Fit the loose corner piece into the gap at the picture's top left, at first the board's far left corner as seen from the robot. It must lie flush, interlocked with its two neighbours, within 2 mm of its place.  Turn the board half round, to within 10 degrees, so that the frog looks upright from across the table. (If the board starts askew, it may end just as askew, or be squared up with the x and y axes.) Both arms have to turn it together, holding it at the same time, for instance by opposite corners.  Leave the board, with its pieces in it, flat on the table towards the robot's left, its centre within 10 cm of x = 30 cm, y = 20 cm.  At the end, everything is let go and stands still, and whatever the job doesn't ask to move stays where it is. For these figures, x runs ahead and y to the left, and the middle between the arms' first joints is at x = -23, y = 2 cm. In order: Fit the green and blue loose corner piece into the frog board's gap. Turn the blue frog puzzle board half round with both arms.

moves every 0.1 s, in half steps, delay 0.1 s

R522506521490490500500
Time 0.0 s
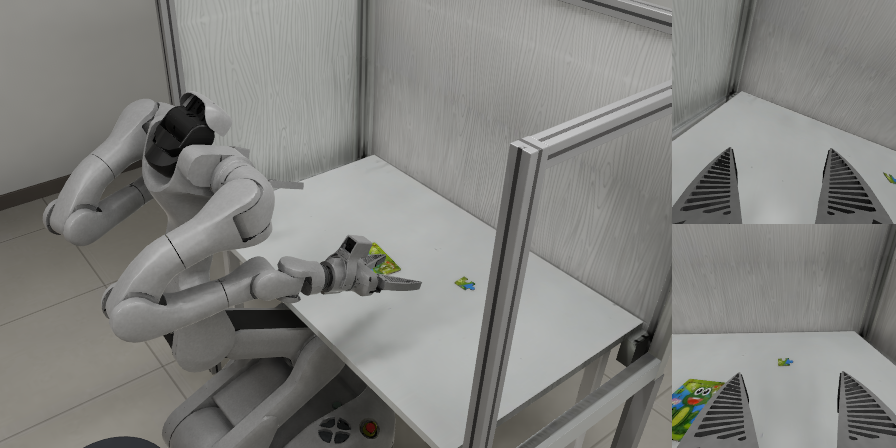C534 R545767586574537556560500420119e404727507 L470769688576537553565467431119e346725581

R542510541482480501500
R544496545486482499500
R547492547484480498500
R552500551478476499500
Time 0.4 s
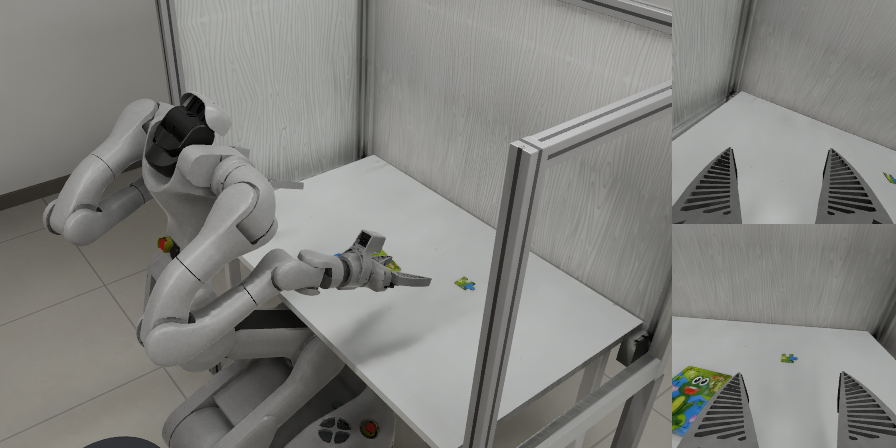C534 R551771592567546559569493428119e420744507 L470769688576537553565467431119e346725581

R542492541485482497500
R544496538484482495500
R548508543476476499500
R560506547474472498500
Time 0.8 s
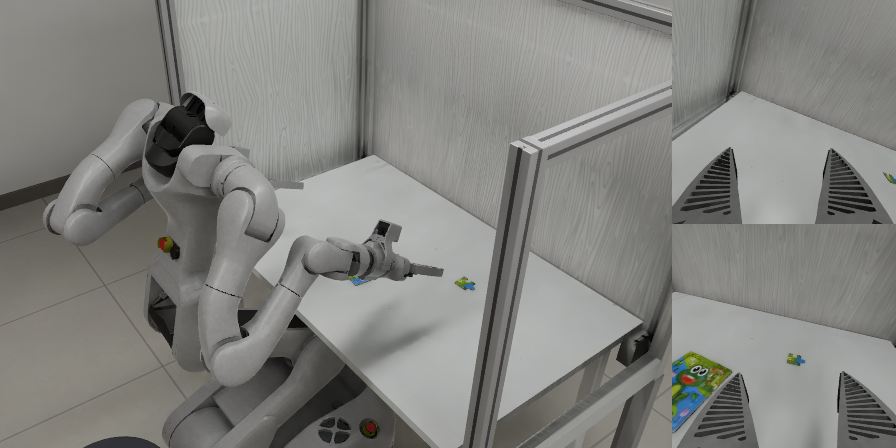C534 R558773600557555561579484440119e450759507 L470769688576537553565467431119e346725581

R562500544472472497500
R555506540471472499500e714422449
R563506529468474496500e705398462
R564510528464472498494e693382478
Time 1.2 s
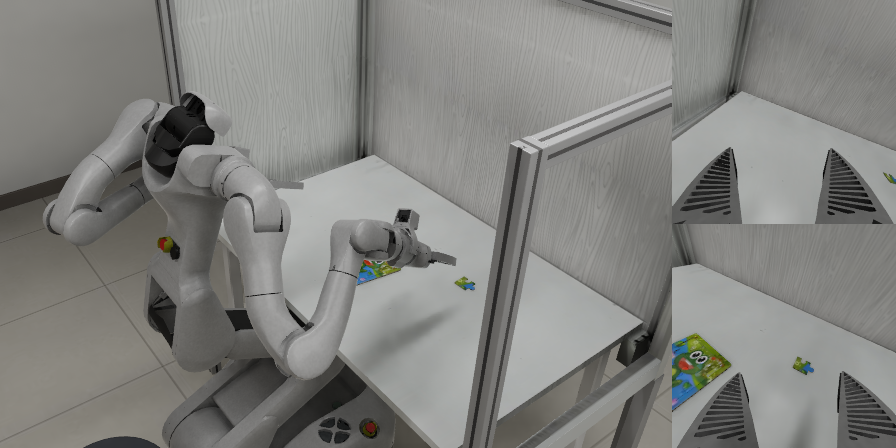C534 R565777610543565562589478461119e488755503 L470769688576537553565467431119e346725581

R575500520468472493494
R567494520472474494492
R558496523471474496500
R562484524475474494494
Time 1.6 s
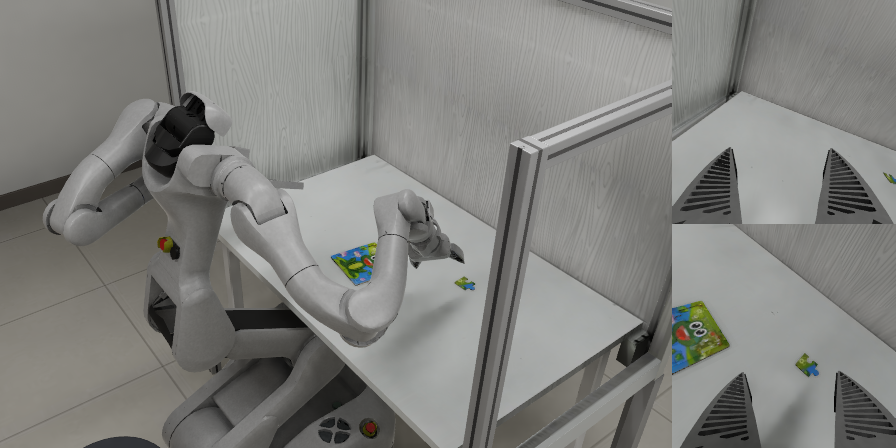C534 R572784615529580553596474488110e518734502 L470769688576537553565467431119e346725581

R571472525477474491500e578420545
R567470527479474492493
R561468532479474495495
R551474535479474495494
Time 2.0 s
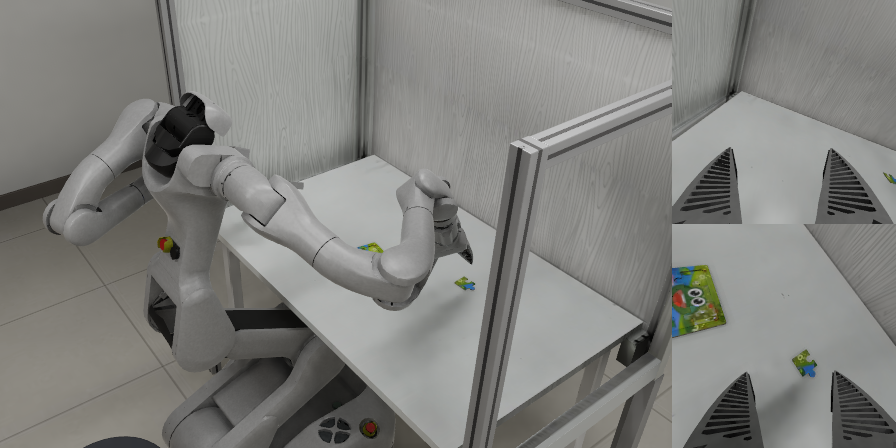C534 R580788617519590540596474513101e532721512 L470769688576537553565467431119e346725581

R543480536480474497500
R530484530482468497495
R525486526487464498500
R520494517487464498500
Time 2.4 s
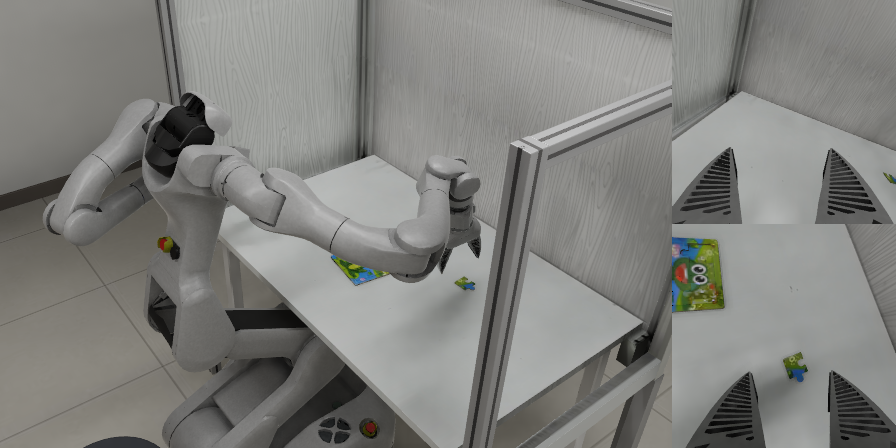C534 R585788621513595529590477537095e539715524 L470769688576537553565467431119e346725581

R518500513487464498500
R513502512485464497495e518466536
R514504511485464497495e517462537
R520488517488464496495
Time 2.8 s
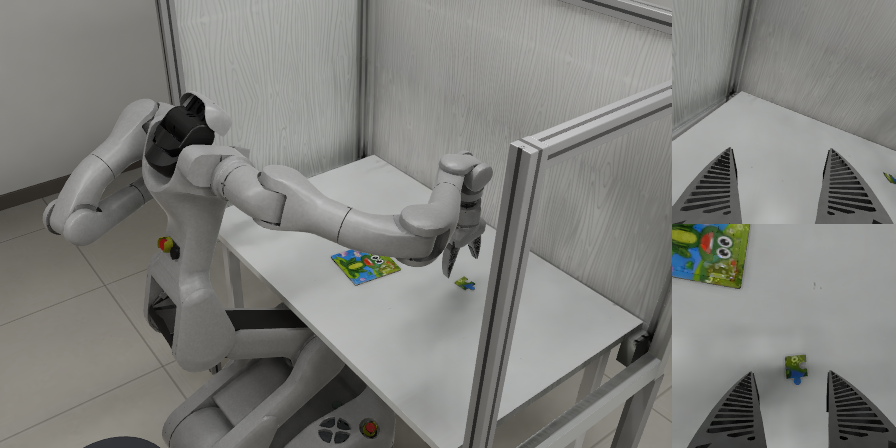C534 R587791622507598520577482561090e542711531 L470769688576537553565467431119e346725581

R518494513486464495500
R510504510485464497500
R508506509485464497500e509472542
R510506507485462494495e509466539
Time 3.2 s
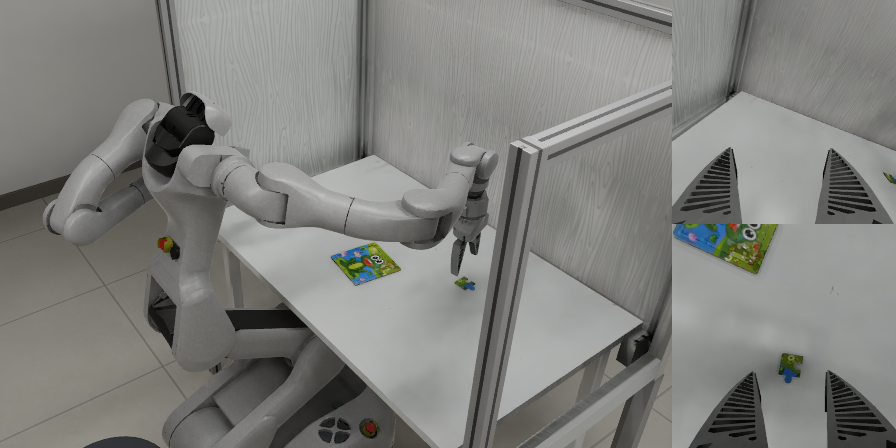C534 R589792624504599511559489580087e544707539 L470769688576537553565467431119e346725581

R515492513489462492495
R513496512488464493495
R509506504485464494500
R508508506486462492500e502474534
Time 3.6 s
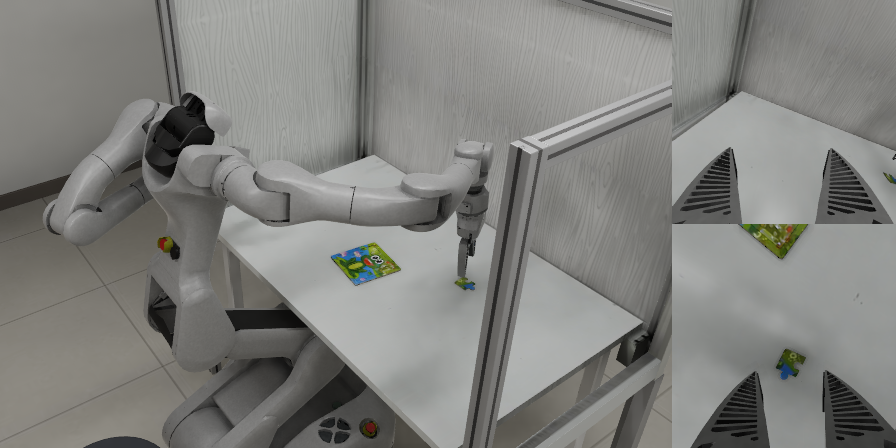C534 R591793625507600503536495593080e545703547 L470769688576537553565467431119e346725581

R506510505488462493500e503470530
R512500514496462495492
R512508511501462498492
R510516500500460500492
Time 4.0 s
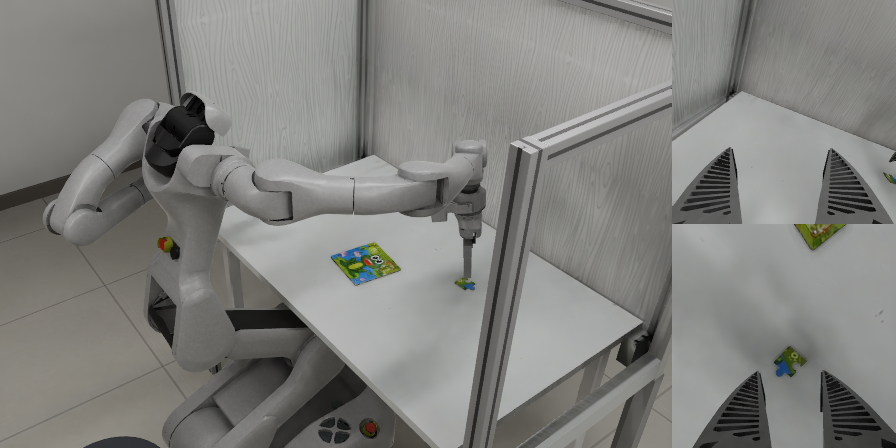C534 R592795626510599499509500600073e546700552 L470769688576537553565467431119e346725581

R507520498498460499500e499490514
R502524497497460500500e500490517
R509510504501460498500
R506512502500460500500
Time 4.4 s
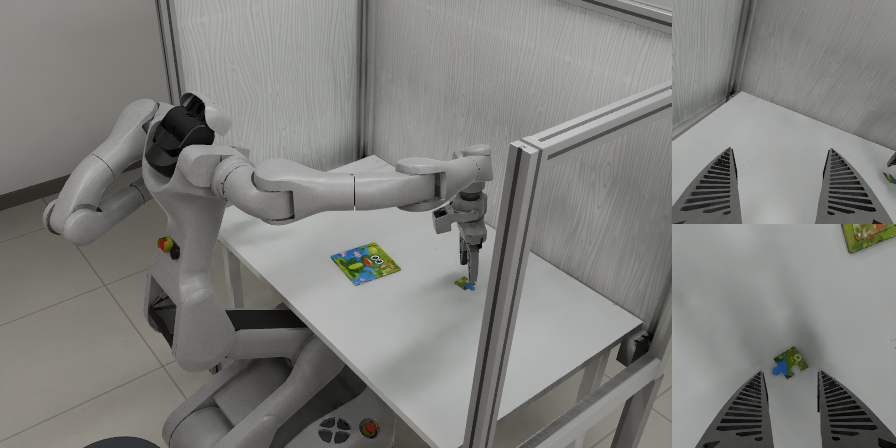C534 R594800626510599502481500598067e545700555 L470769688576537553565467431119e346725581

R502516497497462500500
R498516496497478500500
R494516495499480502500
R498516493500476500500
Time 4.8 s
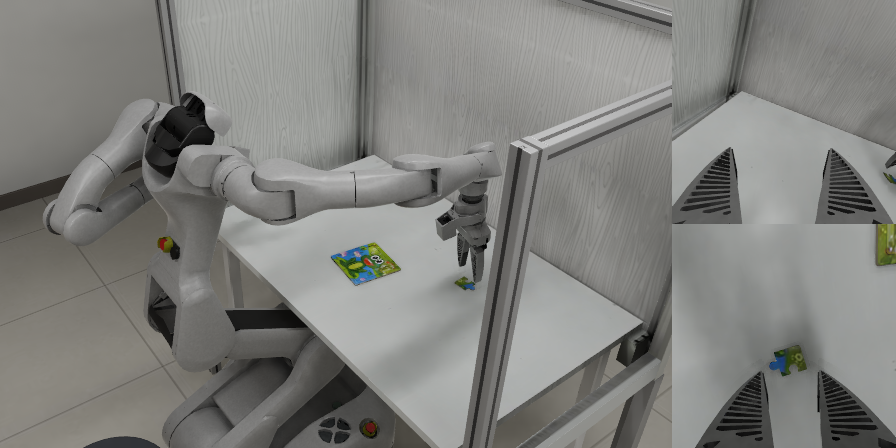C534 R595801627510599505460500591067e544700560 L470769688576537553565467431119e346725581

R498516493497476500500
R496516495497476500500
R495516496499474502500
R495516496499474502500
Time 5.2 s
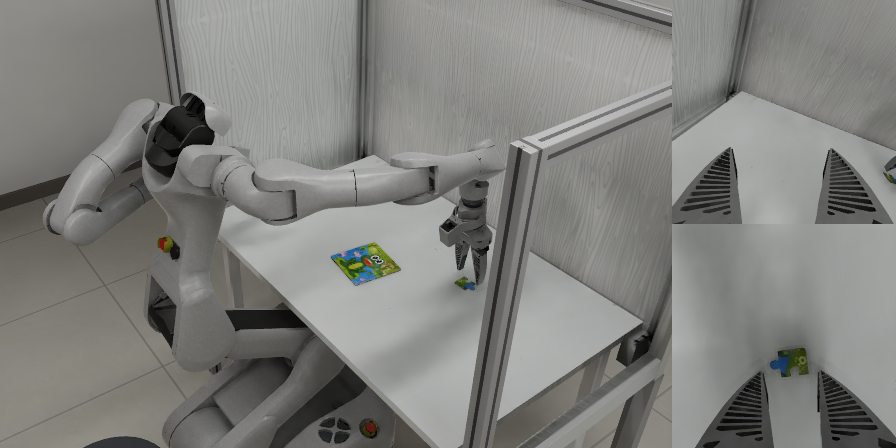C534 R595803626509599506444500583067e543701563 L470769688576537553565467431119e346725581

R495510496499486502500
R495506496
R499506494
R499506494
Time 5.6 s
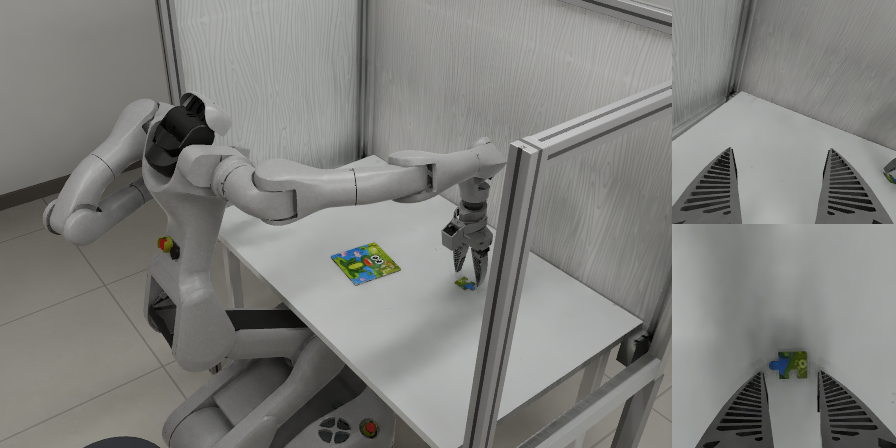C534 R594804627508599507437500578067e543701565 L470769688576537553565467431119e346725581

R499506494
R499506494
R499504494
R500502497
hold
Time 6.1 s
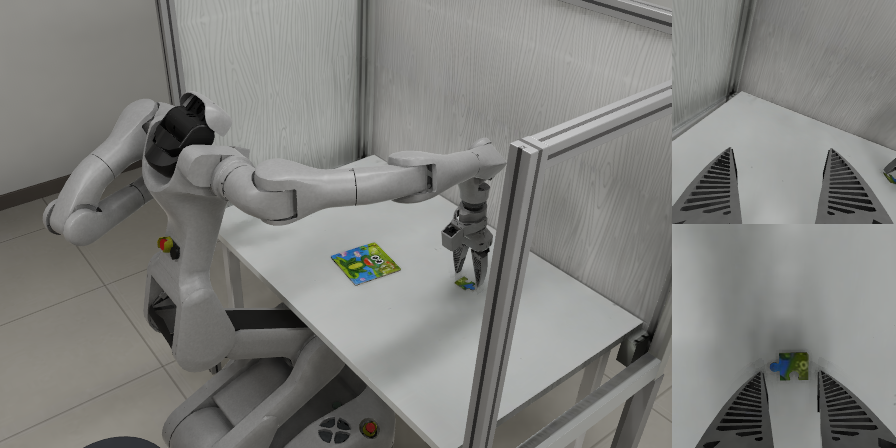C534 R594805626508599507437500578067e543701565 L470769688576537553565467431119e346725581

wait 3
R501506498
R501512498500498500500
R500514500
R499512502
R502506501
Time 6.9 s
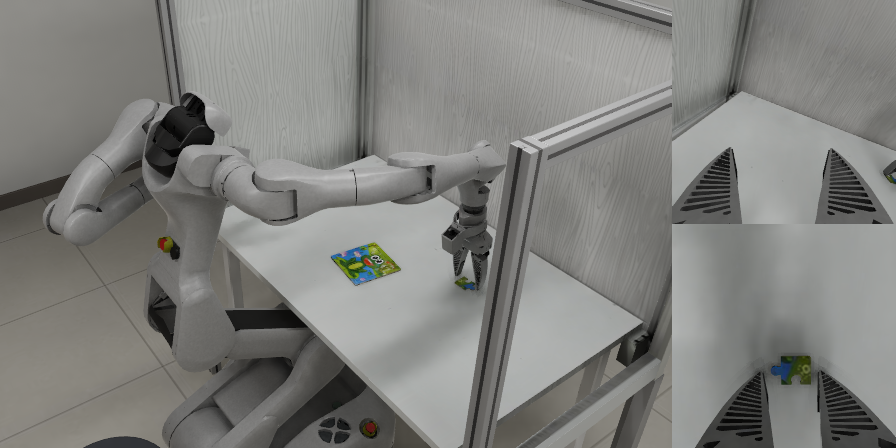C534 R594807625508599506436500577067e543702565 L470769688576537553565467431119e346725581

R502504501501500498495
R502506501501500498495
R499506504500500500493e500492503
R499506504e500492507
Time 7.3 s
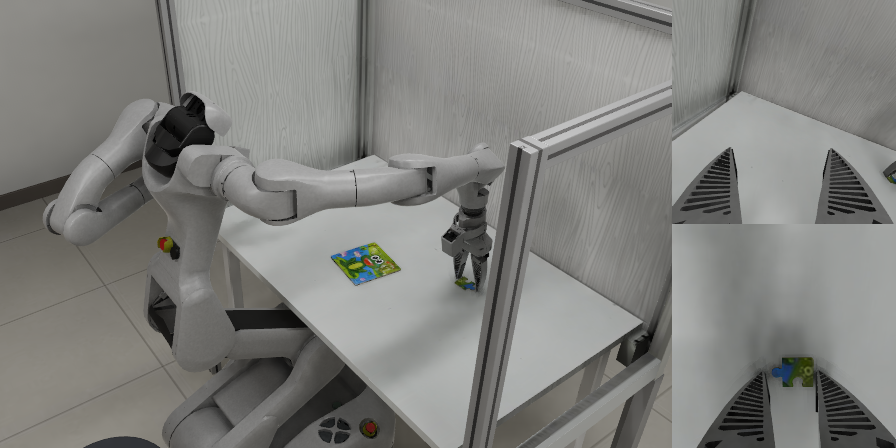C534 R595808625509599506436501577062e543702564 L470769688576537553565467431119e346725581

R500500500
R500500500
R498490506
R498486506
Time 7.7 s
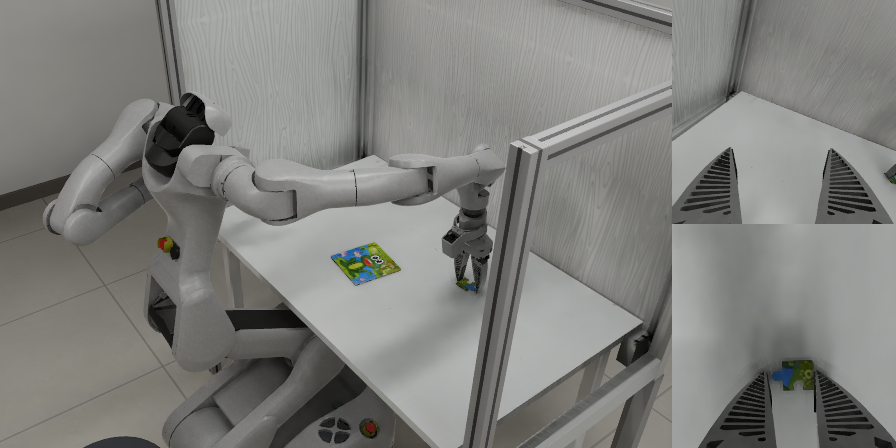C534 R595809623509599505436502577058e543702563 L470769688576537553565467431119e346725581

R498478506
R501480508
R503484510e498494509
R502488511e497496510
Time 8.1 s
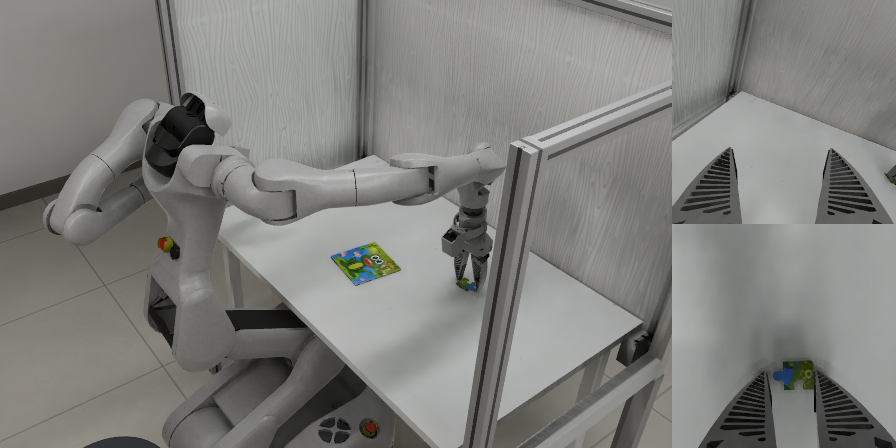C534 R594807623508600505436501577058e543701562 L470769688576537553565467431119e346725581

R502492507
R504494505
R501494508e498496509
R502494507
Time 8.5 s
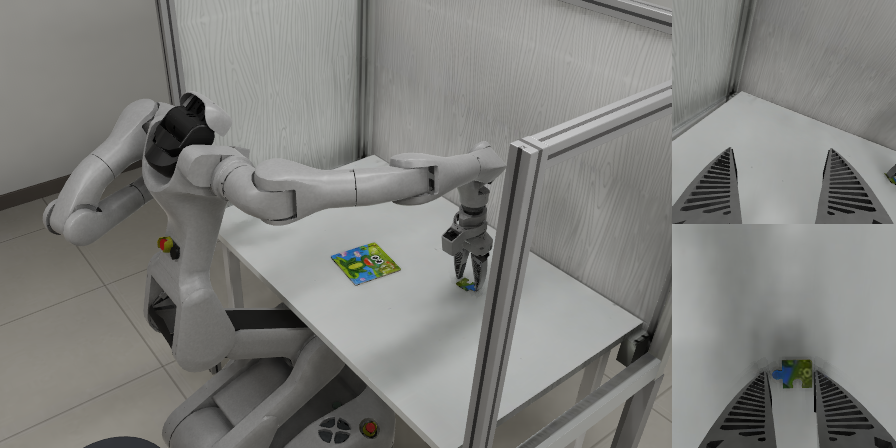C534 R594807623508600505436501577058e543701562 L470769688576537553565467431119e346725581

R502496504
R500502503
Re497498510
hold
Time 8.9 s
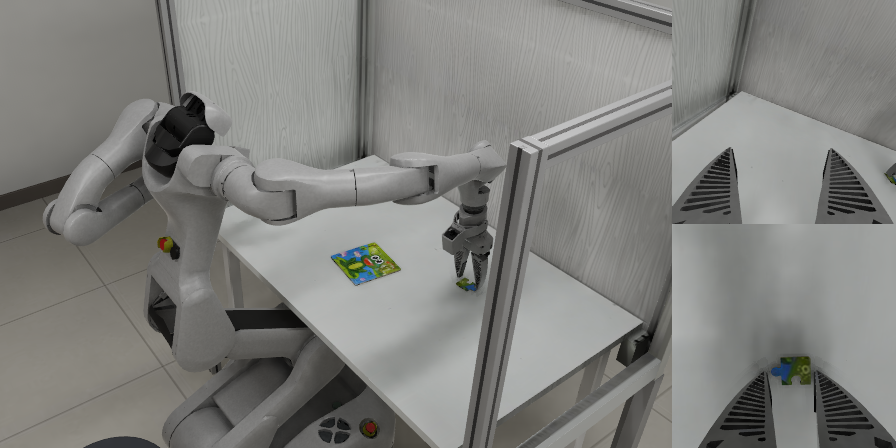C534 R594806624509599506436501577058e543701562 L470769688576537553565467431119e346725581

R500500500497500500488
R500500500499500502488e498496509
R500502497500500500494
R502496501
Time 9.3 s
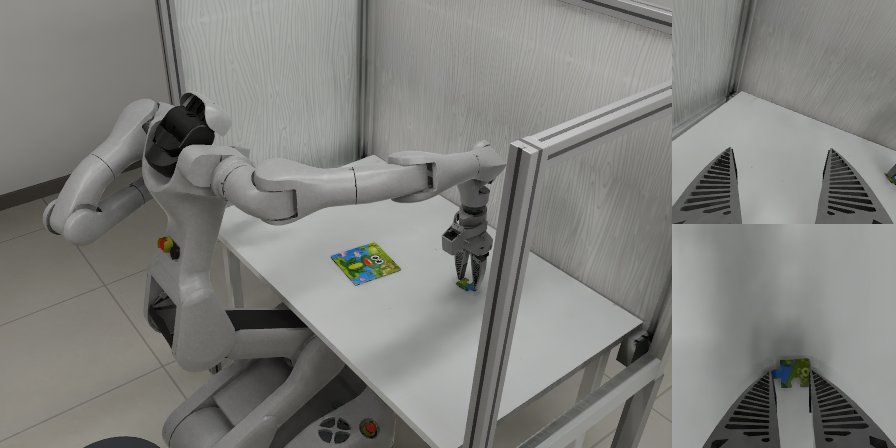C534 R594807624508600506436501577045e543700564 L470769688576537553565467431119e346725581

hold
hold
hold
hold
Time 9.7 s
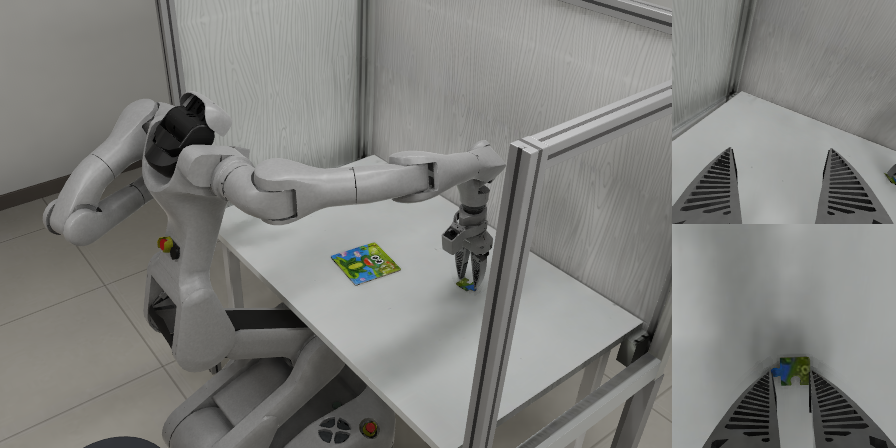C534 R594806624508599506436501577045e544700563 L470769688576537553565467431119e346725581

hold
hold
hold
hold
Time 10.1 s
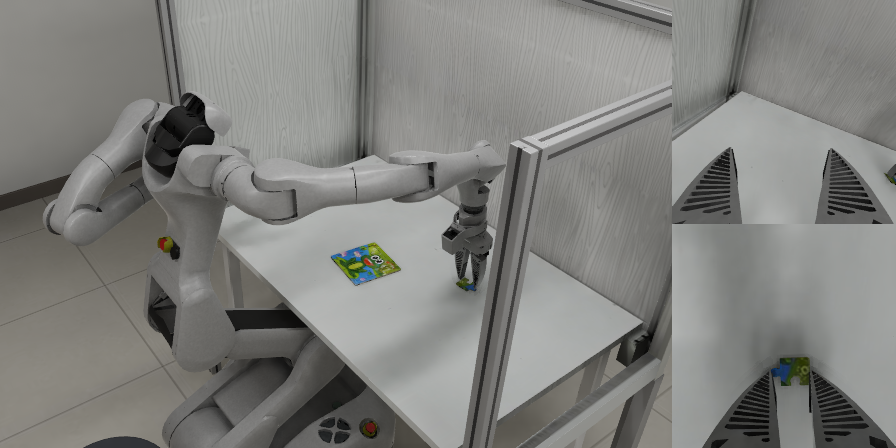C534 R594806624508599506436501577045e544700563 L470769688576537553565467431119e346725581

R501500498
R501498498
R502496501500500500513
R500494500498500499513
R500492500497500500516
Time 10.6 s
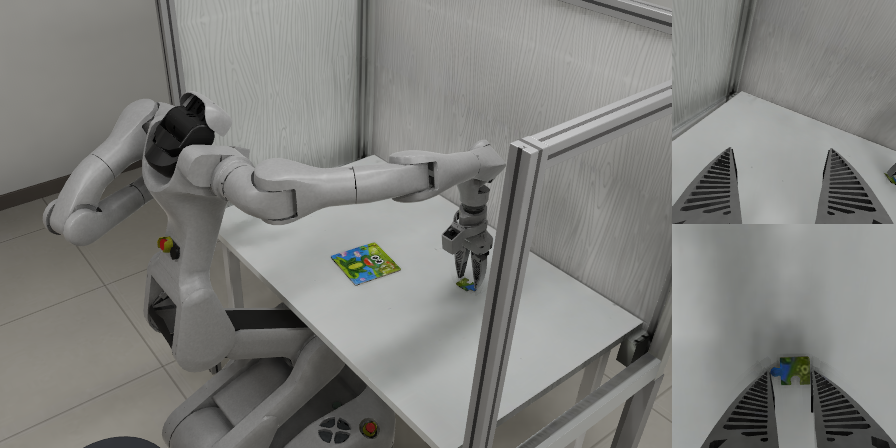C534 R594806624509599506436501577053e544699563 L470769688576537553565467431119e346725581

R500490500500500500510
R501494498500500500506e501486498
Re502488501
R504492508
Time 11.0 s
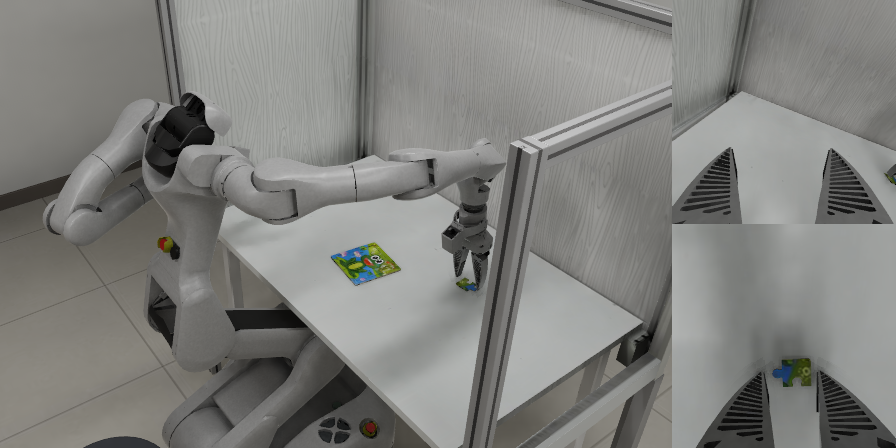C534 R594805623508600505436501577065e544698563 L470769688576537553565467431119e346725581

R502496504
hold
hold
hold
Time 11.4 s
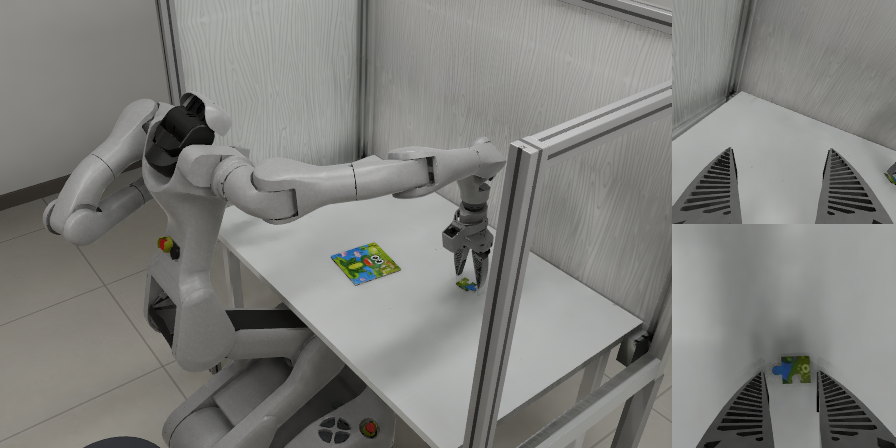C534 R594804624508600505436501577065e544698563 L470769688576537553565467431119e346725581

hold
R501504506502496501500
R503510510
R500512503
R497516498500498500500
R498516496e501500496
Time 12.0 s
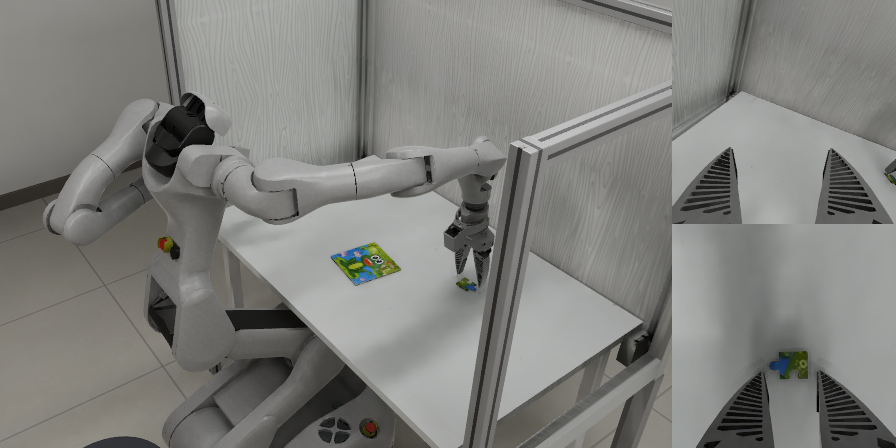C534 R595805625508599507435500576065e543698565 L470769688576537553565467431119e346725581

R500514497
R500510500500498500496
R503510500
R502512494498500499494
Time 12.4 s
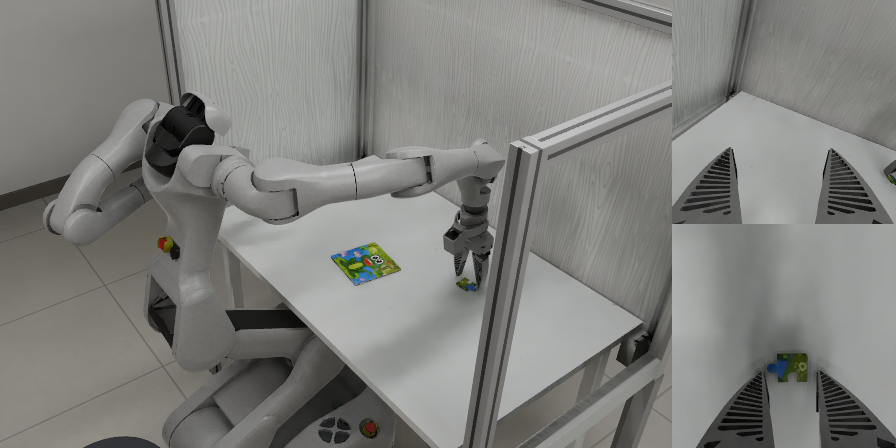C534 R595807626508599508434500575063e543699565 L470769688576537553565467431119e346725581

R500514493
R496514492
R496514492
R496512492
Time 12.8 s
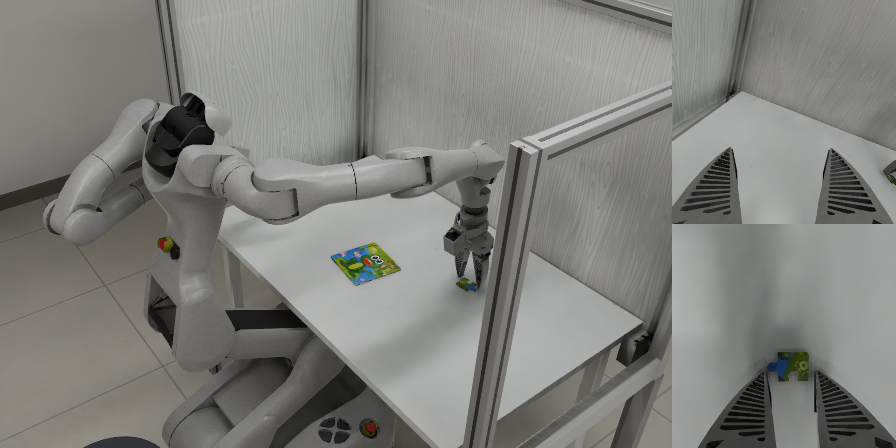C534 R596808626509599508434500575059e543699565 L470769688576537553565467431119e346725581

R496510492
R498510493e499496504
R498510493
hold
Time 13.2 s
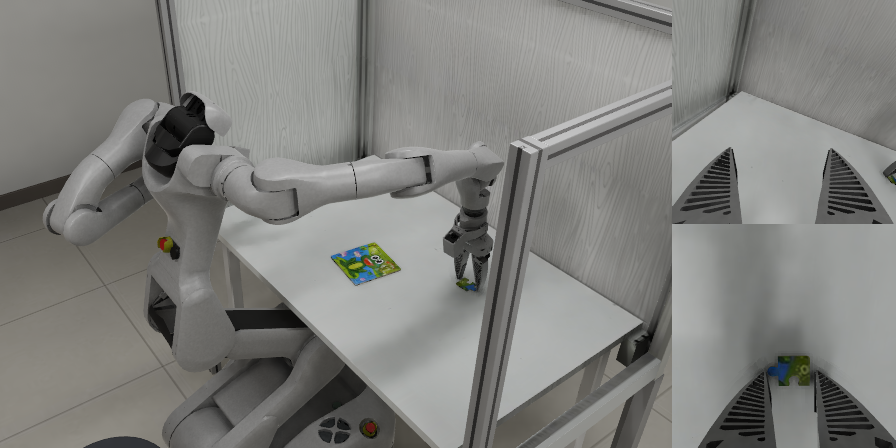C534 R595809625508599507434500575059e543699565 L470769688576537553565467431119e346725581

hold
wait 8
R500500497
R500500497
R501500496
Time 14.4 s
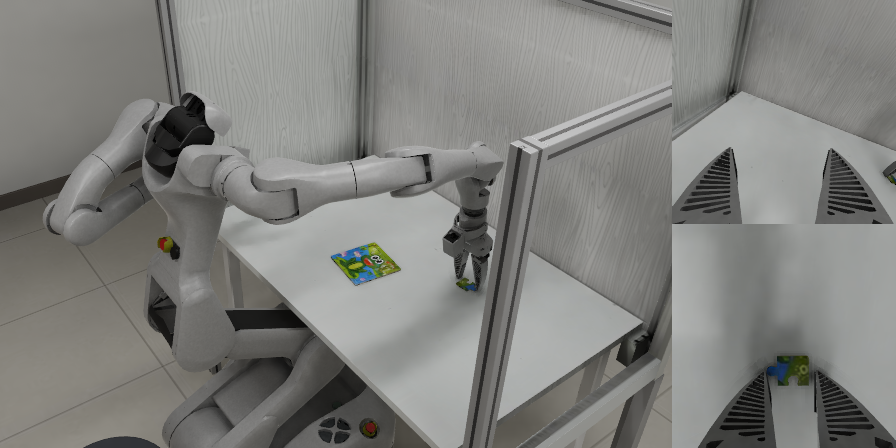C534 R595809626508599507434500575059e543698565 L470769688576537553565467431119e346725581

R504500495
R502502497499500502487
R502502497499500502487
R498506493499500502494e501496498
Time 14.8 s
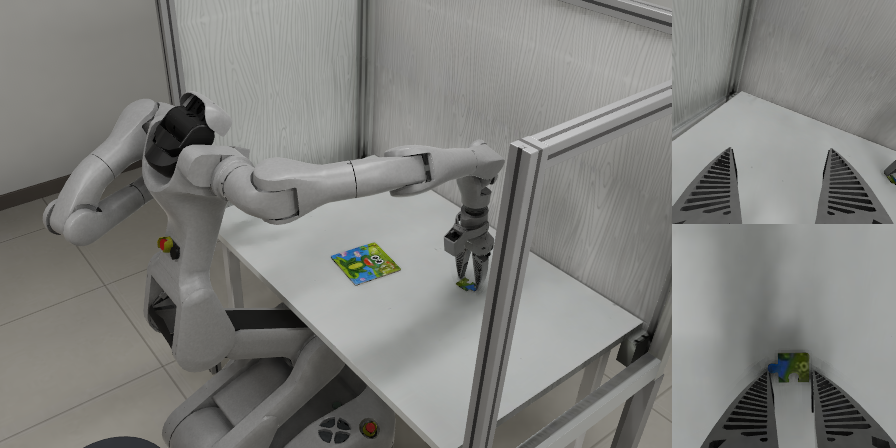C534 R596808626508599507434500575048e543698566 L470769688576537553565467431119e346725581

R496506495e502496494
hold
R497502498
R497502498
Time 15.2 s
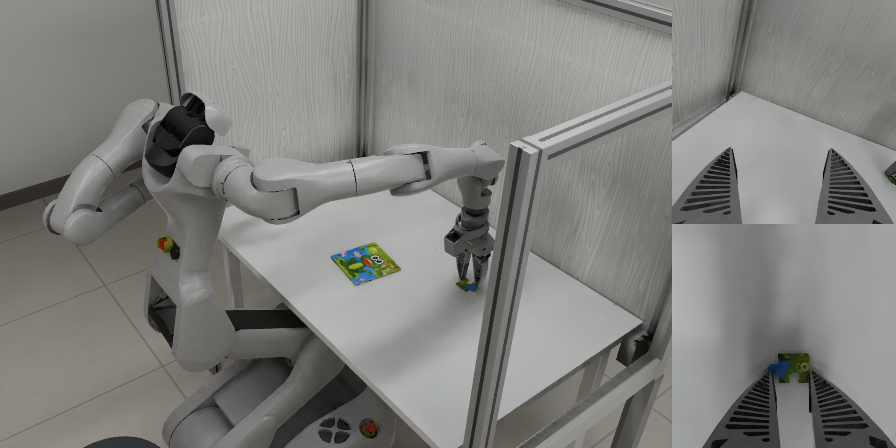C534 R596808626508599507434500576045e543697565 L470769688576537553565467431119e346725581

R497502498
R497502498
R497502498
R497502498
R497502498
R497502498
R497502498
R497502498
R497502498
R497502498
R497502498
R497502498
R497500498
R497496498
R497494498498498499513
R498490499501500498513
R502486504504500498516
R504484505504500498511
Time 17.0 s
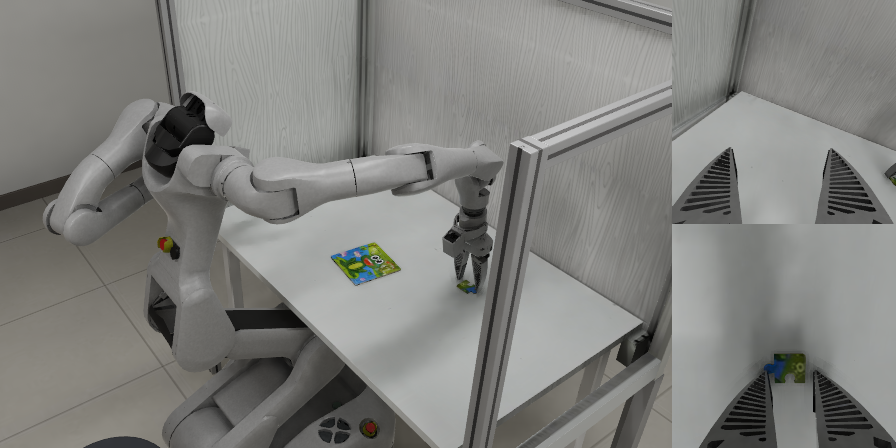C534 R595808624509599507434501575058e544696564 L470769688576537553565467431119e346725581

R503486510503500500506
R503490510
R501492508
R501494508
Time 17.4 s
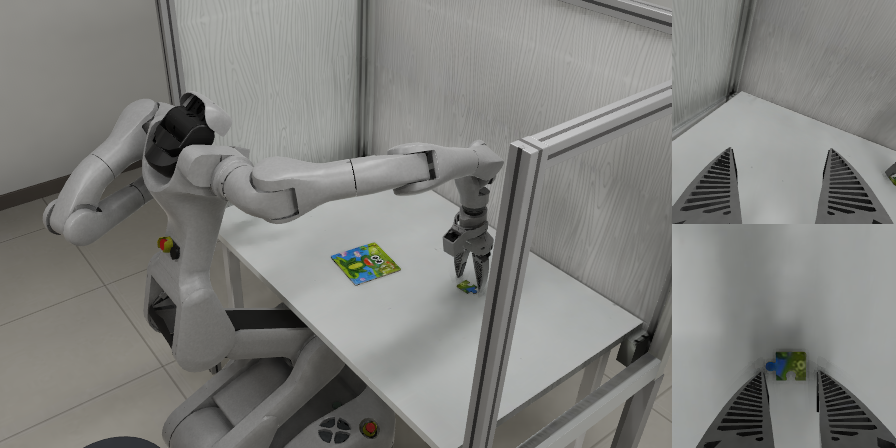C534 R595807624509599507434501575065e544695562 L470769688576537553565467431119e346725581

R501494508
R501494508
R502496504
hold
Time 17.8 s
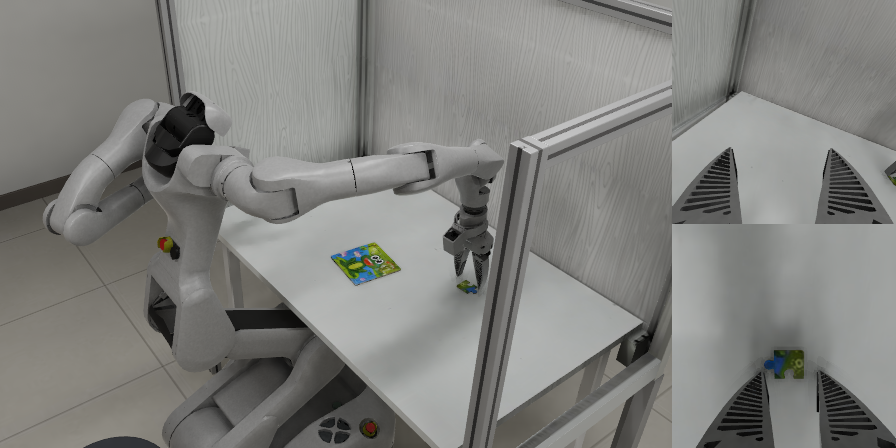C534 R595806625509599508434500575065e544695562 L470769688576537553565467431119e346725581

hold
hold
hold
Re501470506
Re498444516
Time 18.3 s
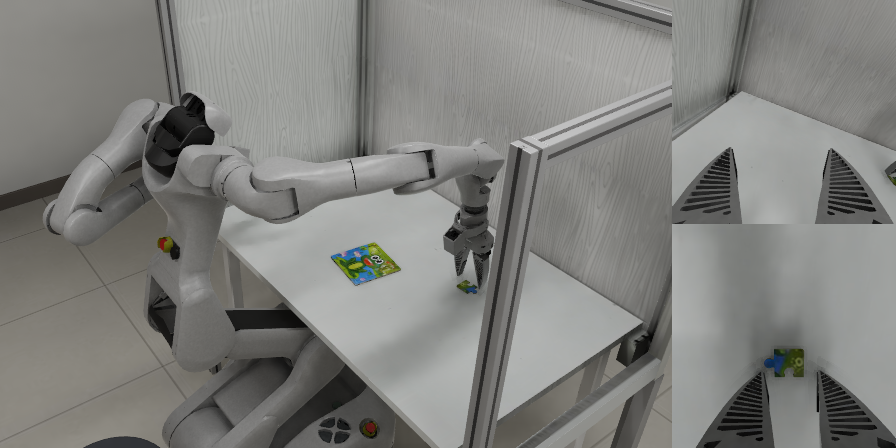C534 R595807624509599508434500575065e544694562 L470769688576537553565467431119e346725581

R508488513e497450518
R501488518
R494490525506500502500
R498490523507500500500
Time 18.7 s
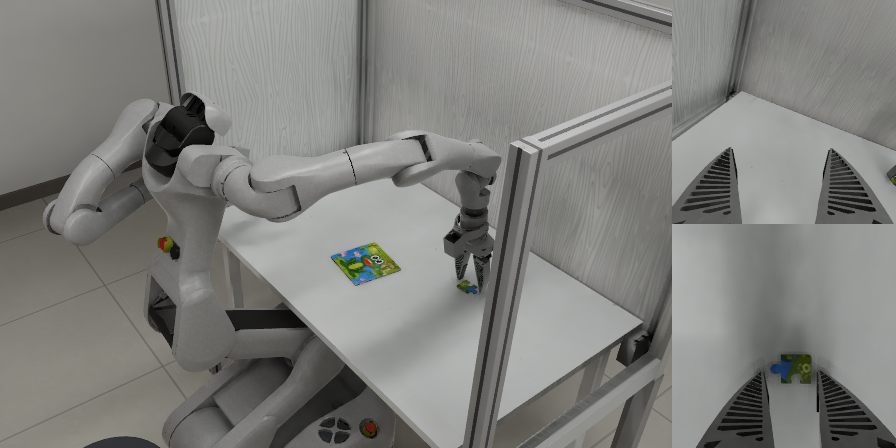C534 R595807623509599506434502575065e544689564 L470769688576537553565467431119e346725581

R500490517
R500494507
R499498504
hold
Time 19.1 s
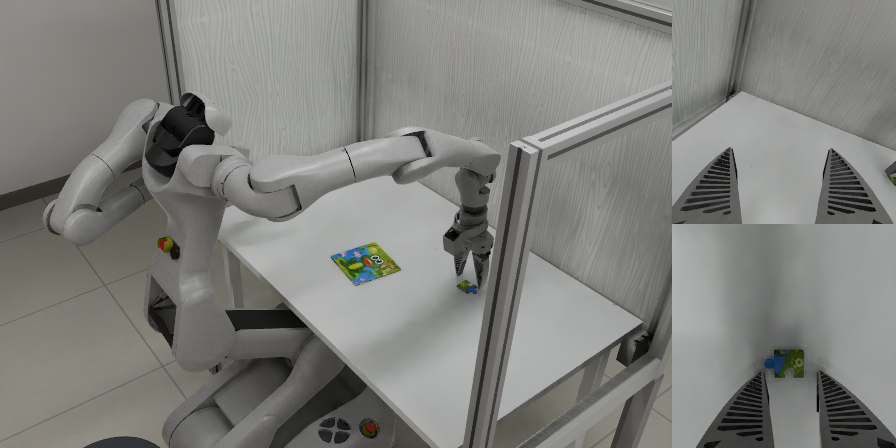C534 R595806625509599508434500575065e544687564 L470769688576537553565467431119e346725581

hold
hold
hold
hold
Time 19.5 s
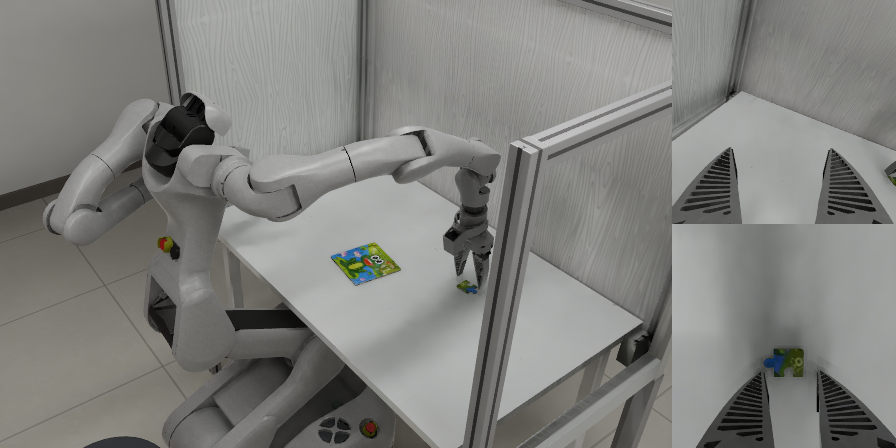C534 R595806625510599508434500575065e544686564 L470769688576537553565467431119e346725581

R500502493
R500504487
R502504484499502502500
R505506486
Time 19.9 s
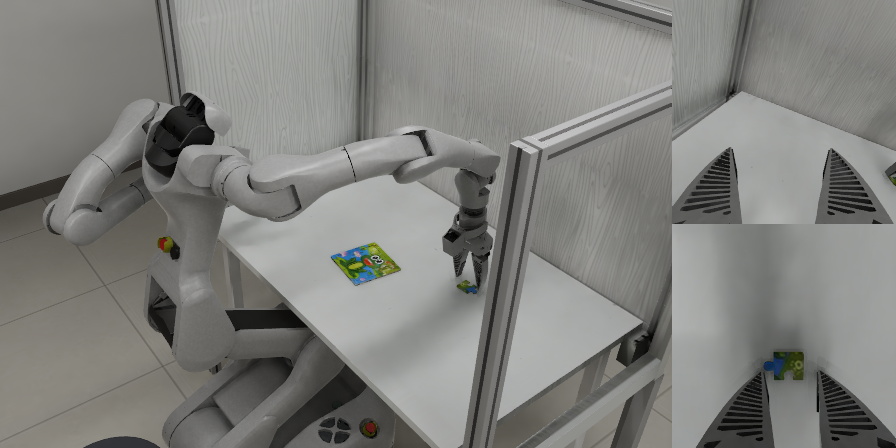C534 R595806624509599509434499575065e544686563 L470769688576537553565467431119e346725581

R504506488
R498512489
R500514490
R500514490498500499493
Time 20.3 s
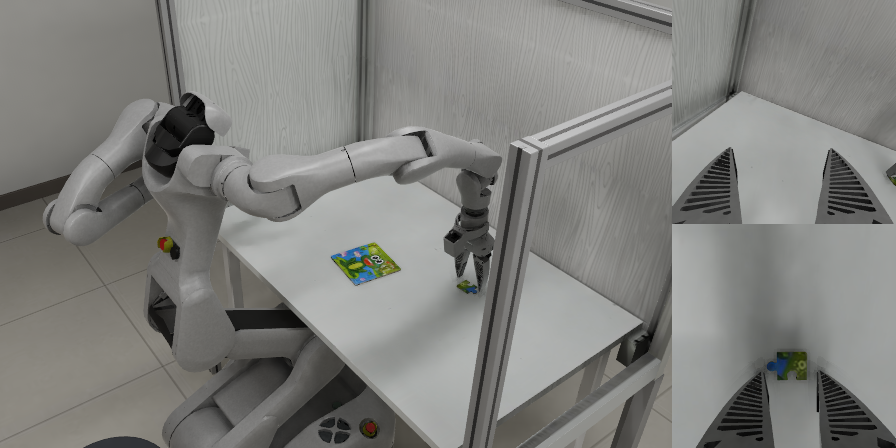C534 R595807624509599509434499575065e544686563 L470769688576537553565467431119e346725581

R500514490498500499493
R500510493
R502506494
R502506494
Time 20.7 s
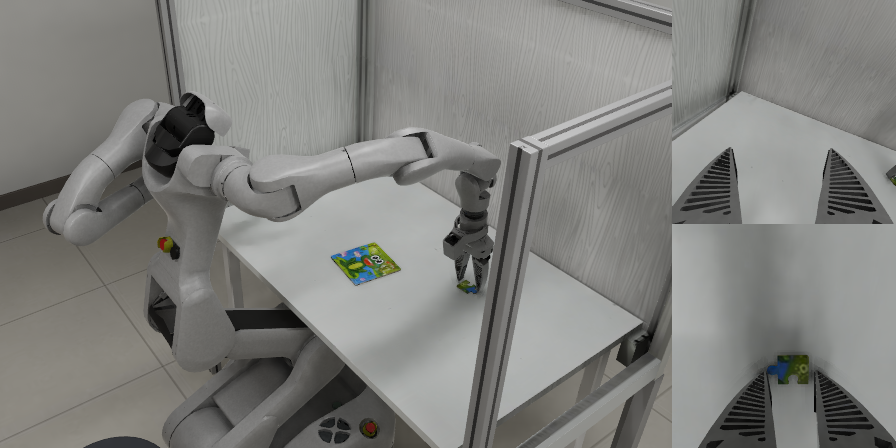C534 R595808623509599509434500575058e545686562 L470769688576537553565467431119e346725581

R502506494
R502506494
R500506493
R499504494
R500504497
hold
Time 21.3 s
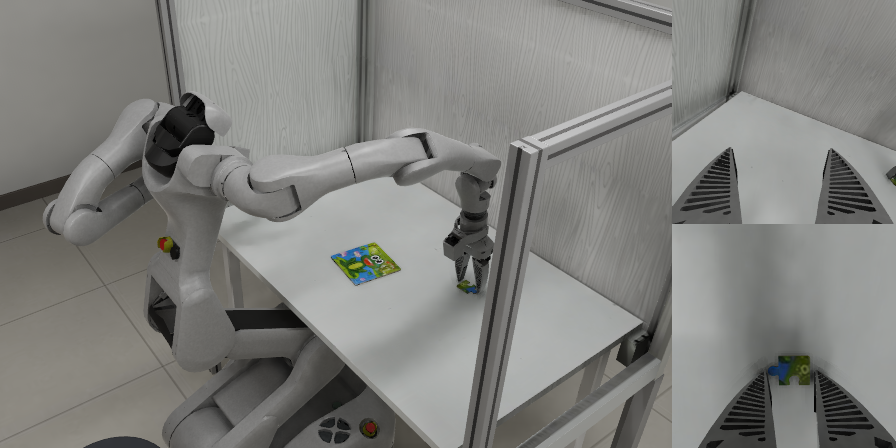C534 R595809623509599508434500575058e545687562 L470769688576537553565467431119e346725581

hold
hold
hold
R501504498
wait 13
R500500497
R498498496
R498500496
R498500496
R498500496
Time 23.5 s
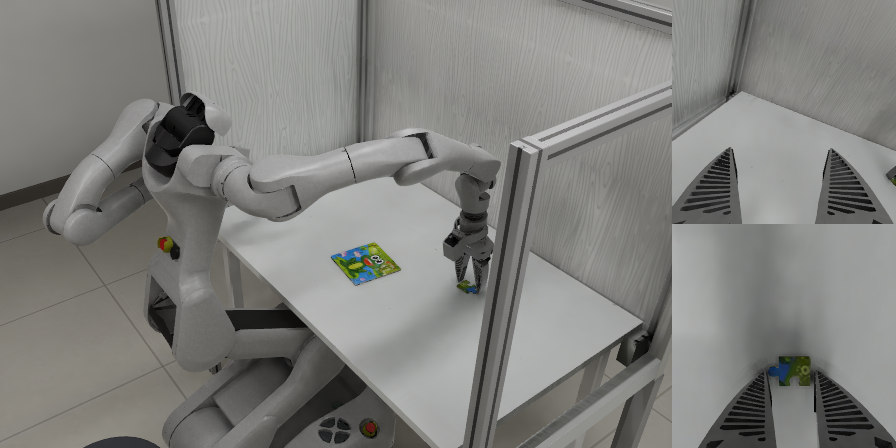C534 R595809623509599508434500575058e545686562 L470769688576537553565467431119e346725581

R498500496
R498500496499500502487
R498500496499500502487
R498500499500500500494
R499500502500500500495
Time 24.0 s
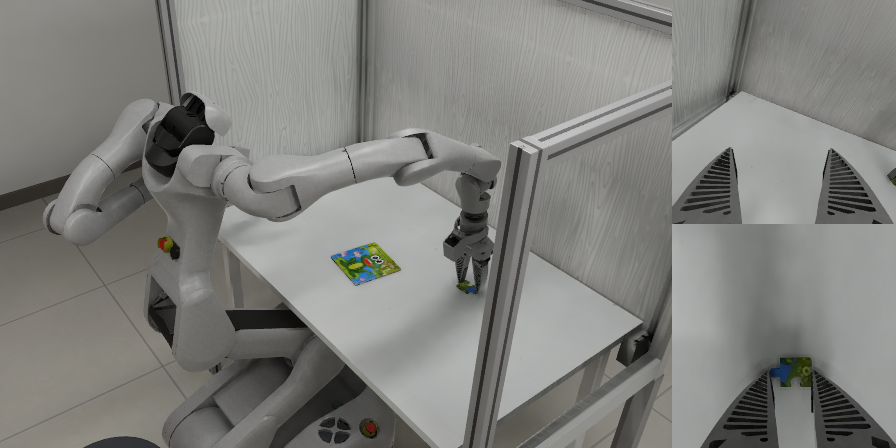C534 R595809622509599508434500575051e545687562 L470769688576537553565467431119e346725581

R499500502500500500495
R499500502500500500505
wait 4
R483486510500516500500
R469470519500530500500
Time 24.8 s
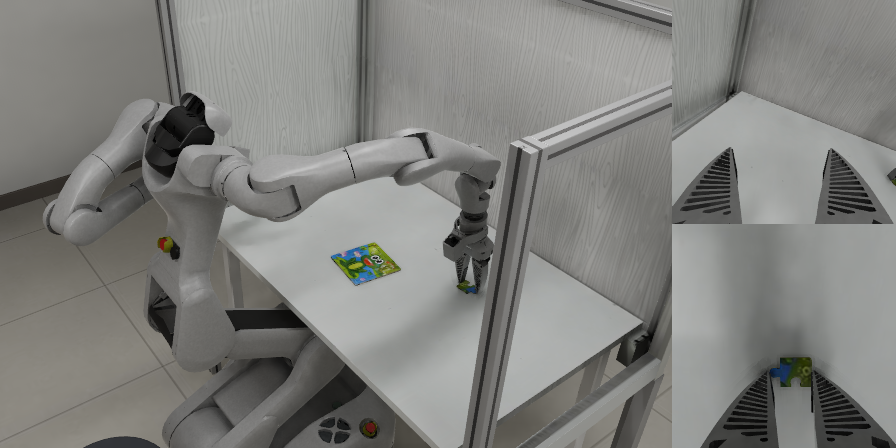C534 R594809622509599507436501577051e545686562 L470769688576537553565467431119e346725581

R463466527501536498500
R464468535502536497500
R458476536503536500500
R457478538503536500500
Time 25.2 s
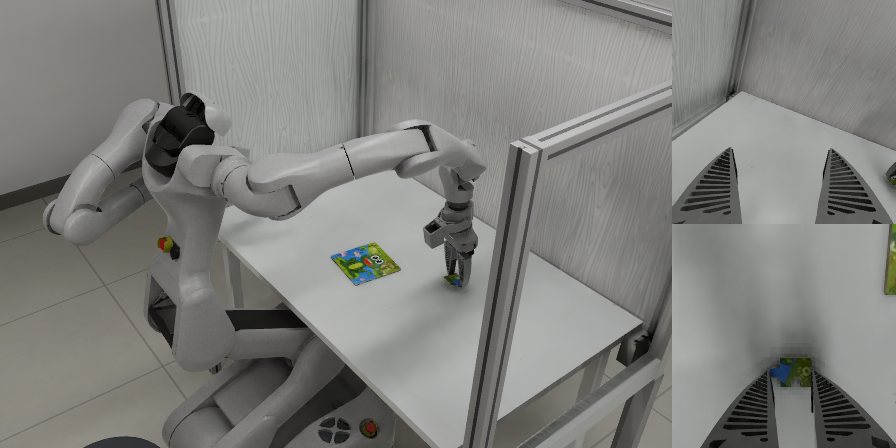C534 R585805626510599504458501591051e545680559 L470769688576537553565467431119e346725581

R456480540501538498500
R453482540502538497500
R452484542502536497500
R450484540501536498500
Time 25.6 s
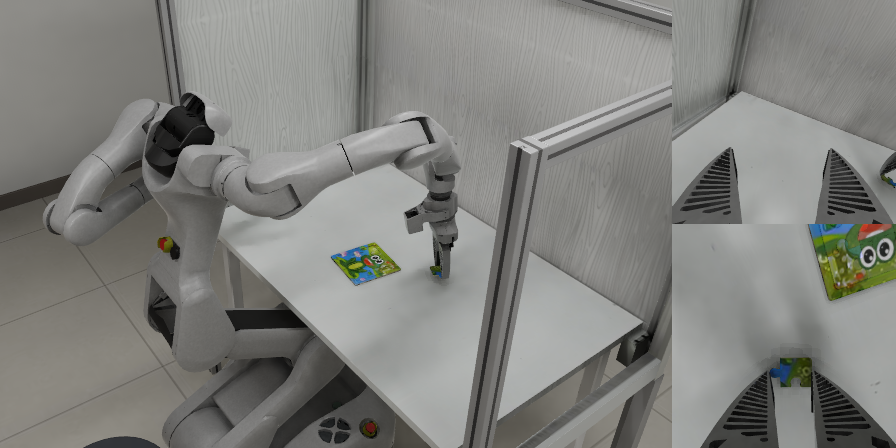C534 R575803632511599501485501599051e544676561 L470769688576537553565467431119e346725581

R450486540501536498500
R450488540500536497500
R449488539500536497500
R447492538501536498500
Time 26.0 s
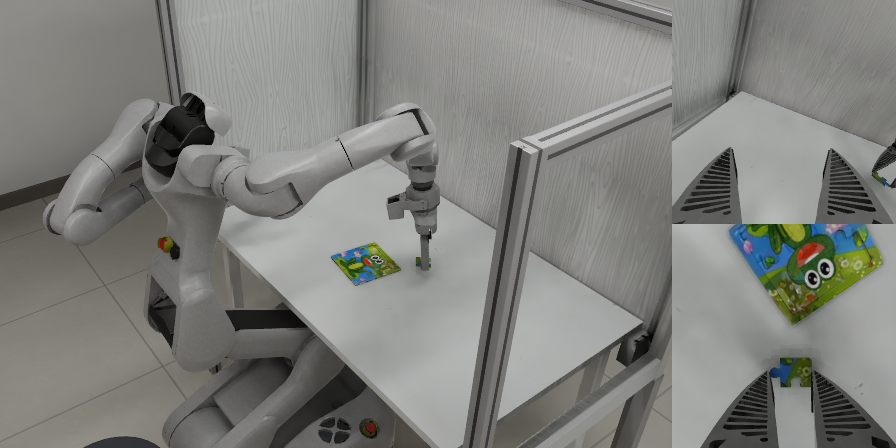C534 R564801639511599498512501599051e542675567 L470769688576537553565467431119e346725581

R444496536501538498500
R444498536500538500500
R444500536498536499500
R447500535500536497500
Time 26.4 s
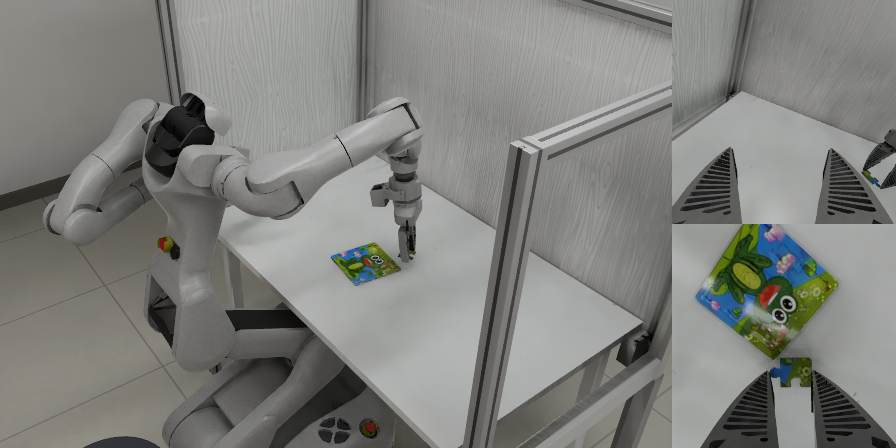C534 R553800646510599495539501592051e539676576 L470769688576537553565467431119e346725581

R447500535501536498500
R448502536500538500500
R450504538500538500500
R449506535501536498500
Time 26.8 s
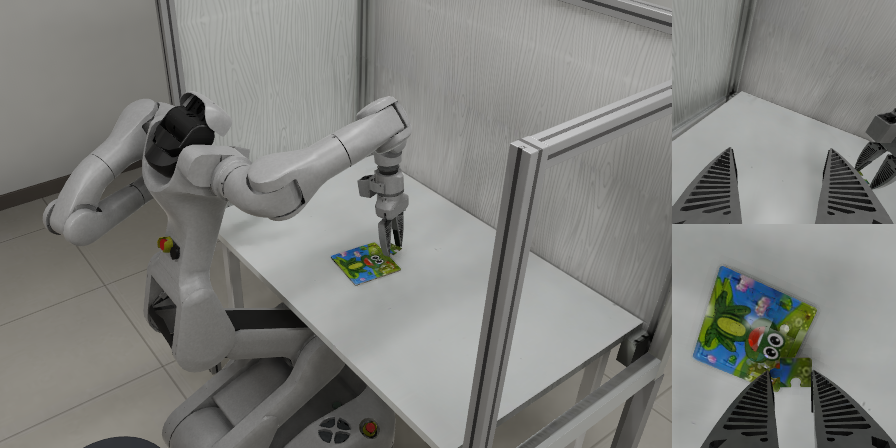C534 R542800652509599492563501578051e534680585 L470769688576537553565467431119e346725581

R469504522501522498500
R474506518500518500500
R472504524502522501500
R471506523500522500500
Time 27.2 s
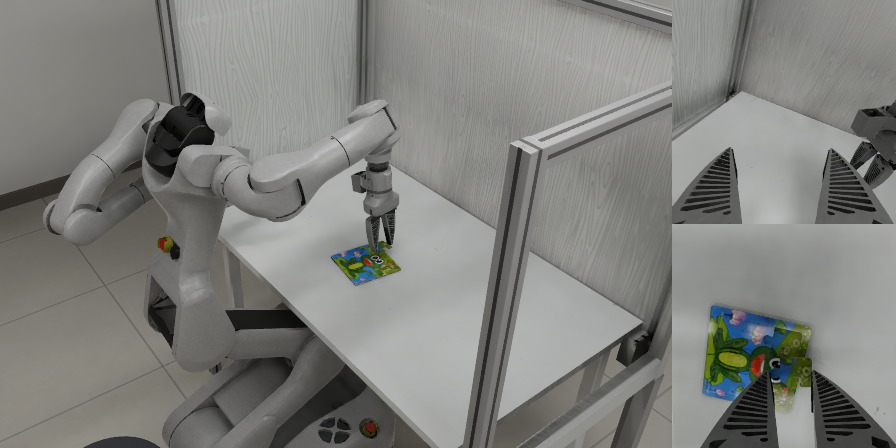C534 R535801656507599490576501565051e529685592 L470769688576537553565467431119e346725581

R482504514501514498500
R483506513503512500500
R484508511502512501500
R487510510500512500500
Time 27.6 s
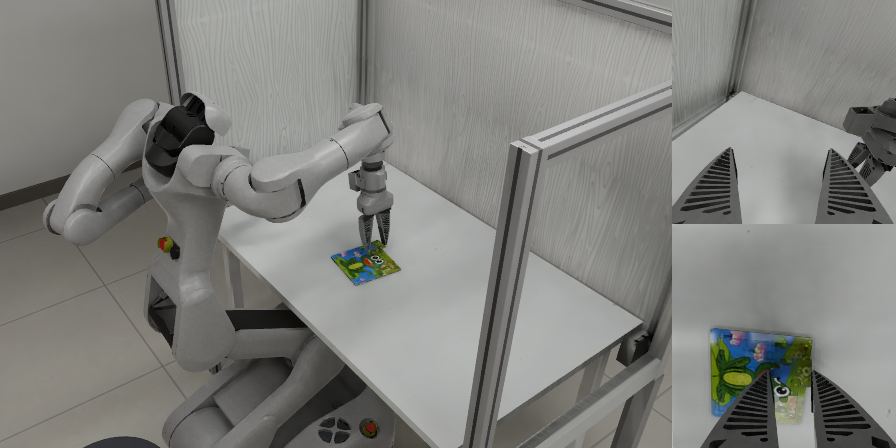C534 R532803659507599490582500557051e526689595 L470769688576537553565467431119e346725581

R489508512500510500500
R490506510502508501500
R490504510502508501500e490498510
R491504508502508501500e487496510
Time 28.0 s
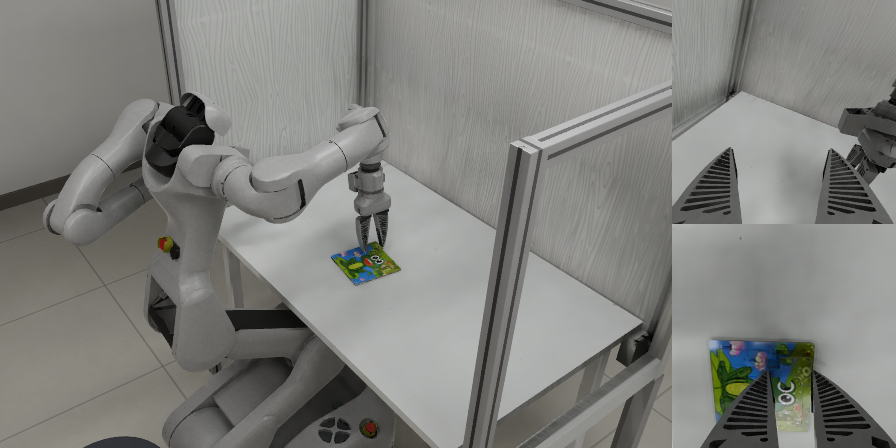C534 R529805659505599489586501551051e523692597 L470769688576537553565467431119e346725581

R501500516502506497500
R503498512
R501498506
hold
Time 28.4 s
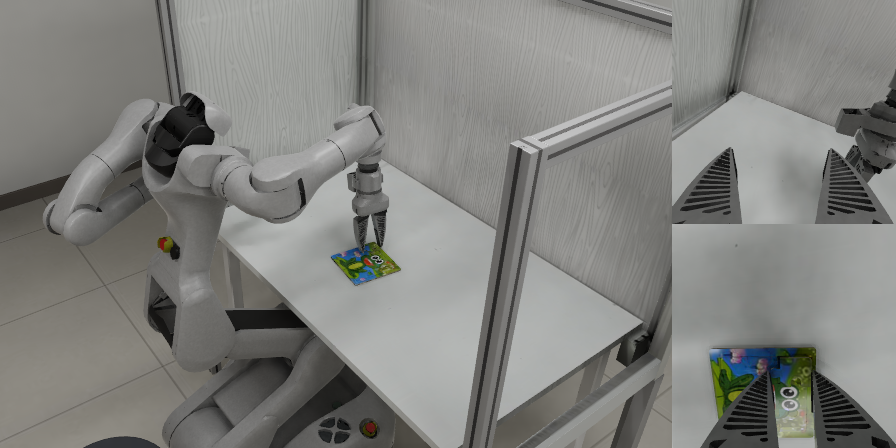C534 R529806661505599489588501548051e521692599 L470769688576537553565467431119e346725581

hold
R502498504
R502498504
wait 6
Re494476505
hold
R507490510
hold
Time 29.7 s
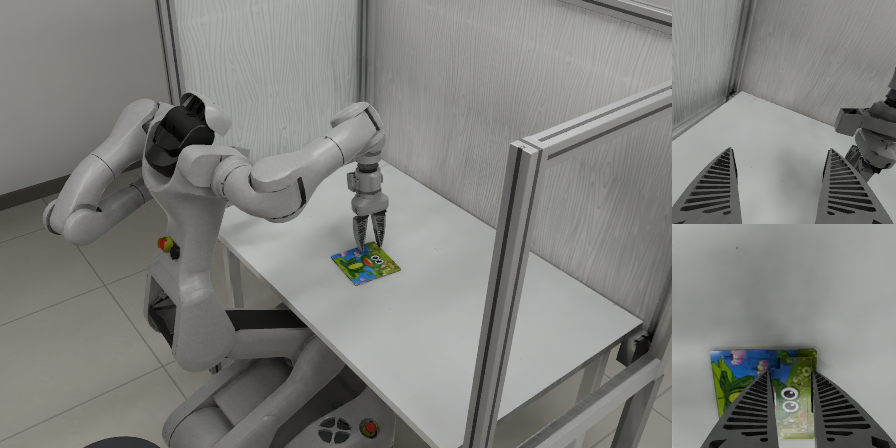C534 R528805661505599489588500548051e521690599 L470769688576537553565467431119e346725581

R498502496
R498502496
hold
hold
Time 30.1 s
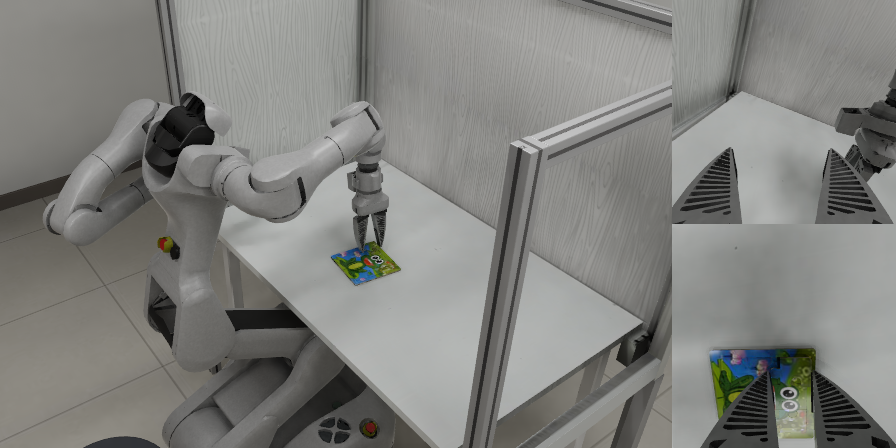C534 R529805661505599489588500547051e521689599 L470769688576537553565467431119e346725581

hold
hold
hold
R500504497
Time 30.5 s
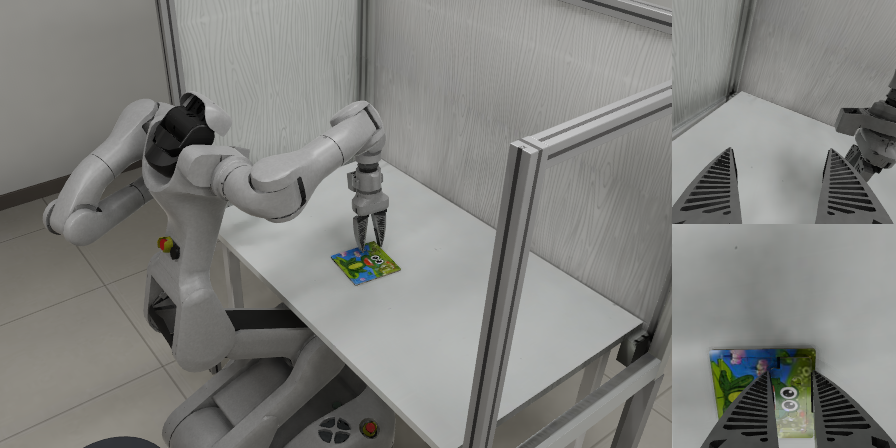C534 R529805661505599489588500547051e521689599 L470769688576537553565467431119e346725581

R499506494
R497508490
R497506490
R495506494
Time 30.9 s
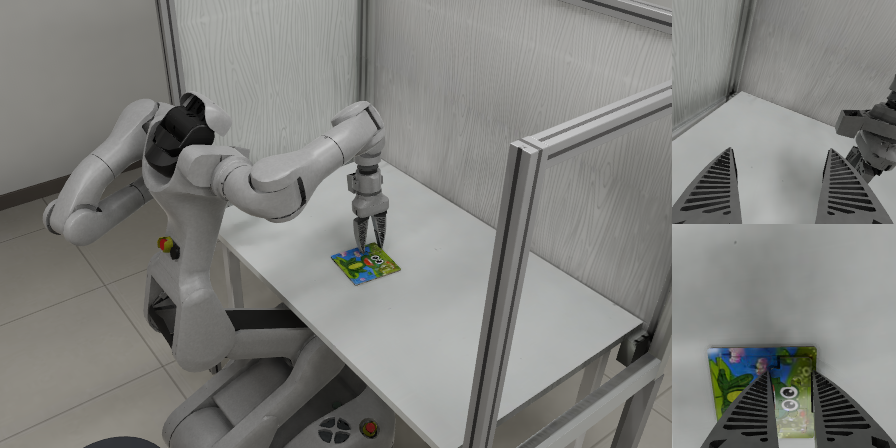C534 R529806660506599489588500548051e521689599 L470769688576537553565467431119e346725581

R493506500
R493506500
R494506501
R494504501
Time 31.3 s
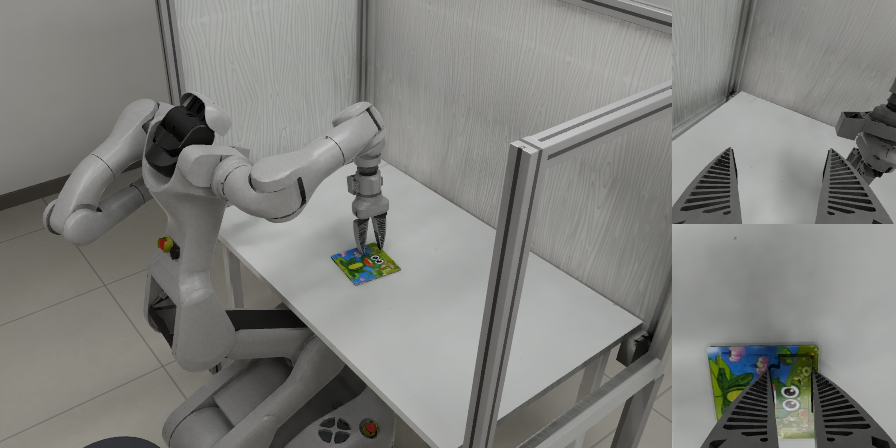C534 R529807659506599489588500548051e522689599 L470769688576537553565467431119e346725581

R494502501
R494502501
R494502501
R496502502
R497500500
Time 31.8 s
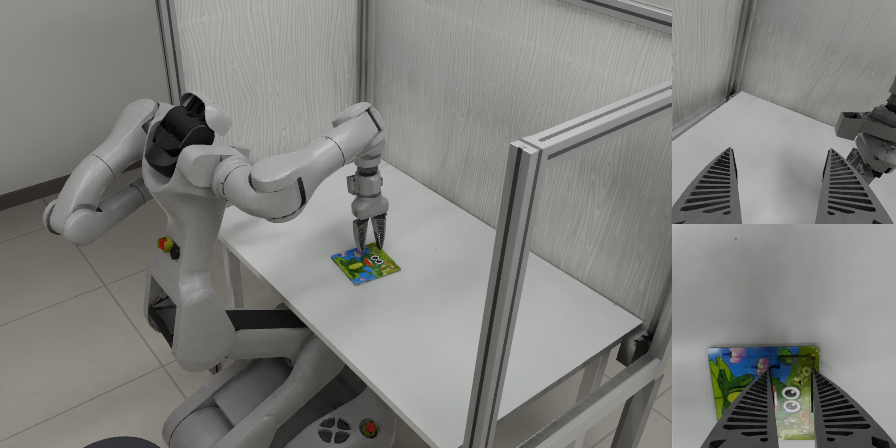C534 R528807659506599489588500548051e522689599 L470769688576537553565467431119e346725581

hold
hold
hold
R501500498500498500514
R501500498500498500508
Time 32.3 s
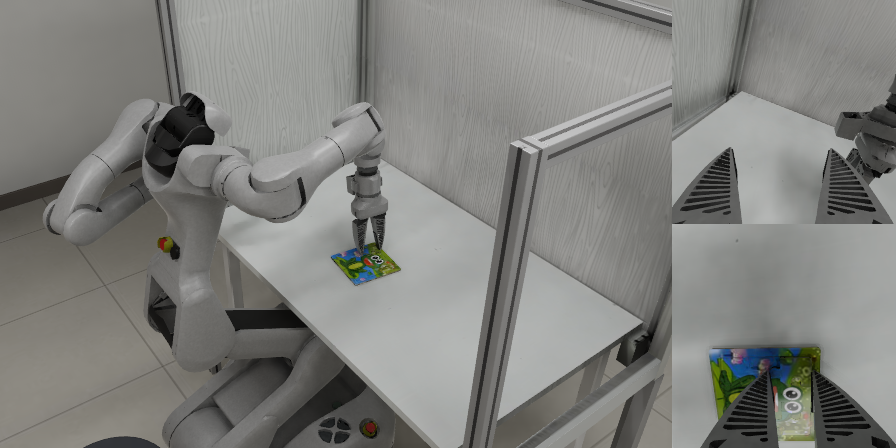C534 R528807659505599489588500548052e521690599 L470769688576537553565467431119e346725581

hold
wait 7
R500496500
R502490501
R511490488500500500482
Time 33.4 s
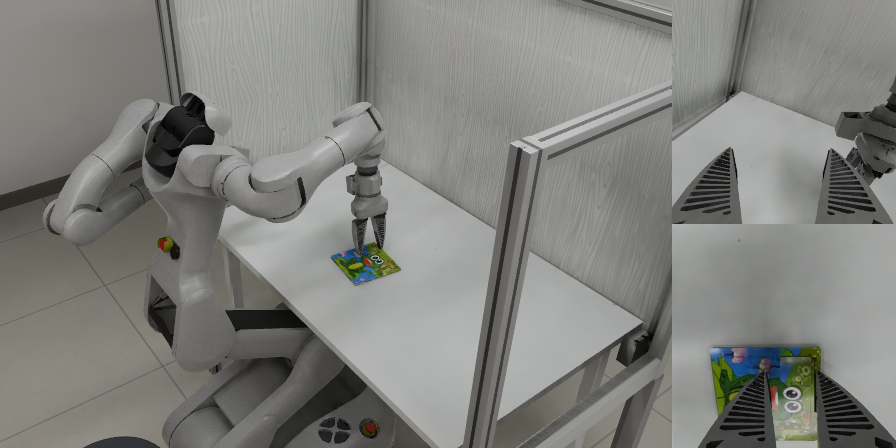C534 R528807660505599489588501548059e522689598 L470769688576537553565467431119e346725581

R517492480500500500482
R513494485500502500493
R510498487500502500483
R509502484500500500483
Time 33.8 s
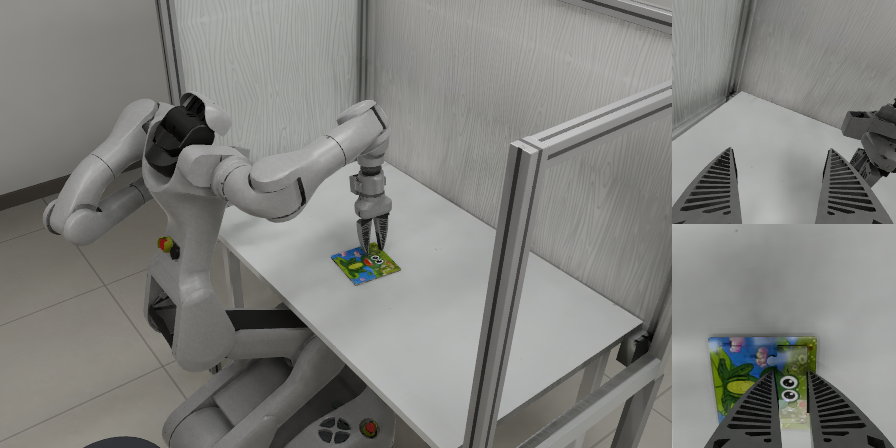C534 R531805657506599489588500548035e524687596 L470769688576537553565467431119e346725581

R509502484500500500492
R506500489
R506504492e502488497
R505506494e500490500
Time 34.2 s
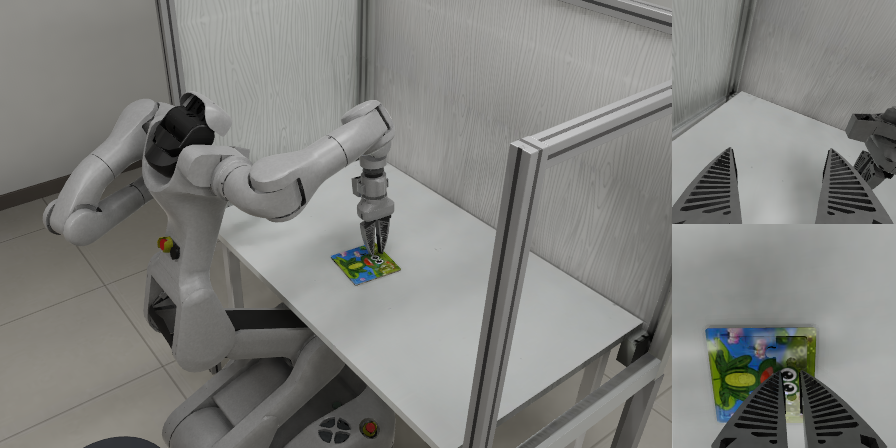C534 R532806654506599489588500548021e526686594 L470769688576537553565467431119e346725581

hold
R500504500
R500508497
R497508498
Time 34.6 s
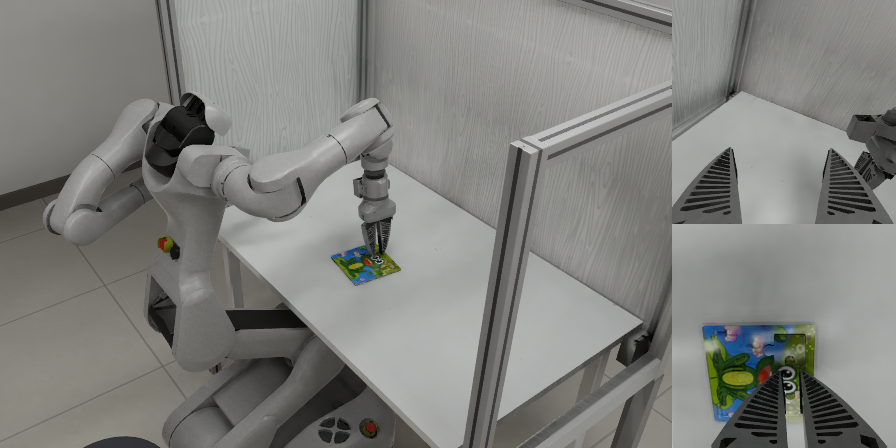C534 R533806654506599490587500548021e526685594 L470769688576537553565467431119e346725581

R497510498
R495510496
R497508498
R497506498
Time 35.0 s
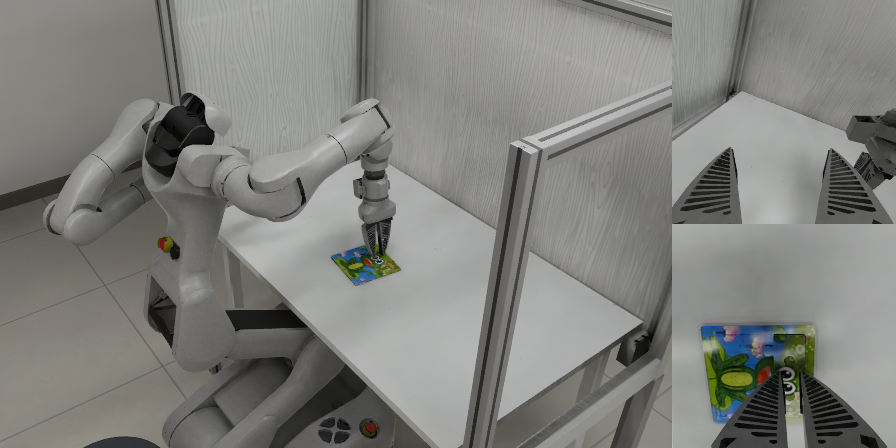C534 R533807654506599490587500549021e526685594 L470769688576537553565467431119e346725581

R497506498
R497506498
R497506498
R497504498
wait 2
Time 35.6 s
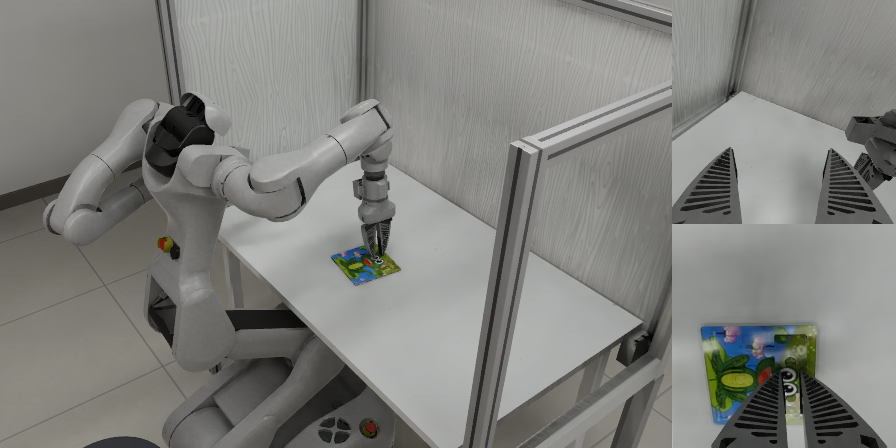C534 R533807654506599489588500548021e526686594 L470769688576537553565467431119e346725581

hold
R499500502
hold
R498500503
hold
R499500504
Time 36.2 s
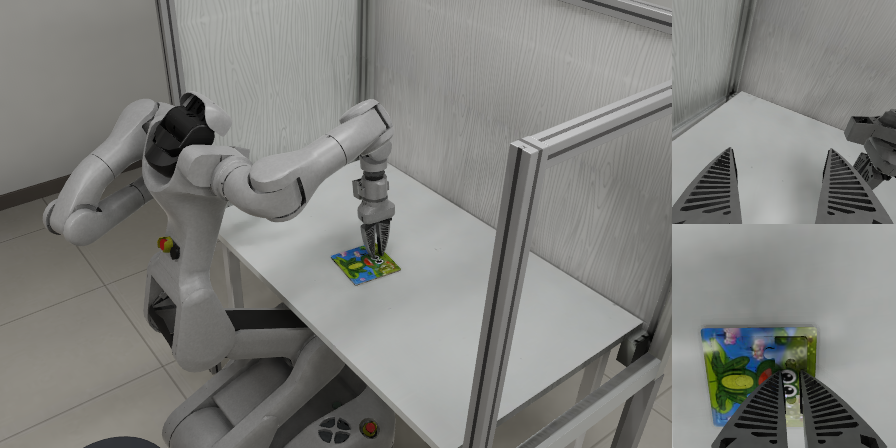C534 R533807654506599490588500548021e526686595 L470769688576537553565467431119e346725581

R500498503
R502498504
R504500505
R504500505
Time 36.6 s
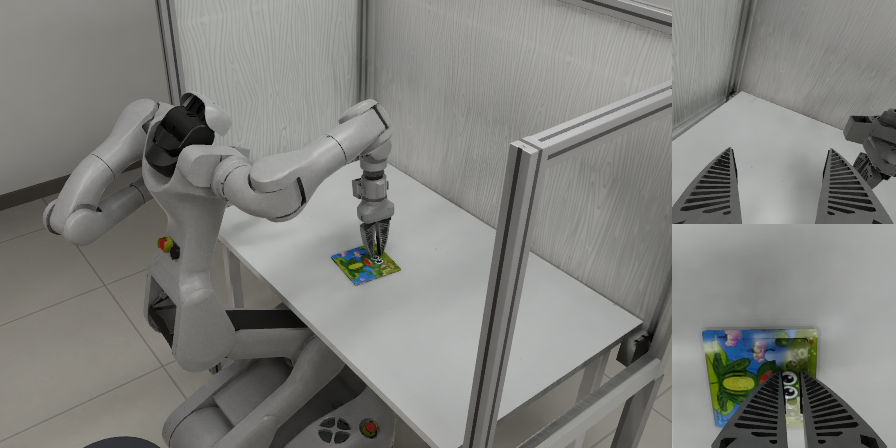C534 R532807655505599489588500548021e525686595 L470769688576537553565467431119e346725581

R501500506
R502500507
R502500507
R502500504
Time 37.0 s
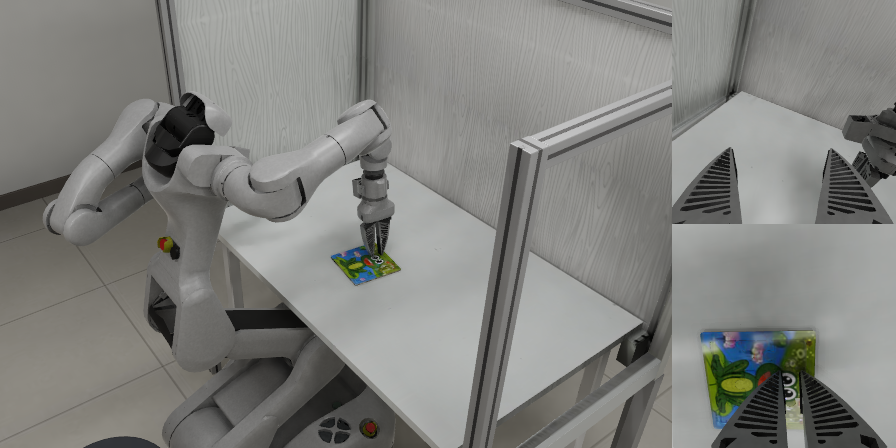C534 R532808656505599489588500548021e525686596 L470769688576537553565467431119e346725581

hold
hold
hold
hold
hold
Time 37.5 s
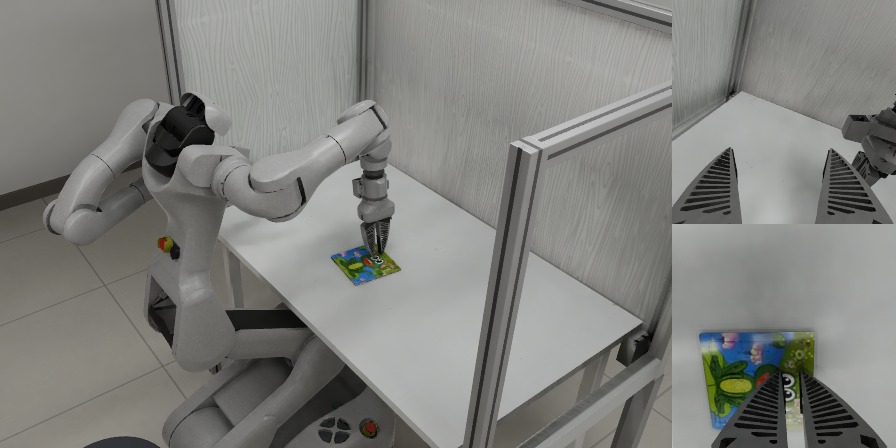C534 R533808656506599489588500548021e525687596 L470769688576537553565467431119e346725582

hold
R500494497500504500500 L523510485505504506500
R496490495502506501500 L550520470510510513500
R495486494502508501500 L560522462512512514500e475544574
R497486498 L541514475508508509500e475532564
R493486492502510501500 L543516475512512511500
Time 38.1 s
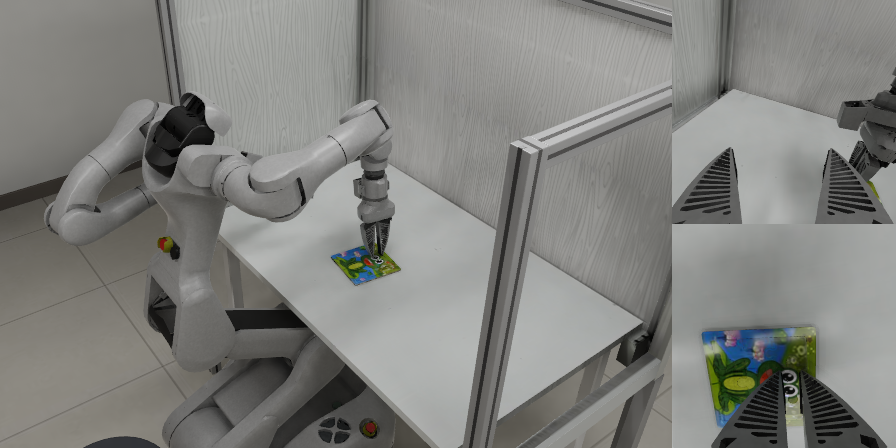C534 R532807654505599489589500545021e526686595 L478772683576540552563475427119e344731590

R486486485503516502500 L554522470514512515500
R489484477504518501500 L563524465515514516500
R495488484502512501500e508472489 L541512481510510510500
R491490476502516501506e511468486 L541514485512510511492
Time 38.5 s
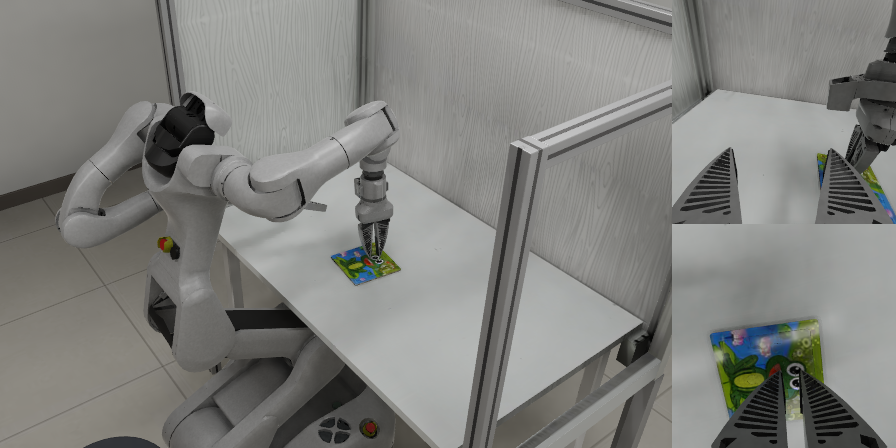C534 R530806651503599490593501536021e529685591 L488776677576543549559487420119e346741601

R488482476506522499506 L553522479517512517492
R487484471504522501500 L554520478515514516500
R486488462504526501512 L556516484517516517494
R479488455506530499512e527458453 L562520484519518521494
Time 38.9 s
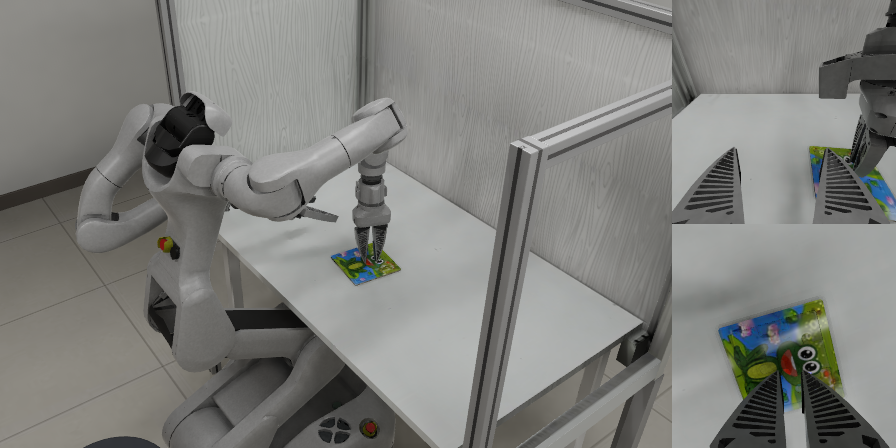C534 R527805644501600492598501521028e533681586 L497781672575547547552501415109e354752611

R487488471504520501507e515456469 L546512492517512515500
R495488474506522499513 L544508498517514515494
R482492457506532499512 L553520489519520521494
R479496447507536498513 L559518494522524524491
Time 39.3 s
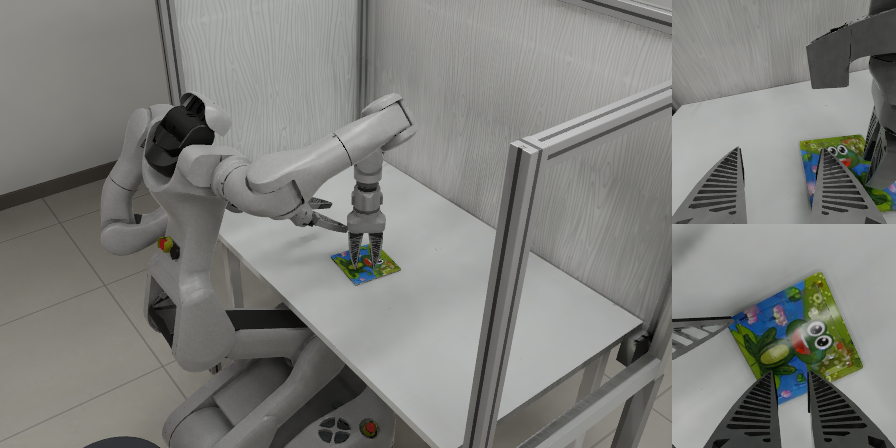C534 R523804636499600495600501502044e537675578 L507785668574552543541516410099e368762625

R480496450508536499508 L557512500522526524494
R480506456508536499505 L552508506519526524491
R482516460507536498500 L548510506517528525494e600518492
R488508479503520500500 L549518491514534528491e598512502
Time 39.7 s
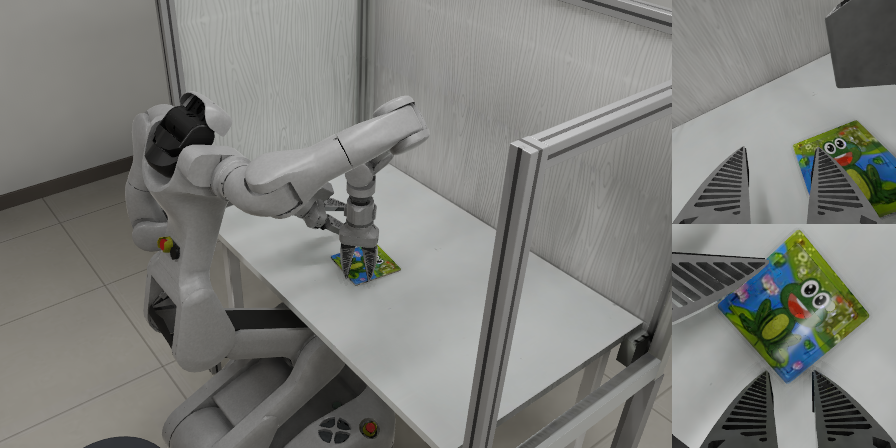C534 R519806625499600499597500477053e542671566 L517788668572557539523533409086e385767639

R496498495 L551522488515540533494e601504545
R502494501 L550520490515544533492e597494581
R500494503 L547518497517546535495e586484599
R500494503 L540514507516546532492e569478598
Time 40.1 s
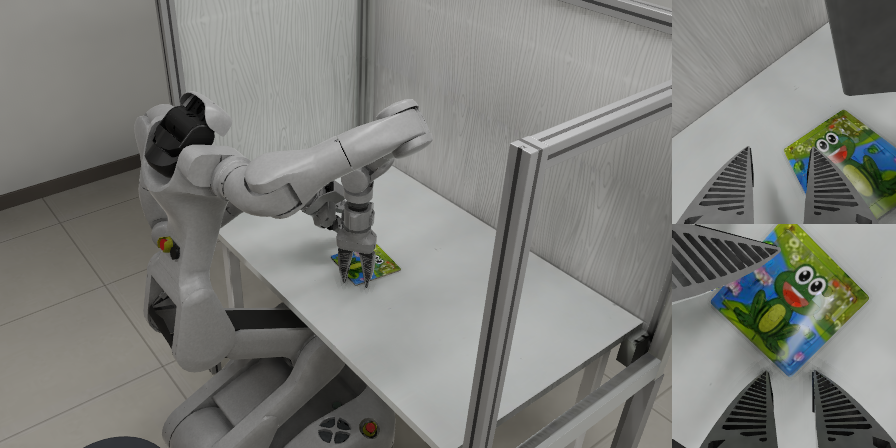C534 R518807623499600500596501471054e543671563 L523792666570566528499540409074e397767644

R500496503 L534510515514544528495e554462615
R500496503 L526504522513536520493
L520500527510534517495e535418645
L516500529510534517493
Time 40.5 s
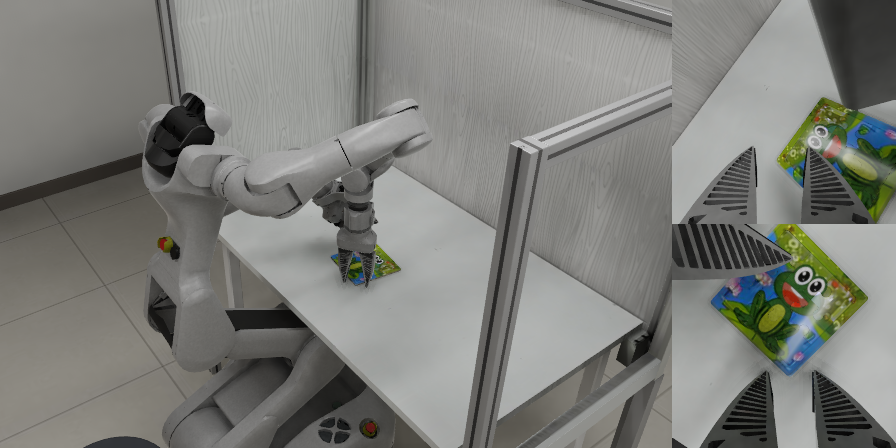C534 R518807623499600500596501471054e543671563 L529796664563577512464542417064e408758667

L517496535511532516500
L513502522508534516495
L512502521507534518500
L512502521507534518500e525422563
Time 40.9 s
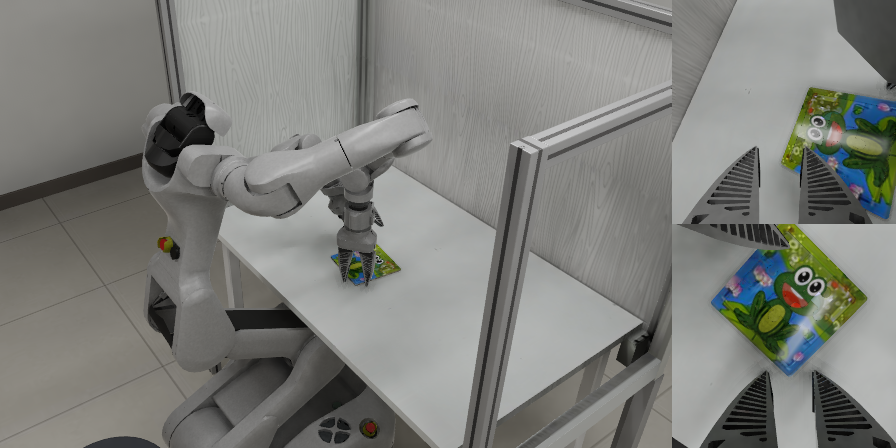C534 R518807623499600500596501471054e543671563 L531798667555584500440539430056e412744685

L512498524507534515500
L513496527507534515500
L507504518505534516500e537418545
L509498522508534516500
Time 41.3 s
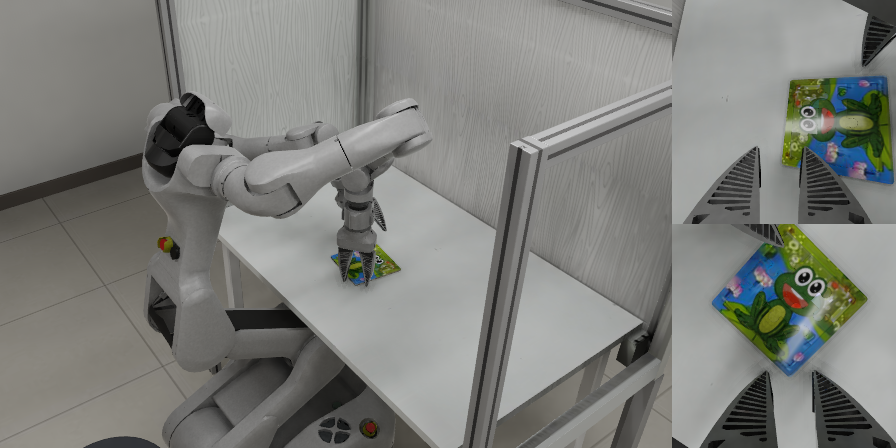C534 R518807623499600500596501471054e543671563 L532800667542590489420531450055e418731695

L513492527509534514500
L510494517508534516500
L510492520509534514500
L513488520510534513500
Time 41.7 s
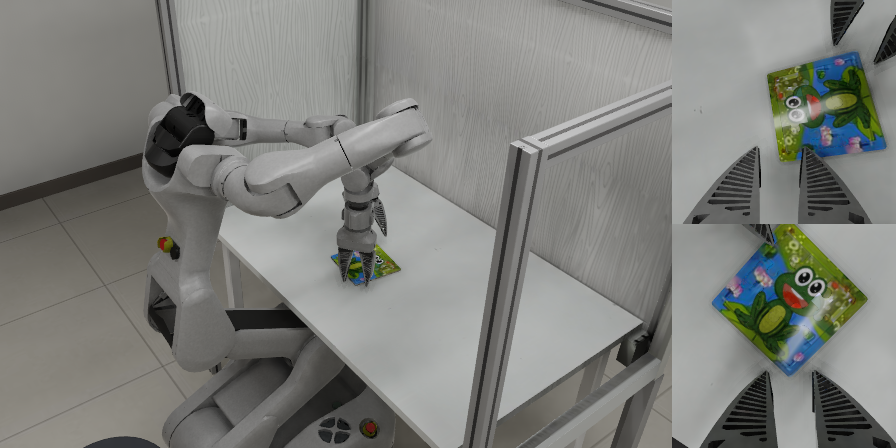C534 R518807623499600500596501471054e543671563 L532803669526595485406521473055e428716700

L512488514510534513500e566410499
L513490510512534514500e568416488
L519486514514534511500
L516488505509520504500
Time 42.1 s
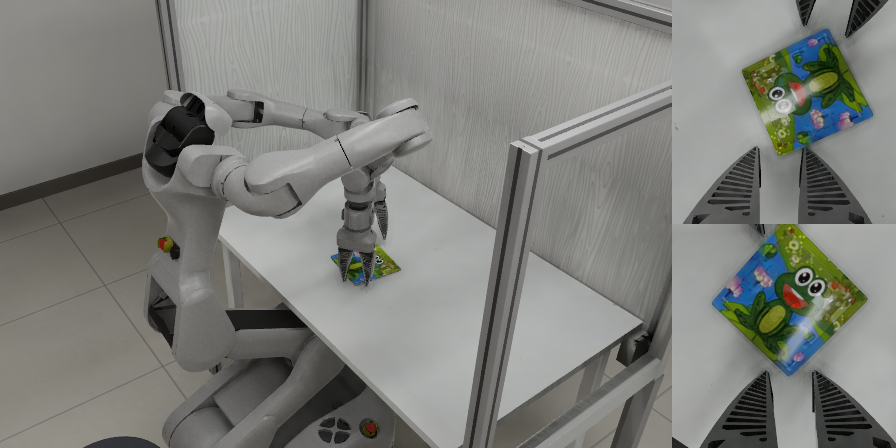C534 R518807623499600500596501471054e543671563 L531805671511599487401511498055e440701699

L510494500508518503500
L498506499508522509500e540460480
L502502497508522509500e542458476
L514492501510522503500
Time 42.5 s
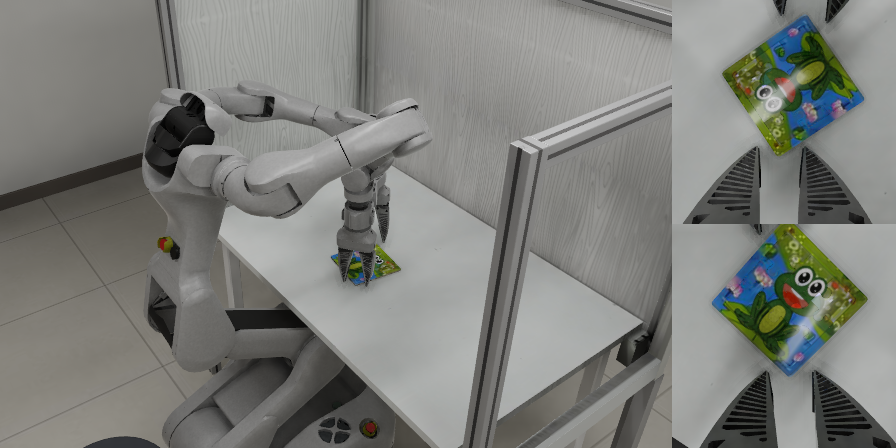C534 R518807623499600500596501471054e543671563 L531806671504600492401505513055e448694695

L507498498512524504500
L500504500514524505500e533470475
L504500501508514503500e523474482
L511490498
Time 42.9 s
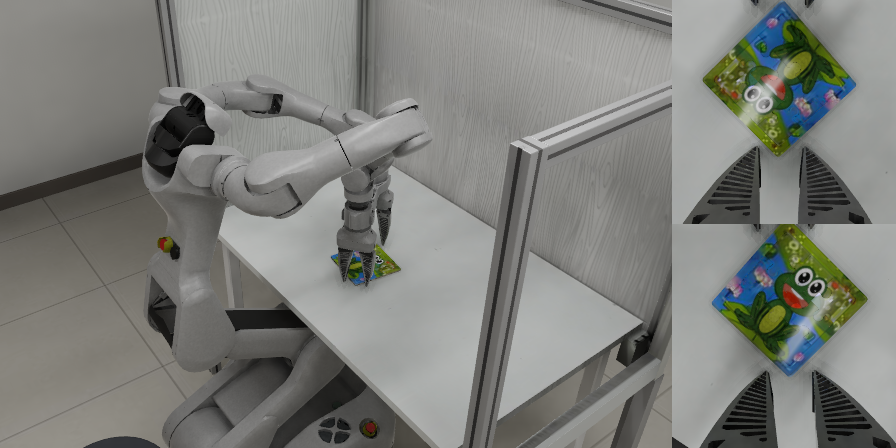C534 R518807623499600500596501471054e543671563 L531807671499600500404499528055e454690691

L506496499
L502498497
L501498496
L501498496
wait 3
Le506472495
Le517446483
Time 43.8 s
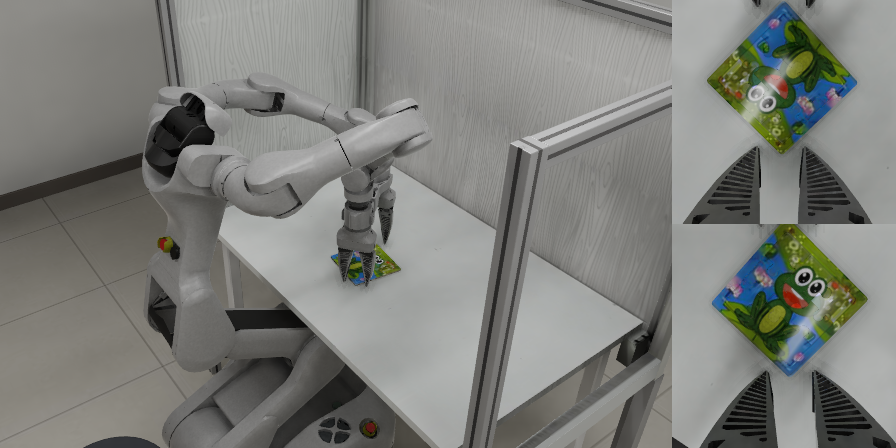C534 R518807623499600500596501471054e543671563 L531807671499600500404499529055e456687690

L510490507e522432474
L510490507e524432468
L508492506e525430459
L507492508e528428451
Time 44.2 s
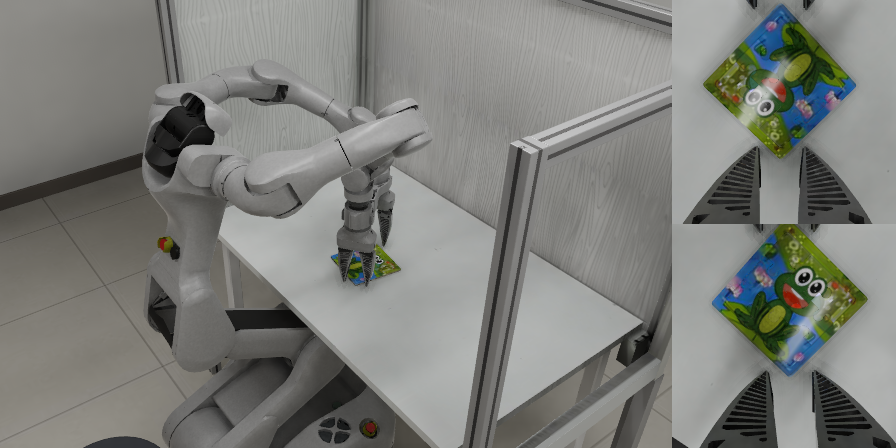C534 R518807623499600500596501471054e543671563 L531807670499600500405499530055e460679685

L506492512e530428443
L507492515e529434437
L507492518
L506492519502496497500
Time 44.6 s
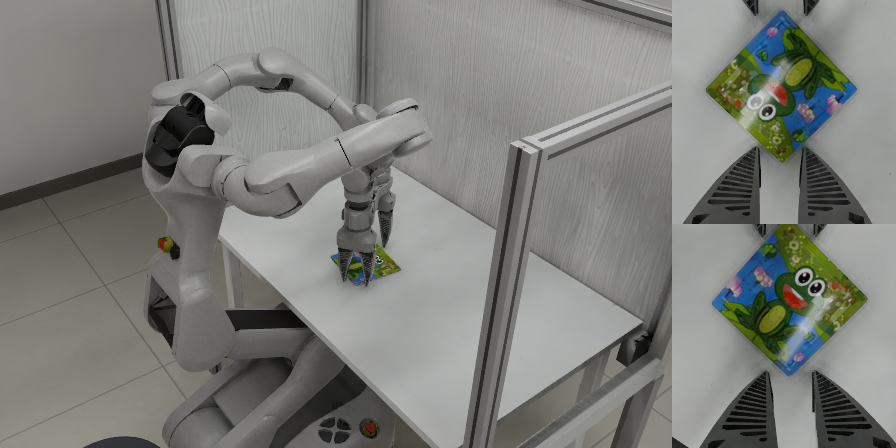C534 R518807623499600500596501471054e543671563 L532806669499600500405499531055e464670678

L495500516
L494502511
L495502506
L498502506
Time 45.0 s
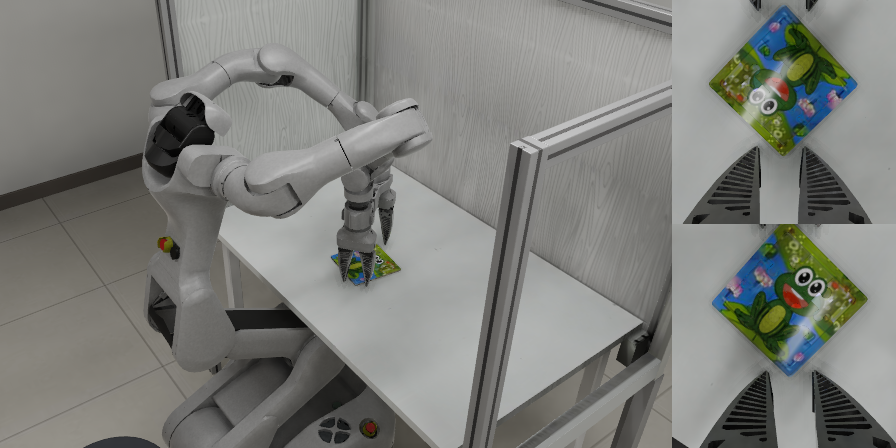C534 R518807623499600500596501471054e543671563 L532806670500600500405500530055e465667675

L499502504
L498502503
hold
hold
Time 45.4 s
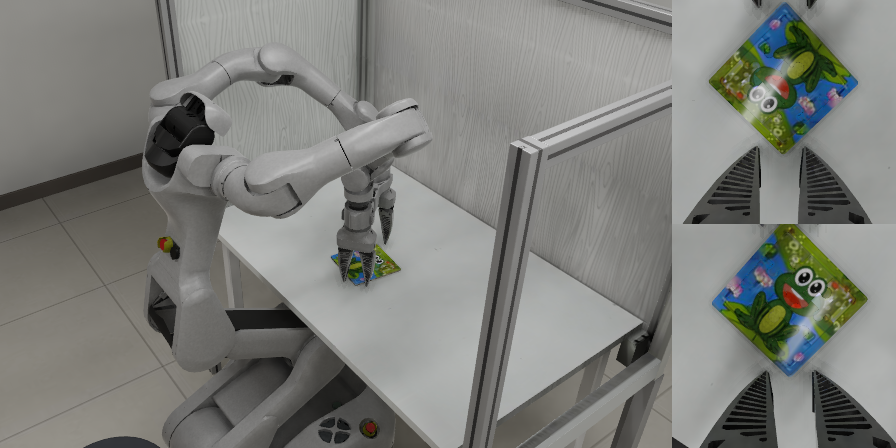C534 R518807623499600500596501471054e543671564 L532806671500600500404500529055e465667675

hold
hold
R500502503 L497506500
R500502507 L495512504
R499506504 L496514502
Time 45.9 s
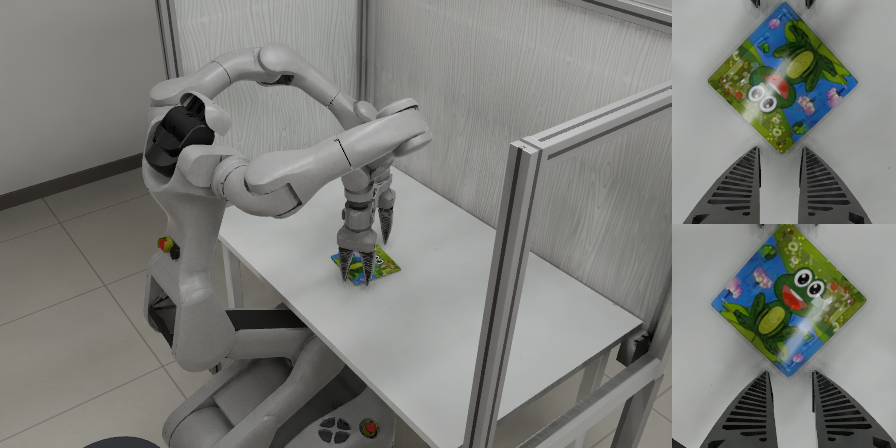C534 R518807624500600500596500471054e543671564 L532806671500600500404500529055e465667675

R497512500 L496514502
R495514496 L499512504
R497514498 L499510504
R497512498500500500496 L500508503
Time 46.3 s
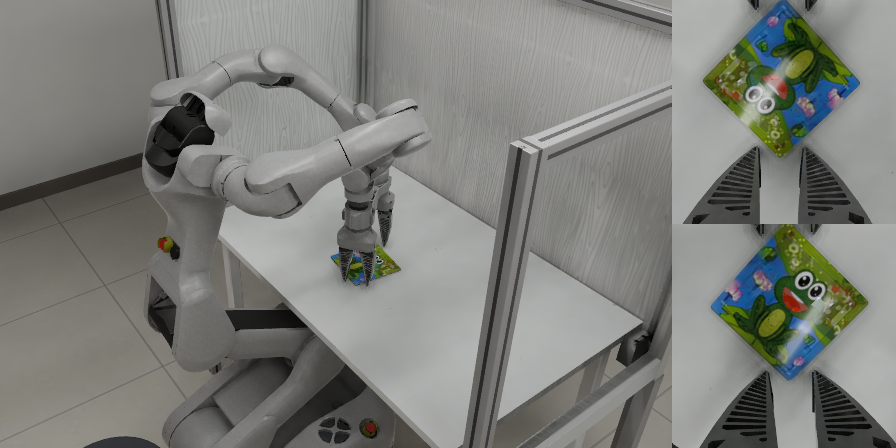C534 R518808625500600500596500471054e542672565 L531808671500600500404500529055e465668675

R500510497 L499506504
R499508494500500500492 L501506506501498498491
R499506494500500500495 L501504506501498498491
R498506493500500500493 L498502506500500500491
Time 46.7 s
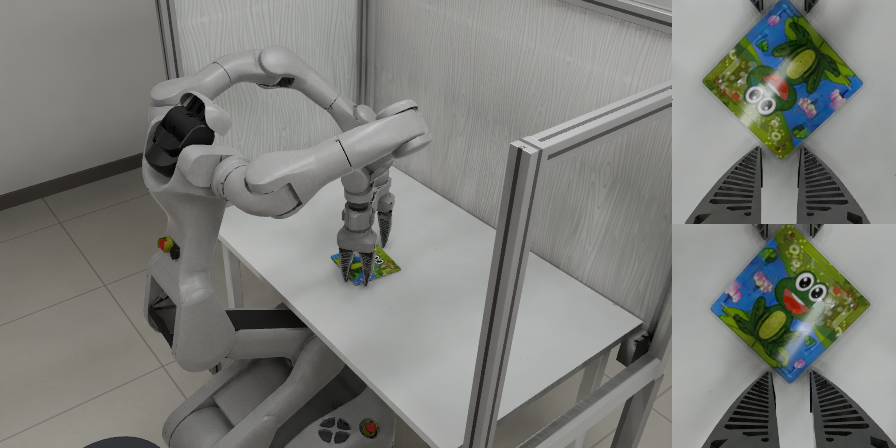C534 R518808625500600501596500471046e543672565 L532809671500600499404501529048e466668675

R500506493500498500495 L500502507
R500506493 L500502507
R496504495 L498502503
R498502496
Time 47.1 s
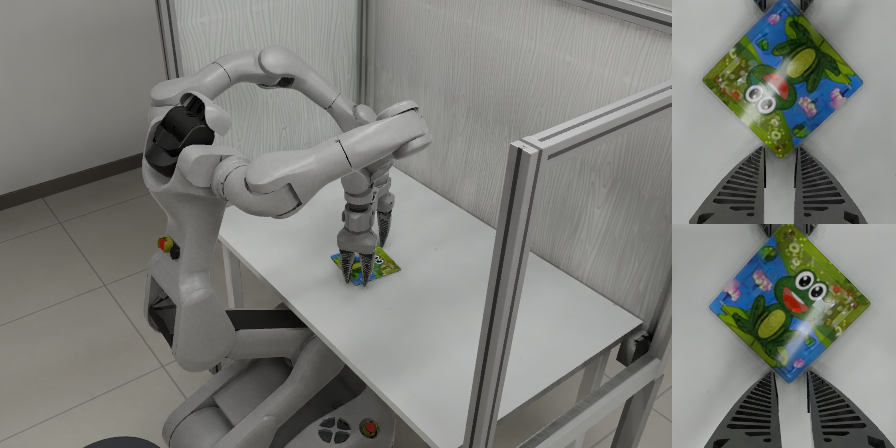C534 R518809625500600501596500472040e543672564 L532809671501600499404501528040e465669675

hold
R500500500500500500494 L498502503502500501494
R500500500500500500494 L498502503502500501494
hold
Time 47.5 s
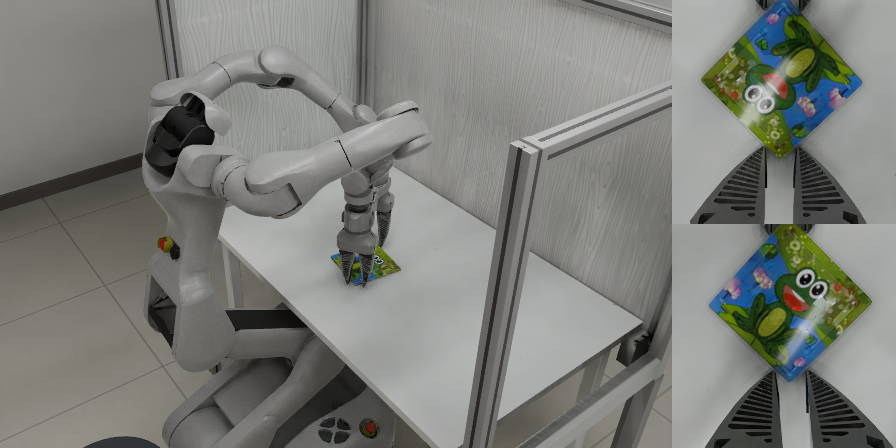C534 R518809625500600501596500472036e543673564 L531809671500600499404500528036e465669675

hold
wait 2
R500500500500500500494 L503500502501500498494
R500500500500500500494 L503500502501500498494
hold
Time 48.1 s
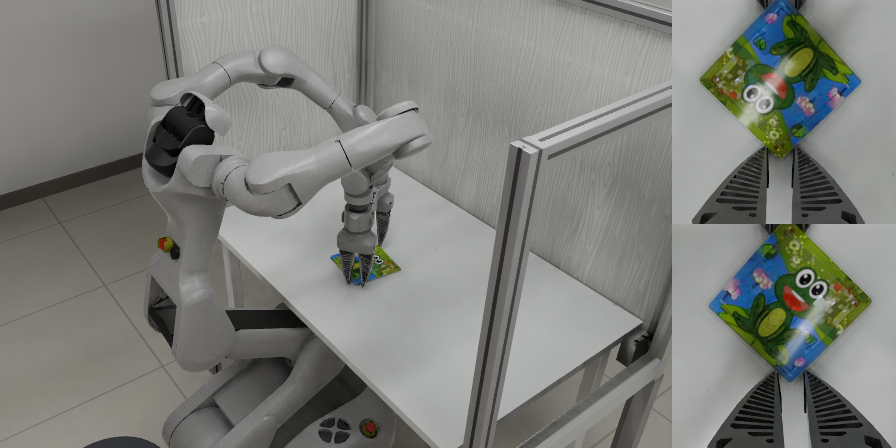C534 R518809624500600501596500472030e543673564 L531809671500600500404500528032e465669675

hold
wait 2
R500500500500500500493 L504500501500500500492
R500500500500500500493 L504500501500500500492
R499500502500500500495
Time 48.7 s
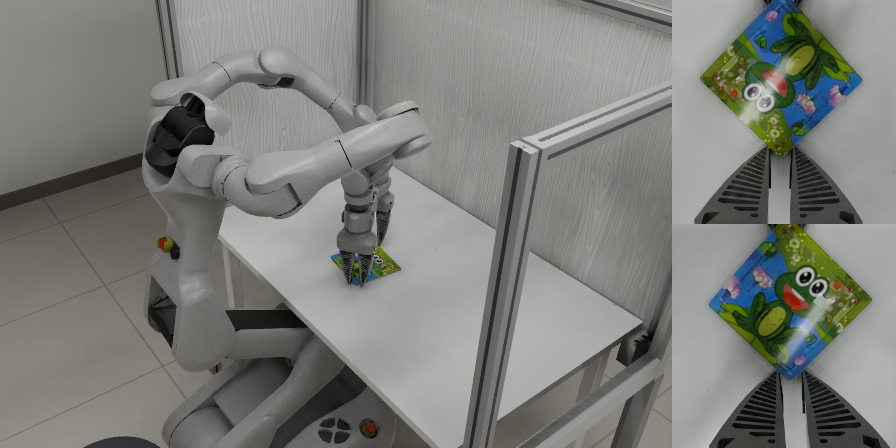C534 R518809624500600501596500472025e543673564 L532809672500600500404500528025e465669675

L498502493
L498502493
L498502493
R502498504503500500500 L497500490497500500500
R502498507504500498500 L496498489494500501500
R509492512507496498500 L493494490492496501500
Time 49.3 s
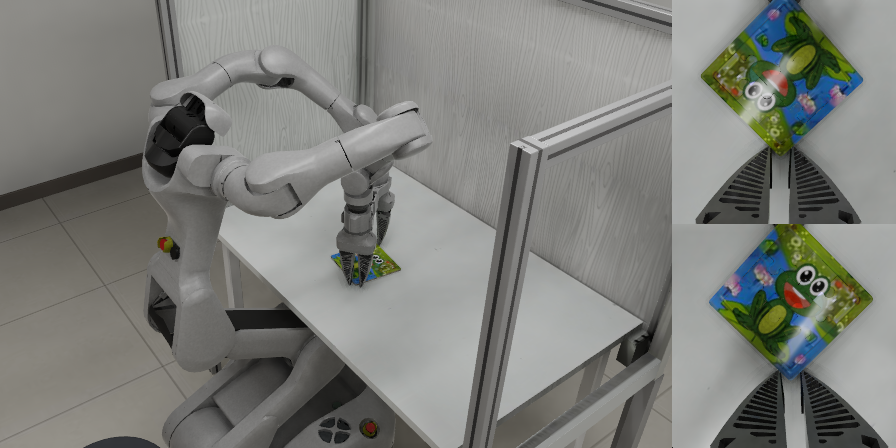C534 R517809624500600501596501472024e543673564 L532809672500600500404500528024e465669675

R515486516508494496500 L493488492490492503500
R521482518507488498494 L491484496492486501494
R526480522507482498494 L487484498494482501494
R533480527505478496490 L485486504496476499491
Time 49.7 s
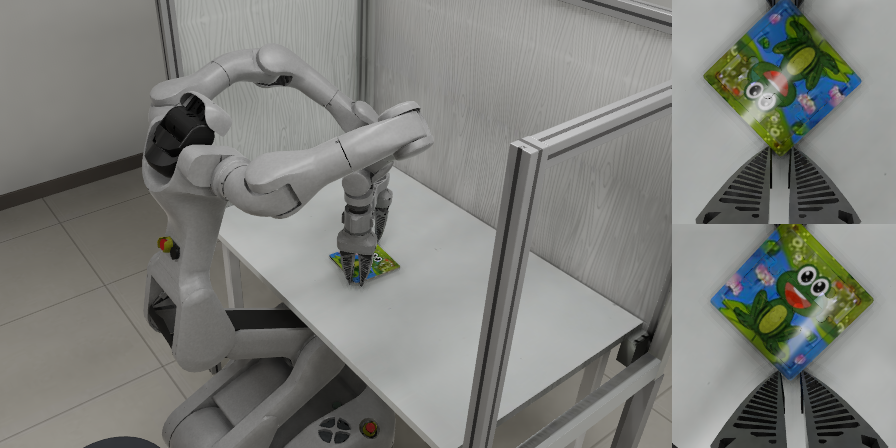C534 R518808624499600503598501479023e543672562 L530808673499600497402500522023e463668678

R536482532505474496491 L481488509496472499491
R538484536504470498491 L477492511497468500491
R539488539504468498493 L475494507497466500490
R538492540504468498493 L473496503496466499490
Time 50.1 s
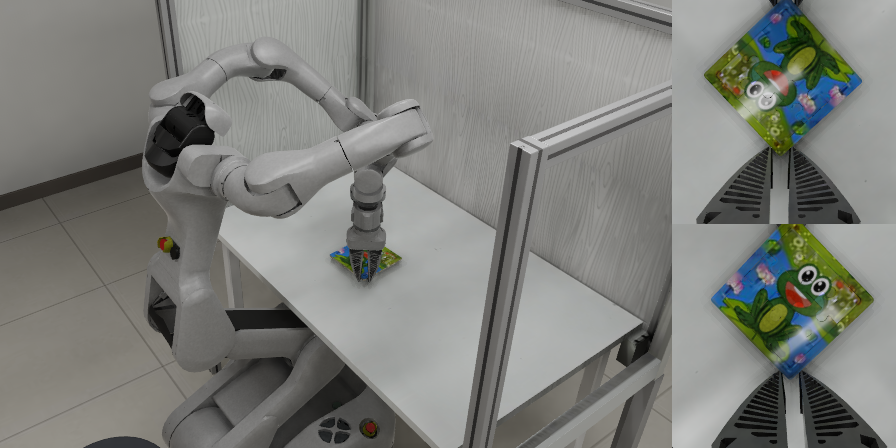C534 R524806626499600503600501499021e543671563 L526806677500600497400500501021e460665681

R532492541506468499493 L473496500496466499490
R530492544506466499490 L474496498494466501504
R527492545504466501504 L472496497494466501500
R524492548504466501500 L475494494496466499500
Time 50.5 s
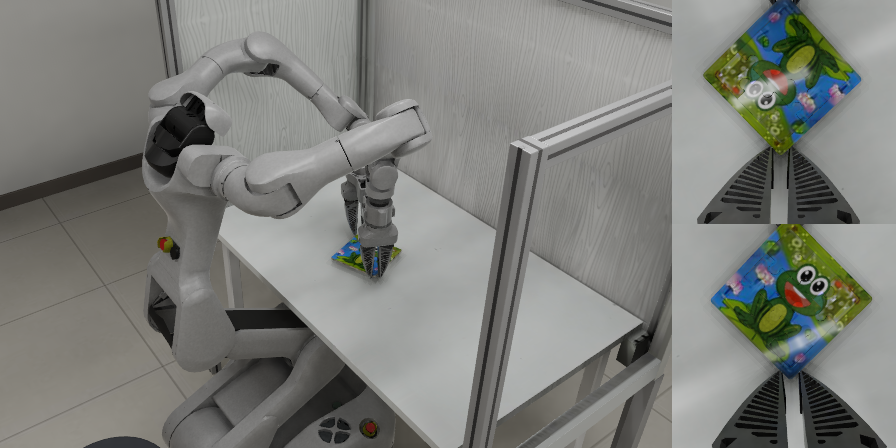C534 R531806630499600503597501524020e542672566 L520806680501600496403500477019e455663685

R522492548504468501500 L476494492498466499500
R518494550504466501500 L479494492497466500500
R516496549506466502500 L480494487496466499500
R513496549506466502500 L481494486497466498500
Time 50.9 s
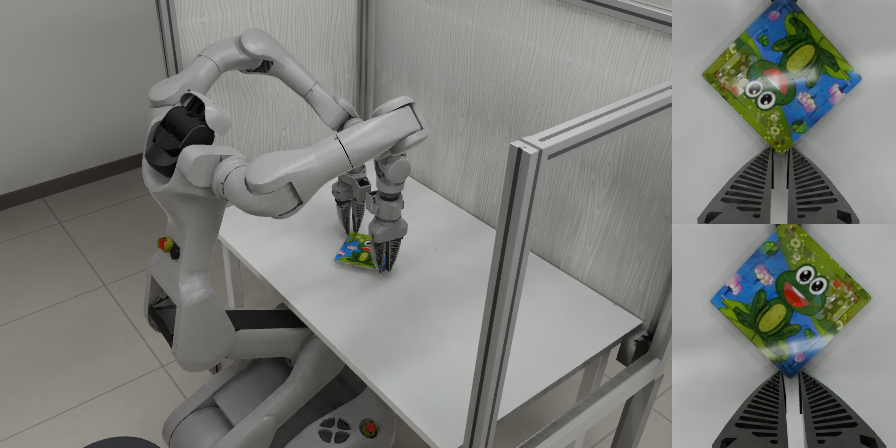C534 R538806636498600502589500546019e541672569 L514806682502600497411500454019e452661688

R508494550505466504500 L479494485497466498500
R505494551503466502500 L480496483496466499500
R502496551503464502500 L483496483496466499500
R499498552505464504500 L484496481496468499500
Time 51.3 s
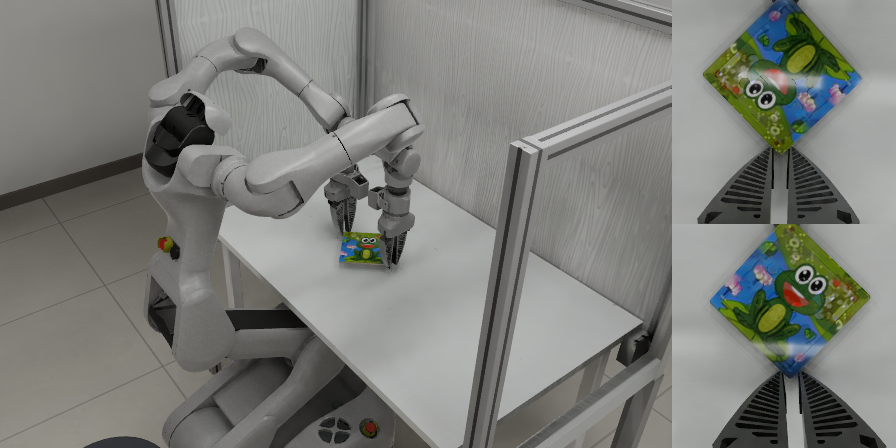C534 R543805643498600502575500566019e539672573 L509806681503600498426501433019e448662691

R495498551504464505500 L484496481497468498500
R492498551502464504500 L485498479497466498500
R489500552502464504500 L488498479497466498500
R487500548504466505500 L493498480497468498500
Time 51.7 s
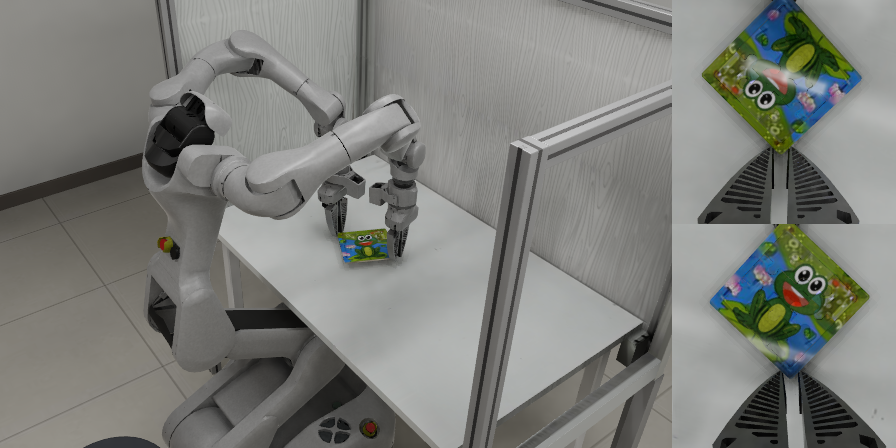C534 R546805651498600502557500582018e538675578 L503806679503600499444501417018e444664694

R484500543504470505500 L496496482497472498500
R480502527502482504500 L505494486498484496500e498490499
R479502525501484506500 L508494489498486496500e501486496
R485502524499482504500 L517490487499484494500
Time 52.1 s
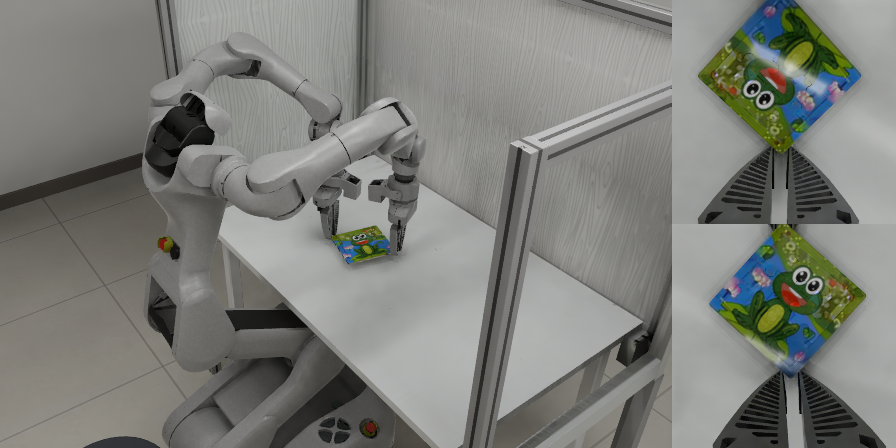C534 R547805656497600502542500591018e536678581 L499807677502600499459500409018e442665696

R485504521500486503500 L518492493499488494500
R480506517502490504500 L516496495499490494500
R479506515502490504500 L518498493499490494500
R480506513501492506500 L519498494499492494500
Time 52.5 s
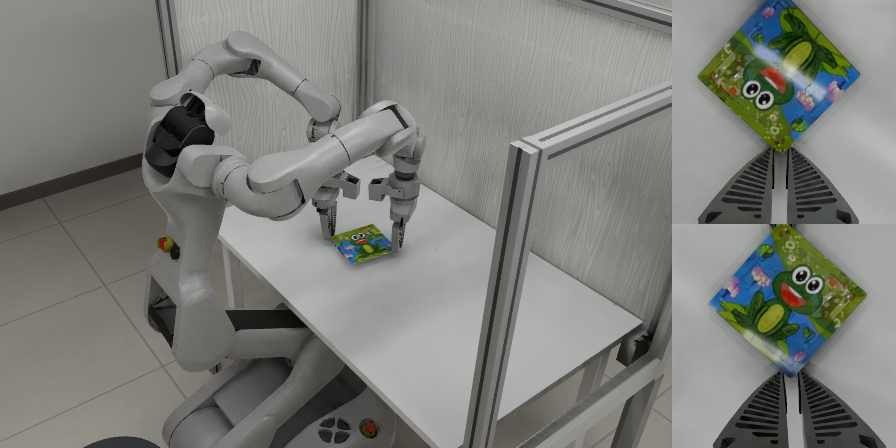C534 R547805660497600502534499594018e535681583 L498807676502600499466500406017e442665696

R480508510499494504500 L519500494498494496500
R481512509500494503500 L518502496498494496500
R482512507500494500500 L517504497500494497500
R484510505 L518504499e513494490
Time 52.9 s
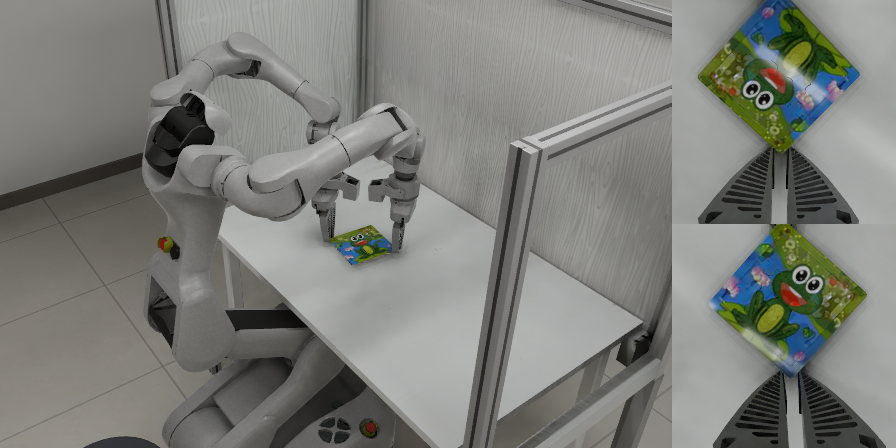C534 R547807661498600501531500595018e535683584 L498808675502600499469500405017e443665696

R484508505 L519502501e512492491
R485504504 L523494499
R486502502 L523494499
R486502502 L523494499
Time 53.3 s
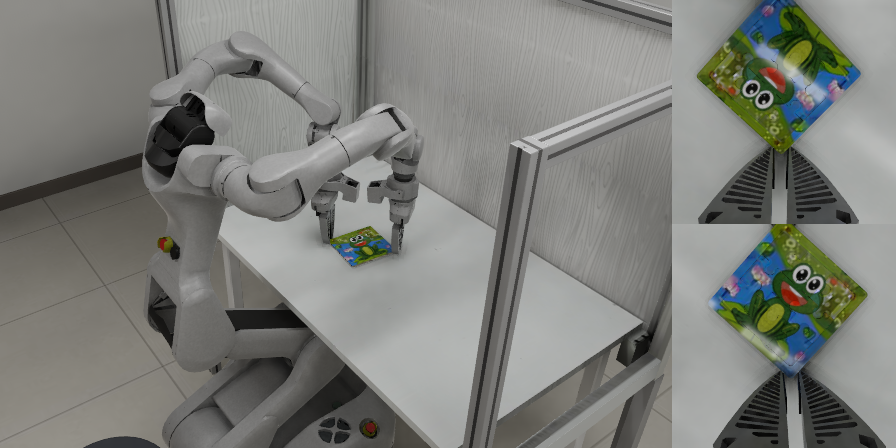C534 R547808661498600501530500595017e534683585 L497809675501600499470500405017e444665695

R485502504 L523494499
R485502504 L523494499
R485502504 L523494499
R485502504 L523494499
R485502504 L523494499
R485502504 L523494499
R485502504 L523494499
R485502504 L523494499
R485502504 L523494499
R489502502500500500500 L517494500500498497500
R494504501498500499500 L513496502502498501500
R496502499498500499500 L508496503
R500502500498500499500 L504498505
R498500499500500500514 L501496506500500500514
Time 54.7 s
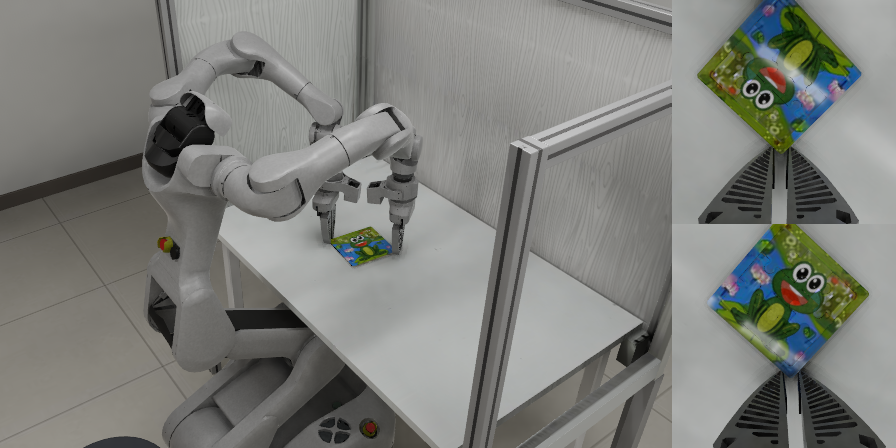C534 R548808661500600500530500595017e534683585 L497809675500600500470500405016e445665694

R500498500500500500507 L504494505500500500507
R501494498500500500517 L504490508501500498518
R503490500500500500512 L504488508503500500514
R503486500500500500524 L502488507502500501525e503484492
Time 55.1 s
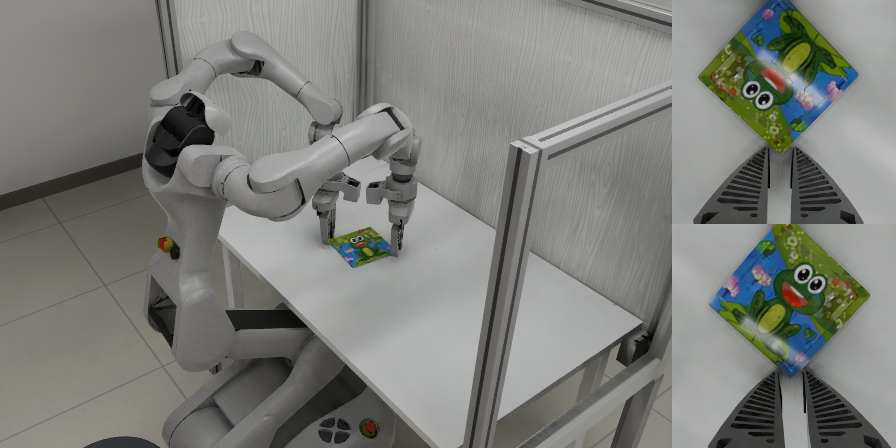C534 R547808660499600500529500596033e534683585 L497809675500600500470500405033e445664694

R504486501501500498519 L502488504500498500519
R500486487501518498510 L507486518500514500510
R497486473500534500500 L509488532500532500500
R497486468498540499500 L510490537500538500500
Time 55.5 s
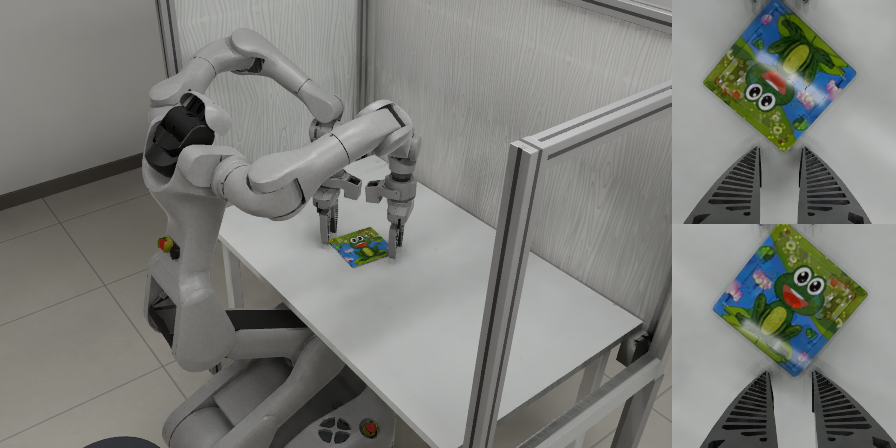C534 R546807658499600500537501593053e534680584 L498807677500600500462500407054e445662693

R493486472501540498500 L512490534500536500500
R487488473501540498500 L516492532500536500500e508478486
R486488472501540498500 L522492531500538500500e511476481
R482488474500538497500 L533488529501540498500
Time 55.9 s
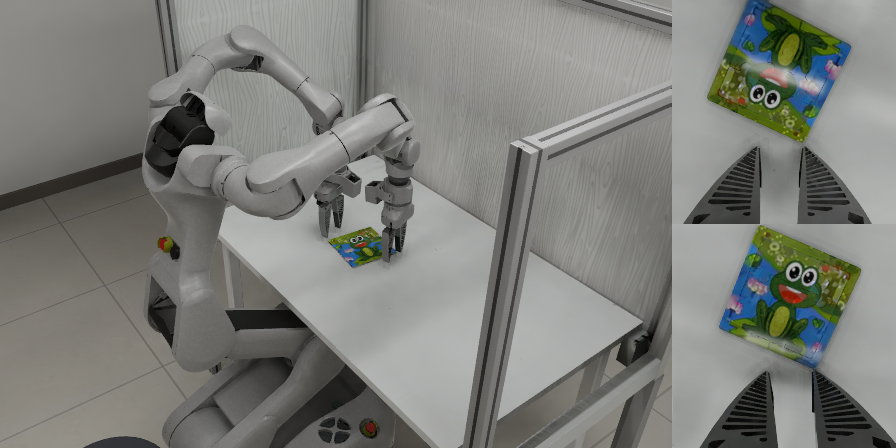C534 R543806652499600500562501579053e536675581 L500806684499600500438499421054e446660692

R479490475500538497500 L535490531501538498500
R478492476501540498500 L534492528501538498500
R478492476500540500500 L535494526501538498500
R474494478498540499500 L539494521500538497500
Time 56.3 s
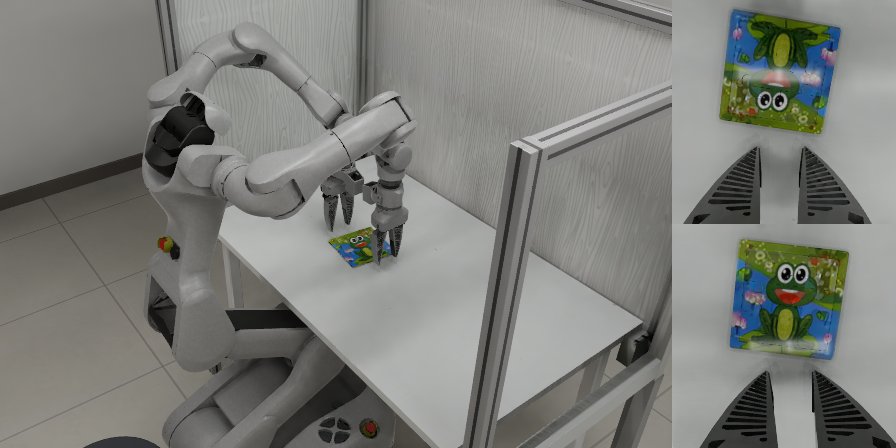C534 R538805647499600501581500558053e536674579 L506806689500600500418500442054e448658689

R470498480498538499500 L539494521500538500500
R465502479497538500500 L539496519500538500500
R466502482499538502500 L538500516501540498500
R465502487500538500500e508520493 L536502512500540500500
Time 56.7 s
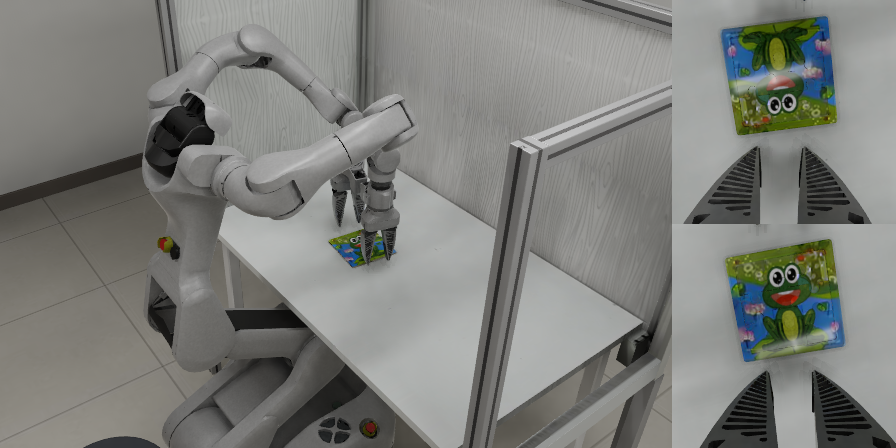C534 R532804644500600501595500533053e537676578 L514805692500600500405500467054e452659686

R466502489500538500500 L537502510500538500500
R463504493499538502500 L537504507500538500500
R464504498500538500500 L536504505500538500500
R482502501500522500500 L523504502502522501500
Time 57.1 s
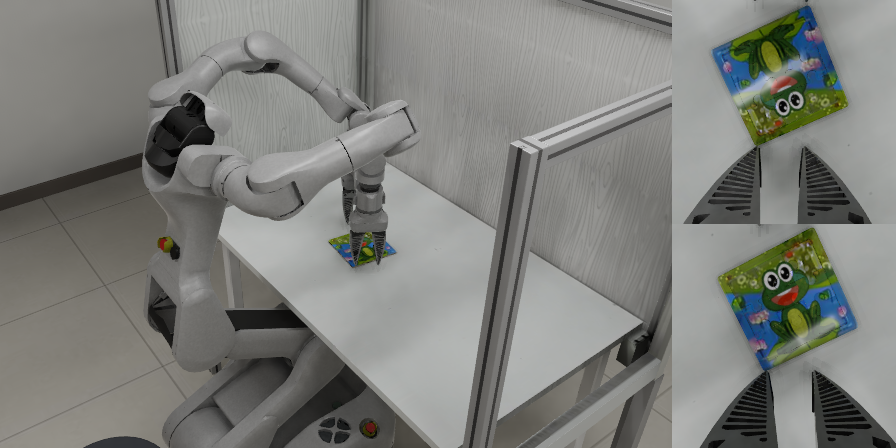C534 R524805643499600501600501504053e538678578 L521805693500600499400500495054e456663684

R484502501498518499500 L521504498502520501500
R480502503498524499500 L523502499501524498500
R484502505500524497500 L523502499501524498500
R493498502501512498500 L516500502500512500500
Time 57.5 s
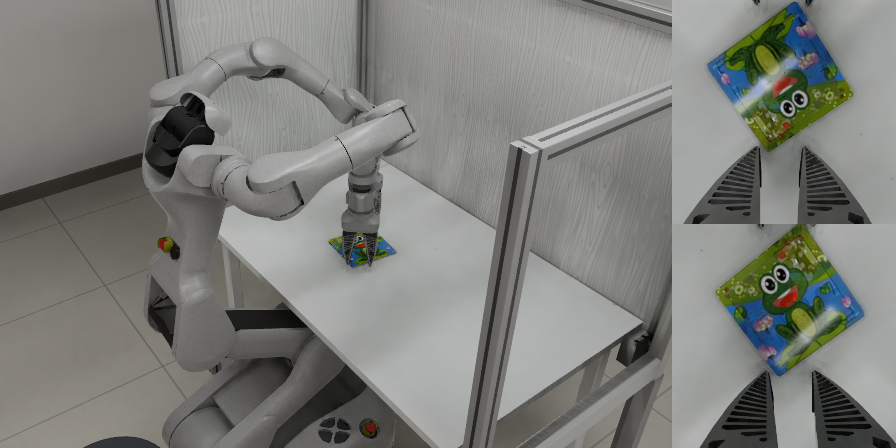C534 R520806643499600500599501487053e538678578 L525806693500600500401500512054e459666682

R495498504501508498500 L513500500500510500500
R493500502500512500500 L512502501500512500500
R493500502500512500500 L513502500500512500500
R493500502498512499500 L512502501503512500500
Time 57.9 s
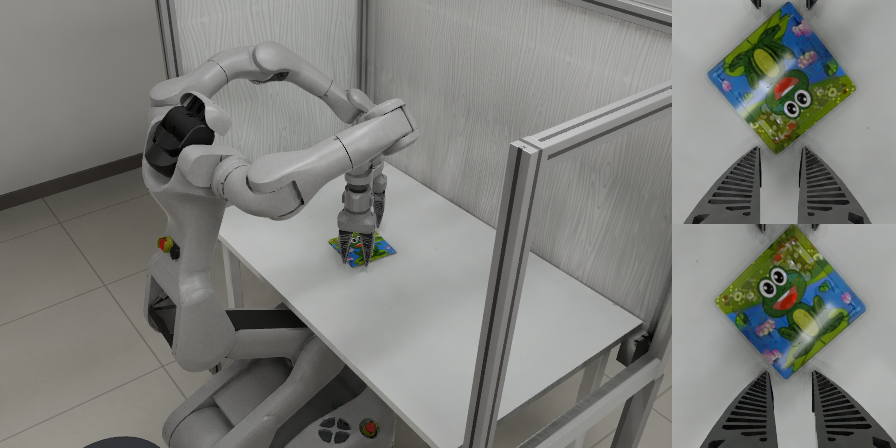C534 R518806644499600501598501479053e537678579 L528806692500600499402500521054e461669681

R493500502498512499500 L512502501503512500500
R495500504501510498500 L513500500501510498500
R498500503501508498500 L510500503500508500500
L508500503
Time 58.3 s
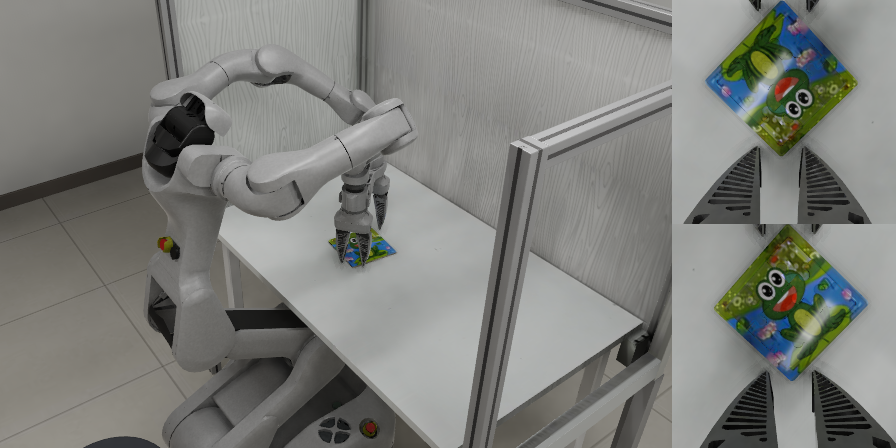C534 R516807645499600501596501471053e537678579 L529807691500600499404500528054e463670679

L504500505
R502498497 L501498506
R502498497 L502496507
L502498507
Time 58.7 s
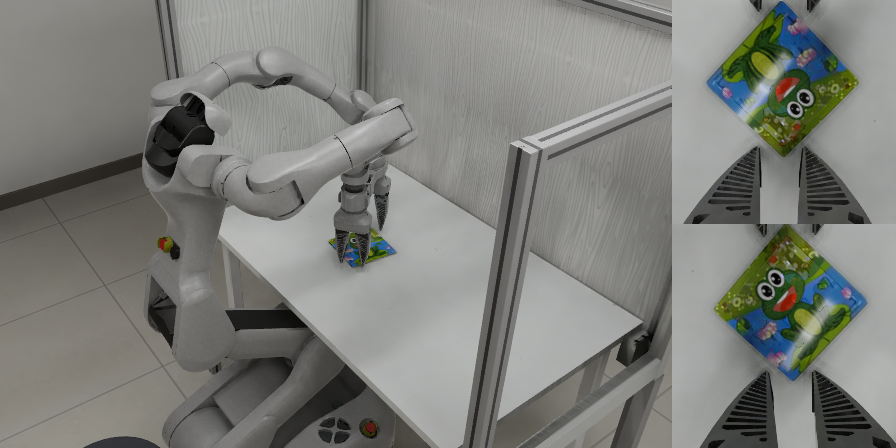C534 R515807645500600501596501470053e537678579 L530807691500600499404500530054e463671679

L502498504
hold
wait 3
R503502500500496500500 L498500503501496498500
R505504496500494500500 L493502502501492498500
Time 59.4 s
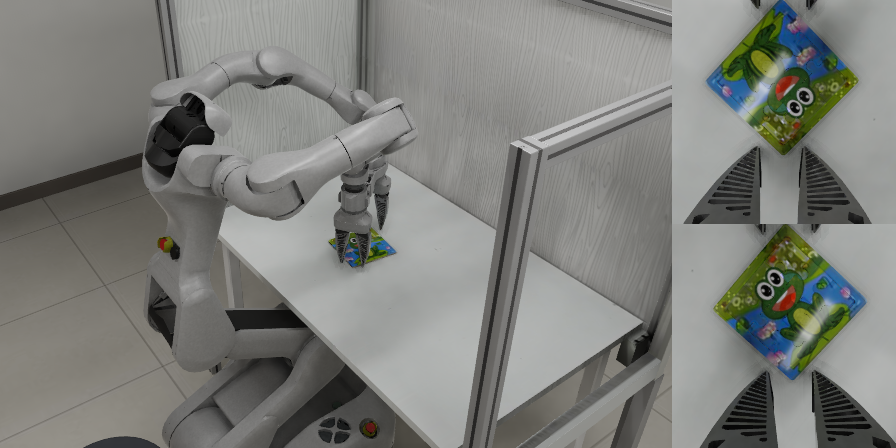C534 R516807645500600501596500471053e537678579 L530807691500600500404500529054e463671679

R504506495 L494506505
R501510498 L499508502
R498512499 L498510499
R498514499 L498512499
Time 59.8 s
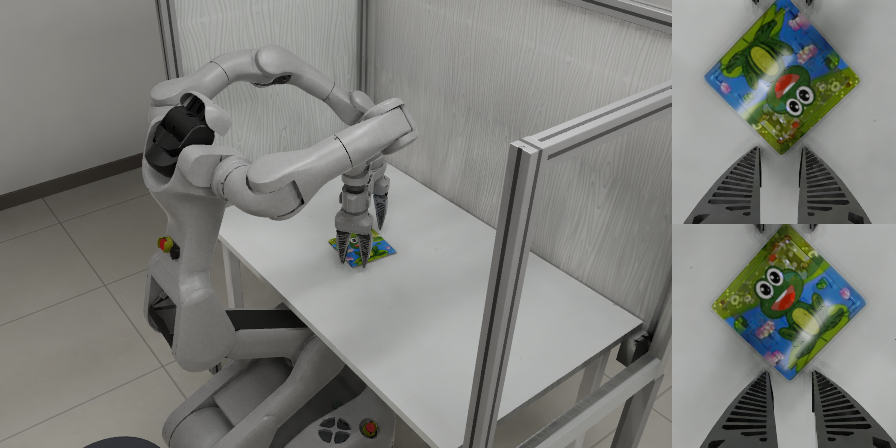C534 R516807644500600501596500473053e537678579 L529808692501600501404501527054e463670679

R498510499 L498508499
R498508499 L498506499
R499506502499498502492 L498504499500500500492
R497506500499498502492 L498504499499500502492
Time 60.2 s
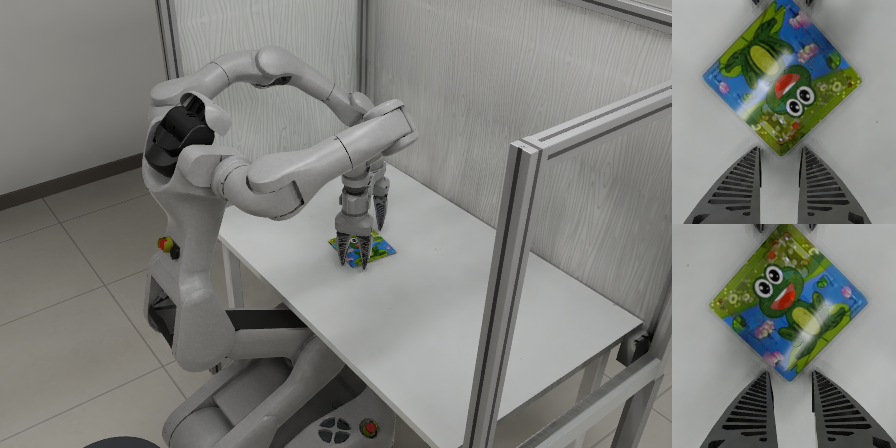C534 R516808644500600501596500473051e537679579 L529809692501600500404501527052e463671679

R498504499500500500491 L498504499499500502491
R498504499 L500504497
Re501512498 L499502494
L501500496
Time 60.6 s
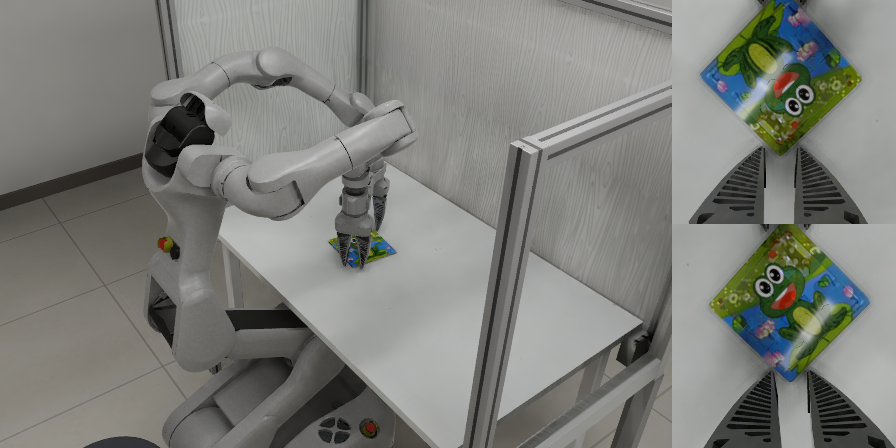C534 R516809644500600501596500473041e537679579 L529809692500600500404500527041e463672679

R498500503
hold
R500498503500500500494 L500500497500500500494
R499498502500498500494 L500500497500500500494
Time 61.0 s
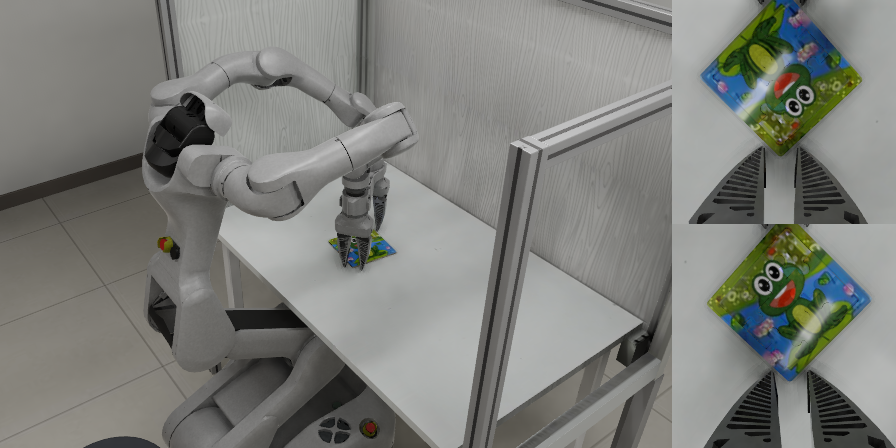C534 R516809644500600500596500473039e538680579 L529809692500600500404500527039e463672679

hold
L500498503
L501498506
L501498506
R500500500500500500493 L499498504500500500494
R500500500500500500493 L500498503500500500494
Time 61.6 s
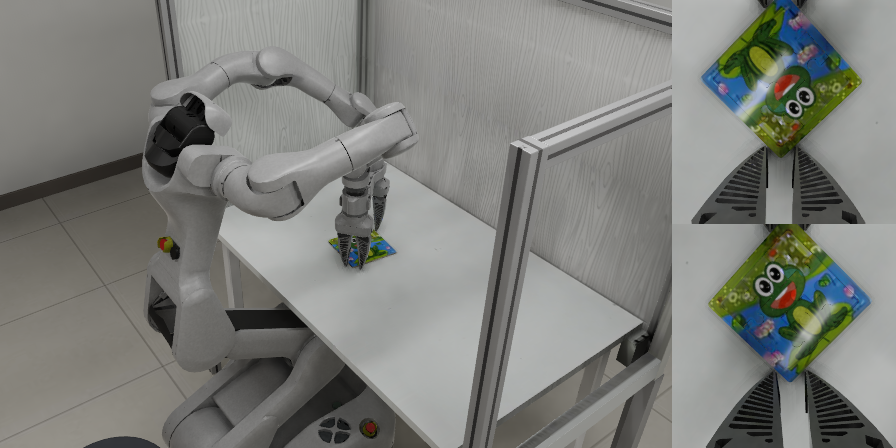C534 R516809644500600500596500473033e538680579 L529809691500600500404500527033e463671679

L499498504
hold
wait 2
R500500500500500500494 L500500500500500500494
R500500500500500500494 L500500500500500500494
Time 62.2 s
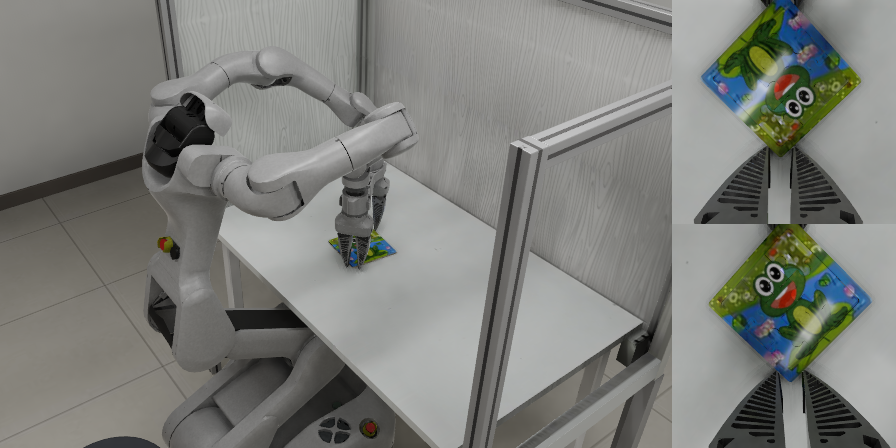C534 R516809644500600500596500474027e538680579 L529809692500600500404500527027e463671679

hold
hold
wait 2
R501500506503500500500 L498498499
R502498507504500498500 L498496496496500502500
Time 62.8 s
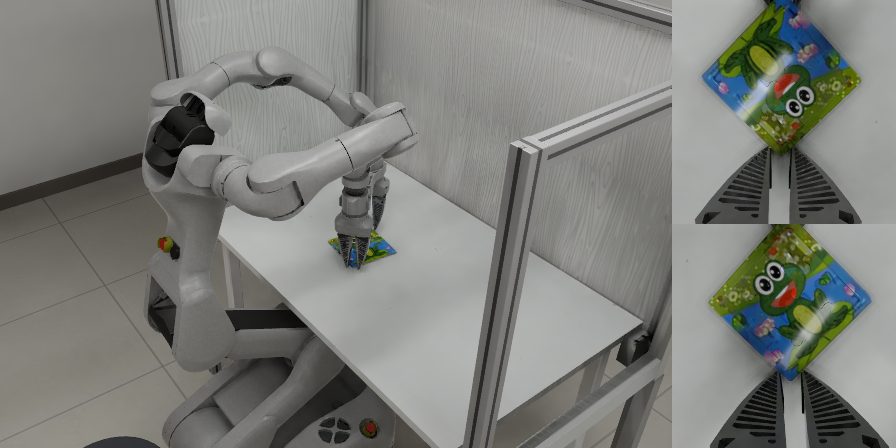C534 R516809644500600500596500474025e538680579 L529809692500600500404500527025e463671679

R506492509507496498500 L494492495493496502500
R509486512507494498500 L492490491492492501500
R512482514507488498493 L486488492493486500494
R517480515506484499493 L484486495496482499494
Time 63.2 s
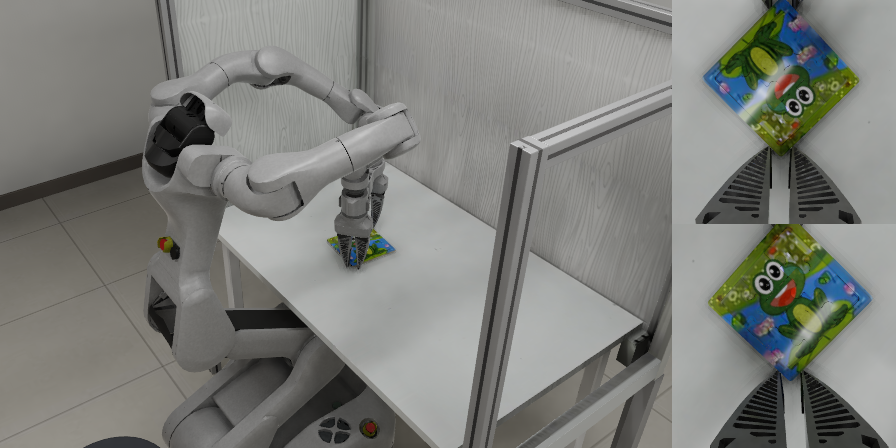C534 R516808644500600503597500477024e538680577 L527807693499600498403500523024e462671681

R520480517503478500490 L478488496496478499490
R526482519504474498490 L476490499496474499490
R526488522504470498491 L470494497496470499491
R525492523503470500492 L469498495496466499492
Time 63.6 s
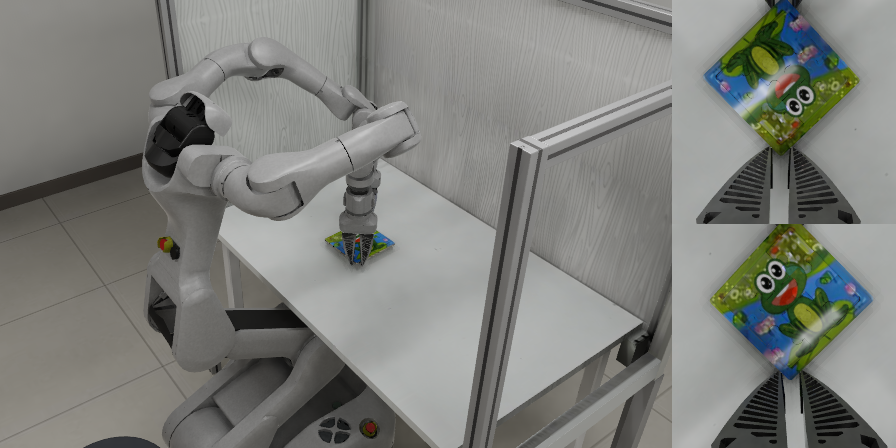C534 R519806645500600504600501495021e538679577 L522805695500600497400500506022e457666684

R523494527503468500493 L466498492496466499493
R520496527503468500493 L467498491496466499493
R516496529503468500490 L467496488496468499490
R515496531502468501490 L468498486496468499490
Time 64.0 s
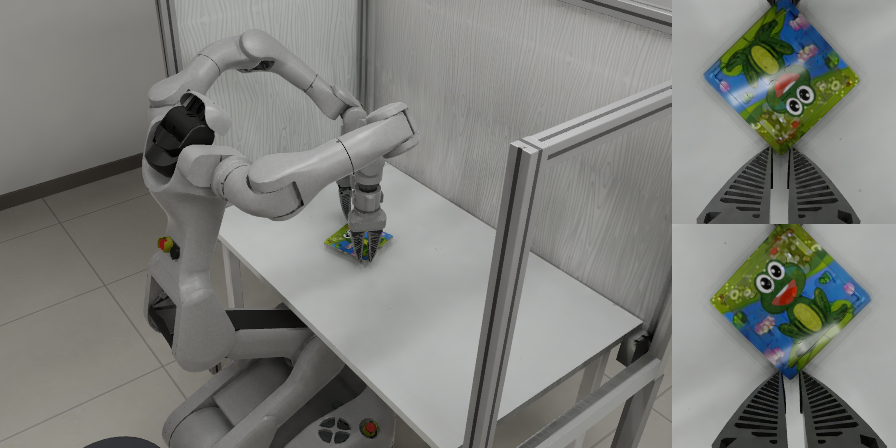C534 R525806647499600504598500519020e538680579 L515806697501600497402500481021e452662688

R511494533503468502504 L469498485496466499504
R509494534503468502500 L469498485497466498500
R507496538503468502500 L472496484497468498500
R509494542504466501500 L475496484497468498500
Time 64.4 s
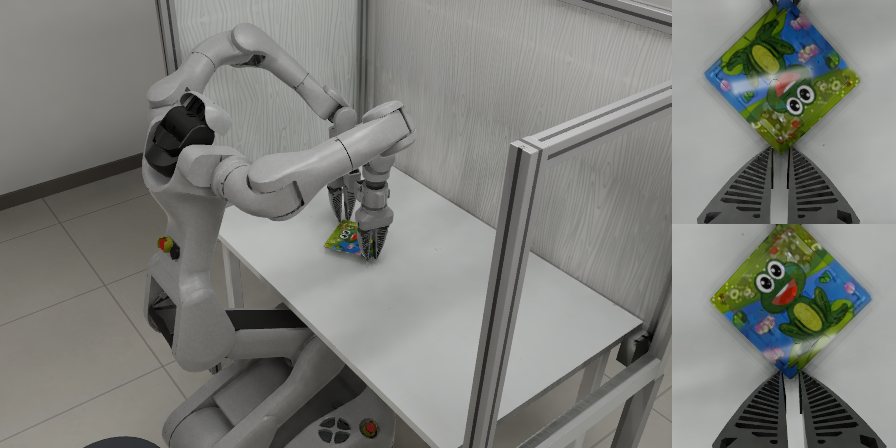C534 R529806651498600503591501541019e536680581 L508806698502600497409500458020e446659691

R508492540504466501500 L476496482497468498500
R505492541503466502500 L477494481497468498500
R502492544503466502500 L480494480497466498500
R502494544503466502500 L481494479497466498500
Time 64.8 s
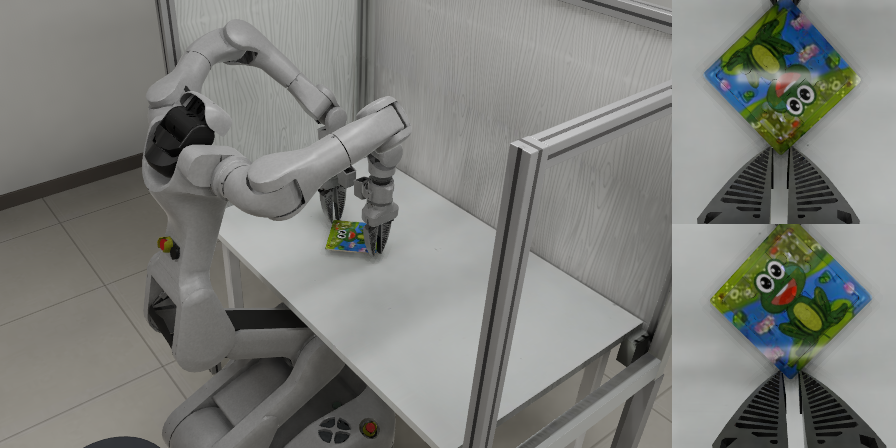C534 R532806656498600503579500562019e534679584 L501806697503600498422501437019e441658694

R498494543502464504500 L482496477497468498500
R495496544502464504500 L485496477497468498500
R489500542502466504500 L485496477497468498500
R488500540502466504500 L486498475497468498500
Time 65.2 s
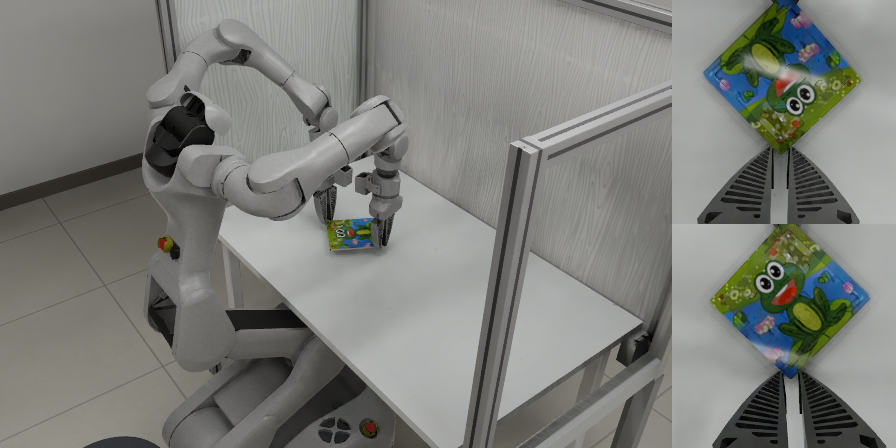C534 R536805664498600502561500579019e532680588 L495806695503600499440501420019e436658696

R484502538501466506500 L489498474497470498500
R481504536501470506500 L492498477497474498500
R481504523499482504500 L502496484498486496500
R479504519499484504500 L506496485498488496500
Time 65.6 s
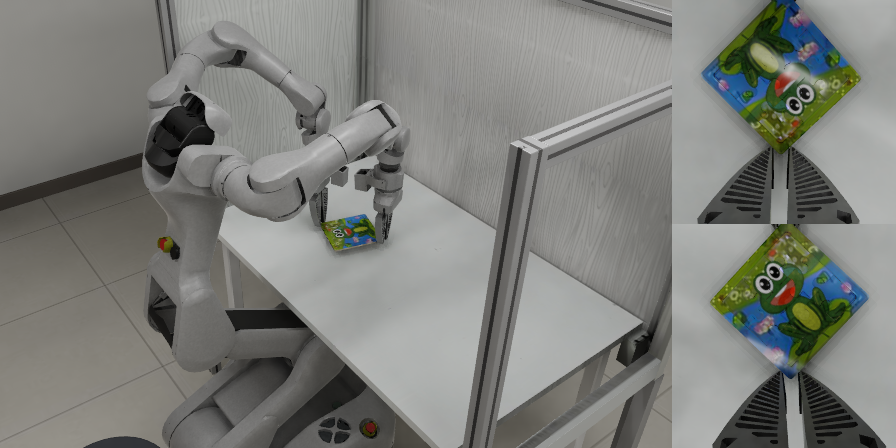C534 R537805670497600502544500590018e529684591 L490806692503600499457500410019e433659699

R480506520500482503500 L507496483498484496500
R479506515502488504500 L510498487498490496500
R479508512499490504500 L513500490498492496500
R482508511499490504500 L516500489499492494500
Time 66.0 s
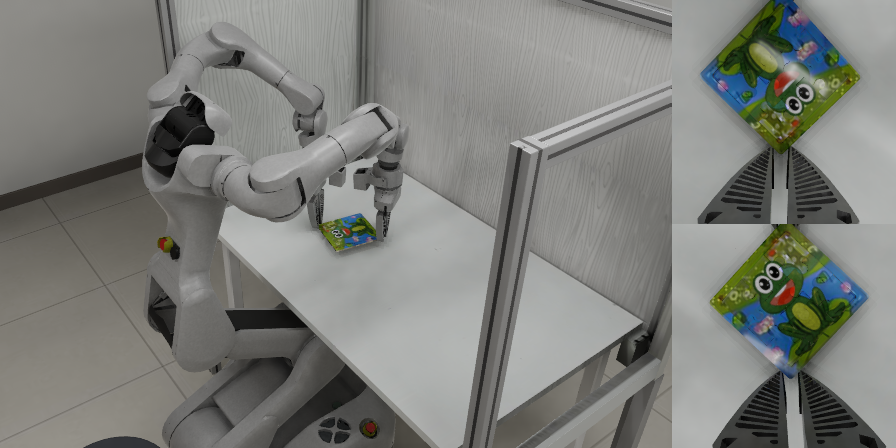C534 R537805673497600502535499594018e527687593 L488806691503600499465500406018e431660699

R478510509499492504500 L516498492501492496500
R479512505499494504500 L516500492
R482512504500494503500 L516502495500496497500
R483514500 L516504495
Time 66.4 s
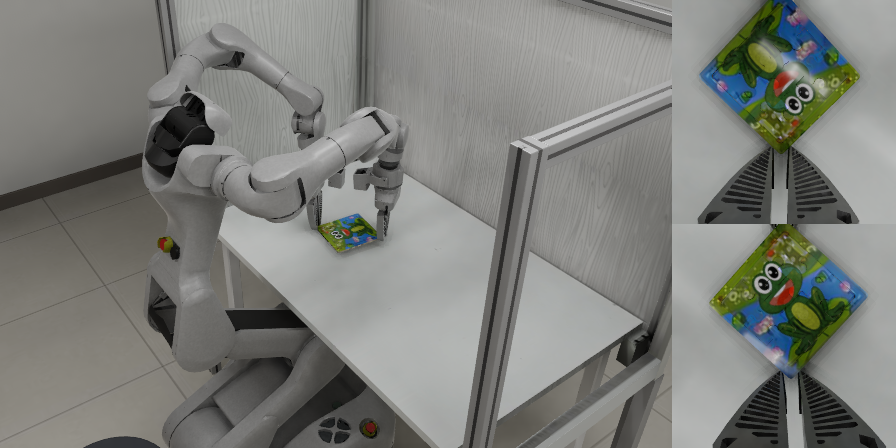C534 R537806675497600502531499595018e526690595 L488807690503600499470500405018e432661700

R486514499497498500500e496516502 L517504497501500498500
R484510498e496516502 L517502497
R483506500 L517498500
R482504501 L516496499
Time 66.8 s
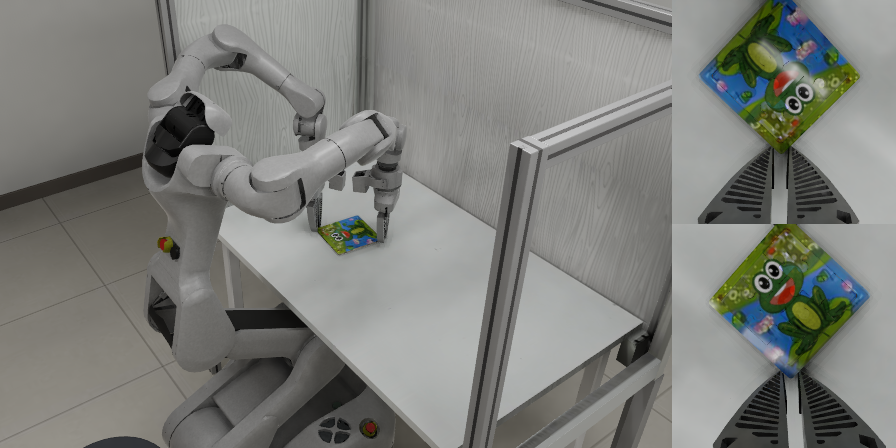C534 R537808675499600500530500595018e525692595 L488809689502600500470500405018e433662699

R482502501 L516496499
R482502501 L516496499
R483502503 L516496499
R483502503 L516496499
R482502501 L516496499
R482500501 L516496499
R482500501 L516496499
R483500503 L516496499
R483500503 L517496500
R483500503 L517496500
R489500502502500501500 L512496501501500498500
R493502500498500499500 L508498503502500501500
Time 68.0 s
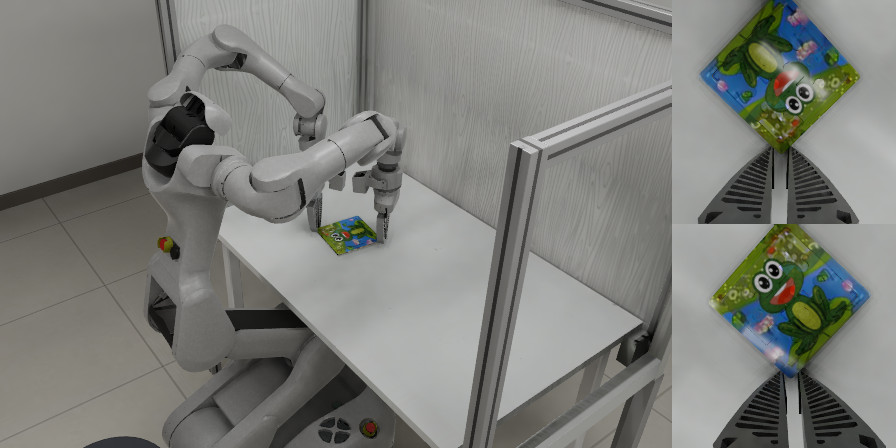C534 R537808674499600500530500595017e525692595 L487809689501600500470500405018e433662699

R497500498 L505498504
R501502498498500499500 L502498501500500500500
R501502496498500499514 L502498501500500500514
R501500496498500499506 L500496503500500500506
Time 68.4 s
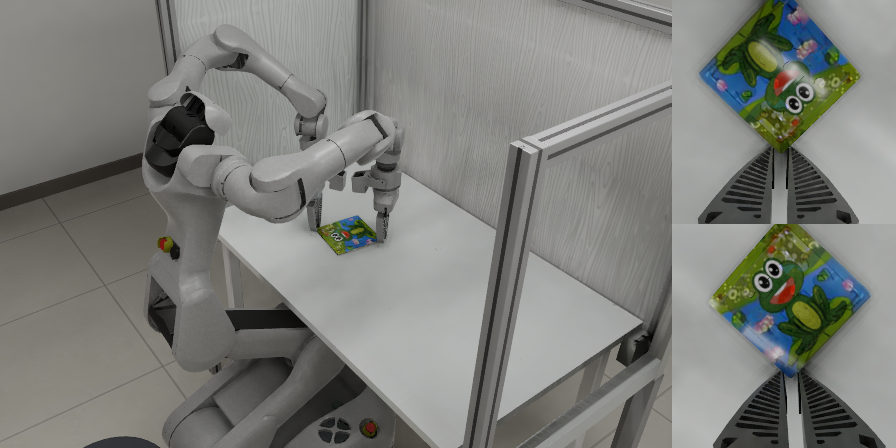C534 R537808675499600500530500595019e525692595 L487809690500600500470500405019e434662699

R502496494500500500517 L502492504500500500517
R504492495500500500513 L502490504502500501513
R507488498500502497525 L501488506503500500525
R506488499498502499518 L499488504501500498519
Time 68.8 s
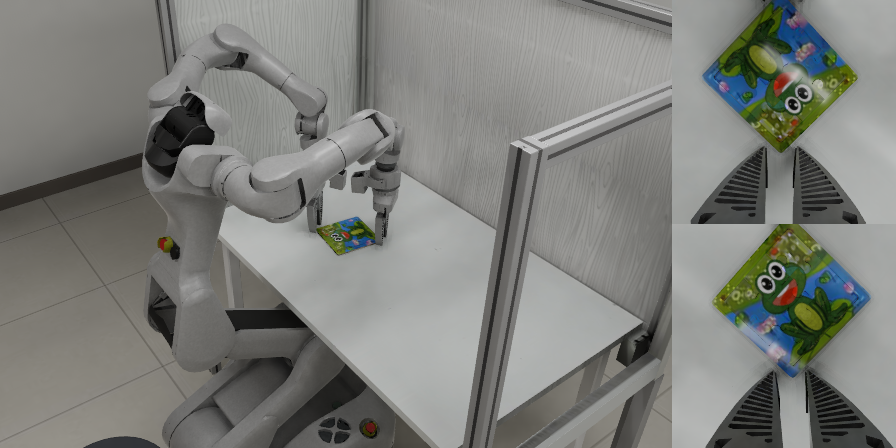C534 R537808674499600500529500596040e526691595 L488807690500600500470500405040e434661699

R504478498500502500510 L498480503500500500511
R504468498 L498472503e499474492
R510458493 L499462502e497466488
R515452486 L503454500
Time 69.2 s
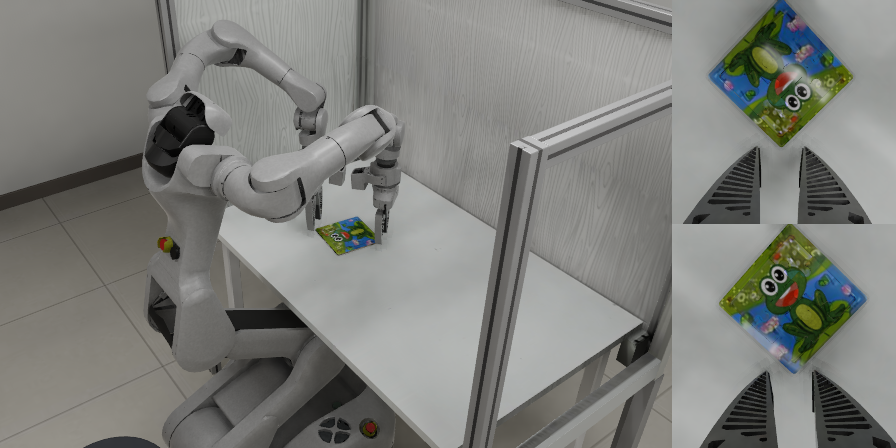C534 R537804673499600500529501596053e527688594 L487803690500600500470500404054e433658698

R520446473 L498450499
R526444462 L493450500
R522462474 L497468500
R516484489 L499488502e500486493
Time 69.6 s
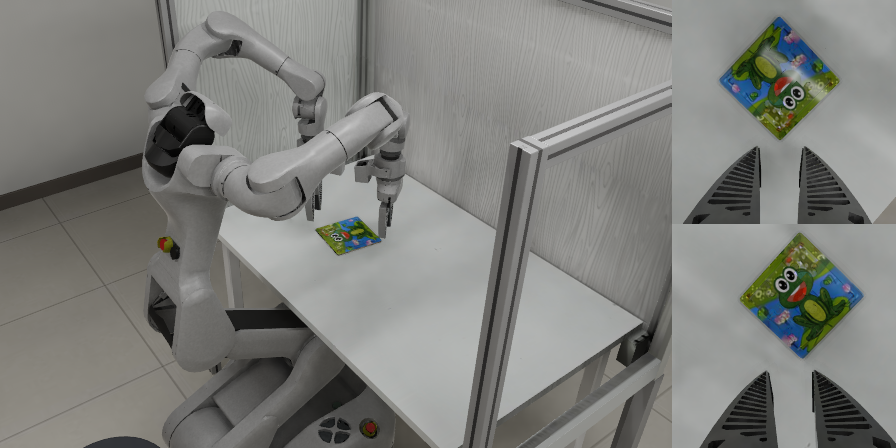C534 R539795668499600500529500596053e530679590 L487795689500600500470500405054e430652696

R509498494 Le504492495
R508498496
R508498496
R508498496
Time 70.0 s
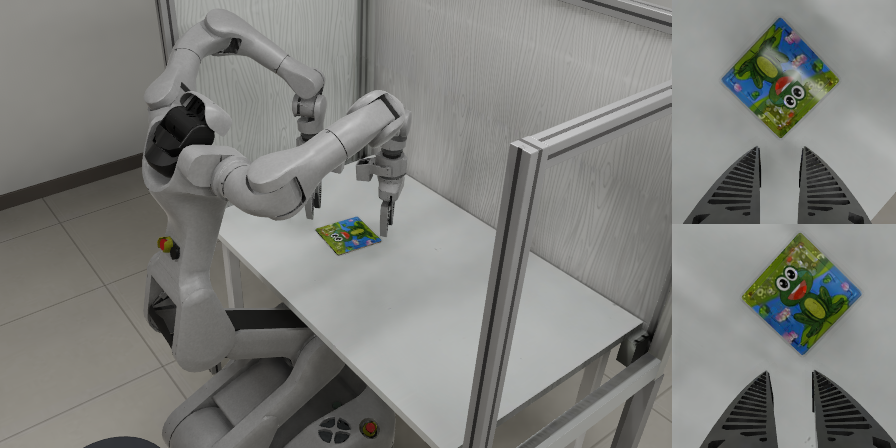C534 R540794668499600500529500596053e531677588 L486794689500600500470500405054e430651696

R507498498
hold
hold
hold
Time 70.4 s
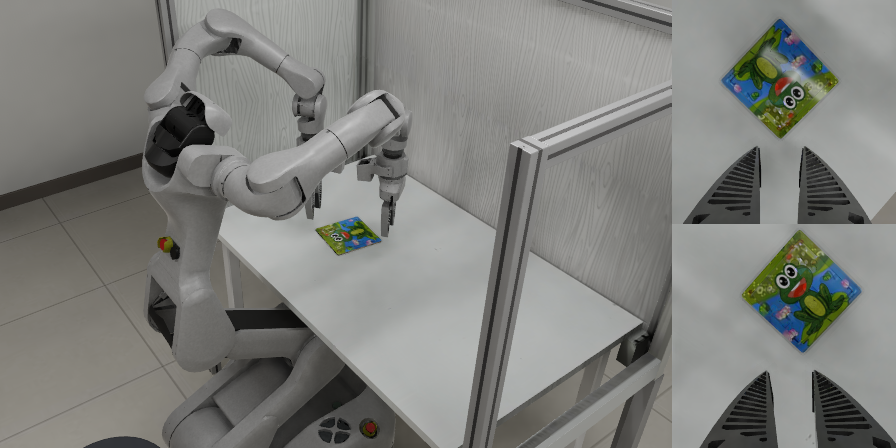C534 R540794667499600500530500595053e531677588 L486794689500600500470500405054e430651696

hold
hold
hold
hold
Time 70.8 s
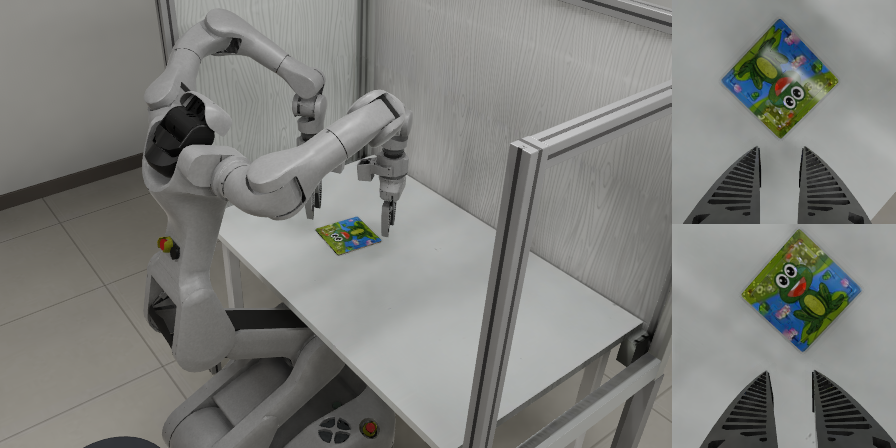C534 R541794667499600500530500595053e531677588 L486794689500600500470500405054e430651696

hold
hold
hold
hold
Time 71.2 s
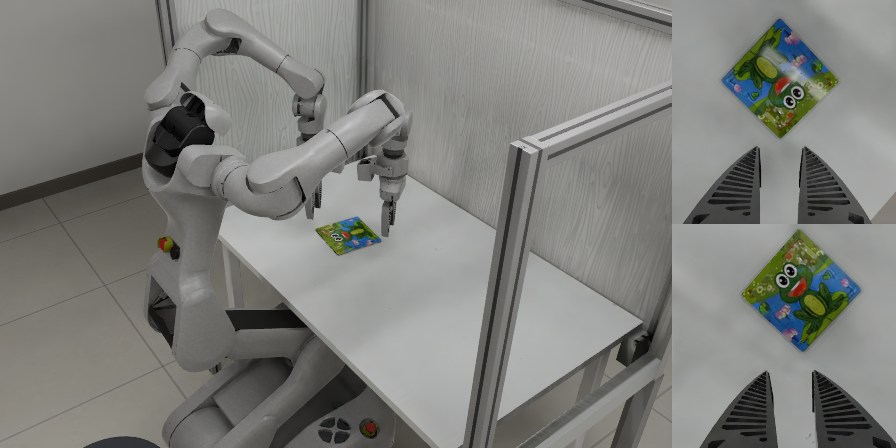C534 R541794667499600500530500595053e531677588 L486794689500600500470500405054e430651696

hold
hold
hold
hold
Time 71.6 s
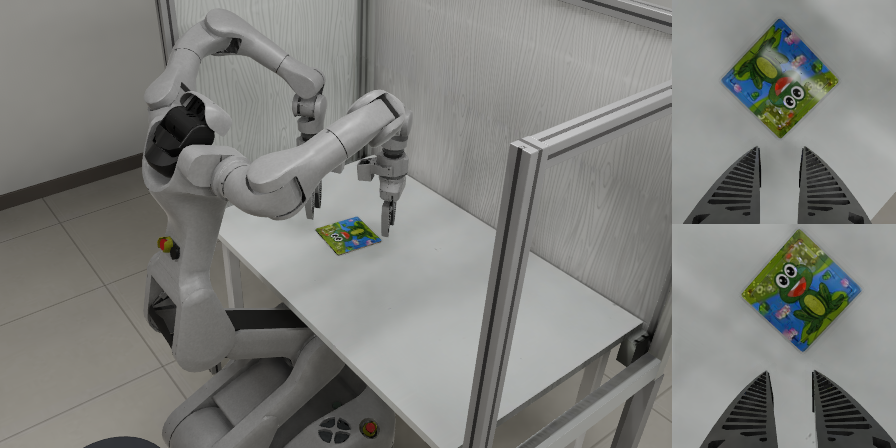C534 R541794667499600500530500595053e531677588 L486794689500600500470500405054e430651696

done
